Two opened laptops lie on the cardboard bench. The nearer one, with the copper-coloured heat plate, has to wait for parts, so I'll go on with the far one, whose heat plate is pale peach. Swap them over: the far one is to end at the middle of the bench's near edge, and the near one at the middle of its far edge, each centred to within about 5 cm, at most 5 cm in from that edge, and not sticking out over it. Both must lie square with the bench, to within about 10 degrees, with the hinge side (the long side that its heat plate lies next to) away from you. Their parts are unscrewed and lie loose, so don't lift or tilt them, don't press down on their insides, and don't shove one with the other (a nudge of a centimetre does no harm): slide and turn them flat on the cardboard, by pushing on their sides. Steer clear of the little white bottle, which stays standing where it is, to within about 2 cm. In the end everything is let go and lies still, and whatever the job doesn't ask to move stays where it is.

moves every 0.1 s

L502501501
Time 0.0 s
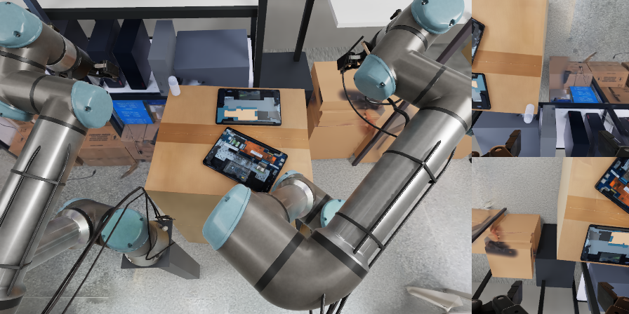C561 R586641399501588548400504494087 L404645395497588547400499496087

L506506504499498498500
L513513510498496497500
L522522516496493494500
L531531521494490492500
L540541525492488490500
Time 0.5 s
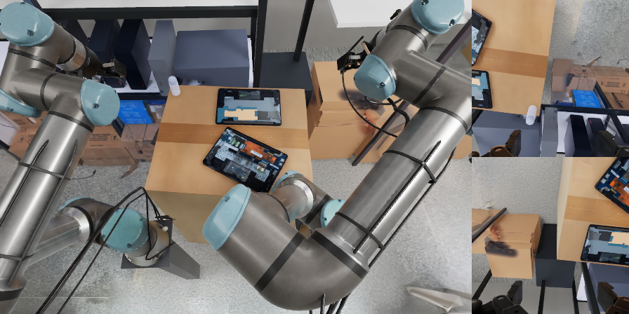C561 R586641399501588548400504494087 L408649399498589545400503491087

L549550528491485489500
L557559529489482488500
L564567528488480488500
L569574524486477488500
L573580520485476489500
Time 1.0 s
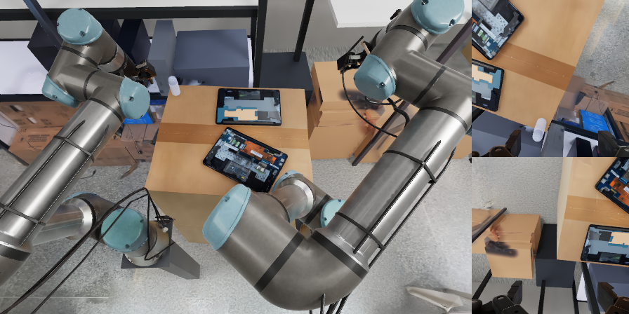C561 R586641399500588548400504494087 L425667408503594535405513471087

L575585514484474490500
L575588508484473491500
L574590501484472493500
L572591494484472494500
L568590488484472496500
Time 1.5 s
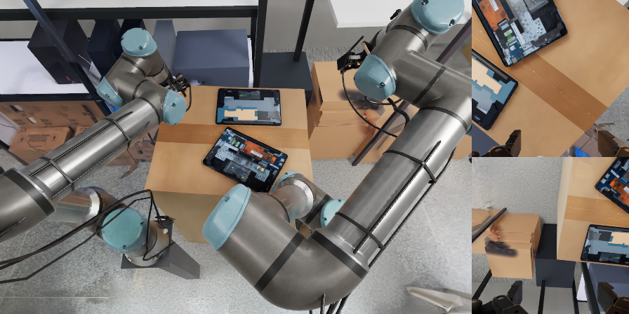C561 R586641399500588548400504494087 L447693411504598520419515444087

L563587482485472498500
L557583478486473499500
L550577475487475501500
L543570474489477501500
L536562475490479502500
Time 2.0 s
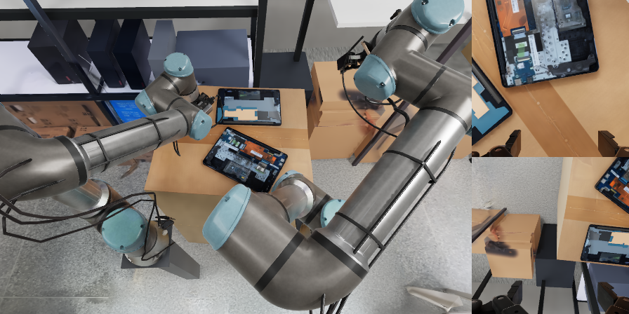C561 R586641399500588548400504494087 L464717406502600507437507422087

L530553477492482502500
L523542480494486502500
L516530485495490502500
L510519490497494501500
L506511494498496501500
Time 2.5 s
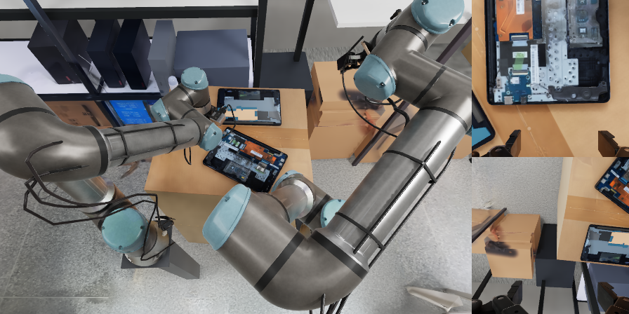C561 R586641399500588548400504494087 L470729401500600500449500414087

L503506497
L502503498
L501502499
hold
hold
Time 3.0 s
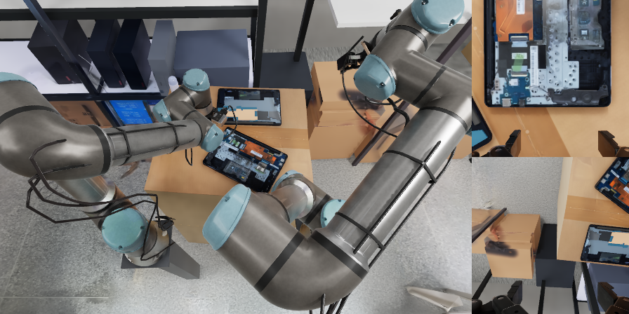C561 R586641399500588548400504494087 L471730400500600500450500413087

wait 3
L499506499
L499512499
L499517498
L499521497
L498523497
L498520497
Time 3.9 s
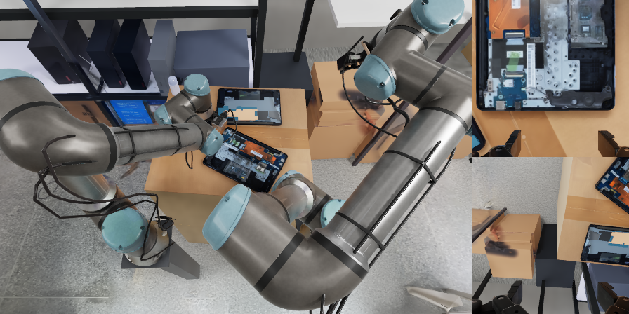C561 R586641399500588548400504494087 L471735400500600500450499413087

L498521498
L499521499
L499522500
L499521500
L500522500
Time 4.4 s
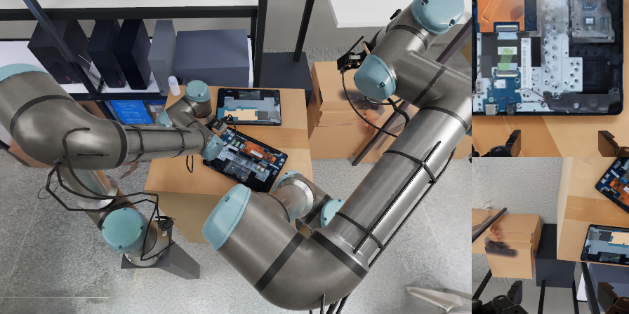C561 R586641399500588548400504494087 L470742399500600500450499413087

L500523499
L501520499
L503517498
L505514497
L508510494500499500500
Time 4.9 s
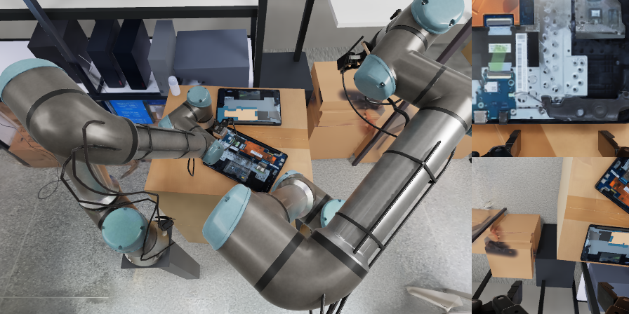C561 R586641399500588548400504494087 L471748399500600500450499413087

L510506492500498500500
L511503489500497500500
L512502488500496500500
L512501486500495500500
L512500486500495500500
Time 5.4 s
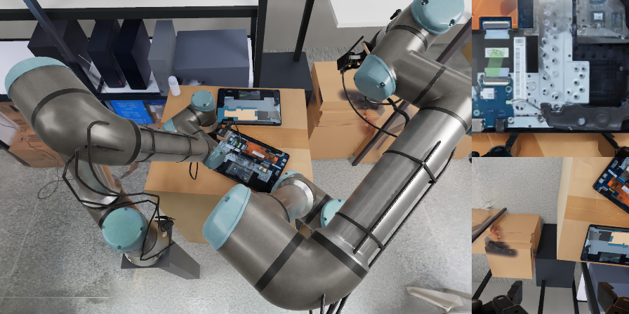C561 R586641399500588548400504494087 L474749396499600499453499412087

L513499486500495500500
L513499486500495500500
L513498486501495499500
L513499486501495499500
L513499486501495499500
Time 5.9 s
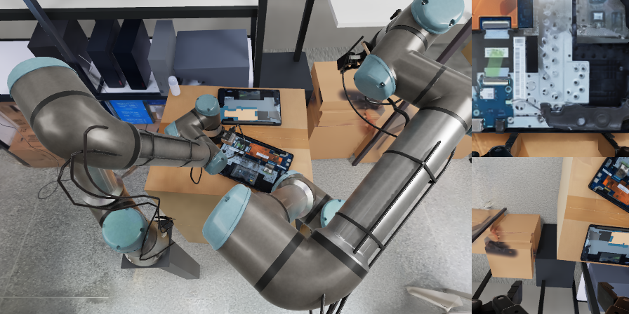C561 R586641399500588548400504494087 L478749392500600500458500409087

L514499486500495500500
L512499487500496500500
L511498489500496500500
L508499491
L506499494
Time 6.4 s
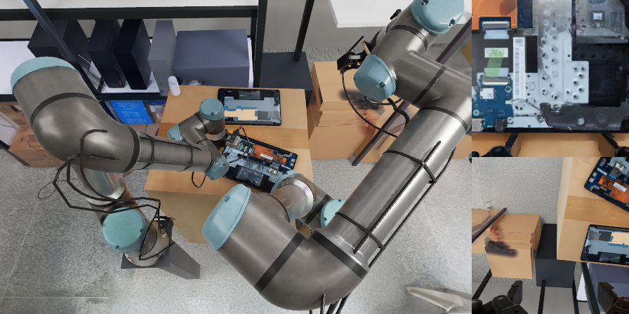C561 R586641399500588548400504494087 L482749388500600500462500408087

L502498497
L499497500
L496491502
L493485503
L483478501
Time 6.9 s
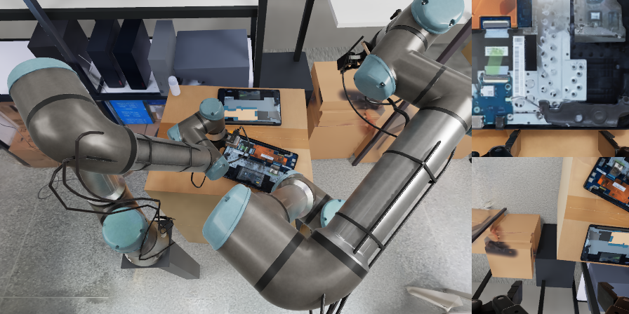C561 R586641399500588548400504494087 L481748388500600500462500407087

L474473499
L460466495
L446462491
L449466491
L456472492
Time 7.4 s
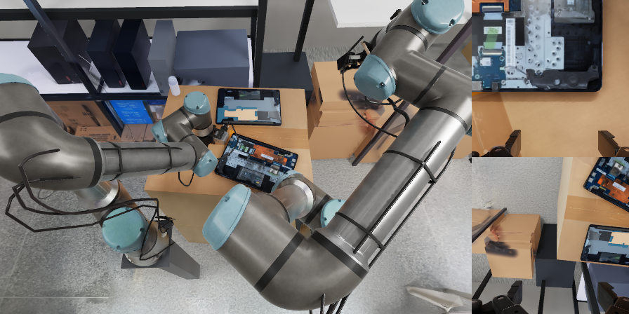C561 R586641399500588548400504494087 L470738386500600500463500407087

L465479493
L471483494
L475485495
L476486496
L477487496
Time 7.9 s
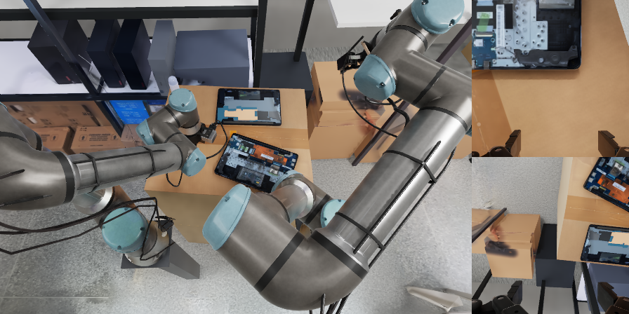C561 R586641399500588548400504494087 L461733384500600500463500407087

L481489497
L481489497
L481489497
L480489496
L479488496
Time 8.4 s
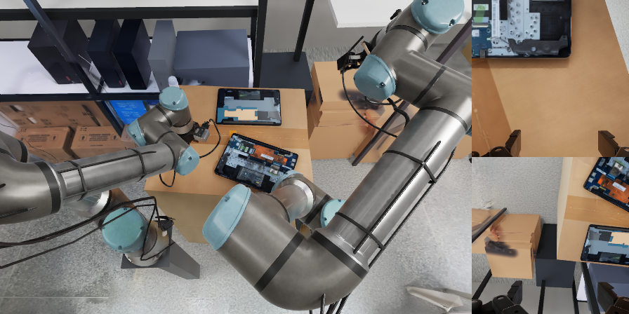C561 R586641399500588548400504494087 L455729383500600500463500407087

L478488496
L478488496
L478488496
L480489496
L480489496
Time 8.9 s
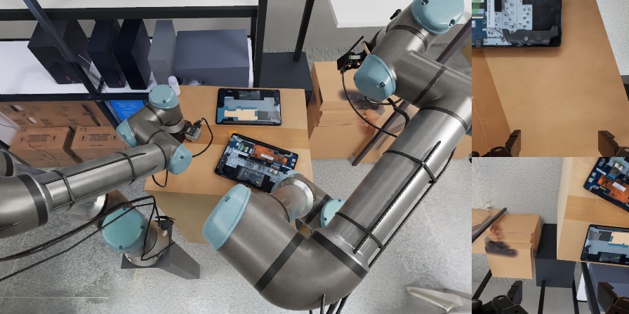C561 R586641399500588548400504494087 L449726381500600500463500407087

L480489496
L479488496
L478488496
L478488496
L477488496
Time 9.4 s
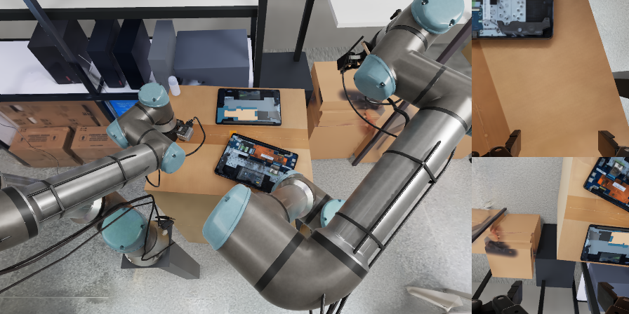C561 R586641399500588548400504494087 L443723380500600500463500407087

L478488496
L479489496
L479488496
L479488496
L479487496
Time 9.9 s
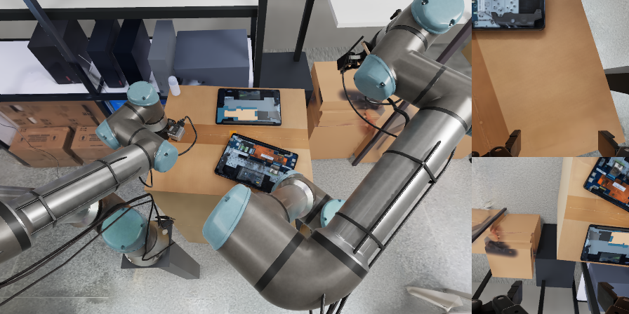C561 R586641399500588548400504494087 L437720378500600500463500407087

L479487496
L479487496
L478487497
L478487497
L479487497
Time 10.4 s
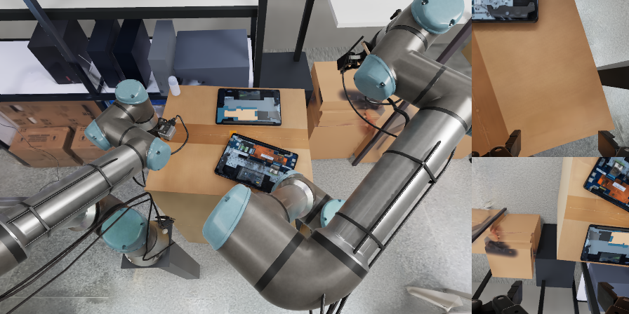C561 R586641399500588548400504494087 L431716377500600500463500407087

L479487497
L479487496
L478487496
L478487496
L478487496
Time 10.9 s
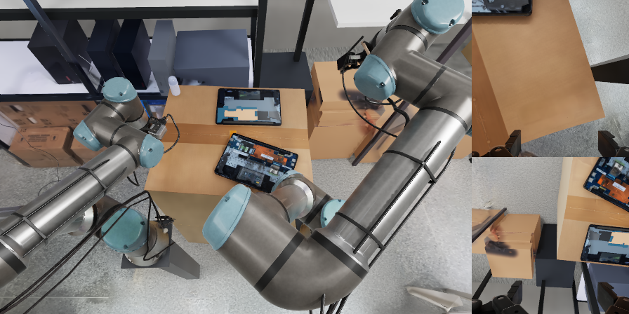C561 R586641399500588548400504494087 L424713375500600500462500407087

L478487496
L478487497
L478487497
L478487497
L478487496
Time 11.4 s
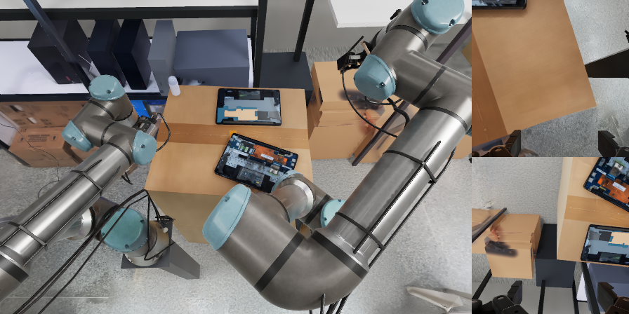C561 R586641399500588548400504494087 L418709374500600500463500407087

L478487496
L478487496
L478487496
L478487496
L478487496
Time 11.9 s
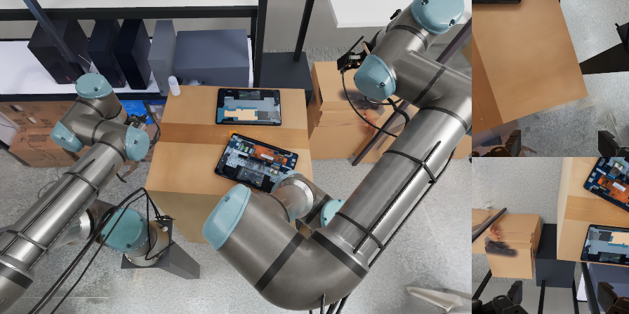C561 R586641399500588548400504494087 L411706372500600500462500407087

L478488496
L483490497
L483490497
L482490497
L481489497
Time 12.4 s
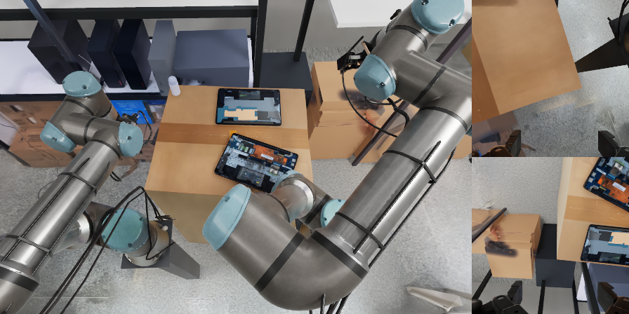C561 R586641399500588548400504494087 L406703371500600500462500407087

L480488496
L480488496
L481489496
L482490497
L484491497
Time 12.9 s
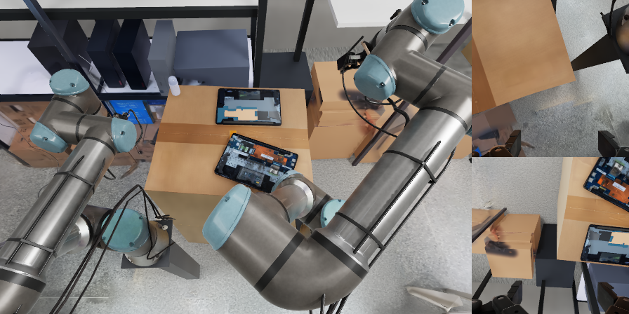C561 R586641399500588548400504494087 L400700370500600500463500407087

L486491498
L487492498
L488492498
L491494498
L491495498
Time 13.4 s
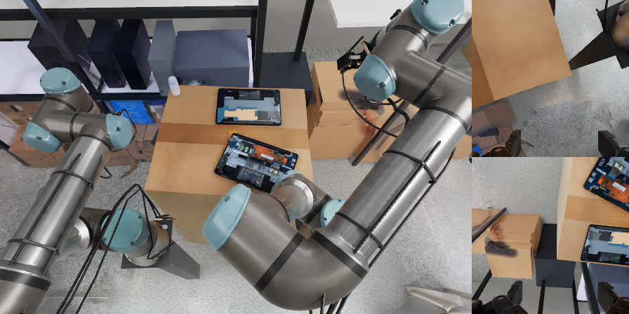C561 R586641399500588548400504494087 L397698369500600500463500407087

L492495499
L492495499
L493495499
L493495499
L494496499
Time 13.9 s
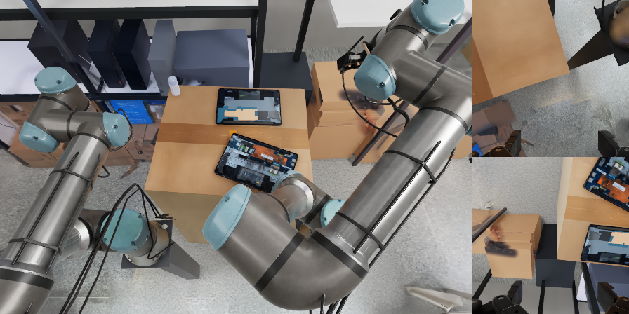C561 R586641399500588548400504494087 L395697368500600500463500407087

L494496499
L495497499
L495497499
L496497499
L496497499
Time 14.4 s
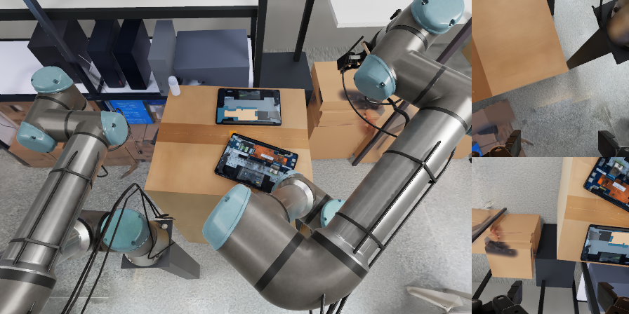C561 R586641399500588548400504494087 L393697368500600500463500407087

L496497499
L496496499
L496496499
L495496499
L495497499
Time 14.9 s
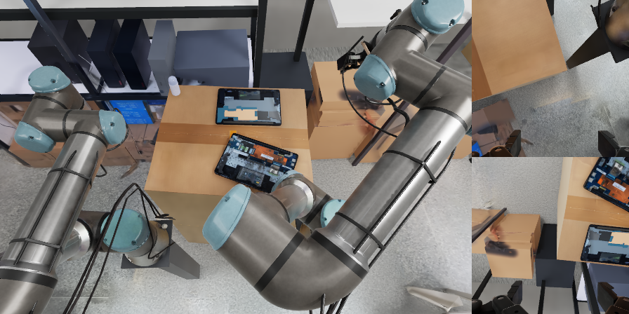C561 R586641399500588548400504494087 L392696368500600500462500407087

L495497500
L496497500
L497498500
L498498500
hold
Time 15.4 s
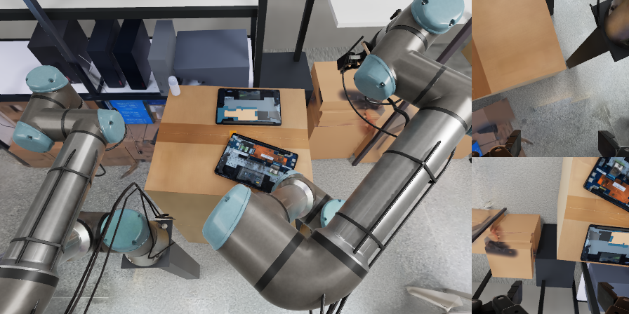C561 R586641399500588548400504494087 L391695368500600500462500407087

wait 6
R500500501
R501502503500502501500
R502503506499504503500
R504506510498506505500
R505509514497509507500
R506512519496512509500
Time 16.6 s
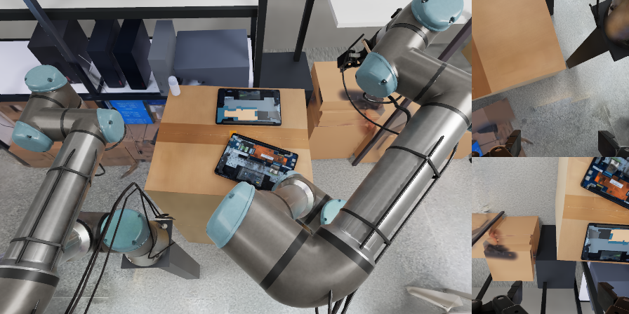C561 R586643402500588547400500499087 L391695368500600500462500407087

R507515524495514510500
R507519529494517512500
R507523533493519513500
R506527537493522514500
R505531541492524514500
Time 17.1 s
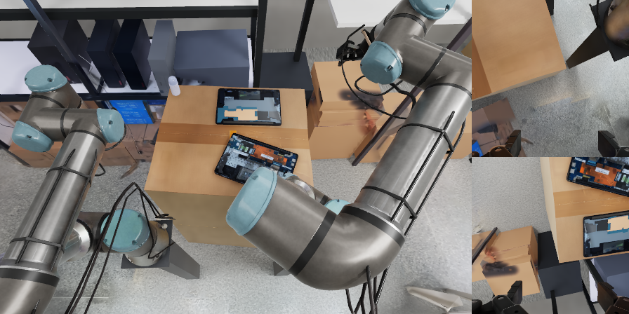C561 R588649410496591541402488518087 L391695368500600500462500407087

R503535544491526514500
R500540547490527514500
R498545549489529514500
R494550551488530513500
R491554553488531512500
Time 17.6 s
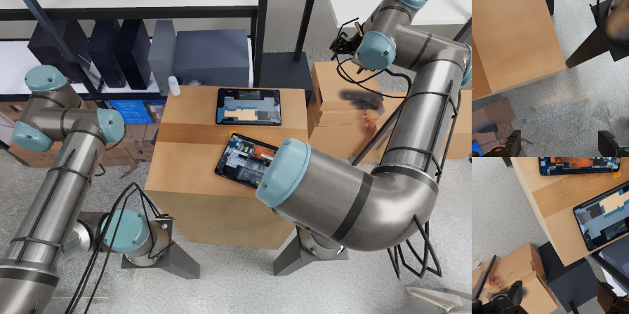C561 R588661424494595532414478547087 L391695368500600500462500407087

R487558553488532511500
R483562553487533510500
R480566552487533509500
R476569550487533508500
R473572548487533506500
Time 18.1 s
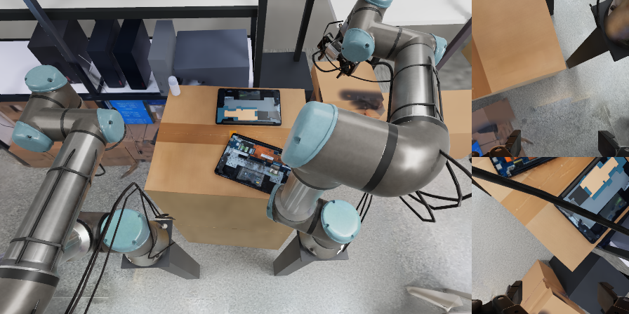C561 R582680440493598521438479575087 L391695368500600500462500407087

R470573545488533505500
R468574542488532504500
R466574538489531502500
R465573534490530501500
R464572530490528500500
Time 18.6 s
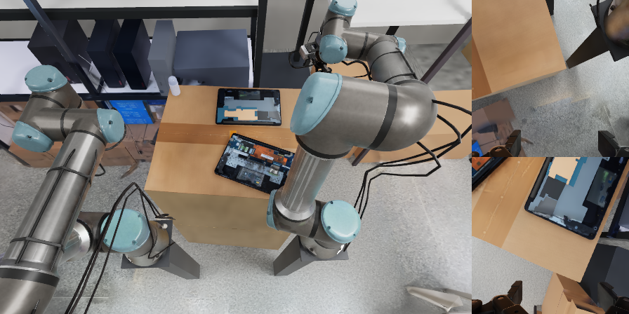C561 R572702452495599511467488594087 L391695368500600500462500407087

R465569526491527500500
R466566522492525499500
R468561518493523499500
R470555515494520498500
R473549512495517498500
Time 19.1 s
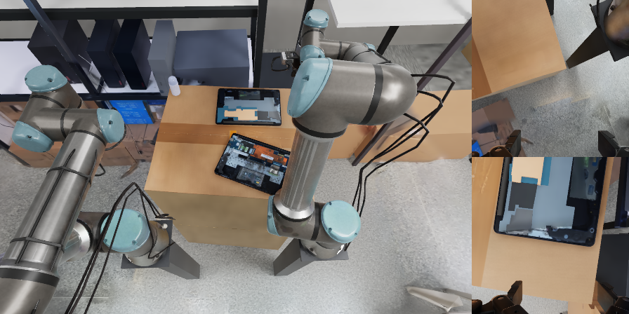C561 R562721458498600503491497600087 L391695368500600500462500407087

R477541509496514498500
R482533506497511498500
R487524504497508499500
R492515503498505499500
R495509502499503499500
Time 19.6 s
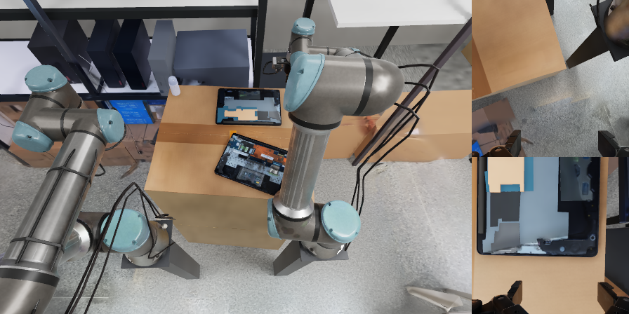C561 R557730459500600500503500600087 L391695368500600500462500407087

R497505501
R498502501
hold
hold
hold
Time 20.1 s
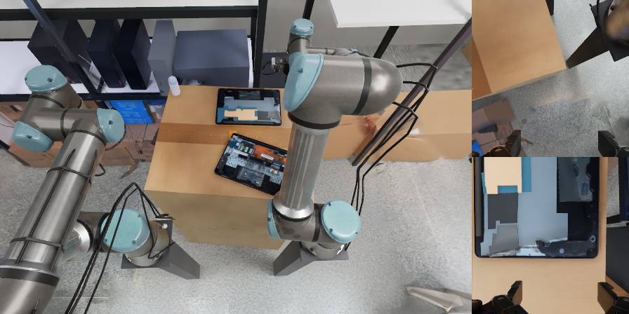C561 R556731459500600500504500600087 L391695368500600500462500407087

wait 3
R500506499
R500512499
R499518498
R499522497
R498524497
R499525497
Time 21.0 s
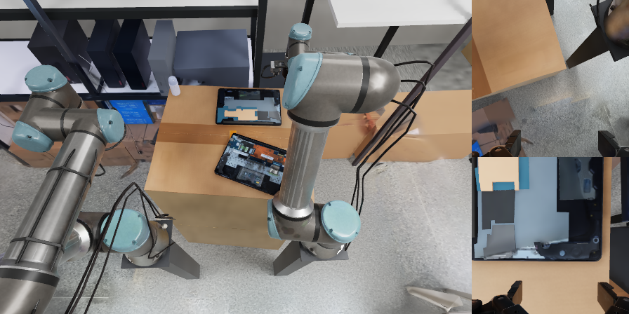C561 R556736459500600500504500600087 L391695368500600500462500407087

R499525498
R500525498
R500523498
R500524499
R499524499
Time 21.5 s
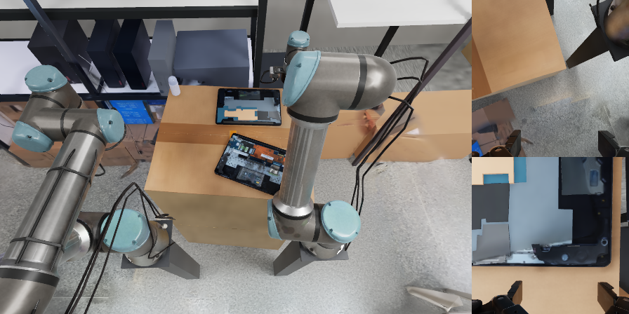C561 R556743459500600500504500600087 L391695368500600500462500407087

R499521499
R496518499
R494515499
R490511500
R487507501500499501500
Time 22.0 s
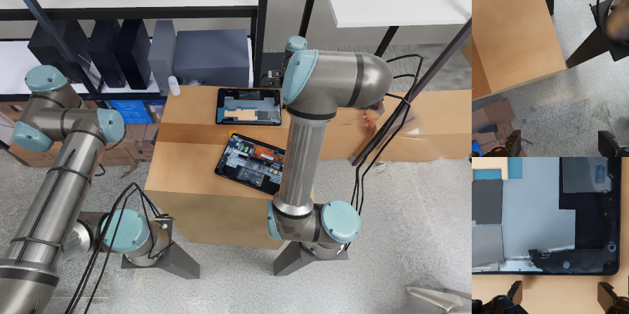C561 R555748459500600500503500600087 L391695368500600500462500407087

R485504503500497501500
R483502506500496500500
R481501508500494500500
R480501508500493500500
R479501508499493501500
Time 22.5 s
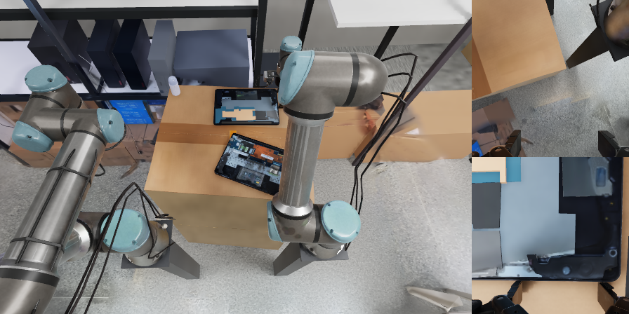C561 R550749461501600500499500600087 L391695368500600500462500407087

R479501508499493501500
R479501508499493501500
R479501508500493501500
R479501508500493500500
R479501507500493500500
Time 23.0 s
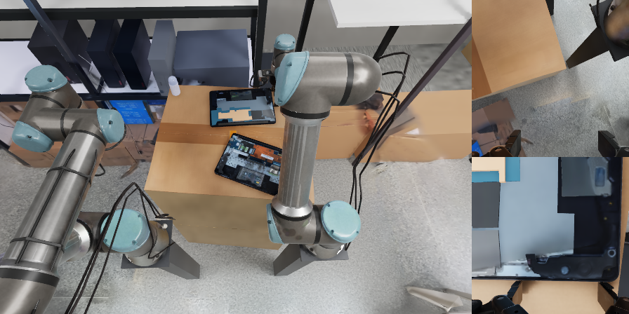C561 R544749463500600500492500600087 L391695368500600500462500407087

R479500507500493500500
R479500507500493500500
R479500506500493501500
R479500506499493501500
R479501506499493501500
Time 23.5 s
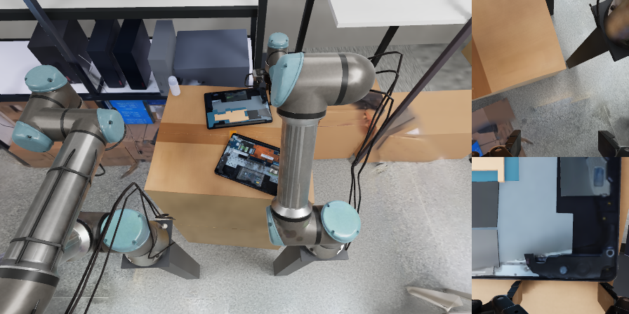C561 R539749465500600500485500599087 L391695368500600500462500407087

R479501506499493500500
R478501505500493500500
R478501505500493500500
R478501504500493500500
R478501504500493501500
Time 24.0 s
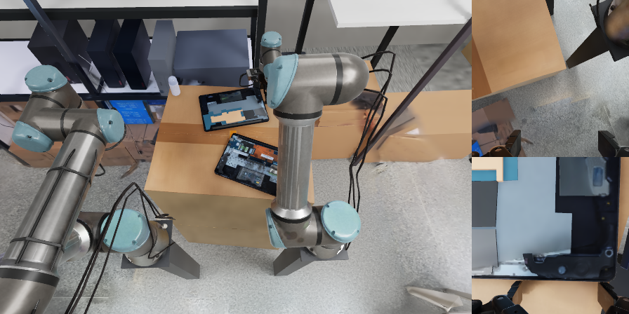C561 R533749467501600500478500598087 L391695368500600500462500407087

R478501504499493501500
R478501504499493501500
R478500504499493500500
R478500503500493500500
R478500503500493500500
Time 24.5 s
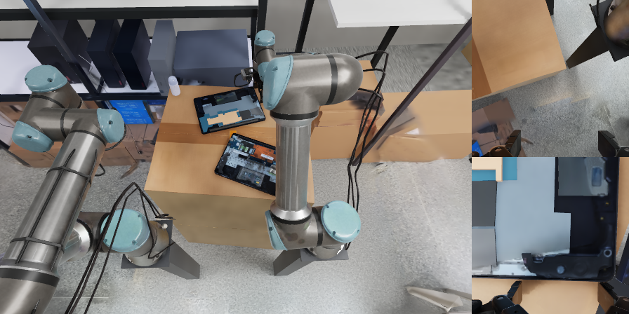C561 R526749469500600500472500596087 L391695368500600500462500407087

R478501502500493500500
R478501502500493500500
R477501502499493501500
R477501501499493501500
R477501501499493501500
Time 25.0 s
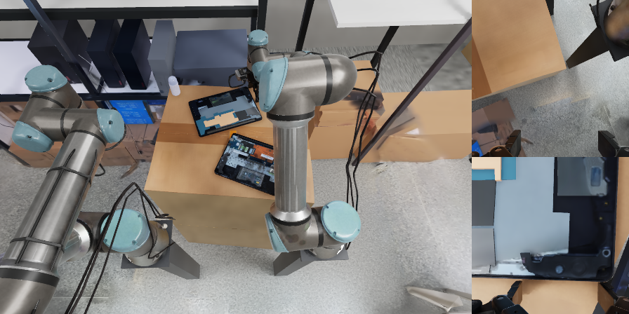C561 R520749469500600500465500594087 L391695368500600500462500407087

R478501501500493500500
R478501501500493500500
R477501500500493500500
R478501500500493500500
R477501500499493501500
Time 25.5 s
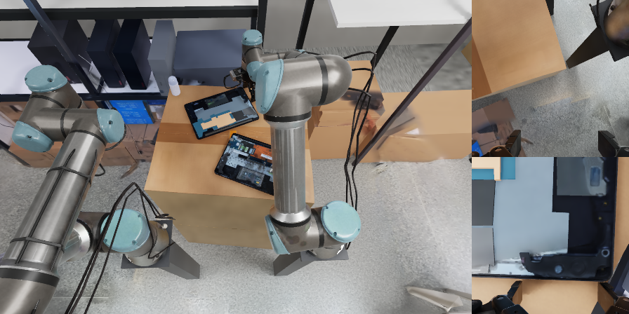C561 R515749470501600500460500592087 L391695368500600500462500407087

R500500500500500500500
hold
R504500499
R505500499
R505499499
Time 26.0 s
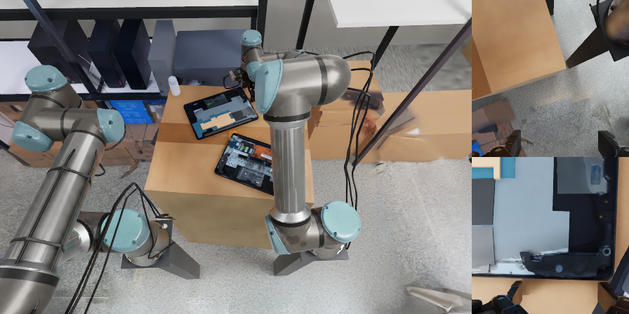C561 R515749470501600500459500591087 L391695368500600500462500407087

R503498500
R501498500
hold
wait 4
R495501500
R491502499499498501500
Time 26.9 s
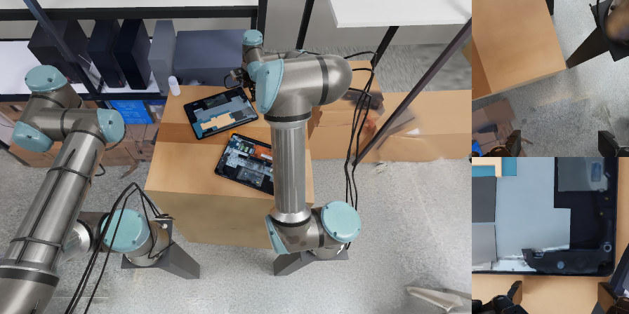C561 R515748470501600501460500592087 L391695368500600500462500407087

R486502499499497501500
R483502500499495501500
R481503500499494500500
R479503499499494500500
R478503499499493500500
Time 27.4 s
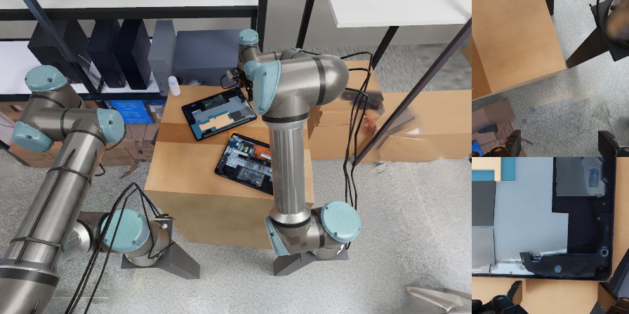C561 R511748470500600500456500590087 L391695368500600500462500407087

R478503498500493500500
R478503498500493500500
R477503498500493500500
R500500500500500500500
R500500500
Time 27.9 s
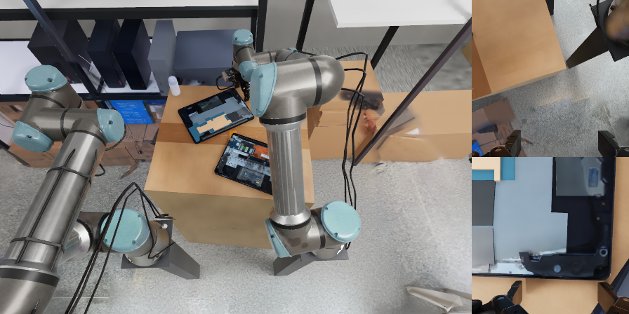C561 R506748470500600501451500587087 L391695368500600500462500407087

R503500500
R504500500
R503501500
R502500500
hold
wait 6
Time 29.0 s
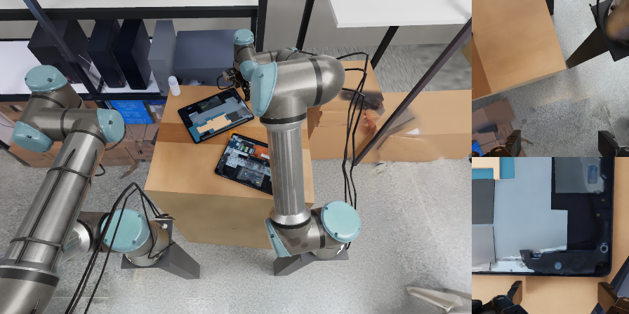C561 R507748470500600500452500588087 L391695368500600500462500407087

R494502499500497500500
R488503498500495500500
R486504497500495500500
R483504497500494500500
R481504498499494500500
R478504497499493500500
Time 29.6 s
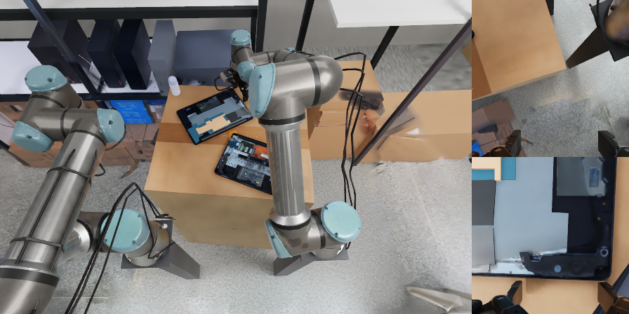C561 R504748469500600501448500586087 L391695368500600500462500407087

R477503497499493500500
R477503497499493500500
R500500500500500500500
hold
R504501501
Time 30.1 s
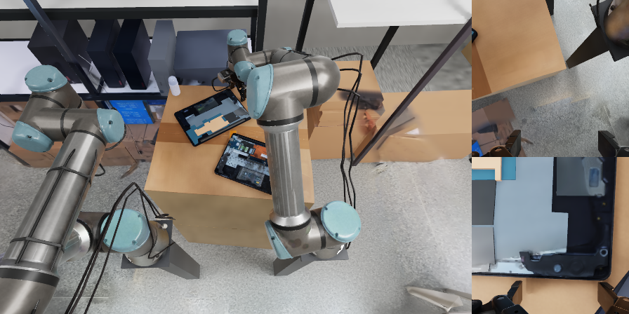C561 R502748469500600500446500584087 L391695368500600500462500407087

R504501501
R503500501
hold
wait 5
R494502499500498500500
R488503499499497500500
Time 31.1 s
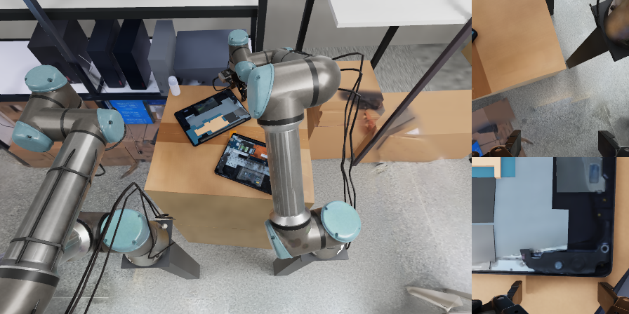C561 R502748469500600500447500585087 L391695368500600500462500407087

R486503498499496500500
R482503498499495500500
R481504497499494500500
R478504496499494500500
R500500500500500500500
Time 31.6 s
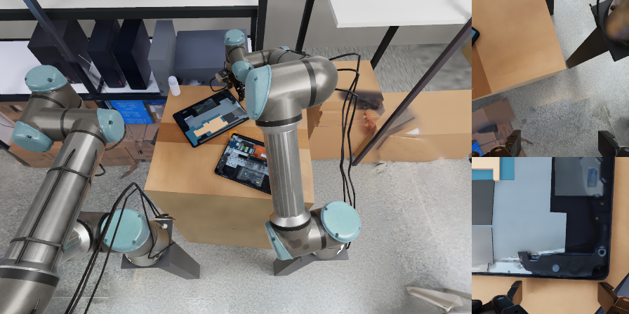C561 R499748469501600501443500582087 L391695368500600500462500407087

R500500500
R503500500
R504500500
R503500501
hold
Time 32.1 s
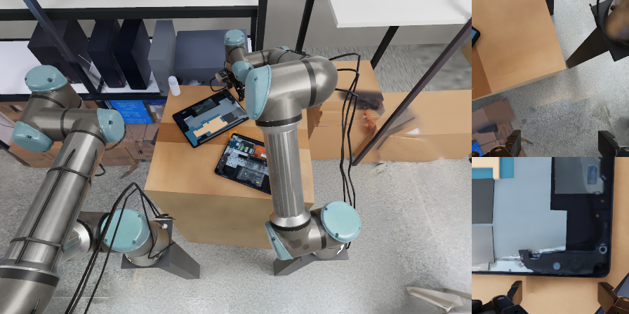C561 R499748469501600501444500583087 L391695368500600500462500407087

hold
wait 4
R501502494
R502503488499500501500
R503504487
R498503488
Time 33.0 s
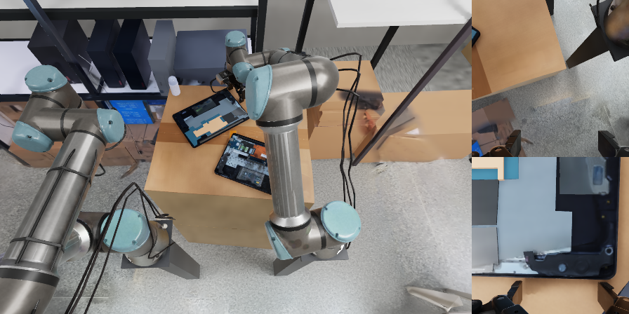C561 R500748467500600500444500583087 L391695368500600500462500407087

R494502490499499500500
R488501493500497500500
R484500494500496500500
R480500494500494500500
R479500495500494500500
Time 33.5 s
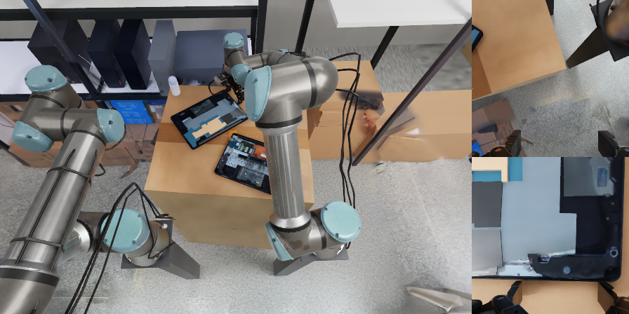C561 R497748465500600500442500582087 L391695368500600500462500407087

R478500495500493500500
R478501495499493500500
R478502495499493500500
R478503494499493500500
R500500500500500500500
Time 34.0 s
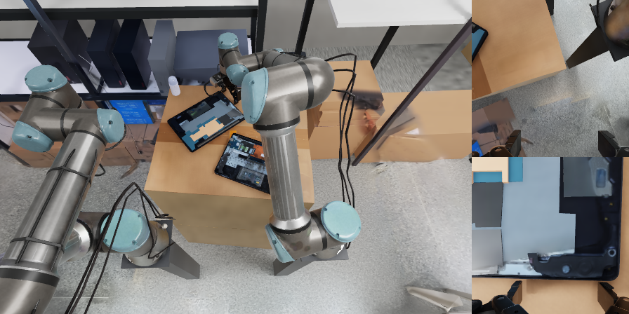C561 R492748464500600500438500578087 L391695368500600500462500407087

R500500500
R503500501
R503500501
R503500501
hold
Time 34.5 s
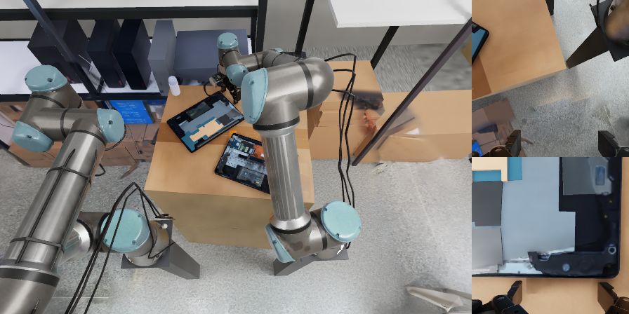C561 R493748464500600500438500579087 L391695368500600500462500407087

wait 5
R500502498
R500503496500499500500
R495503494
R491502493500497500500
R486502493500496500500
R482501494500495500500
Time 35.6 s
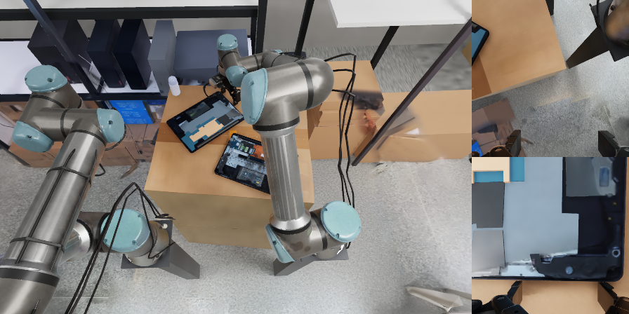C561 R492749463500600500437500578087 L391695368500600500462500407087

R479501494499494500500
R478501493499493500500
R477502494499493500500
R477503493499493500500
R477503493499493500500
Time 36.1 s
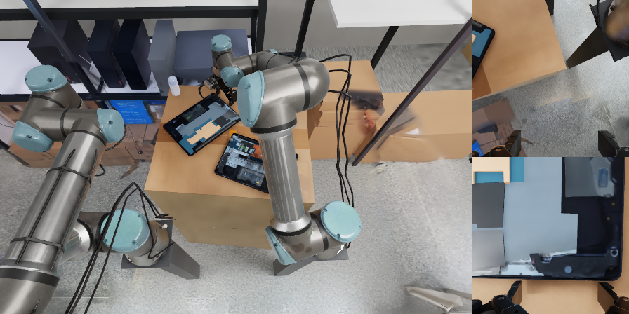C561 R486748462501600501433500574087 L391695368500600500462500407087

R477503492499493500500
R477503492499493500500
R477503491499493500500
R477503491499493500500
R477503491500493500500
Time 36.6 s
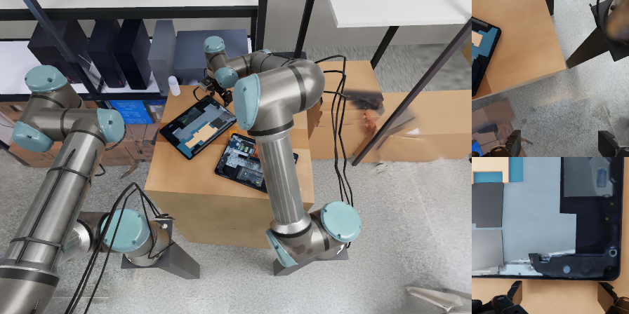C561 R480748460501600500428500569087 L391695368500600500462500407087

R477503491500492500500
R478503491500492501500
R500500500500500500500
R500500500
R503500501
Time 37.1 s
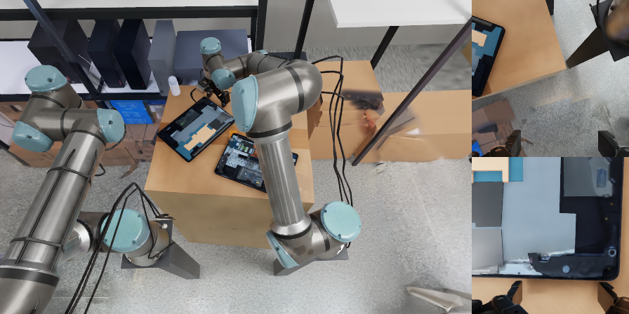C561 R477748459501600501425500567087 L391695368500600500462500407087

R503500501
R503500501
hold
hold
hold
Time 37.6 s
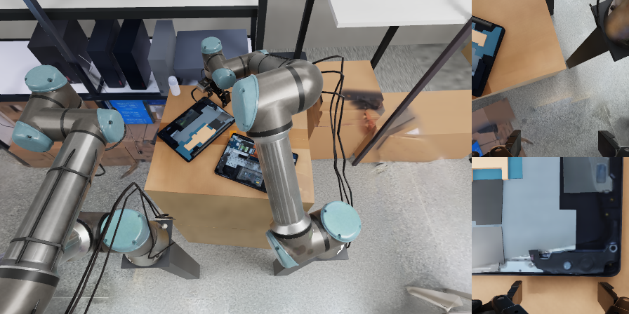C561 R478748459501600500426500568087 L391695368500600500462500407087

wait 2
R498502498
R498504497499499501500
R494504494499498501500
R490503492
R486503491500496501500
R483502491500495500500
R480502490500494500500
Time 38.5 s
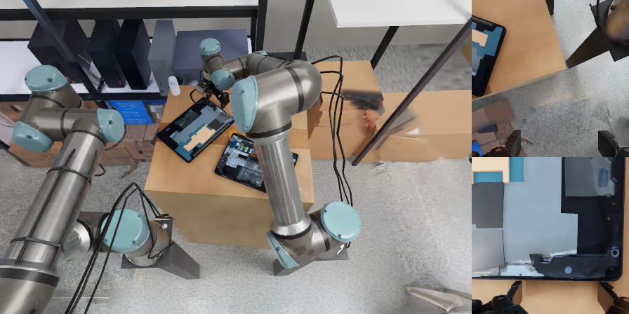C561 R476748457500600500425500566087 L391695368500600500462500407087

R479502490500493500500
R479502490500493500500
R479502490500493500500
R479503489499493500500
R479503489499493500500
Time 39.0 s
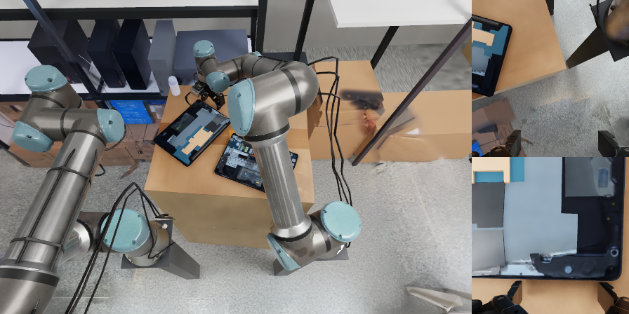C561 R471748455500600501421500561087 L391695368500600500462500407087

R500500500500500500500
R500500500
R503500501
R503501501
R502501501
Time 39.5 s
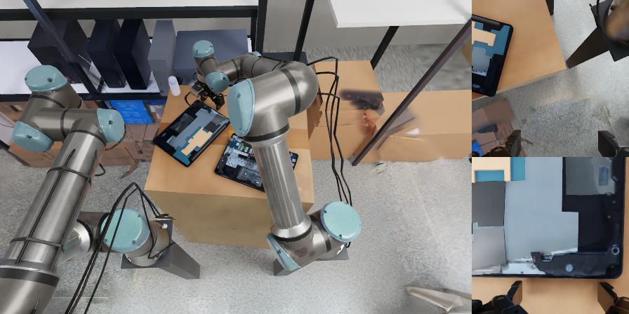C561 R471748454500600501421500561087 L391695368500600500462500407087

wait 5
R499503500
R498505500499499500500
R495505497
R493505494
R488504492499497500500
R485503491499495500500
R482502490499494500500
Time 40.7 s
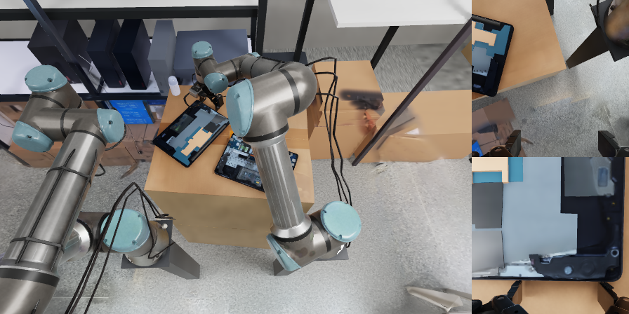C561 R469749454500600501420500560087 L391695368500600500462500407087

R480502488499493500500
R479502488499493500500
R479503487499493500500
R479502487499493500500
R479502487499493500500
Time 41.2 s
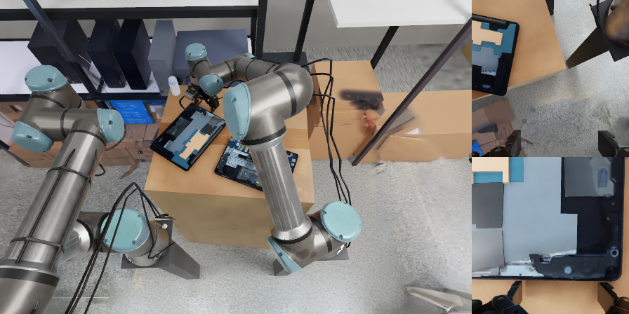C561 R464748451500600500416500554087 L391695368500600500462500407087

R479503486499492500500
R479502486500492500500
R480502486500492500500
R480502486500493500500
R480502485499493500500
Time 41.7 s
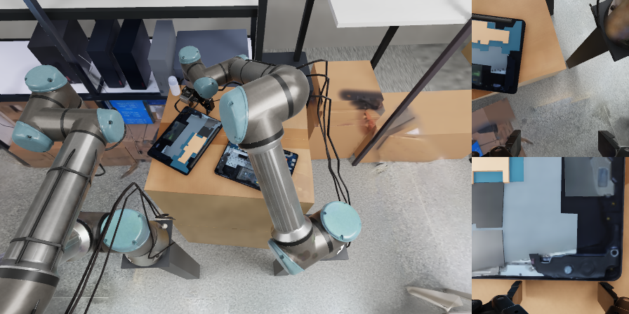C561 R459748447500600501413500549087 L391695368500600500462500407087

R500500500500500500500
hold
R502500502
R503500502
R502500502
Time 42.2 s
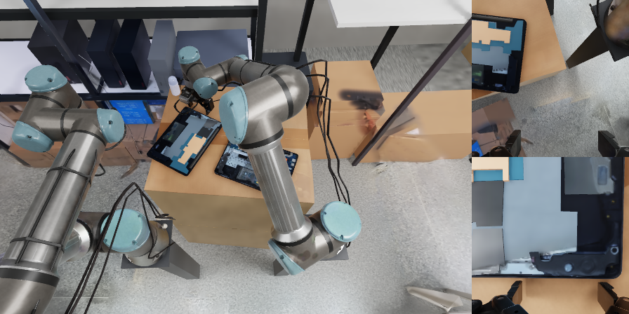C561 R458748447500600501413500548087 L391695368500600500462500407087

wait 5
R499502499
R499504499499499500500
R497504496
R494504493
R492504491499497500500
R489503490500496500500
R488502489500496500500
R486502488500495500500
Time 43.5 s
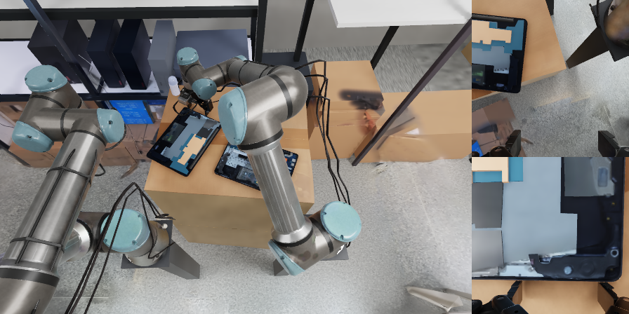C561 R457749446500600501412500547087 L391695368500600500462500407087

R500500500500500500500
R500500500
R502500502
R502500502
R502500502
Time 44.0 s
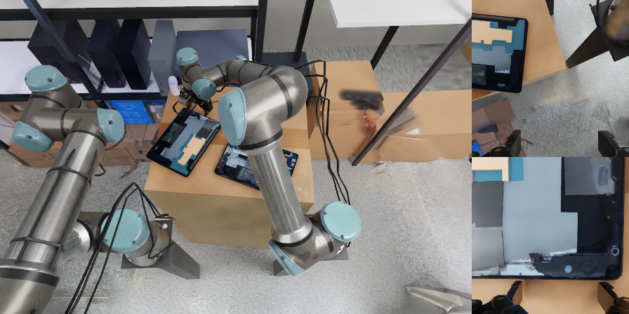C561 R457749446500600501412500547087 L391695368500600500462500407087

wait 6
R500502500
R500504500499499500500
R499504499
R499503498
R498502496
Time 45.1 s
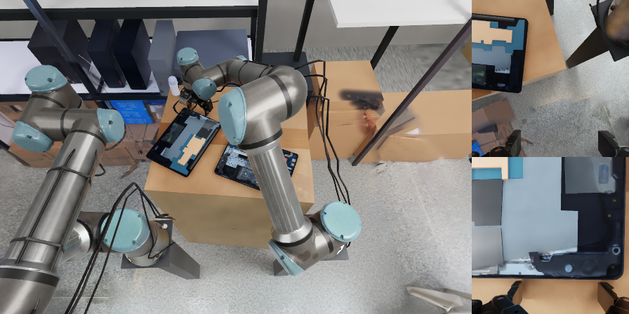C561 R457749446500600500411500547087 L391695368500600500462500407087

R497501494
R494500493500499500500
R491500491500497500500
R489499490500496500500
R486499488500495500500
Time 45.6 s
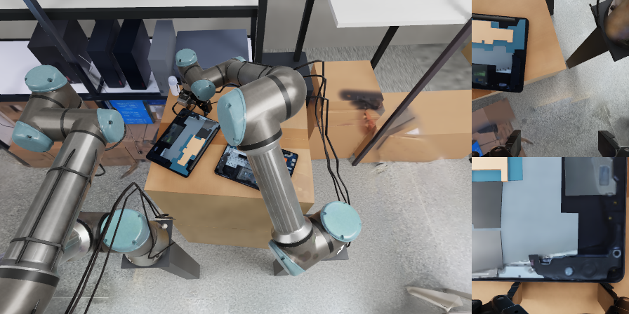C561 R456750445500600500411500545087 L391695368500600500462500407087

R486498487500495500500
R500500500500500500500
hold
R502500502
R502500502
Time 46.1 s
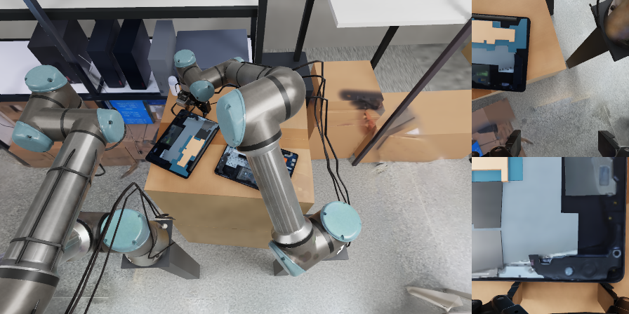C561 R455750444500600500410500544087 L391695368500600500462500407087

R499499498500500500500
R495499494500498500500
R489499490500496500500
R485498486500494500500
R486498487500495500500
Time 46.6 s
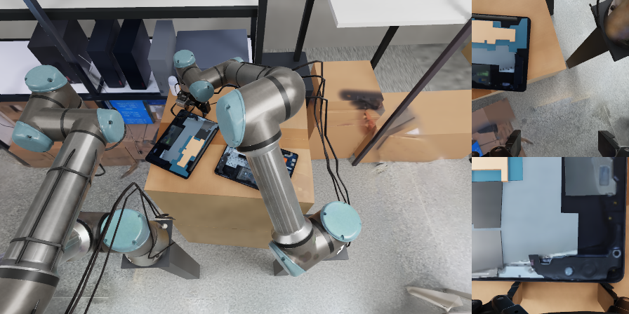C561 R454749443500600500410500543087 L391695368500600500462500407087

R483498485500494500500
R482498484500493500500
R485498486500494500500
R484498485500494500500
R483498484500493500500
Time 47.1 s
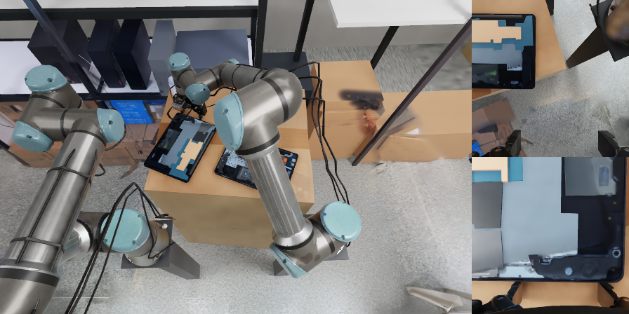C561 R450749439500600500408500538087 L391695368500600500462500407087

R486498487500494500500
R484498485500494500500
R484497484500493500500
R500500500500500500500
R500500500
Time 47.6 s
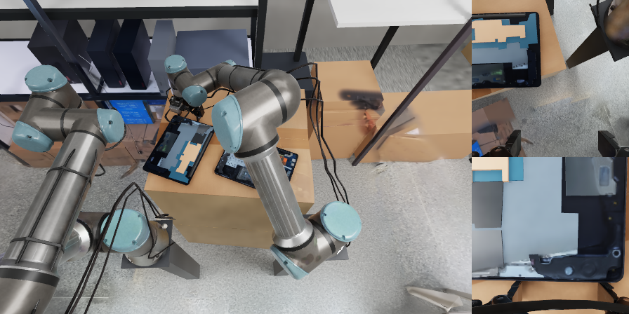C561 R447749437500600500406500534087 L391695368500600500462500407087

R502501503
R502501503
R501500502
hold
hold
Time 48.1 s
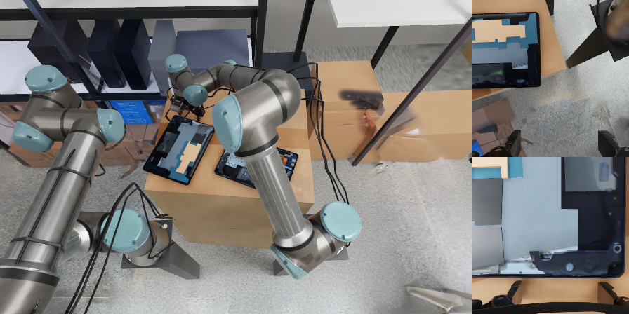C561 R448749438500600500407500536087 L391695368500600500462500407087

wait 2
R497499495500498500500
R494499491
R490498487500496500500
R488498484500495500500
R486497483500494500500
R484497482500493500500
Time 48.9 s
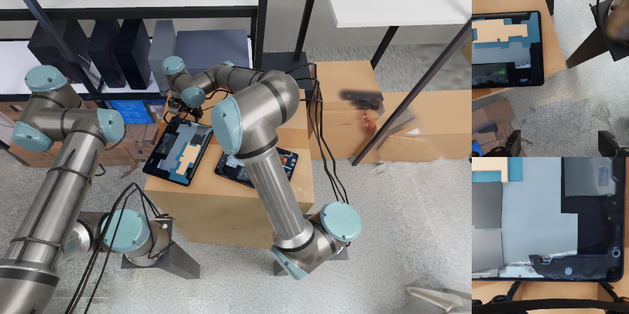C561 R446749435500600500405500532087 L391695368500600500462500407087

R484498481499493500500
R484497482500493500500
R484497482500493500500
R484497481500493500500
R485497481500493500500
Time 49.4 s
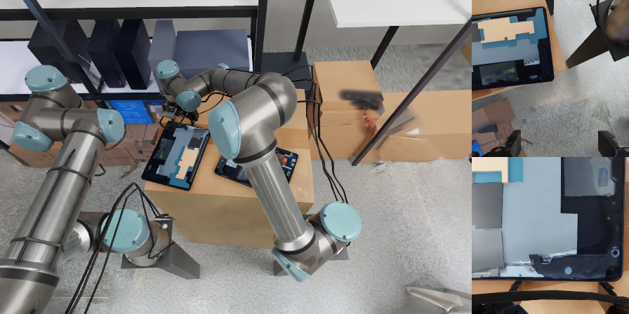C561 R441749430501600501403500525087 L391695368500600500462500407087

R485498480499493500500
R487498482499494500500
R489498484499495500500
R493498490500496500500
R496497495
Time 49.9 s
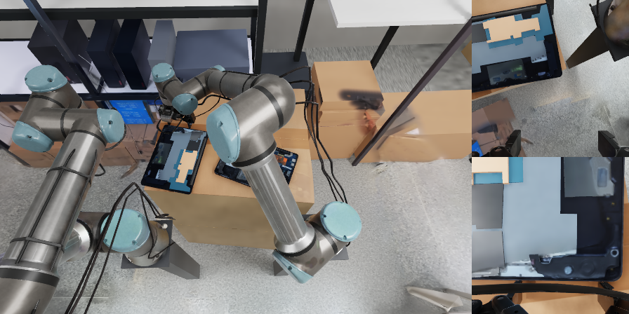C561 R438748426501600500402501521087 L391695368500600500462500407087

R500500500500500500500
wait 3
R501498502
R502497505
R502490506
R503484507
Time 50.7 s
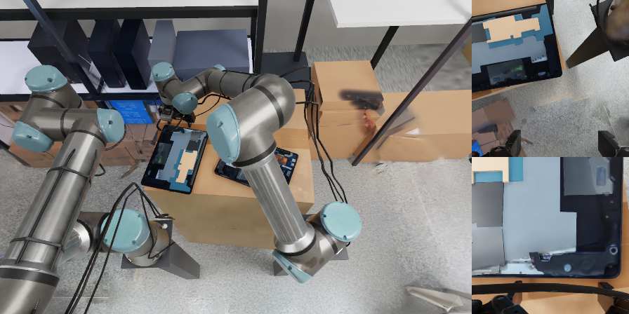C561 R438748427501600500402501521087 L391695368500600500462500407087

R502471506
R502457505
R501448504
R501443503
R501454502
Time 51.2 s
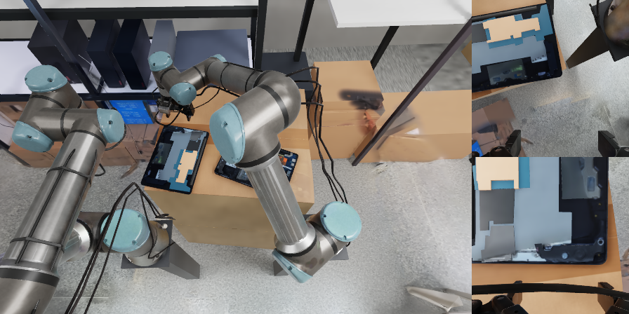C561 R439737428501600500402501521087 L391695368500600500462500407087

R501467501
R501480501
R501489501
R500493501
R500496501
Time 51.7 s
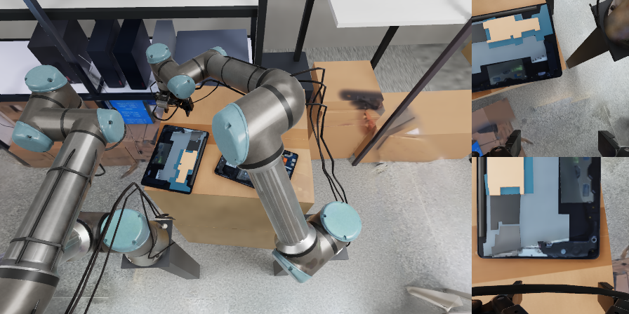C561 R439730428501600500402501521087 L391695368500600500462500407087

R500498500
hold
hold
hold
R500502500
R500502500
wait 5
R503500498
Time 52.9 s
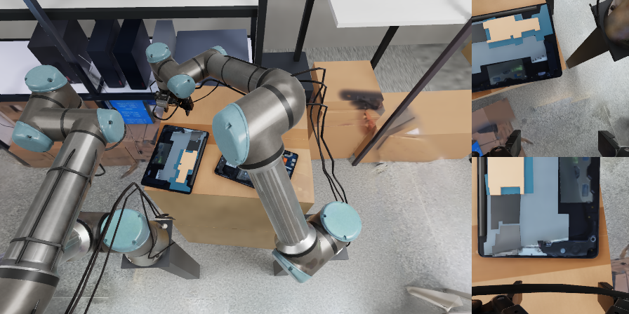C561 R439730428501600500402501521087 L391695368500600500462500407087

R511496494500501500500
R523491487
R537483479500503501500
R551477468500504501500
R565475457500505501500
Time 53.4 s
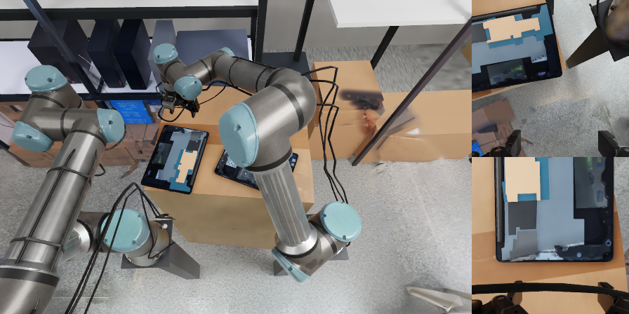C561 R447727424501600500403501523087 L391695368500600500462500407087

R577475445500505500500
R586478433500506500500
R592483422501506500500
R596490413501507500500
R573494431501505500500
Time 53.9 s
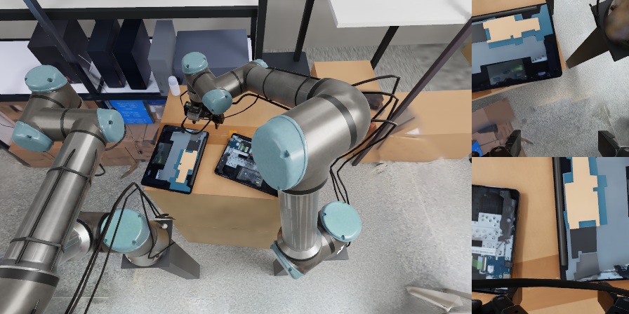C561 R473722405501600500404501529087 L391695368500600500462500407087

R573501426501505501500
R571507422500505501500
R573513415500505501500
R571518411500506500500
R566522414500505500500
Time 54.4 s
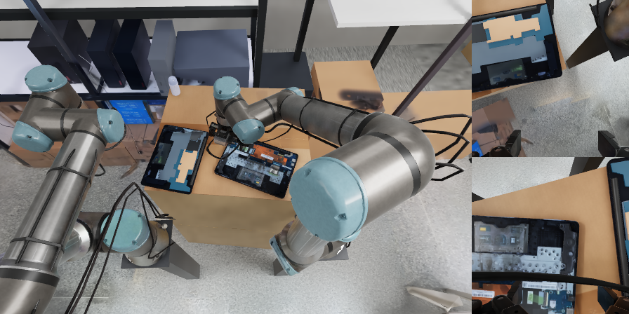C561 R496724382500600499406500534087 L391695368500600500462500407087

R556524422501505500500
R546523435501504500500
R533518452
R521512469
R512506482
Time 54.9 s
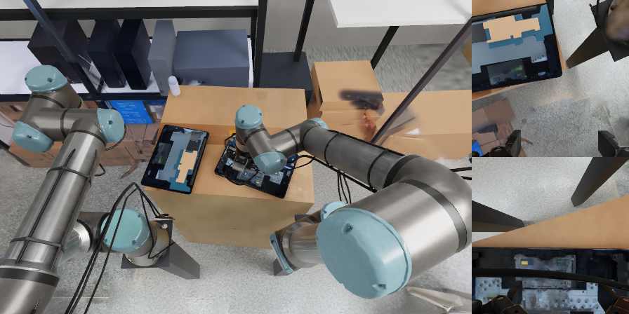C561 R510730364500600500407500537087 L391695368500600500462500407087

R506503491
R503501496
hold
hold
hold
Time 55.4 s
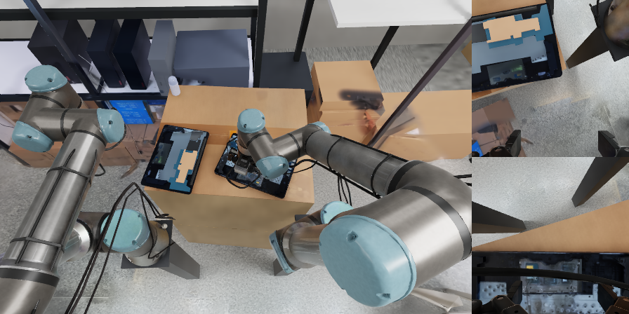C561 R511731363500600500407500538087 L391695368500600500462500407087

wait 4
R497502496
R495505491
R493508486
R492511482
R491512481
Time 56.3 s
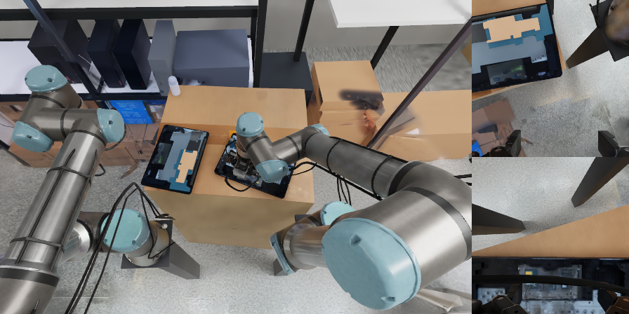C561 R510732360500600501407500538087 L391695368500600500462500407087

R491512480
R491512480
R491512480
R491513480
R491512480
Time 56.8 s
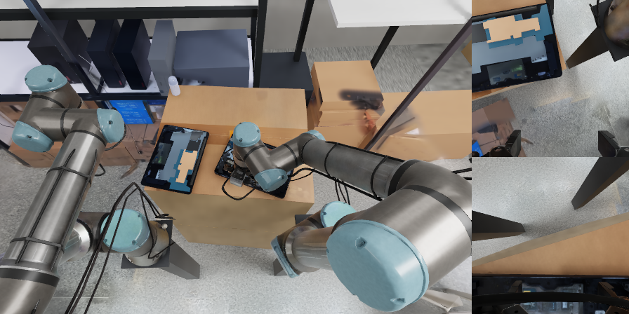C561 R508736354500600501407500538087 L391695368500600500462500407087

R492516483
R494519487
R496521490
R497523492
R498519494
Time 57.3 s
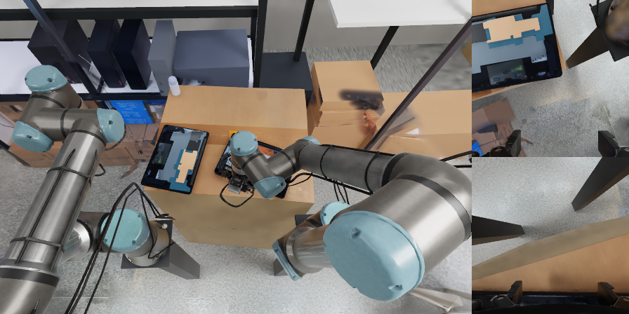C561 R506741351500600501407500538087 L391695368500600500462500407087

R499520496
R500520498
R500519499
R501516502
R502514504
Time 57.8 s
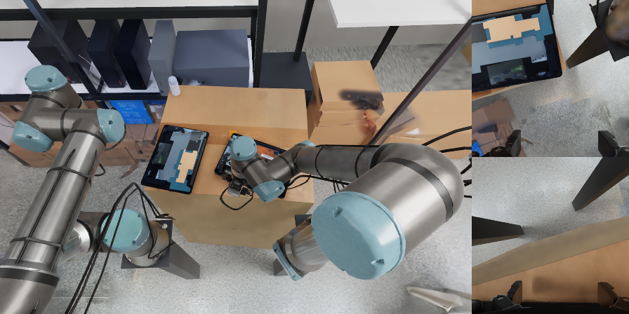C561 R506746350500600501407500538087 L391695368500600500462500407087

R504509508
R505506510
R506503513499501500500
R507502516
R507501518499502500500
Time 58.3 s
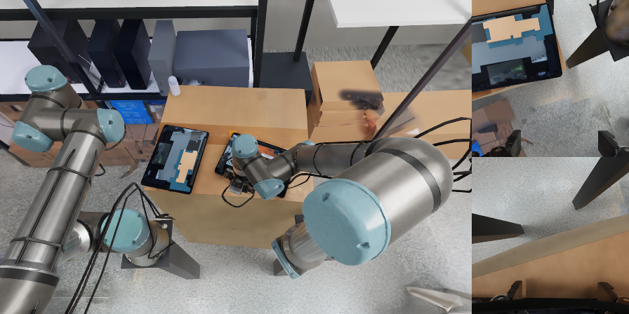C561 R507748353500600500408500538087 L391695368500600500462500407087

R507500520
R507500520500502500500
R507500521
R507500521500503500500
R507500521
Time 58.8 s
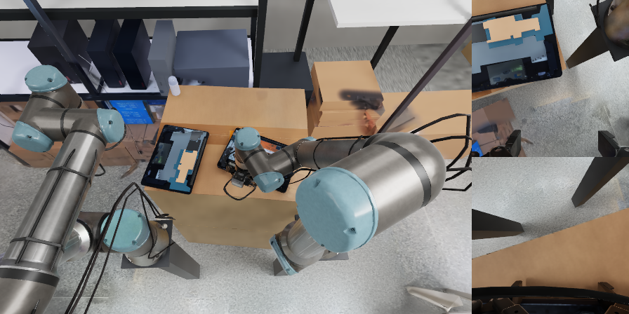C561 R509748359500600500408500540087 L391695368500600500462500407087

R507500521
R507500521500503500500
R508500521
R508500521
R508500520500502500500
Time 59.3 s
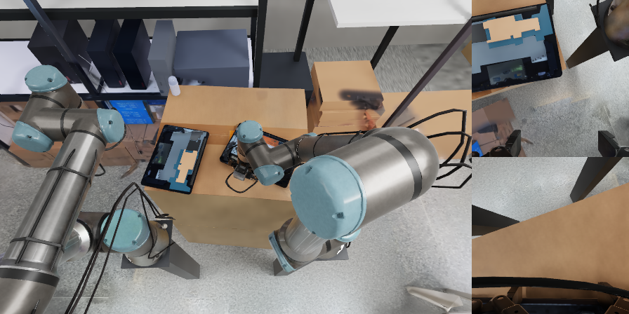C561 R511748365500600500409500542087 L391695368500600500462500407087

R508500520
R508500520500503500500
R508500520
R508500521
R508500521500503500500
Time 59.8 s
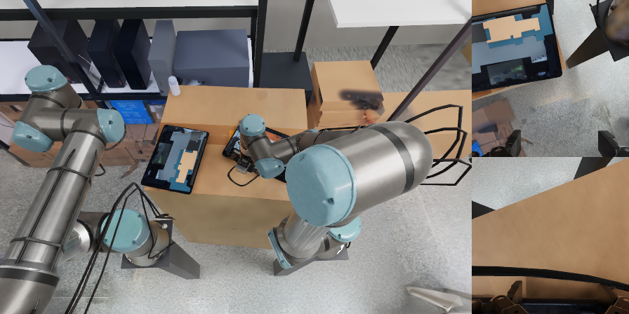C561 R513748371500600500410500544087 L391695368500600500462500407087

R509500521
R509499520
R509499520500502500500
R509500520
R509500520500503500500
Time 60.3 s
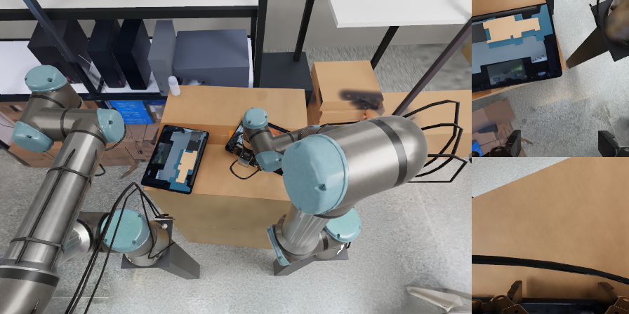C561 R516748377500600500411500546087 L391695368500600500462500407087

R509500520
R509500520
R509500520500503500500
R509500520
R509500520
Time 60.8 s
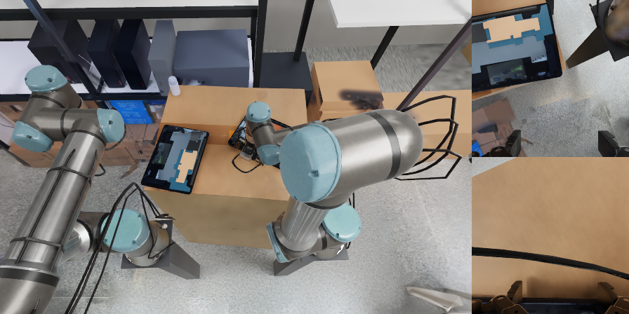C561 R518748383500600500413500549087 L391695368500600500462500407087

R509500520500502500500
R510500520500502500500
R510500520500503500500
R510500520
R510500519
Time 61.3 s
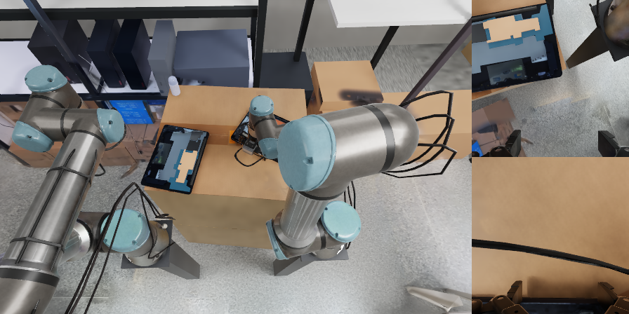C561 R521748389500600500414500551087 L391695368500600500462500407087

R510500519500502500500
R510500519500502500500
R510500519500503500500
R510500520
R510500520
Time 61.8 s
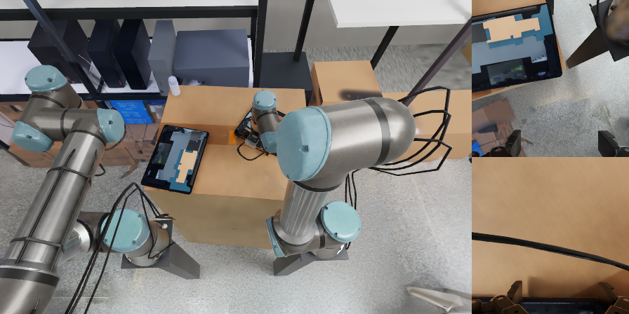C561 R523747395500600500415499553087 L391695368500600500462500407087

R511500519500502500500
R511500519500502500500
R511500519499503500500
R511500519
R511501519
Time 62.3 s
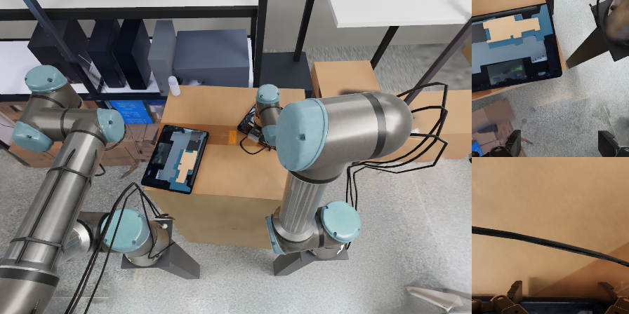C561 R526747401500600500416500555087 L391695368500600500462500407087

R511501519500502499500
R511501519500502499500
R511500519
R512500519500503500500
R512500519
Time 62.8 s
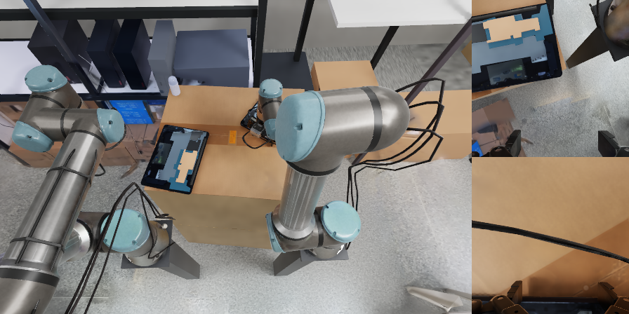C561 R529747407500600500417500556087 L391695368500600500462500407087

R512500519
R512501519500502500500
R512501518
R500500500500500500500
hold
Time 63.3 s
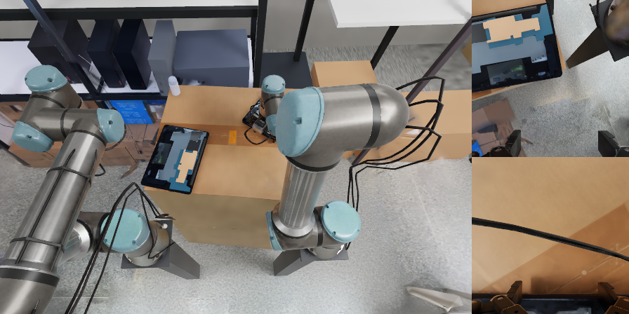C561 R531747410500600500418500558087 L391695368500600500462500407087

R499500498
R499500498
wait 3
R498504498
R498508497499499499500
R500507501
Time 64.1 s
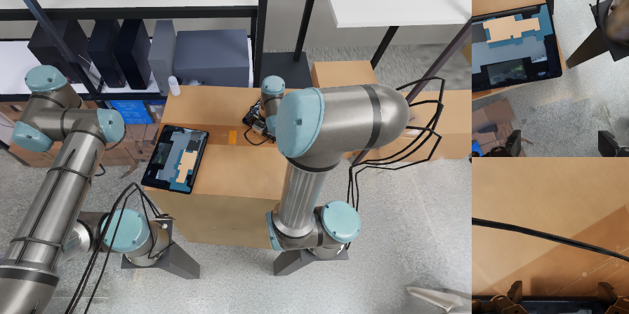C561 R531747409500600500418500557087 L391695368500600500462500407087

R503506504
R507504510500501500500
R509502516
R509501515
R510500517500503500500
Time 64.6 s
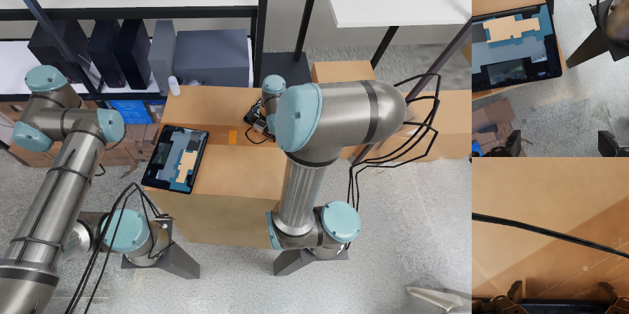C561 R532748412500600500418500558087 L391695368500600500462500407087

R510500518500503500500
R509500514
R500500500500500500500
hold
hold
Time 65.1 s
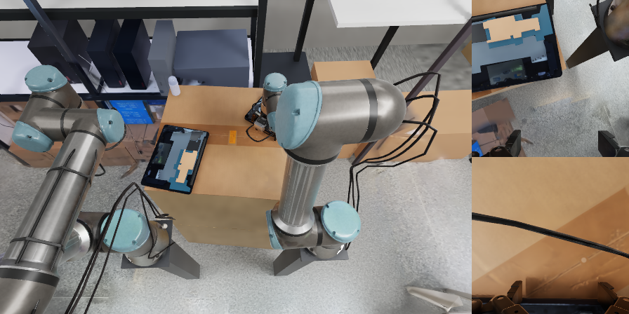C561 R533748413500600500419500558087 L391695368500600500462500407087

R499500498
R499500498
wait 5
R501501501
R501502501
R504502505
R507501510500501500500
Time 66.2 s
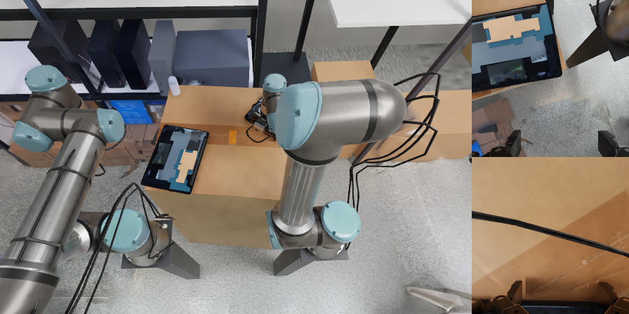C561 R533748413500600500419500558087 L391695368500600500462500407087

R509501514499502500500
R510500516499503500500
R509500515500503500500
R508500512
R504500507
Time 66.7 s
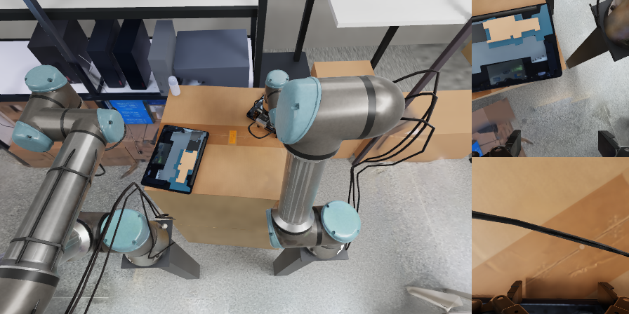C561 R535748417500600500420500560087 L391695368500600500462500407087

R501499502
R498492498
R496485496
R495471495
R495459495
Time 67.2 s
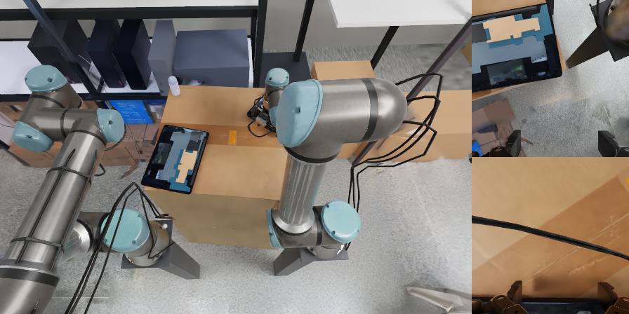C561 R535745417500600500420500560087 L391695368500600500462500407087

R496451496
R497447497
R498458498
R499471499
R499483499
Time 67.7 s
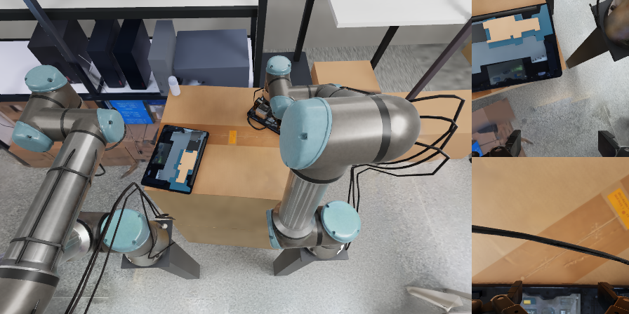C561 R534732416500600500420500560087 L391695368500600500462500407087

R500492500
R500496500
hold
hold
hold
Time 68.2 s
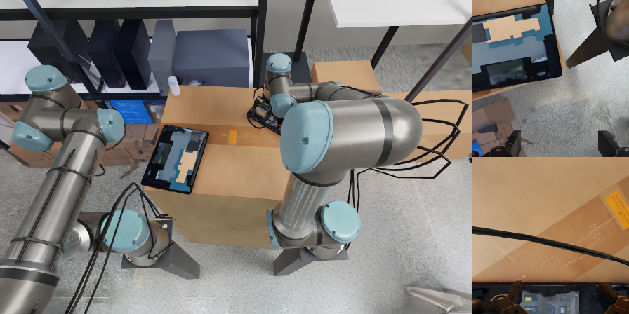C561 R534730416500600500420500560087 L391695368500600500462500407087

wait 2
R502501501500502500500
R510501502499508500500
R522502505499517500500
R536502507499527500500
R550501510500538500500
R563501510500547500500
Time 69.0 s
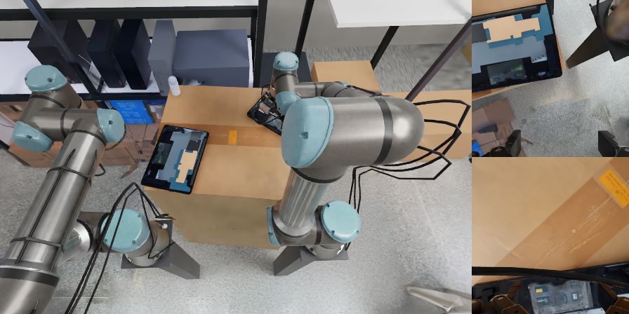C561 R541730418500600500434500575087 L391695368500600500462500407087

R574501509500555500500
R583501507500561500500
R588501503500565500500
R590501500500567500500
R589501496500567500500
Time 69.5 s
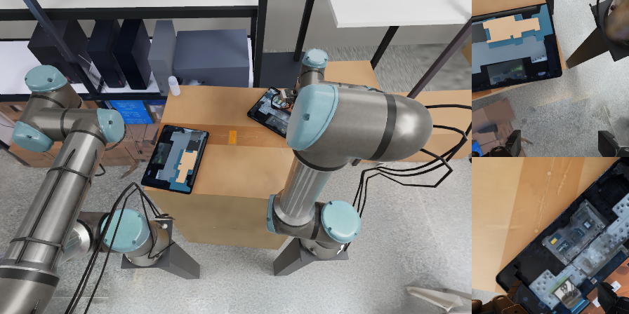C561 R565730421500600500491500600087 L391695368500600500462500407087

R585501492500564500500
R578500490500559500500
R569500488500552500500
R556500488500543500500
R542500490500532500500
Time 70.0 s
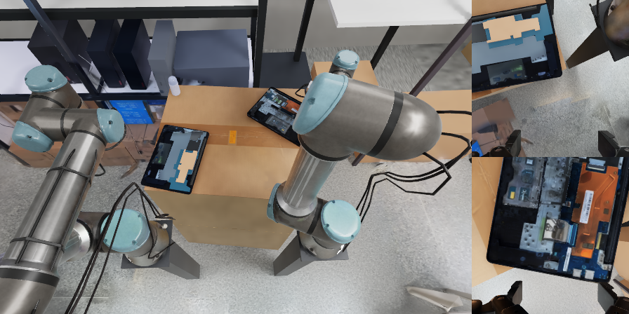C561 R588731420500600500548500588087 L391695368500600500462500407087

R527500493500521500500
R515500496500512500500
R508500497500506500500
R504500498
R502500499
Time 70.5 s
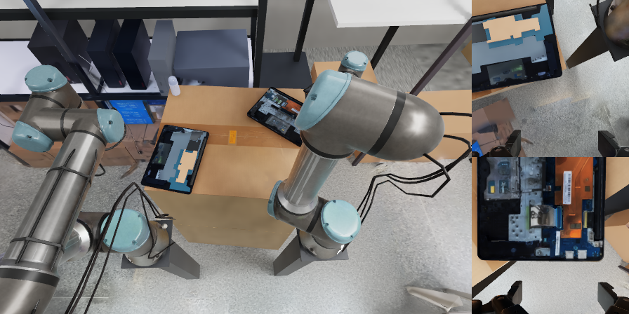C561 R593731419500600500560500580087 L391695368500600500462500407087

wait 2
L502505502
L507519508500497500500
L514538515500495500500
L522559520500492500500
L529576521500489500500
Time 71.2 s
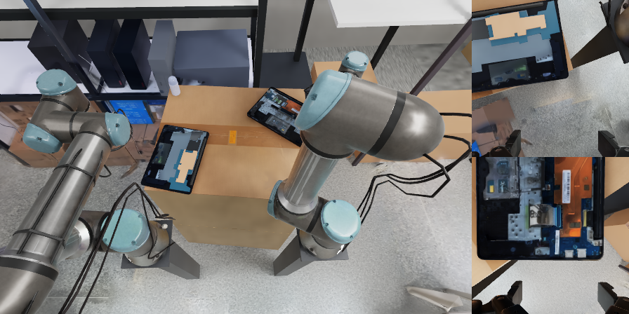C561 R593731419500600500560500580087 L394703371500600500466500406087

L532585517500488500500
L533586511500488500500
L529578504500489500500
L522560500500491500500
L515540498500494500500
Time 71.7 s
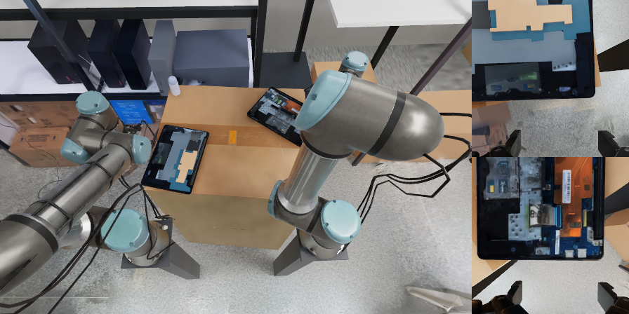C561 R593731419500600500560500580087 L402726375500600500477500403087

L508524498500496500500
L504512498
L502506499
L501503499
hold
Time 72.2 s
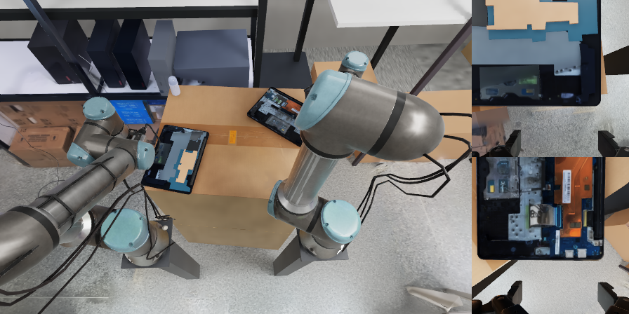C561 R593731419500600500560500580087 L404730374500600500480500402087

hold
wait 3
L500506501
L500512501
L500517501
L500521501
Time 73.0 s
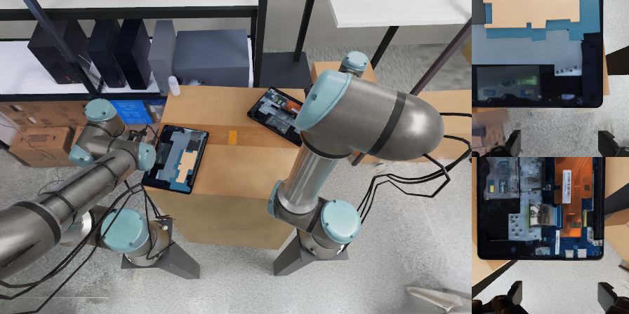C561 R593731419500600500560500580087 L404733374500600500480500402087

L500523501
L500518501
L500519501
L500519501
L500521500
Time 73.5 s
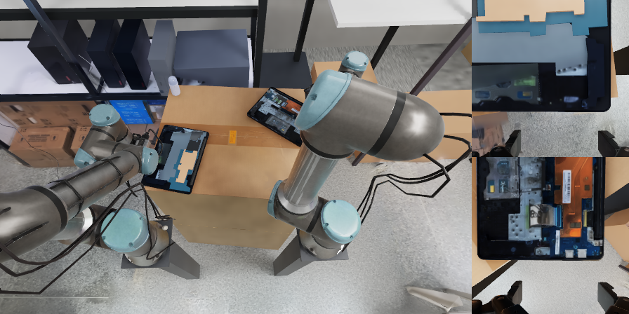C561 R593731419500600500560500580087 L404739375500600500480500402087

L499523500
L499518500
L500518500
L500519500
L500518500
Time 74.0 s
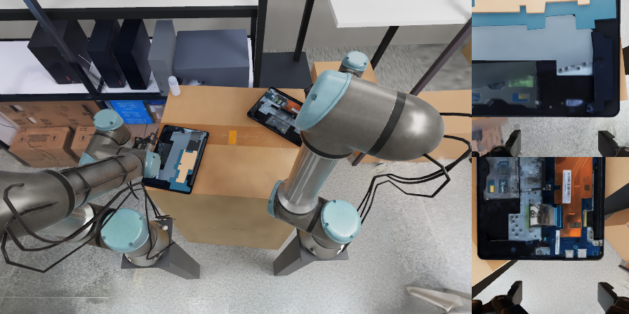C561 R593731419500600500560500580087 L404745375500600500480500402087

L503516499
L505513499
L509508497
L512505497
L516502495500499500500
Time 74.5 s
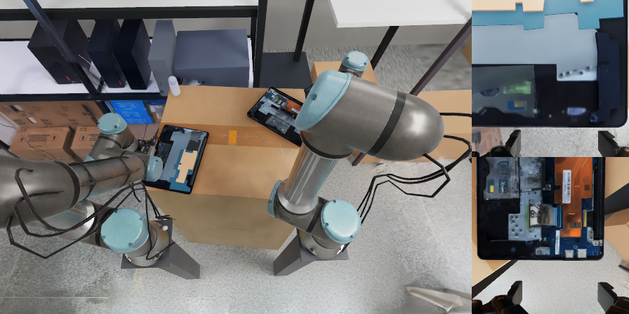C561 R593731419500600500560500580087 L406749374500600500480500402087

L519501493500498500500
L516500494
L518500493500497499500
L518500493500497500500
L515500494
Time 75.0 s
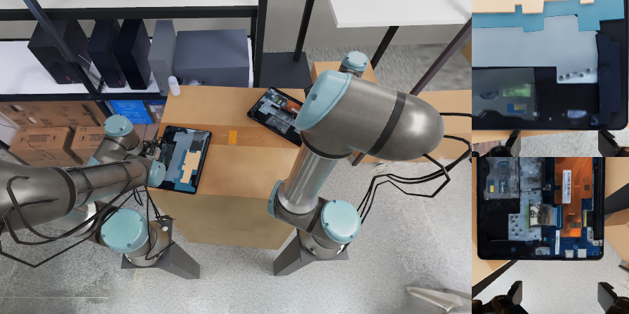C561 R593731419500600500560500580087 L411749373500600500482500402087

L517500493500497500500
L518500492499497500500
L516500493
L517499492499497499500
L519499492500496499500
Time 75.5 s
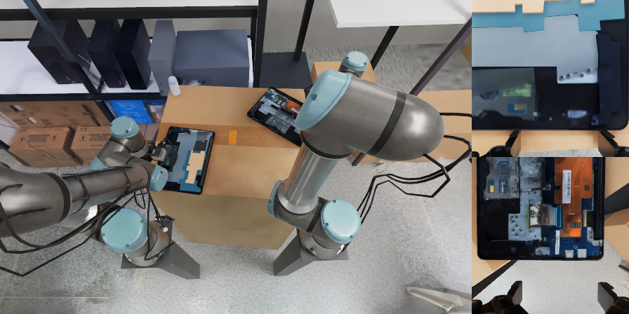C561 R593731419500600500560500580087 L415749371499600500485500401087

L516500493500496499500
L500500500500500500500
hold
L494497501
L493497502
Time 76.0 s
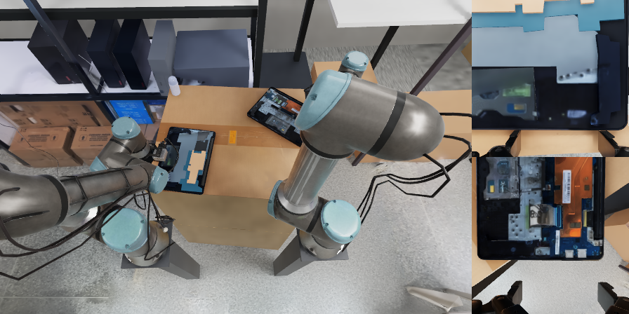C561 R593731419500600500560500580087 L416749370499600500486500401087

L493497502
L496498502
L498498501
hold
hold
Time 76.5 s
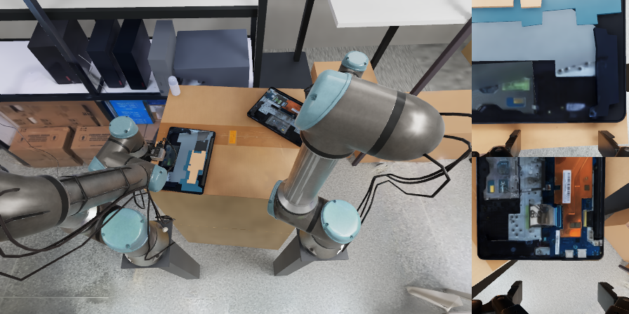C561 R593731419500600500560500580087 L415748371499600500485500401087

hold
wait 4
L502503500
L503504500500499499500
L507504499
L511504498
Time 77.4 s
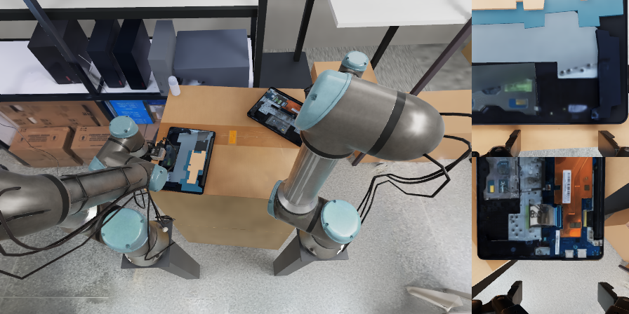C561 R593731419500600500560500580087 L415748371500600500486500401087

L514503495500498500500
L516502494500497500500
L518501492500496500500
L520501492500495500500
L520501491500495500500
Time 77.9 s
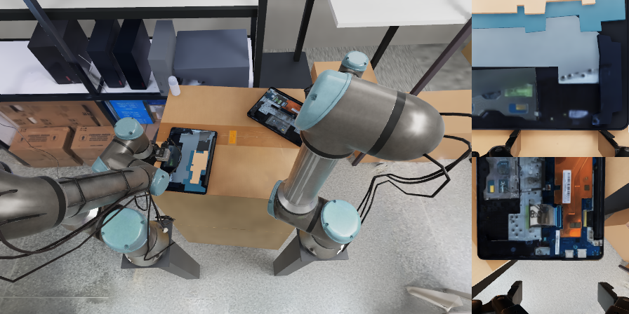C561 R593731419500600500560500580087 L419749370500600500488500401087

L500500500500500500500
hold
L496500501
L491500503
L492499503
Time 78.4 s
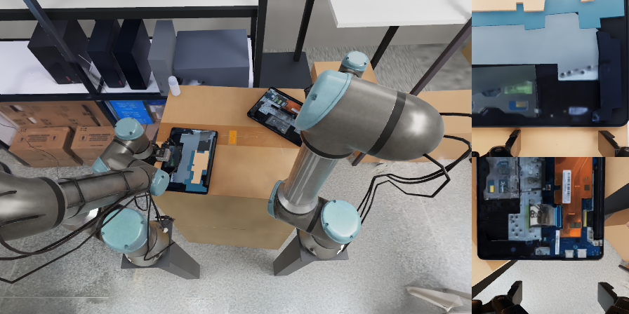C561 R593731419500600500560500580087 L419749370500600500488500401087

L494500502
L496500502
L498500501
hold
hold
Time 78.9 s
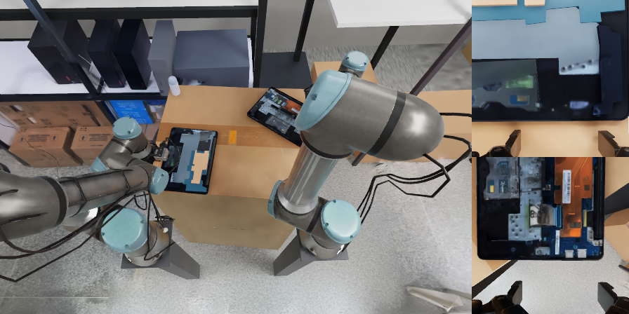C561 R593731419500600500560500580087 L418748370500600500488500401087

hold
L503501498
L506502496500499500500
L510502495
L512502493500497500500
L514501493500497500500
L515500493500496500500
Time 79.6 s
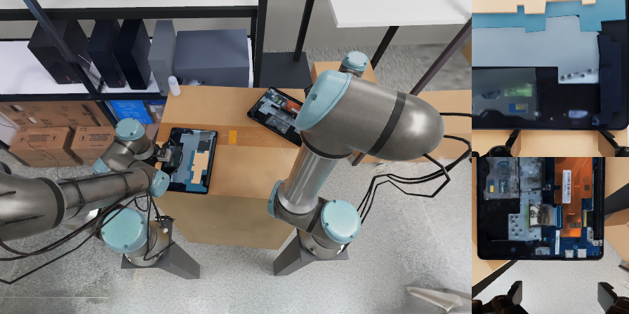C561 R593731419500600500560500580087 L421749369500600500490500401087

L516500493500496500500
L513500494
L512500494499497500500
L512501494499497500500
L514501493499496500500
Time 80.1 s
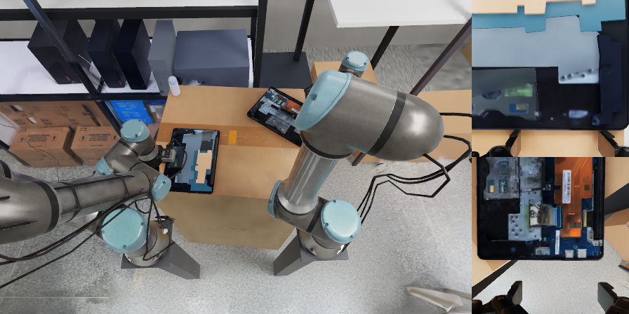C561 R593731419500600500560500580087 L425749368500600500494500400087

L514501493500496500500
L515500492500496500500
L515500492500495500500
L516500492500495500500
L515500493500495500500
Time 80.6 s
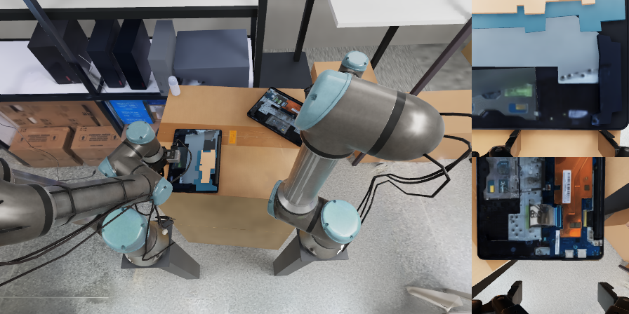C561 R593731419500600500560500580087 L429749367500600501498501400087

L516501493499495500500
L516501493499495500500
L516501493499495500500
L516500493500495500500
L516500493500495500500
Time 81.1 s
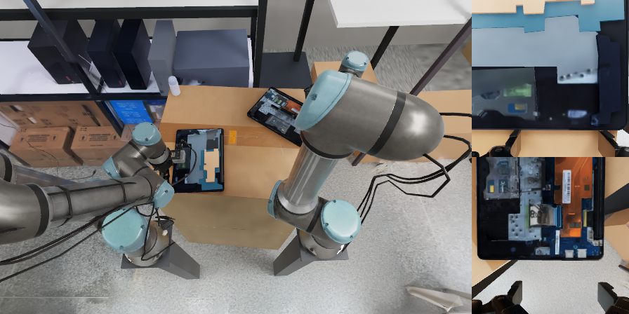C561 R593731419500600500560500580087 L434749365500600500503500400087

L516500493500495500500
L500500500500500500500
hold
L493497501
L487497502
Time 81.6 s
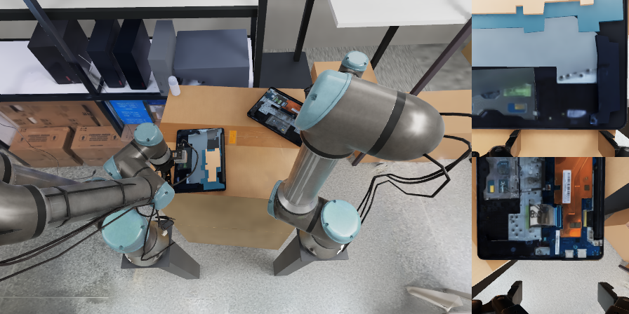C561 R593731419500600500560500580087 L434748365500600500505500400087

L487498503
L490499502
L494499501
L497500500
hold
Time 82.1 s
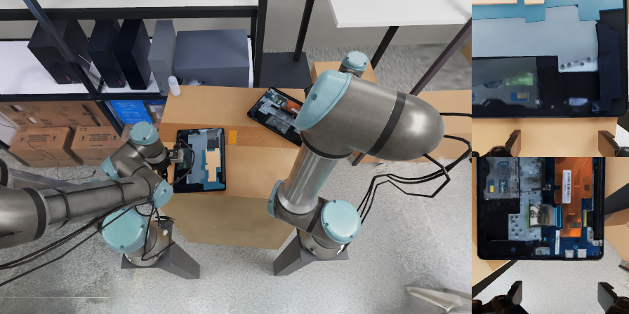C561 R593731419500600500560500580087 L432748365500600500504500400087

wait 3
L504501499
L508503498
L510504497500499500500
L513503497500498500500
L514503496500497500500
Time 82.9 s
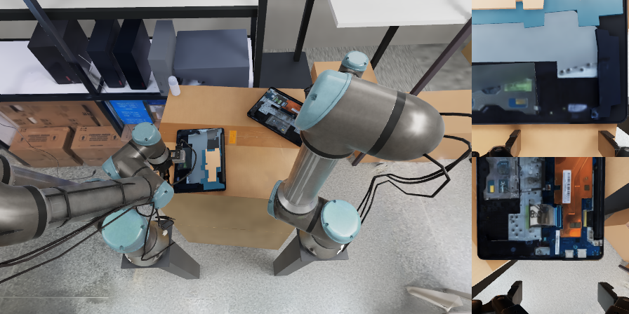C561 R593731419500600500560500580087 L434748365500600500504500400087

L515501496500496500500
L512501497500497500500
L512501497500496500500
L513500496500496500500
L500500500500500500500
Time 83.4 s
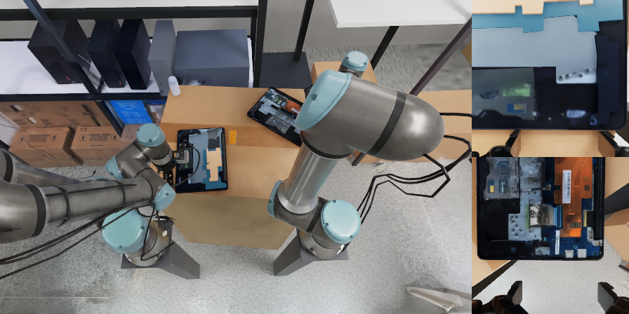C561 R593731419500600500560500580087 L436749364500600500507500400087

L500500500
hold
hold
L501501501
L500501502
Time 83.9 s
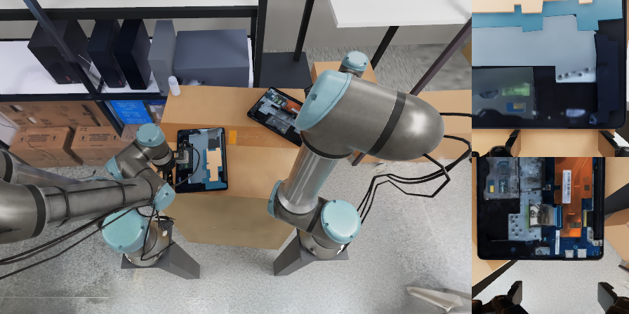C561 R593731419500600500560500580087 L436749364500600500507500400087

L504501501500499500500
L507501500500498500500
L511500499500497500500
L510500499500497500500
L512499498500496499500
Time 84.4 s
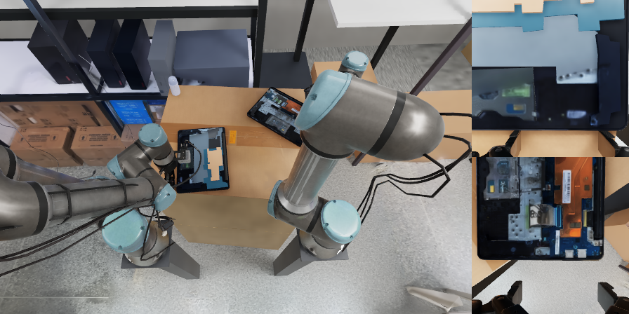C561 R593731419500600500560500580087 L438749364499600500509500400087

L513499497500496499500
L500500500500500500500
hold
L498500501
L498500501
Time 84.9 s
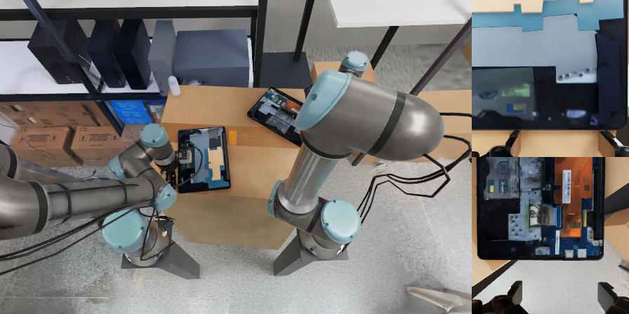C561 R593731419500600500560500580087 L439749364499600500510500400087

hold
hold
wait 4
L500499500500499499500
L504499499500498499500
L508499499500497499500
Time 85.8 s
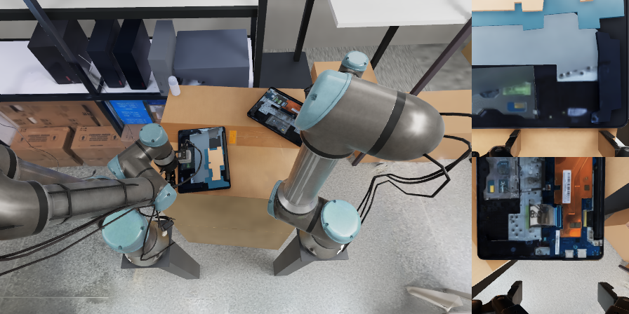C561 R593731419500600500560500580087 L438749364500600500510500400087

L512499498500496500500
L511499498500497500500
L512500497500496500500
L500500500500500500500
L500500500
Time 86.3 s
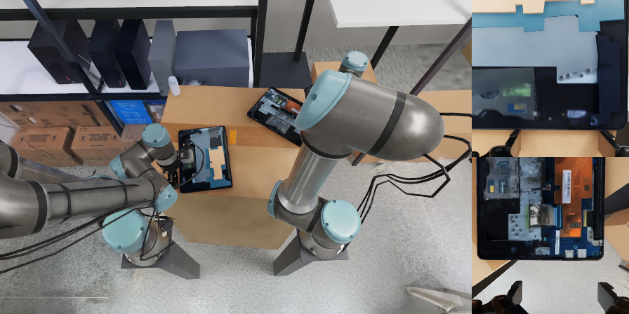C561 R593731419500600500560500580087 L440749364500600500513500401087

hold
hold
hold
hold
hold
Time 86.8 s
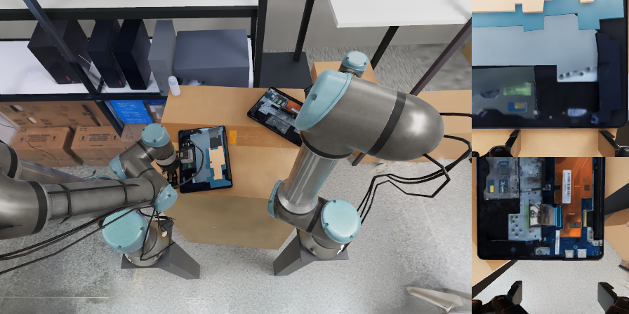C561 R593731419500600500560500580087 L440749364500600500512500401087

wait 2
L501500500
L502500500
L503500500500499500500
L504500500
L504500499500498500500
L504500499
L505500499
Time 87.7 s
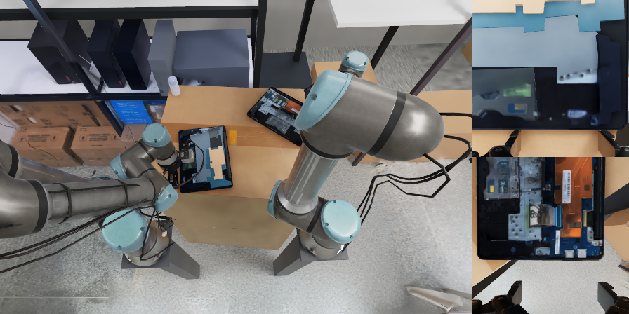C561 R593731419500600500560500580087 L441749364500600500513500401087

L504500499
L504500499500498500500
L504500499
L504500499
L503500500
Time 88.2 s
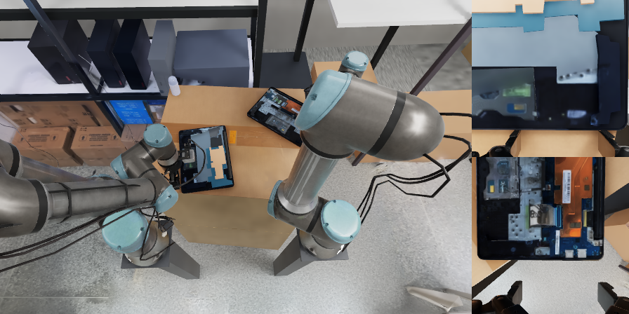C561 R593731419500600500560500580087 L442749364500600500515500401087

L502500500
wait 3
L502499500
L504499499
L505499499500498500500
L506500499
L507500498500497500500
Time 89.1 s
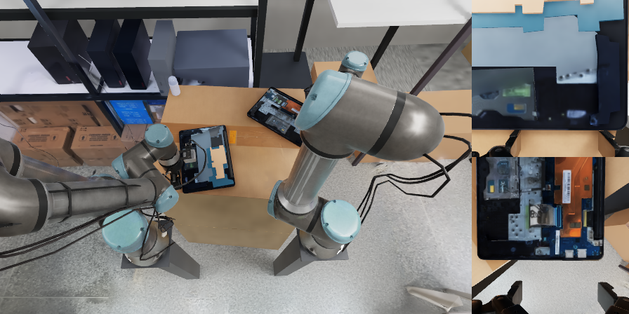C561 R593731419500600500560500580087 L443749364499600500516500401087

L508500498500497500500
L509500498500497500500
L509500498500497499500
L500500500500500500500
hold
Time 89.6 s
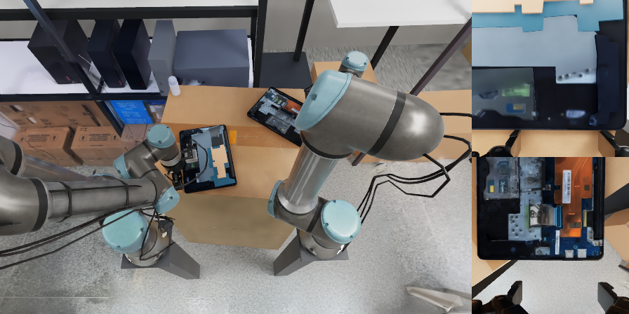C561 R593731419500600500560500580087 L444749363500600500518500402087

hold
hold
L497500501
L496499501
L500499501500499500500
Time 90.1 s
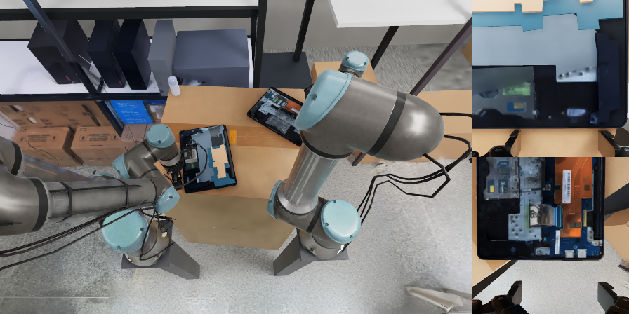C561 R593731419500600500560500580087 L444749363499600500517500402087

L505499500
L512499499500496500500
L518499497500494500500
L516500497500494500500
L500500500500500500500
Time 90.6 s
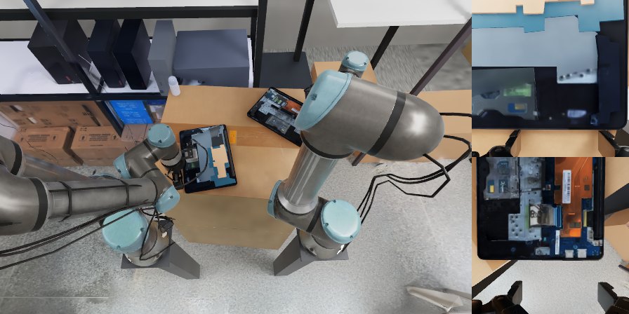C561 R593731419500600500560500580087 L445748363499600500519500402087

hold
L498500501
L498500501
hold
hold
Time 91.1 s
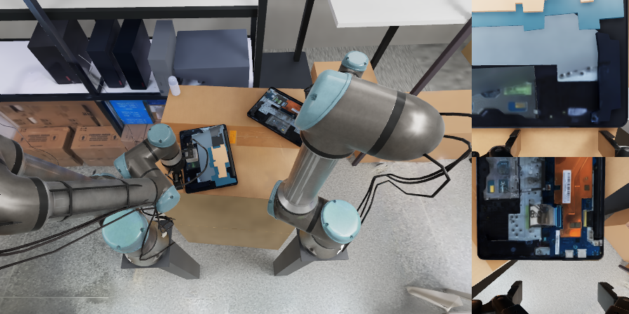C561 R593731419500600500560500580087 L444749364499600500518500402087

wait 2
L499500499
hold
L502500499500499499500
L506500499
L513500498500496499500
L518500497500494500500
L516500497500494500500
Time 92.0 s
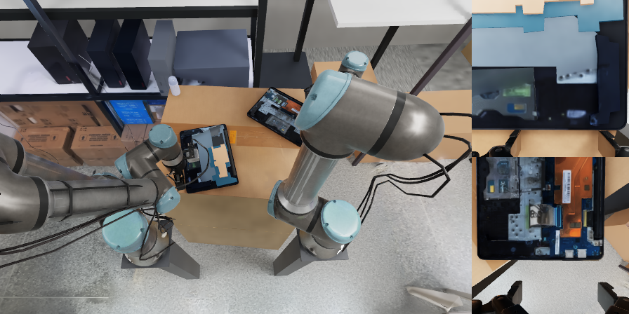C561 R593731419500600500560500580087 L446749363500600500521500402087

L519499497500493500500
L500500500500500500500
hold
L493500502
L492500502
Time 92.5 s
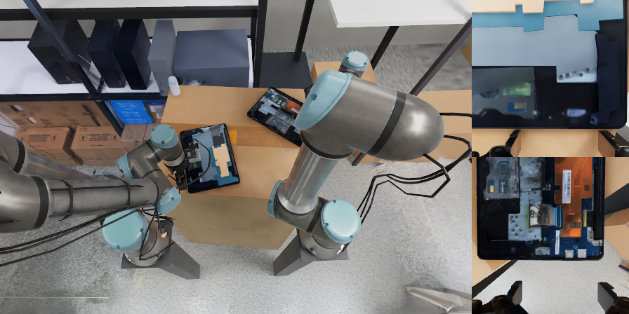C561 R593731419500600500560500580087 L447749363500600500522500402087

L493500501
L495500501
L497500500
hold
hold
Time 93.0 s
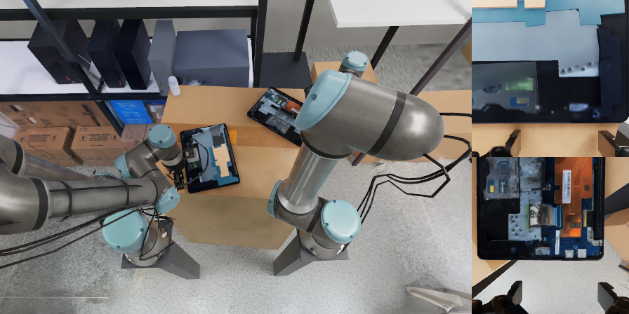C561 R593731419500600500560500580087 L445749363500600500521500402087

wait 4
L502500500
L504500500
L505500500
L506500500
L506500500
L507499501
L506499501
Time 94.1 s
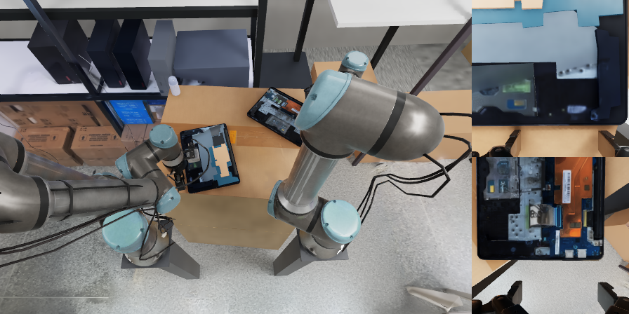C561 R593731419500600500560500580087 L446749363499600499521500402087

L506499501501499499500
L506499501
L506499501501498499500
L506500500
L505500500500498500500
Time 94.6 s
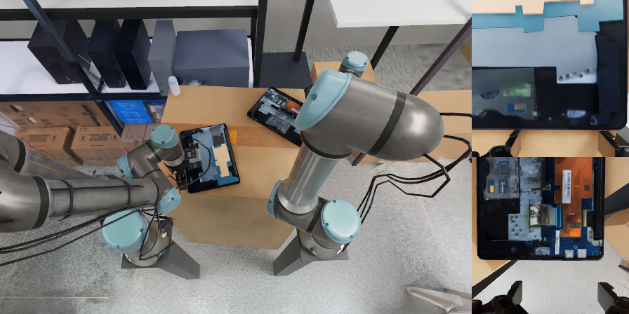C561 R593731419500600500560500580087 L447749363500600500522500403087

L506500500
L505500500
L505499500
L506499500500498500500
L505499500
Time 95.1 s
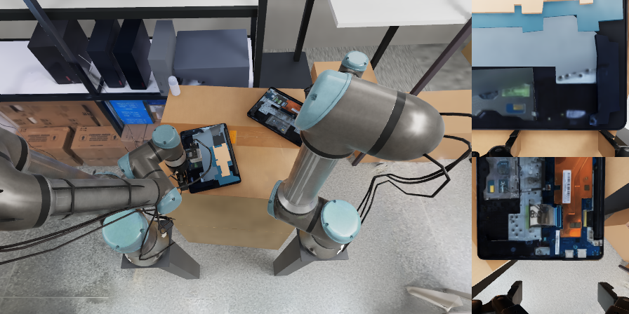C561 R593731419500600500560500580087 L448749363500600500524500403087

L504499501
L503499501
L503499501
L503499501
L503499501
L502499501
L502499501
L503499501
L504499501
L505499500
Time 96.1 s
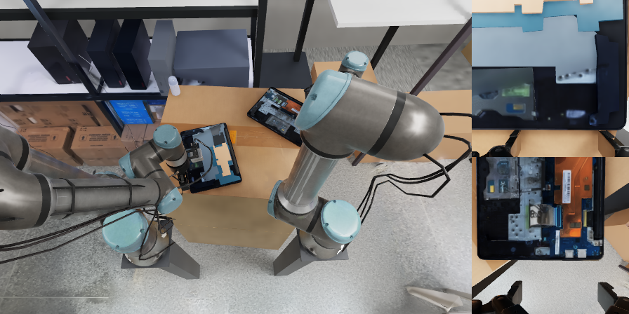C561 R593731419500600500560500580087 L449749363499600500525500403087

L505499500500499499500
L504500500
L505500500500498499500
L505499500
L505499500
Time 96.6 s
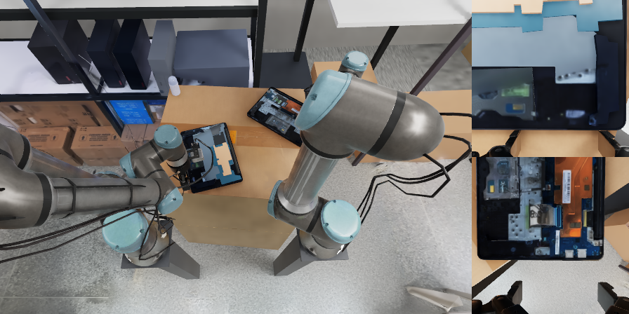C561 R593731419500600500560500580087 L450749363500600500526500403087

L506499500501498500500
L505499500
L504499501
L503499501
L502499501
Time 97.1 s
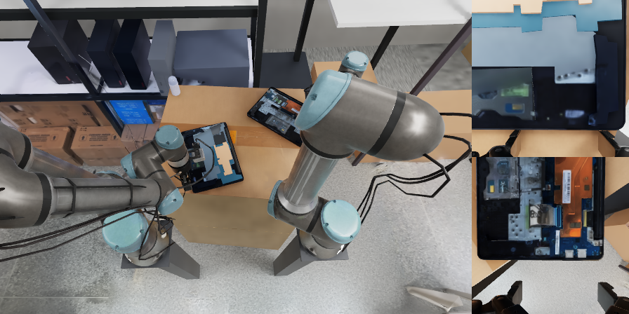C561 R593731419500600500560500580087 L451749362500600500527500404087

L502499501
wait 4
L502500501
L503500501
L504500500500499500500
L505499500
L505499500
L505499500
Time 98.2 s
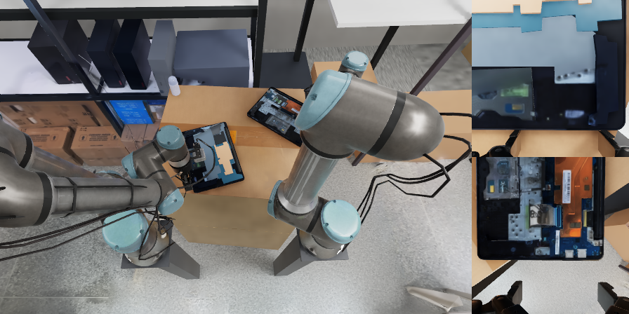C561 R593731419500600500560500580087 L451749362499600500528500404087

L505499500500498499500
L505499500
L506499500
L505499501
L504499501
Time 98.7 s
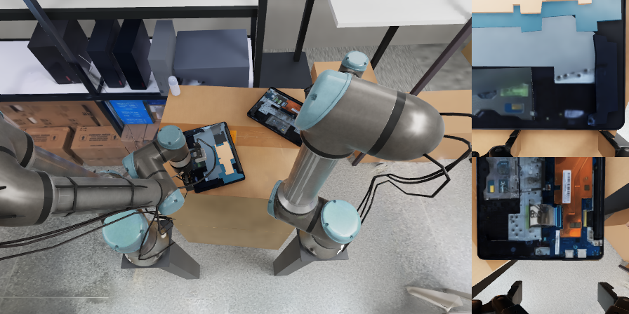C561 R593731419500600500560500580087 L452749362500600500530500404087

L503499501
L503499501
L503499501
L503499501
L503499501
L503499501
L502500501
L499501502
L495502502
L495502502
L496502502
L502501501
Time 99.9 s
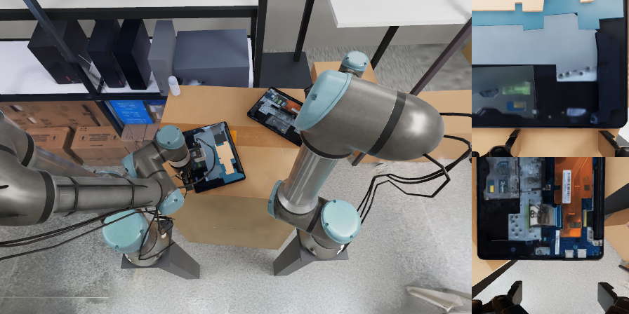C561 R593731419500600500560500580087 L452749363500600500530500405087

L509500501500498500500
L514499500500496500500
L519498500500494500500
L500500500500500500500
L500500500
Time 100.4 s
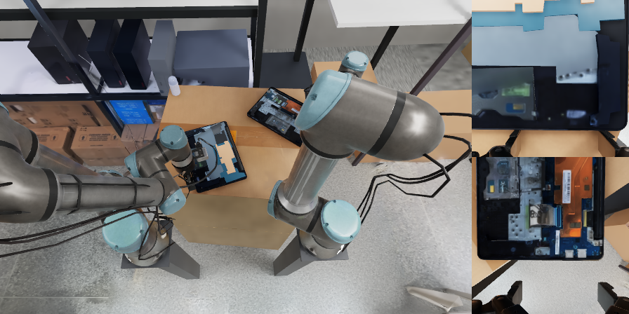C561 R593731419500600500560500580087 L454749363500600500532500405087

L496500500
L496500500
L497500500
hold
hold
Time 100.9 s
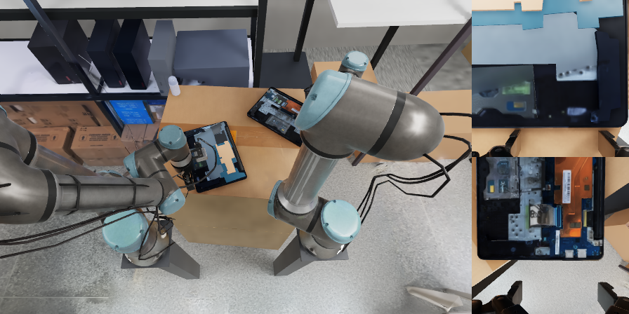C561 R593731419500600500560500580087 L453749363500600500531500405087

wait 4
L501500500500499500500
L502500501
L504500501500498500500
L505500501
L506499501
L506499501500498500500
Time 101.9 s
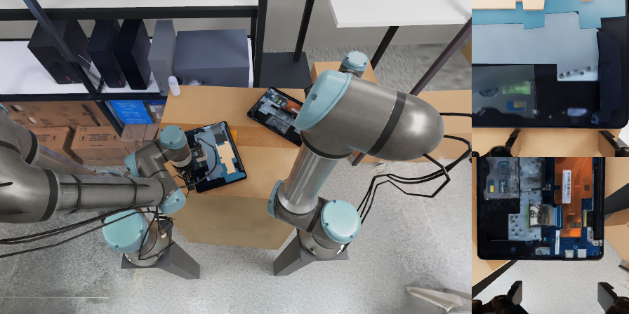C561 R593731419500600500560500580087 L453749363500600500532500405087

L506499501
L506499501
L506499500
L507499501501499500500
L500500500500500500500
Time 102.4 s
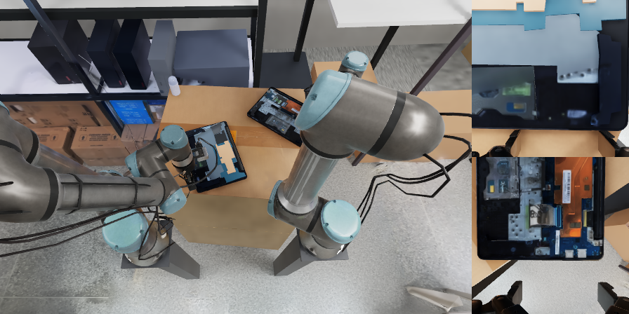C561 R593731419500600500560500580087 L454749363499600499533500406087

hold
L499499500
L498498500
L498498500
hold
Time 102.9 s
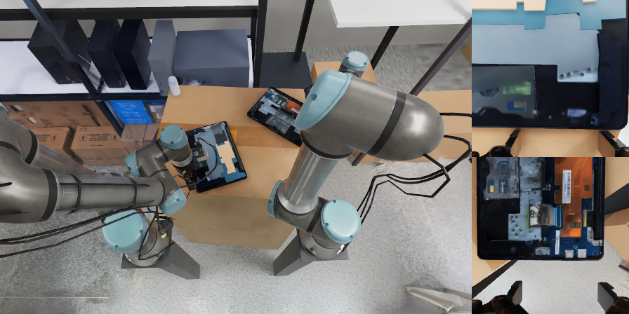C561 R593731419500600500560500580087 L454749363499600499533500406087

hold
hold
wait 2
L498499500500501500500
L495497500501502500500
L494489499
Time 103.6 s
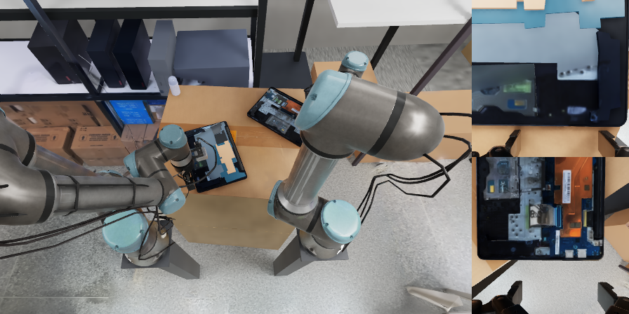C561 R593731419500600500560500580087 L453748362500600499532500405087

L492481499
L486471500
L481463502
L471453504
L463446506
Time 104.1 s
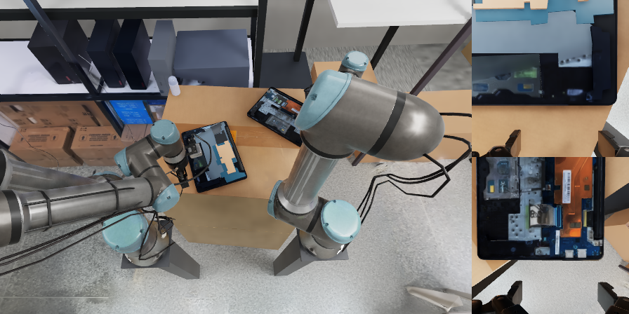C561 R593731419500600500560500580087 L448740362499600500531500405087

L456440507
L451436507
L447434507
L445433507
L443433508
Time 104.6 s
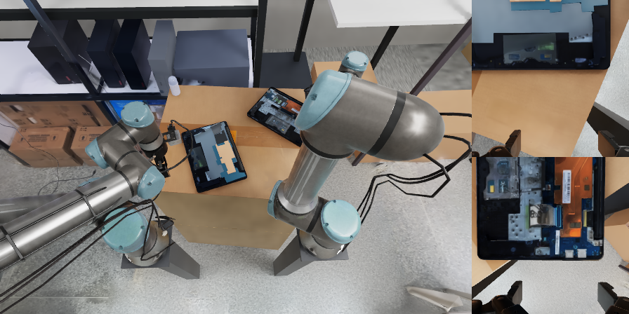C561 R593731419500600500560500580087 L433721364499600500531500405087

L442433508
L441433508
L441432508
L440432508
L440432508
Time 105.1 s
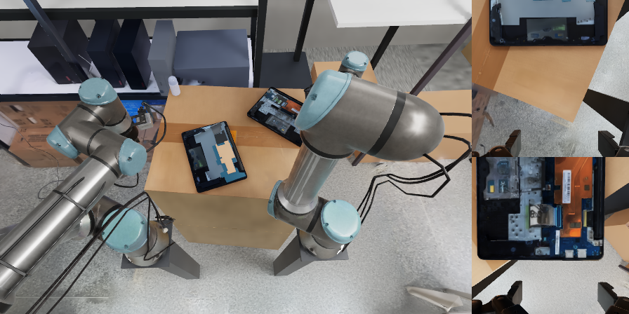C561 R593731419500600500560500580087 L416701366499600500531500405087

L439433508
L438433508
L446442507
L454451506
L469466504
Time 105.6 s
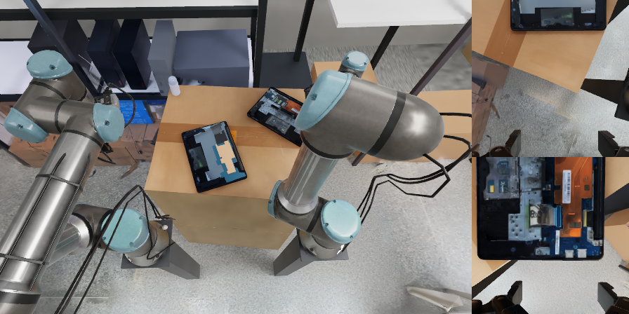C561 R593731419500600500560500580087 L399683367499600500531500405087

L481479503
L490488502
L495494502
L498497501
L499498501
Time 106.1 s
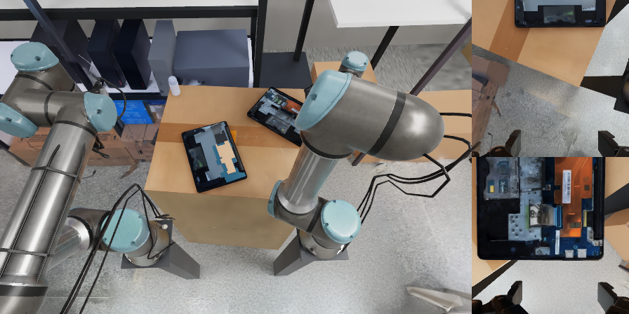C561 R593731419500600500560500580087 L395679367499600500531500405087

hold
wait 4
R496500501
R483500504500497500500
R463500509500493500500
R438500513500488500500
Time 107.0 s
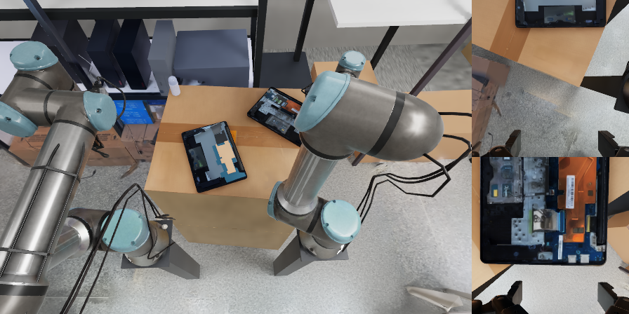C561 R589731419500600500558500581087 L395679368499600500531500405087

R412500516500483500500
R387500514500478500500
R364500508500474500500
R389500503500479500500
R376500494500476500500
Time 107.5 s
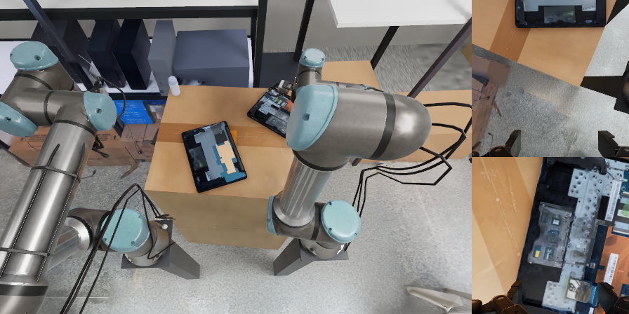C561 R557731422500600500539500592087 L395679367499600500531500405087

R364500481500474500500
R390500482500479500500
R375500469500476500500
R366500454500474500500
R392500460500479500500
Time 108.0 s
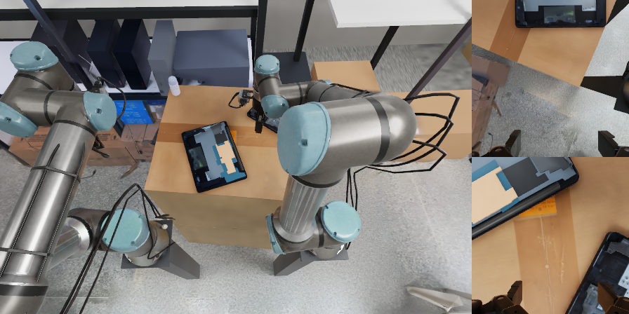C561 R520731413500600500516500599087 L395679367499600500531500405087

R382500445500476500500
R379500431500475500500
R404500442500480500500
R401500430500478500500
R405500422500478500500
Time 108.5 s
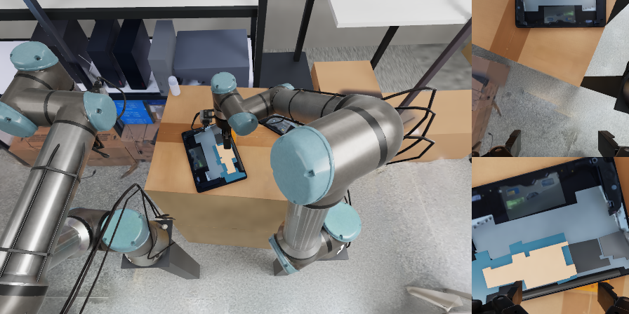C561 R488731394500600500492500600087 L395679367499600500531500405087

R407501414500477500500
R415501413500478500500
R430501422500482500500
R449500439500486500500
R467500459500491500500
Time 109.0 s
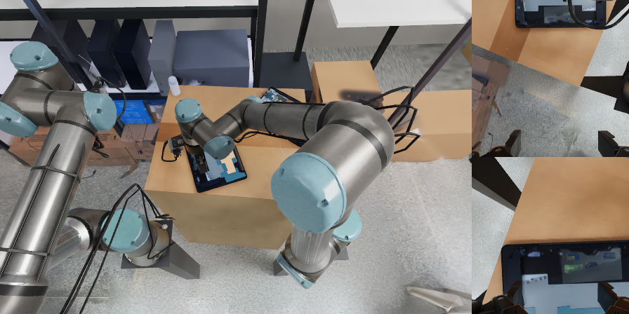C561 R466731370500600500472500596087 L395679367499600500531500405087

R481500476500495500500
R490500488
R495500494
R498500497
hold
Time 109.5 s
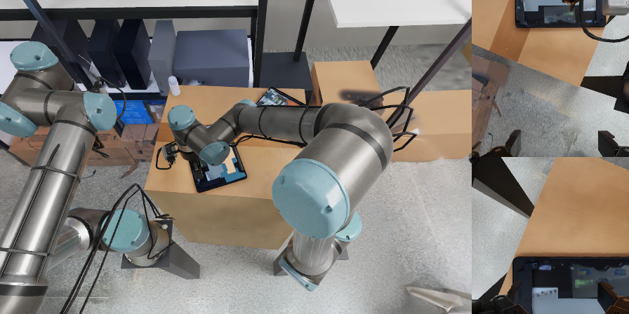C561 R463731366500600500469500595087 L395679367499600500531500405087

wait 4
R496504499
R491507498
R486511497
R483513496
R485511496
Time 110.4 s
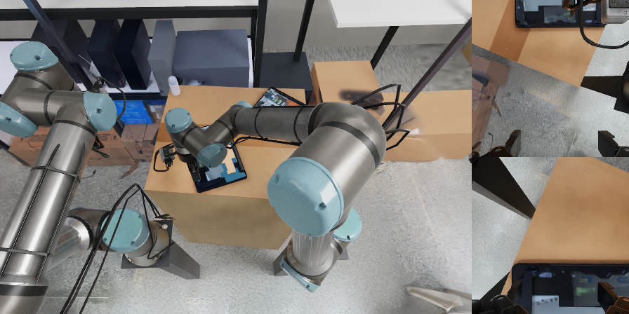C561 R460733365500600500469500595087 L395679367499600500531500405087

R484512496
R484512496
R483513496
R482514495
R484511496
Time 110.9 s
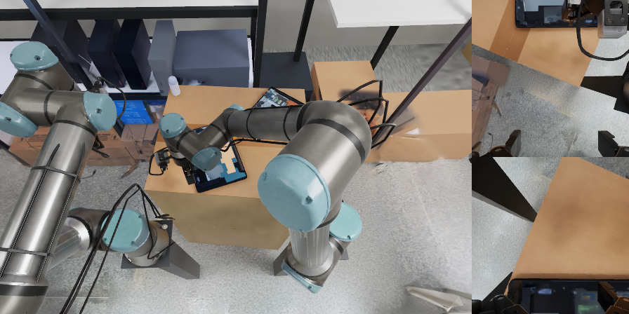C561 R455737363500600500469500595087 L395679367499600500531500405087

R487514497
R490517498
R493520498
R494522499
R496518499
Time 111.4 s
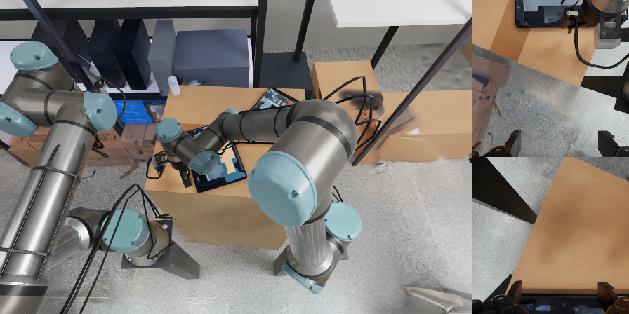C561 R452742362500600500469500595087 L395679367499600500531500405087

R498519499
R500520499
R501519499
R503516500
R506514501
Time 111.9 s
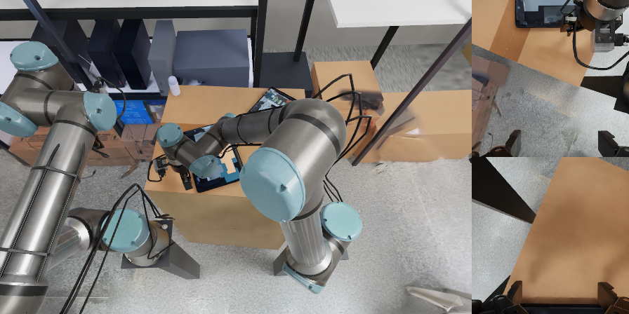C561 R452747362500600500469500595087 L395679367499600500531500405087

R509509502
R513506503500499500500
R516503502500497500500
R519501500500495500500
R520499500500493500500
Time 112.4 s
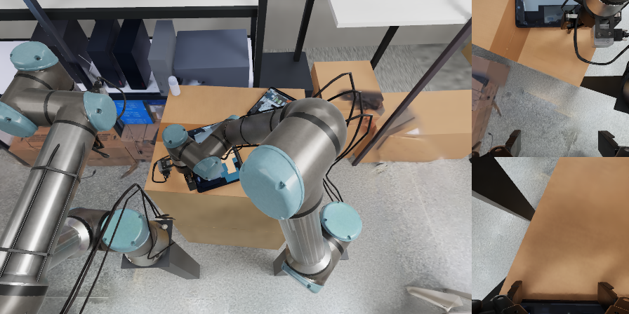C561 R455749362500600500467500594087 L395679367499600500531500405087

R522499499500492500500
R523500500500491500500
R523500500500491500500
R524500500500491500500
R523499500500491500500
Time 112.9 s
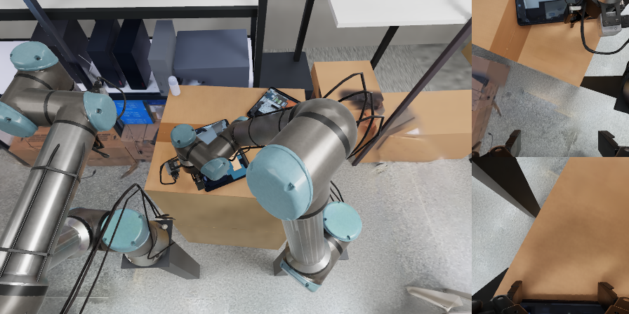C561 R462749362500600500458500591087 L395679367499600500531500405087

R524499501500492500500
R523499501500492500500
R523499502500492500500
R524499502500491500500
R524499502500491500500
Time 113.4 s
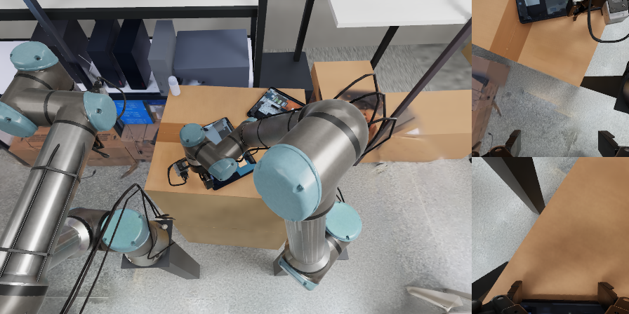C561 R468749363500600500450500587087 L395679367499600500531500405087

R524499503500491500500
R523499503500491500500
R523499504501491500500
R523499504501491500500
R500500500500500500500
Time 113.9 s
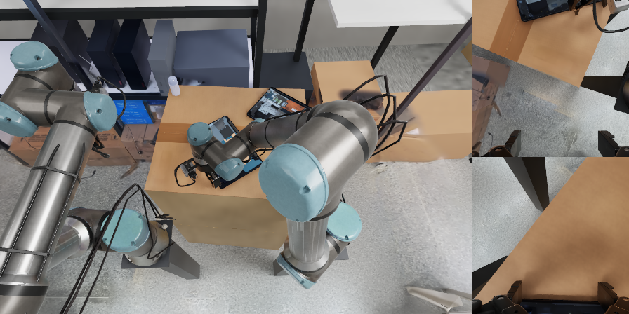C561 R473749363500600499443500582087 L395679367499600500531500405087

R500500500
R492500499
R491500499
R493500499
R496500499
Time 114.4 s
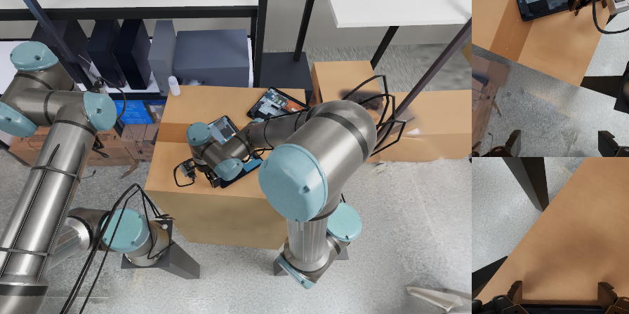C561 R472749363500600499444500583087 L395679367499600500531500405087

R498500499
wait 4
R503501501
R505502503
R509502504500499499500
R512501506
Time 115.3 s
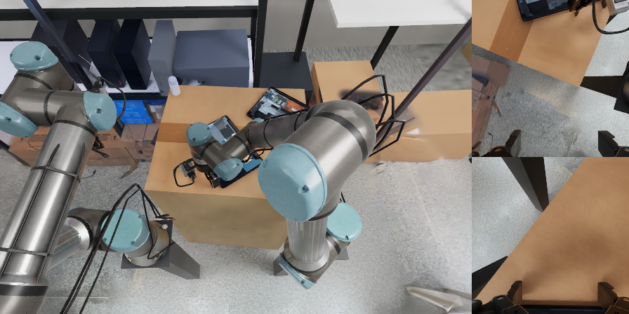C561 R473749363500600499444501583087 L395679367499600500531500405087

R517500506501496499500
R520499506501494500500
R517498505501494500500
R519499505501493500500
R500500500500500500500
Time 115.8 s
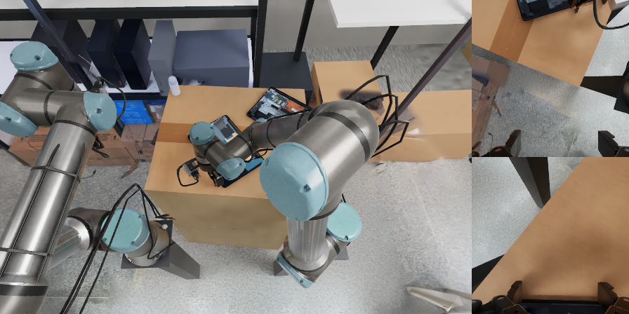C561 R476749364500600499442501581087 L395679367499600500531500405087

hold
R497500499
R496500499
R497500499
hold
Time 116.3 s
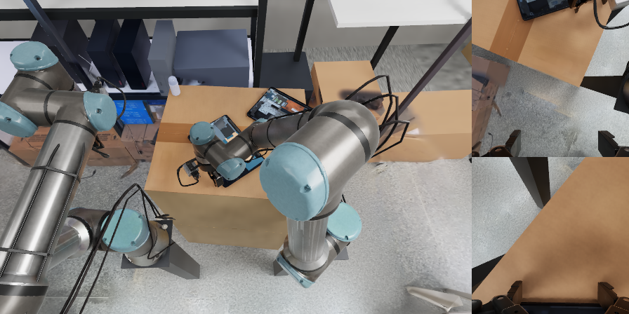C561 R475749364500600499442501582087 L395679367499600500531500405087

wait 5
R501500500
R505500502
R509500503
R514500504501497500500
R518499505501495500500
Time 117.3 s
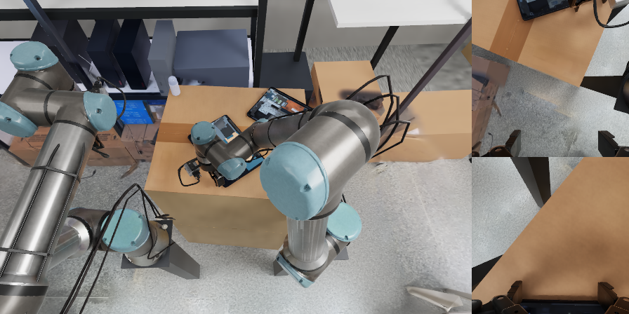C561 R476749364500600499442501581087 L395679367499600500531500405087

R520498505501493500500
R522498506500492500500
R523498506500491500500
R500500500500500500500
hold
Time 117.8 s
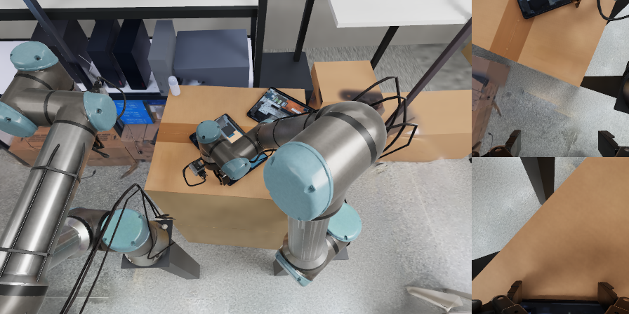C561 R480749365500600499438501578087 L395679367499600500531500405087

R496501499
R495500499
R497500499
hold
hold
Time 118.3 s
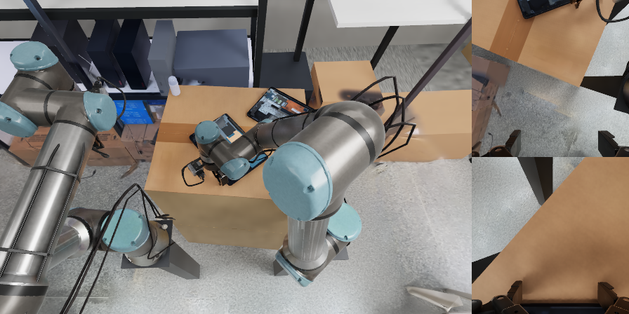C561 R479749365500600500439500579087 L395679367499600500531500405087

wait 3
R500500500500498500500
R501500501
R501501501
R505500503
R510499505500498500500
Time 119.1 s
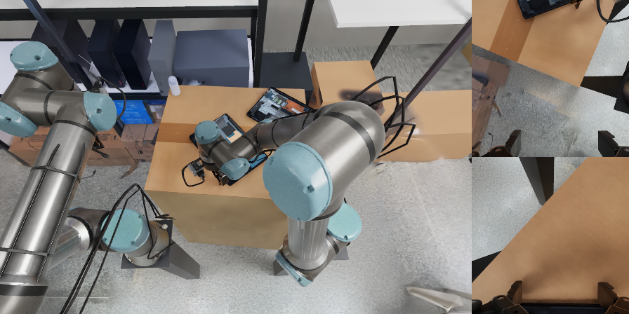C561 R479749365500600500438501578087 L395679367499600500531500405087

R514499506500496500500
R517498506500495500500
R518497506500494500500
R519497506501493500500
R500500500500500500500
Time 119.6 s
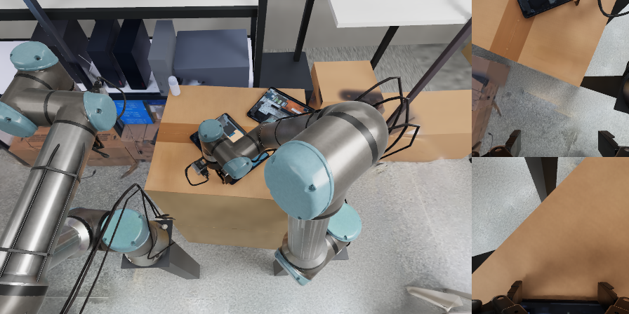C561 R482749366500600499435501576087 L395679367499600500531500405087

hold
R496500499
R491501498
R492501497
R494501498
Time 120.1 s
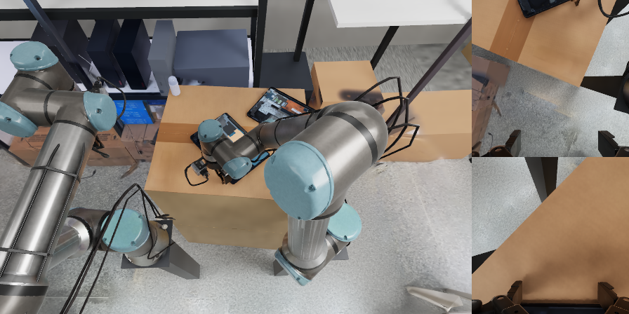C561 R481749366500600499435501576087 L395679367499600500531500405087

R496500498
R498500499
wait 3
R502500500
R504500500
R505500501
R506500502
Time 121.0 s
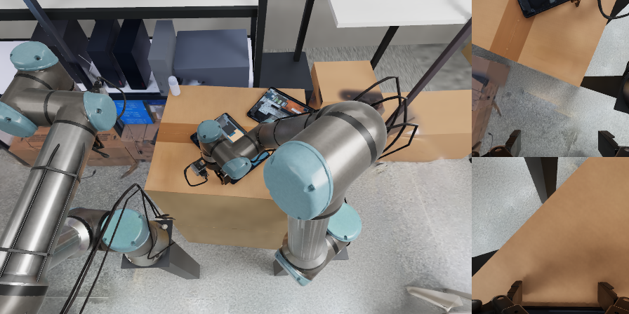C561 R481749366501600499436501577087 L395679367499600500531500405087

R505500503
R505499503
R505499503
R505499503501499500500
R505499503
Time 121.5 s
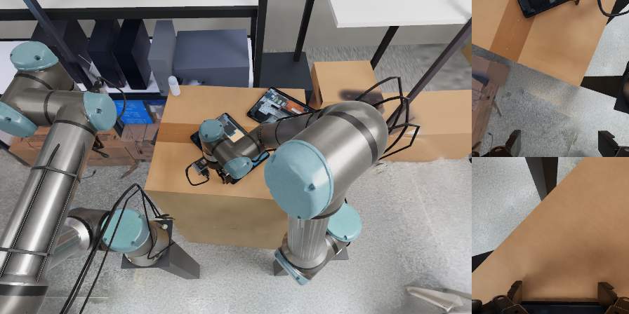C561 R482749366500600499436501576087 L395679367499600500531500405087

R505499502
R505499502500498500500
R505499502
R505499502
R506499502500498500500
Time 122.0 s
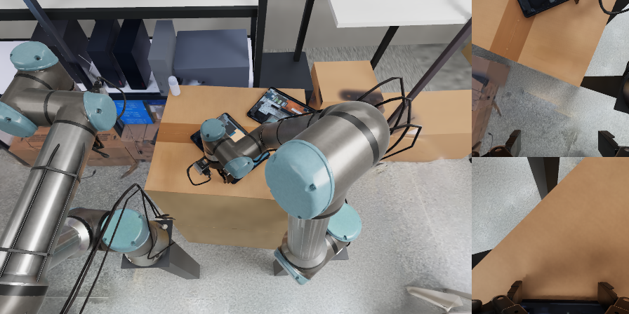C561 R483749367500600499434501575087 L395679367499600500531500405087

R507499502
R507499502501497500500
R508499503
R508499503501497500500
R509499503500497500500
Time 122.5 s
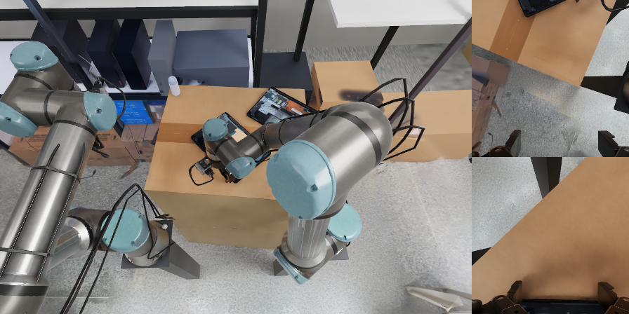C561 R485749367500600499432500574087 L395679367499600500531500405087

R509498503500497500500
R510498504500497500500
R510498504500497500500
R510498504500496500500
R511499504501496500500
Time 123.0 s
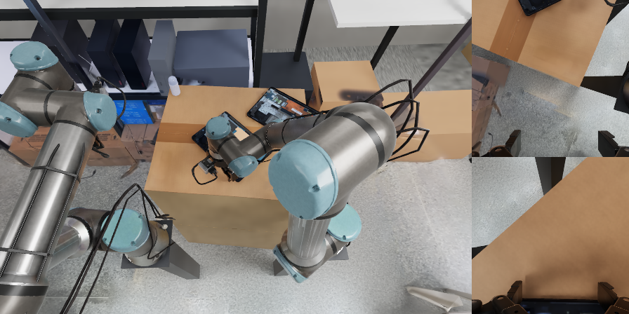C561 R487748368500600499430500571087 L395679367499600500531500405087

R511499504501496499500
R511499504501496499500
R500500500500500500500
hold
R498500499
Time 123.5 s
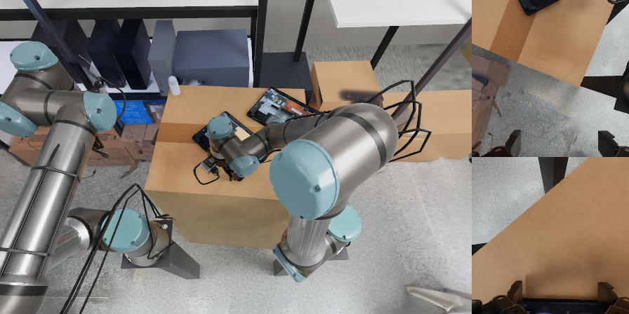C561 R488748368500600499429500570087 L395679367499600500531500405087

R498500499
R500500500
R503499502
R507499503501498499500
R511499505501496499500
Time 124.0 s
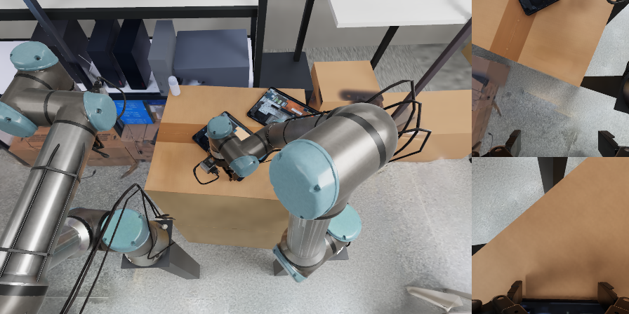C561 R488748369500600499429500570087 L395679367499600500531500405087

R515498506501495499500
R518498507501493500500
R517498507500493500500
R517498507500493500500
R513499506500495500500
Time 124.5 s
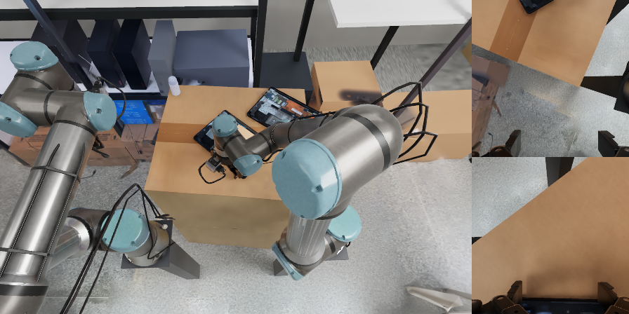C561 R492748370500600500424500565087 L395679367499600500531500405087

R509499504
R504498501
R500500500500500500500
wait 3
R498499499500501500500
R496499497501502500500
R495492496
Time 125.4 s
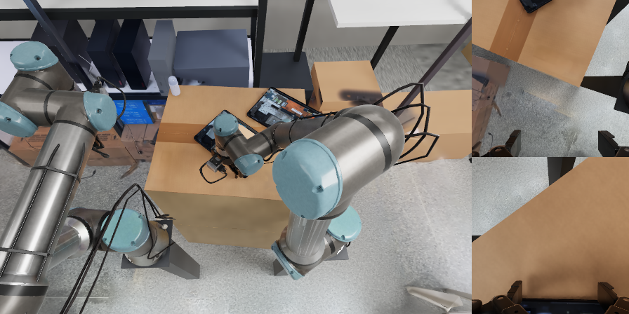C561 R492748370500600499424500565087 L395679367499600500531500405087

R495485495
R496471497
R497459497
R498451498
R498447498
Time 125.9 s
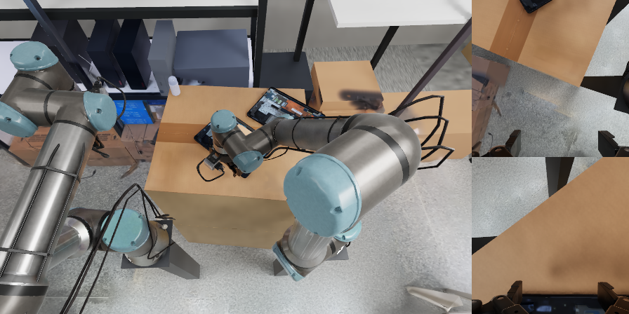C561 R491739369500600500425500566087 L395679367499600500531500405087

R499458499
R500471499
R500483500
R501491500
R501495500
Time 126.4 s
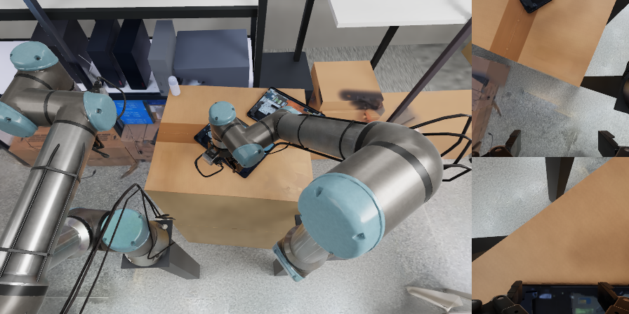C561 R491731369500600500425500566087 L395679367499600500531500405087

R501497500
hold
hold
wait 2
R503501504500502500500
R511501516500507500500
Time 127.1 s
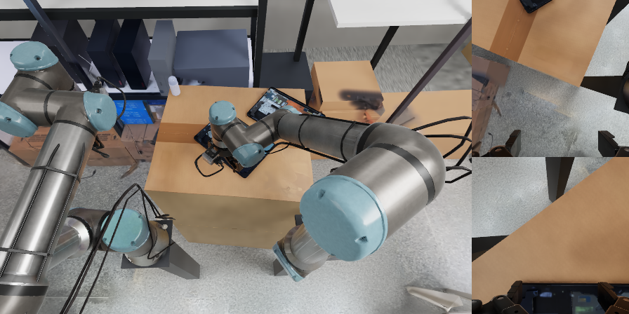C561 R491730369500600500425500566087 L395679367499600500531500405087

R526501534500516500500
R544501553500526500500
R566501571499536500500
R588501584499545500500
R575501568499537500500
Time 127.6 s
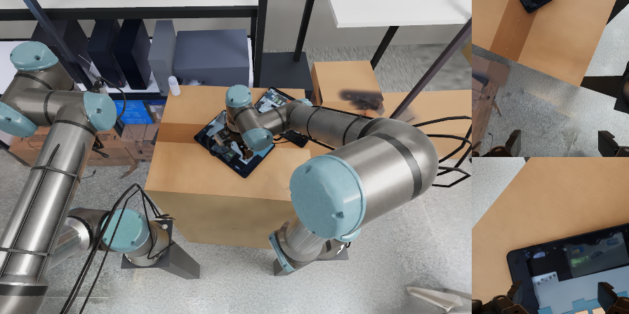C561 R505730386500600500446500584087 L395679367499600500531500405087

R591502570500543500500
R609502569500548500500
R590502554500539500500
R609501554500544500500
R624502549500548500500
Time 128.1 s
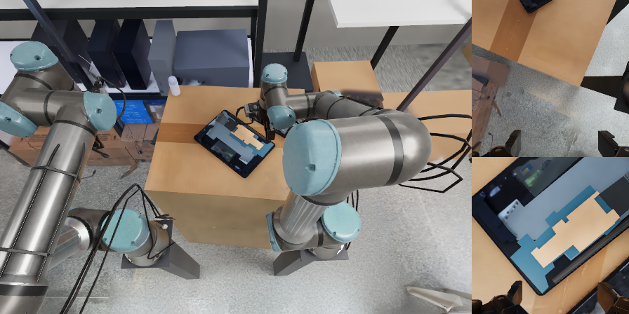C561 R533730407500600500488500599087 L395679367499600500531500405087

R602501537500539500500
R616502531500543500500
R622502523500544500500
R629502515500546500500
R602502509500536500500
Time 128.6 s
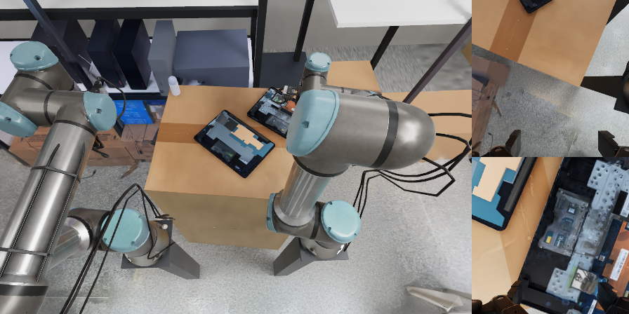C561 R568730418500600500533500594087 L395679367499600500531500405087

R595502503500533500500
R580502498500528500500
R564501497500523500500
R545501497500516501500
R527501498500510501500
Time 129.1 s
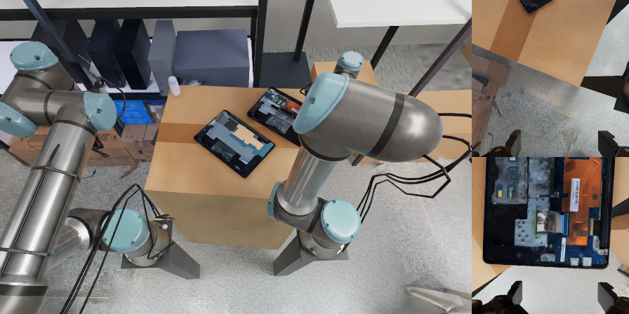C561 R591730419500600500558500582087 L395679367499600500531500405087

R514501499500505501500
R506502499
R502502499
hold
hold
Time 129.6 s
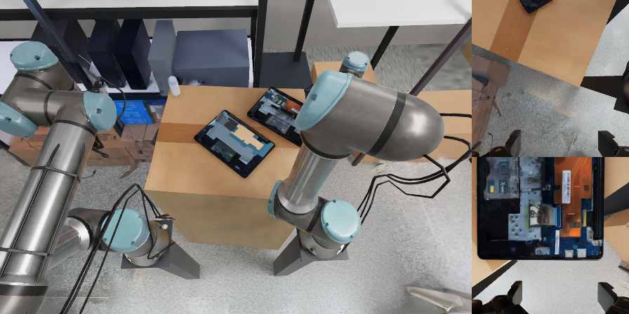C561 R593731419500600500560500580087 L395679367499600500531500405087

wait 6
L501500502500501500500
L503500506500504500500
L507500513500508500500
L512500522500514500500
L518500531500520500500
L524500540500527500500
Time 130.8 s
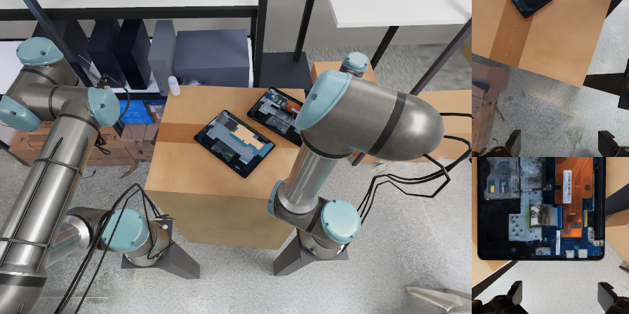C561 R593731418500600500560500580087 L397679372499600500522500402087

L530502548500532500500
L537504555500538500500
L544506561500542500500
L552510566500547499500
L560513570500550499500
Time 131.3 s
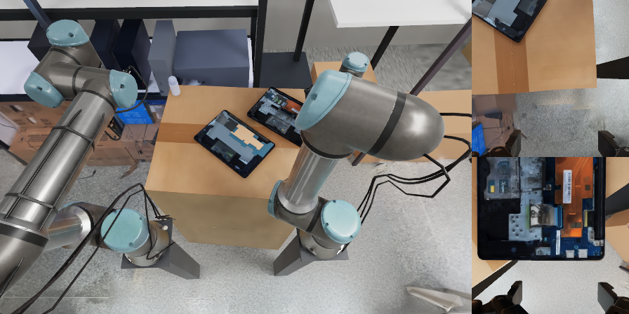C561 R593731418500600500560500580087 L407681389499600500482500402087

L568518572500554499500
L575522573500556500500
L582527572500558500500
L588532570500560500500
L593537566500561500500
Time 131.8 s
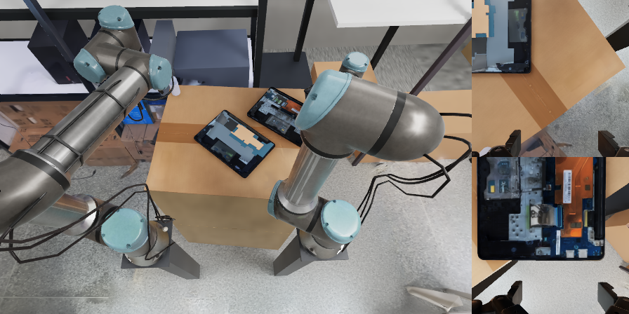C561 R593731418500600500560500580087 L429687411500600500430499428087

L598542562500561500500
L601547556500561500500
L604551550500561500500
L604554544500560500500
L603556537500558500500
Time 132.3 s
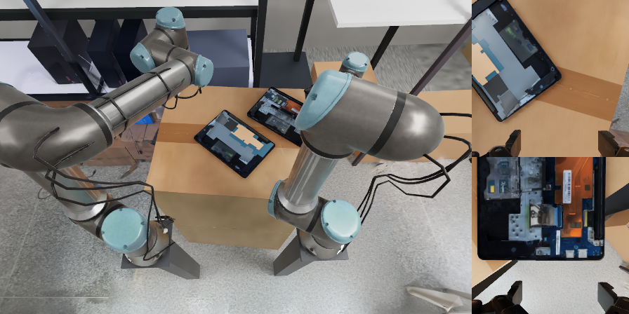C561 R593731418500600500560500580087 L458702429499600499401499484087

L600557530500555500500
L596557523500552499500
L591556517500549499500
L584553512500545499500
L576550508500541499500
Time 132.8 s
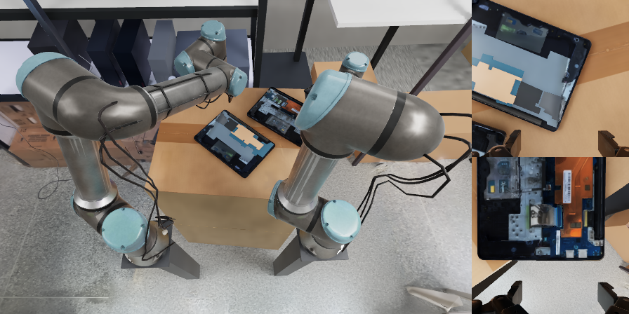C561 R593731418500600500560500580087 L485718438500600500407500537087

L567545505500536500500
L557539502500530500500
L545531500500524500500
L533523500501517500500
L521514500501511500500
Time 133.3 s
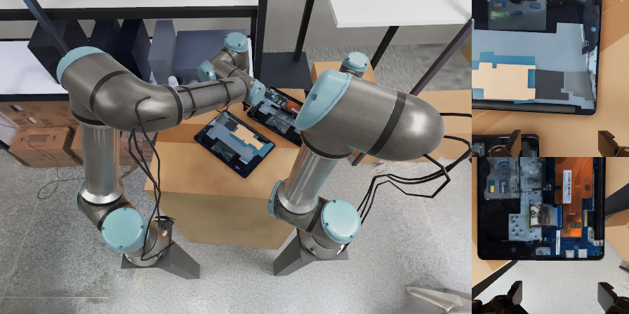C561 R593731418500600500560500580087 L501729439500600500422500562087

L513508500501506500500
L507504500500503500500
L504502500
L502501500
hold
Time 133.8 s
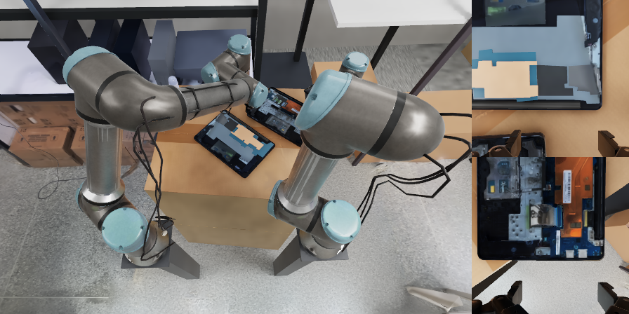C561 R593731418500600500560500580087 L503731439500600500424500565087

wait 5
L501506501
L501512502
L502517503
L502521503
L501523503
L500519502
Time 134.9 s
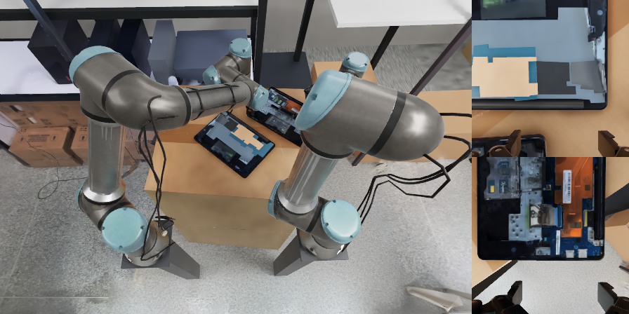C561 R593731418500600500560500580087 L504736440500600500424500565087

L500519502
L500520501
L500522501
L499524501
L499519501
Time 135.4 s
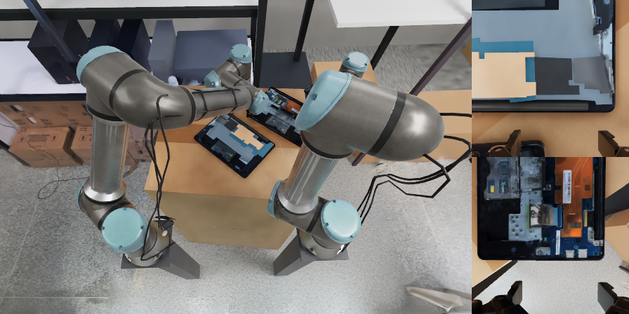C561 R593731418500600500560500580087 L505742440500600500424500565087

L499520500
L498520500
L498520500
L496517498
L495514496
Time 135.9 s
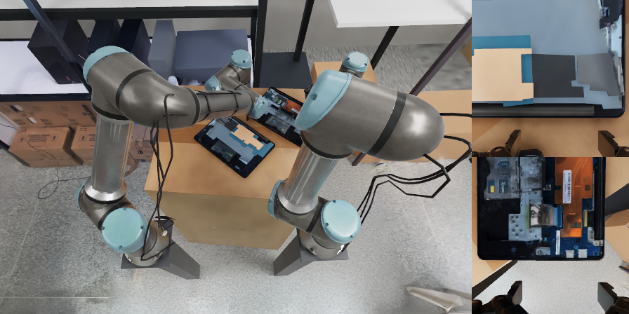C561 R593731418500600500560500580087 L505747440500600500424500565087

L492510494
L490506492
L486504491500497500500
L483501491500495500500
L481499491501493500500
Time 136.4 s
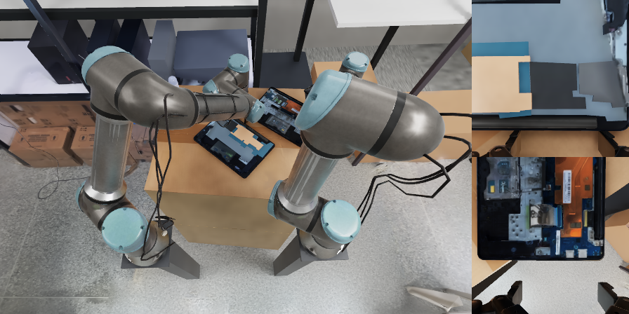C561 R593731418500600500560500580087 L502749438500600500423500564087

L479499491500491500500
L479499490500491500500
L479499490500491500500
L479499489500491500500
L479499489500491500500
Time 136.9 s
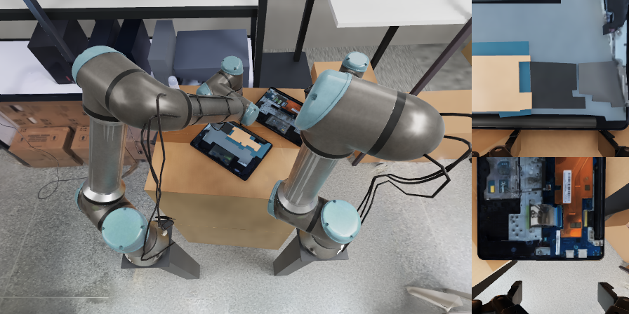C561 R593731418500600500560500580087 L496749434500600500418500557087

L479499488500490500500
L479499488500490500500
L479499488500490500500
L479499488500491500500
L480499487500491500500
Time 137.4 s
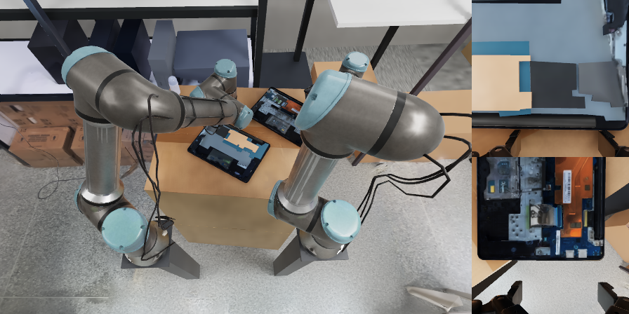C561 R593731418500600500560500580087 L491749431500600500413500549087

L480500487500491500500
L481499486500491500500
L481500486500490500500
L481499486500490500500
L481500485500490500500
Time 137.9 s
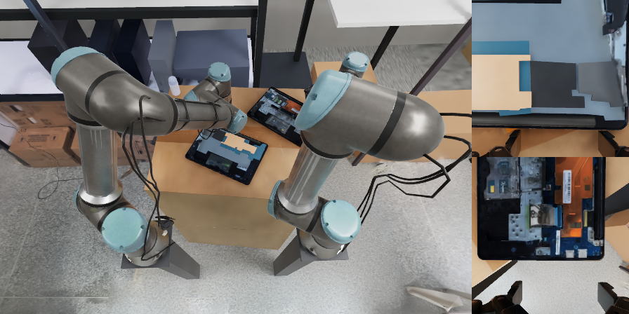C561 R593731418500600500560500580087 L486749427500600500409500541087

L481500485500491500500
L482499485500491500500
L482499484500491500500
L483499484500491500500
L483499484500491500500
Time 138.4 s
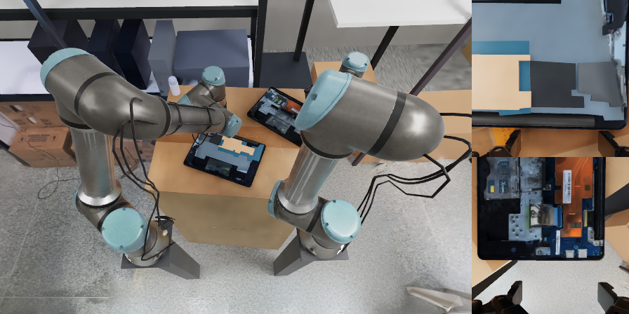C561 R593731418500600500560500580087 L481748422500600500405500532087

L483500483500491500500
L484500483500491500500
L484500483500491500500
L484500482500491500500
L485499482500491500500
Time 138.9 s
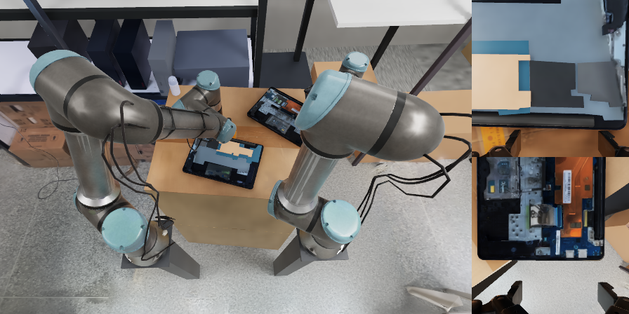C561 R593731418500600500560500580087 L477748417500600500403500524087

L485499482500491500500
L486499481500491500500
L487499481500491500500
L487499481500491500500
L488500481500491500500
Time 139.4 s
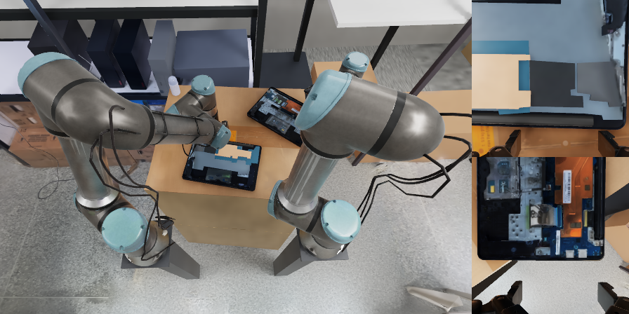C561 R593731418500600500560500580087 L473748412500600500401500515087

L488500480500492500500
L489500482500493500500
L491500484500494500500
L493500487500495500500
L494500490500496500500
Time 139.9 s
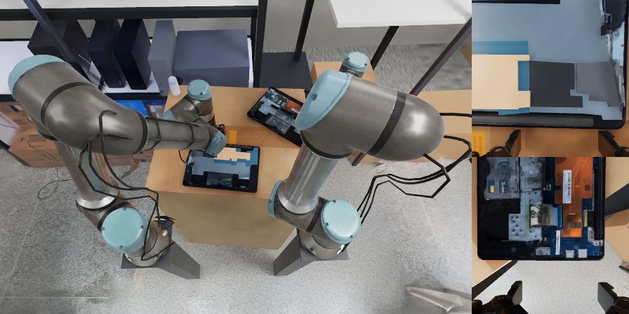C561 R593731418500600500560500580087 L470748407500600500400500508087

L496499495
L498498500
L499492504
L499487507
L492475507
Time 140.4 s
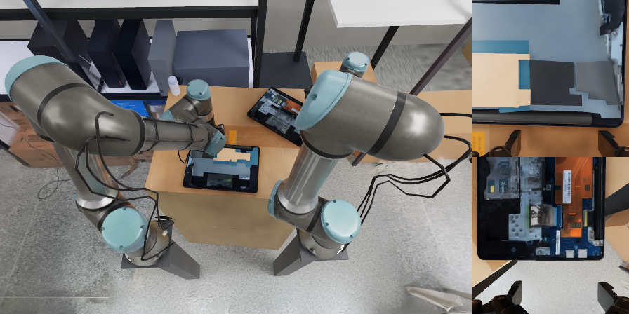C561 R593731418500600500560500580087 L470747407500600500400500506087

L484466505
L472453503
L462444502
L454437501
L448433501
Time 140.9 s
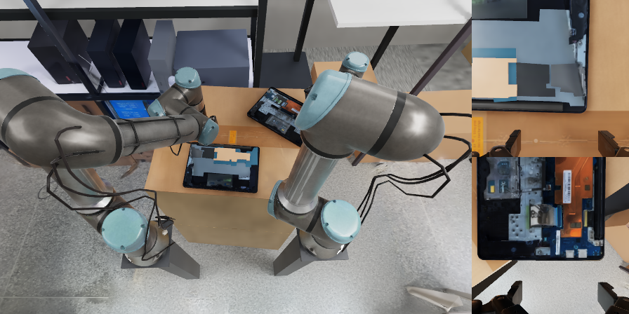C561 R593731418500600500560500580087 L462733407500600500400500506087

L445431500
L442430500
L441430500
L454446500
L454446500
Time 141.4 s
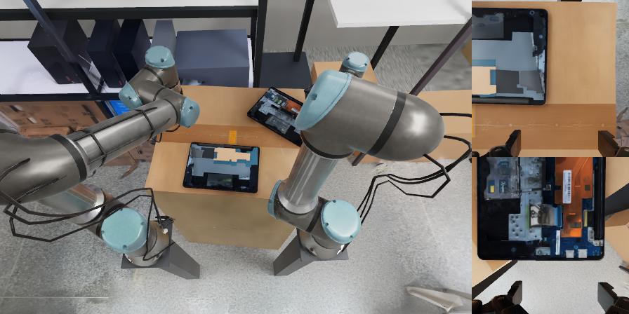C561 R593731418500600500560500580087 L445713407500600500400500506087

L452445500
L447440500
L442435500
L439432499
L453447499
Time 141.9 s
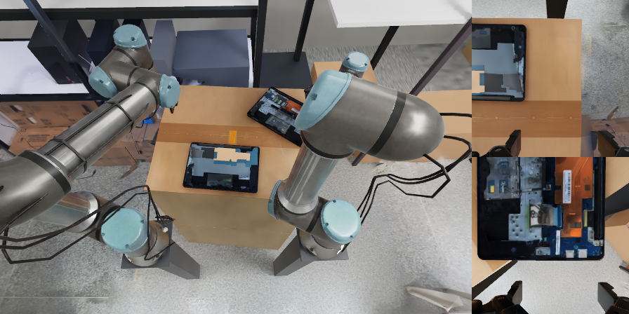C561 R593731418500600500560500580087 L430696406500600500400500506087

L460456499
L467463499
L477474499
L484482500
L491490500
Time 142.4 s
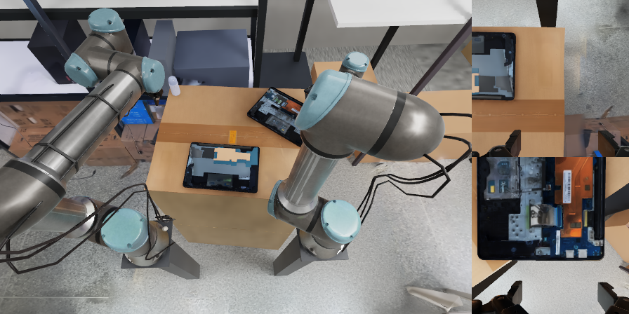C561 R593731418500600500560500580087 L421686406500600500400500506087

L495495500
L497497500
L498498500
hold
hold
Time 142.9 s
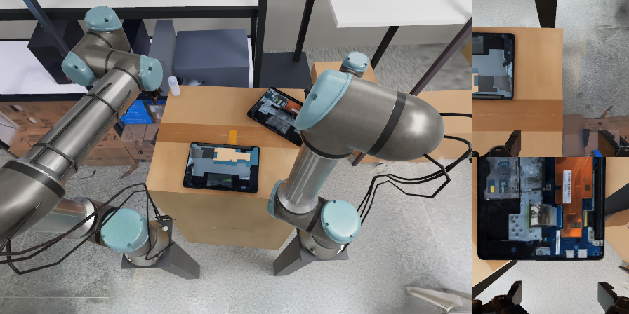C561 R593731418500600500560500580087 L420685406500600500400500506087

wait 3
R500506500
R500512500
R500518500
R500522500
R500523500
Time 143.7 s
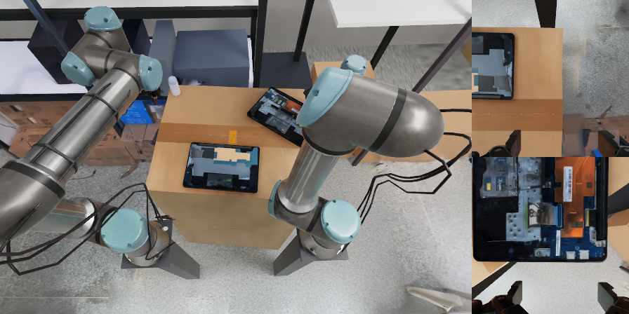C561 R593734419500600500560500580087 L420685406500600500400500506087

R500524500
R500524499
R501525499
R501525499
R501519499
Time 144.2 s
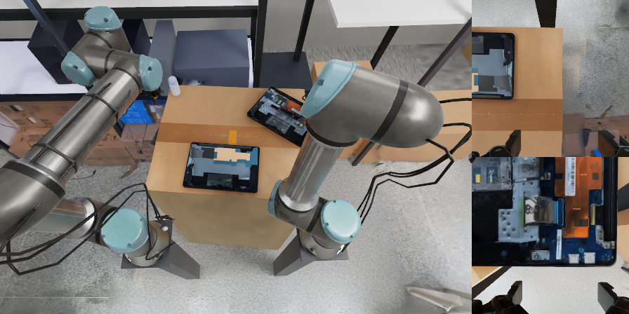C561 R593741418500600500560500580087 L420685406500600500400500506087

R500519500
R499520500
R499519500
R497516502
R495514503
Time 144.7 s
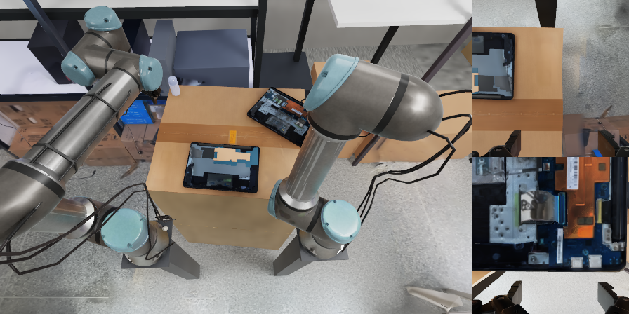C561 R593747419500600500560500580087 L420685406500600500400500506087

R493509506
R491506509
R491503513500497500500
R491501517500495500500
R491500519500493500500
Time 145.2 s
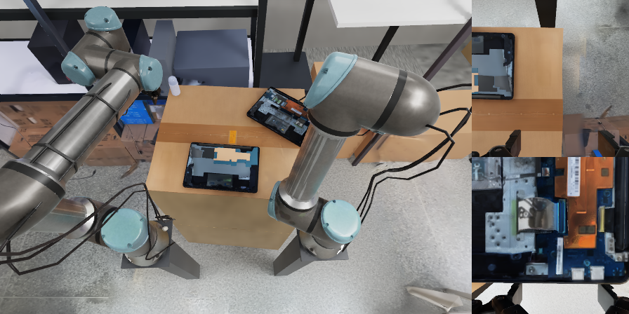C561 R591749421500600500559500581087 L420685406500600500400500506087

R490500520500492500500
R490500521500492500500
R489500521500492500500
R489500521500492500500
R489500521500491500500
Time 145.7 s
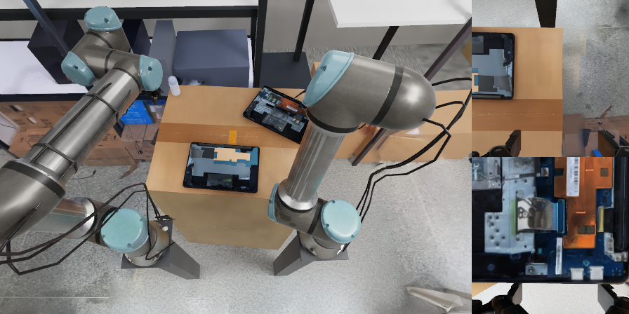C561 R588749427500600500552500585087 L420685406500600500400500506087

R488500521500491500500
R488500520500491500500
R488500520500491500500
R487500520500492500500
R487500520500492500500
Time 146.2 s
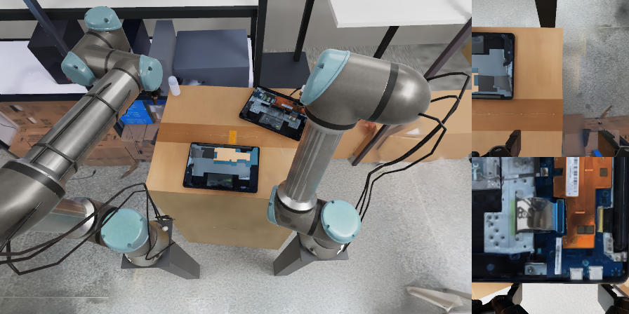C561 R585749433500600500544500590087 L420685406500600500400500506087

R486500520500492500500
R486500519500492500500
R486500519500492500500
R485500518500492500500
R485500518500492500500
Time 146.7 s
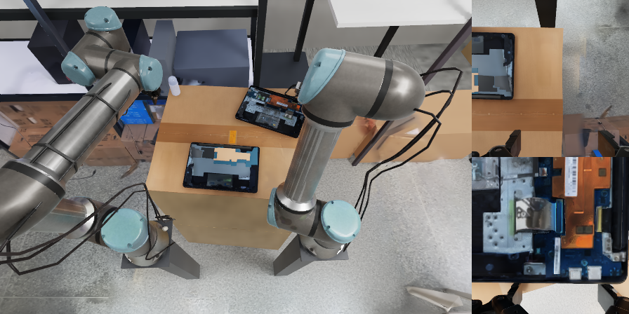C561 R581748438500600500537500593087 L420685406500600500400500506087

R484500518500492500500
R484500518500492500500
R484500518500492500500
R484500517500492500500
R483500517500492500500
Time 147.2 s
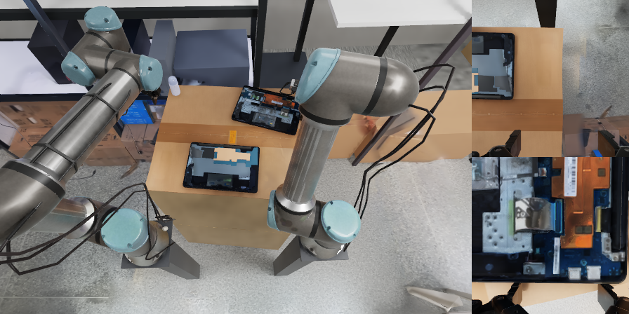C561 R576748443500600500529500596087 L420685406500600500400500506087

R483500517500492500500
R482500516500492501500
R482500516500492501500
R482500516500492501500
R481500515500492500500
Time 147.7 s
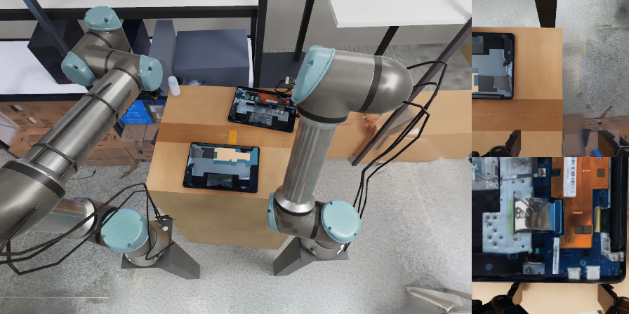C561 R571748448500600500522500598087 L420685406500600500400500506087

R481500515500492500500
R481500514500492500500
R480500514500493500500
R480500513500493500500
R479500513500493500500
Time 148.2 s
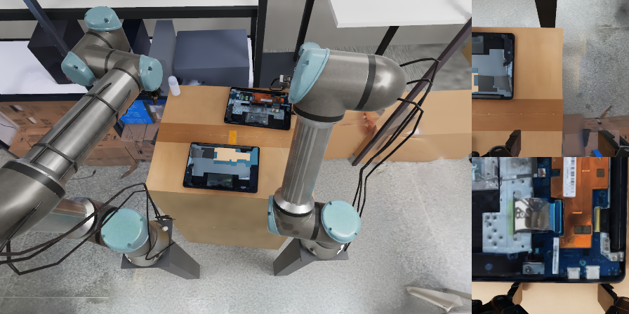C561 R566748452500600500514500599087 L420685406500600500400500506087

R479500512500494500500
R479500511500494500500
R478500510500495500500
R478500509500495500500
R477500509500495500500
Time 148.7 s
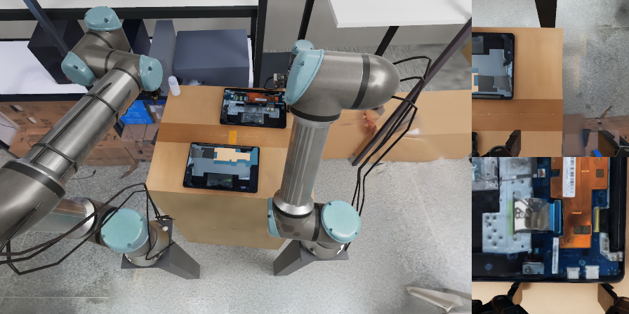C561 R560748455500600500509500600087 L420685406500600500400500506087

R477500508500496500500
R477501507500496501500
R477501507500497501500
R477500506
R476500505500498500500
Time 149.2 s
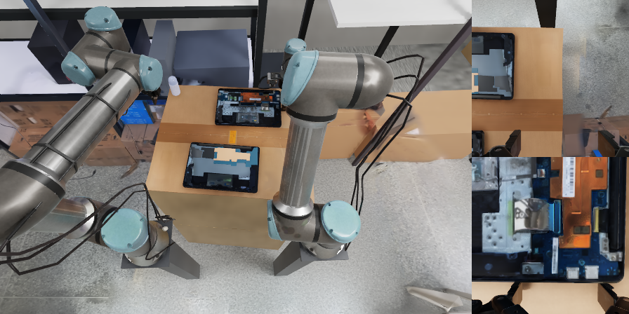C561 R553748456500600500505500600087 L420685406500600500400500506087

R476500504
R476500503
R476500503
R476500502
R476500501
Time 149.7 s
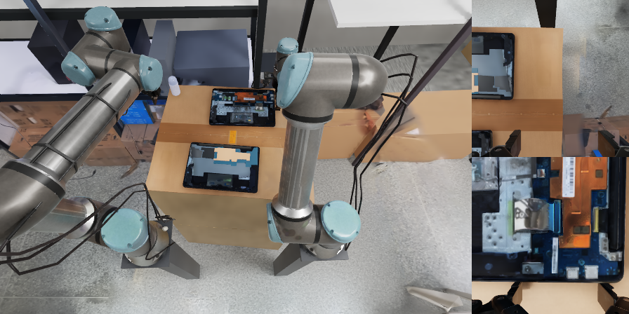C561 R546748457500600500504500600087 L420685406500600500400500506087

R478501501
R480501500
R484501500500501501500
R488501500
R494500500
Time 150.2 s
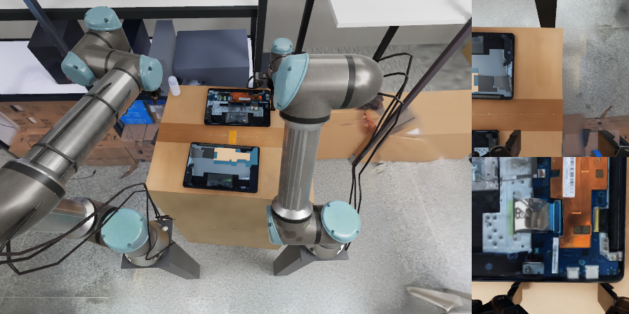C561 R542748457500600500505500600087 L420685406500600500400500506087

R499499500
R503493499
R506487499
R512475495
R516464492
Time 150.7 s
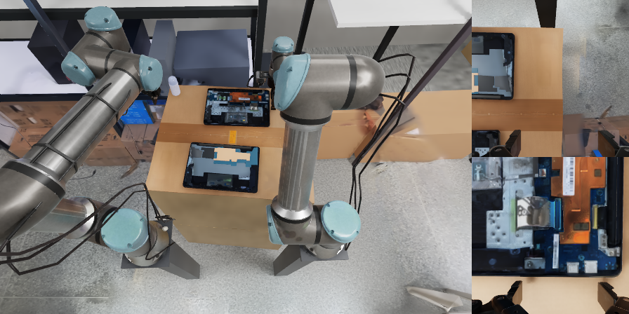C561 R543745456500600500505500600087 L420685406500600500400500506087

R524451485
R530441480
R535433475
R539429472
R541427470
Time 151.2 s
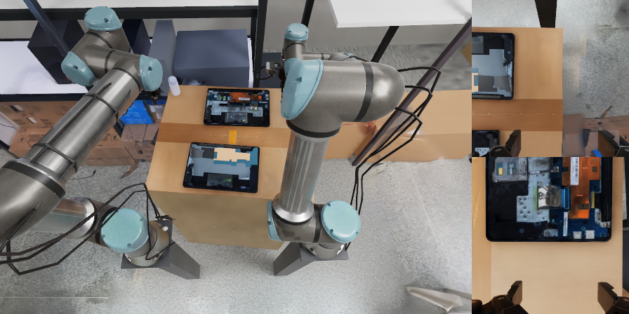C561 R552728451500600500505500600087 L420685406500600500400500506087

R543426469
R544426468
R533443475
R534443475
R535441475
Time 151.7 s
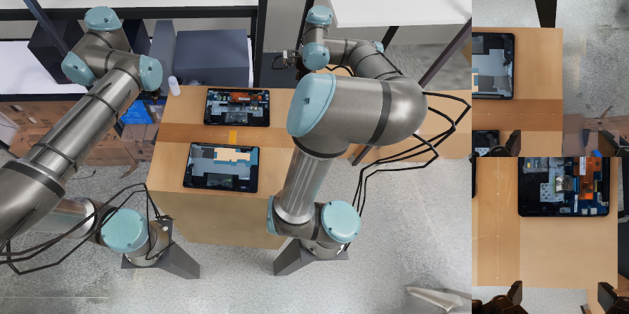C561 R564708443500600500505500600087 L420685406500600500400500506087

R539435473
R537440474
R533447477
R523463484
R514476490
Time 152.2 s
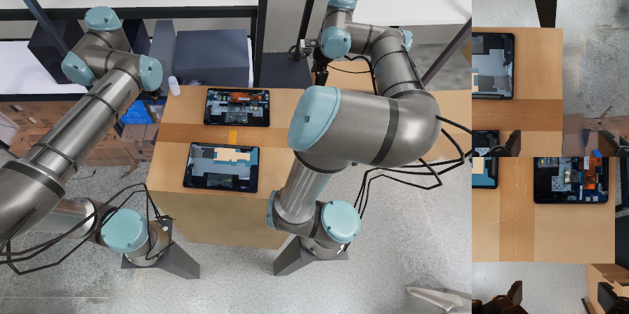C561 R574692436500600500505500600087 L420685406500600500400500506087

R508486495
R504492498
R501496499
hold
hold
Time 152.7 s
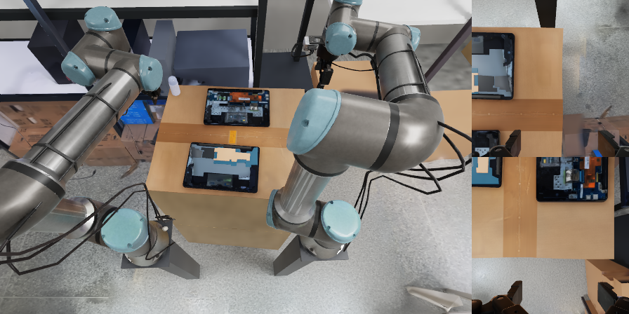C561 R576689435500600500505500600087 L420685406500600500400500506087

R499502501
R499503501
R499503501
R499503501
R499503500
R499502500
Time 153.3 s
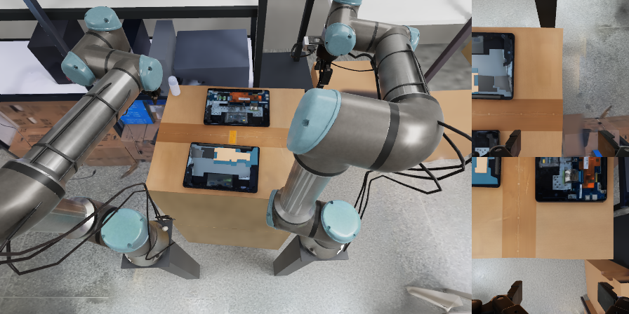C561 R576689436500600500505500600087 L420685406500600500400500506087

hold
hold
hold
hold
hold
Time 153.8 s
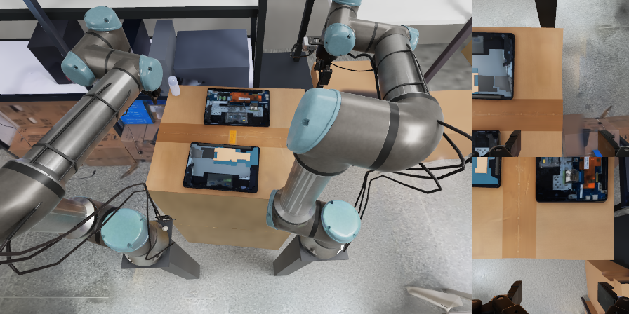C561 R576690436500600500505500600087 L420685406500600500400500506087

hold
hold
hold
hold
hold
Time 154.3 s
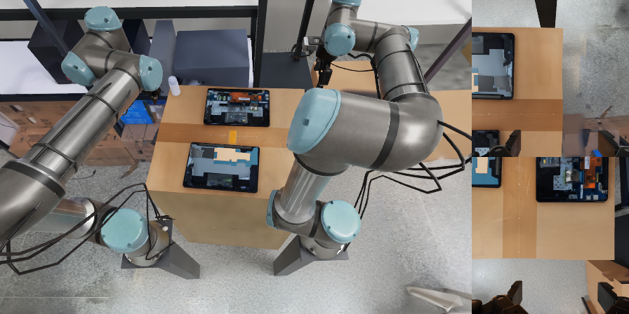C561 R576690435500600500505500600087 L420685406500600500400500506087

hold
hold
hold
hold
hold
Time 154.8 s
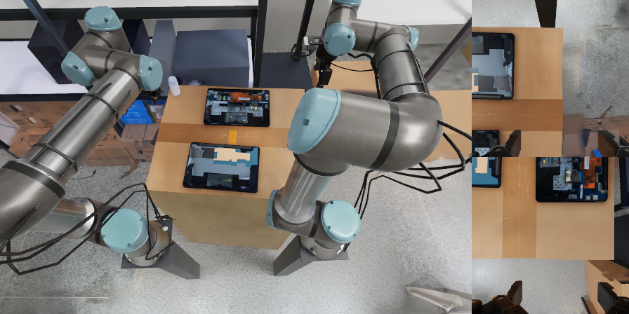C561 R576690436500600500505500600087 L420685406500600500400500506087

done
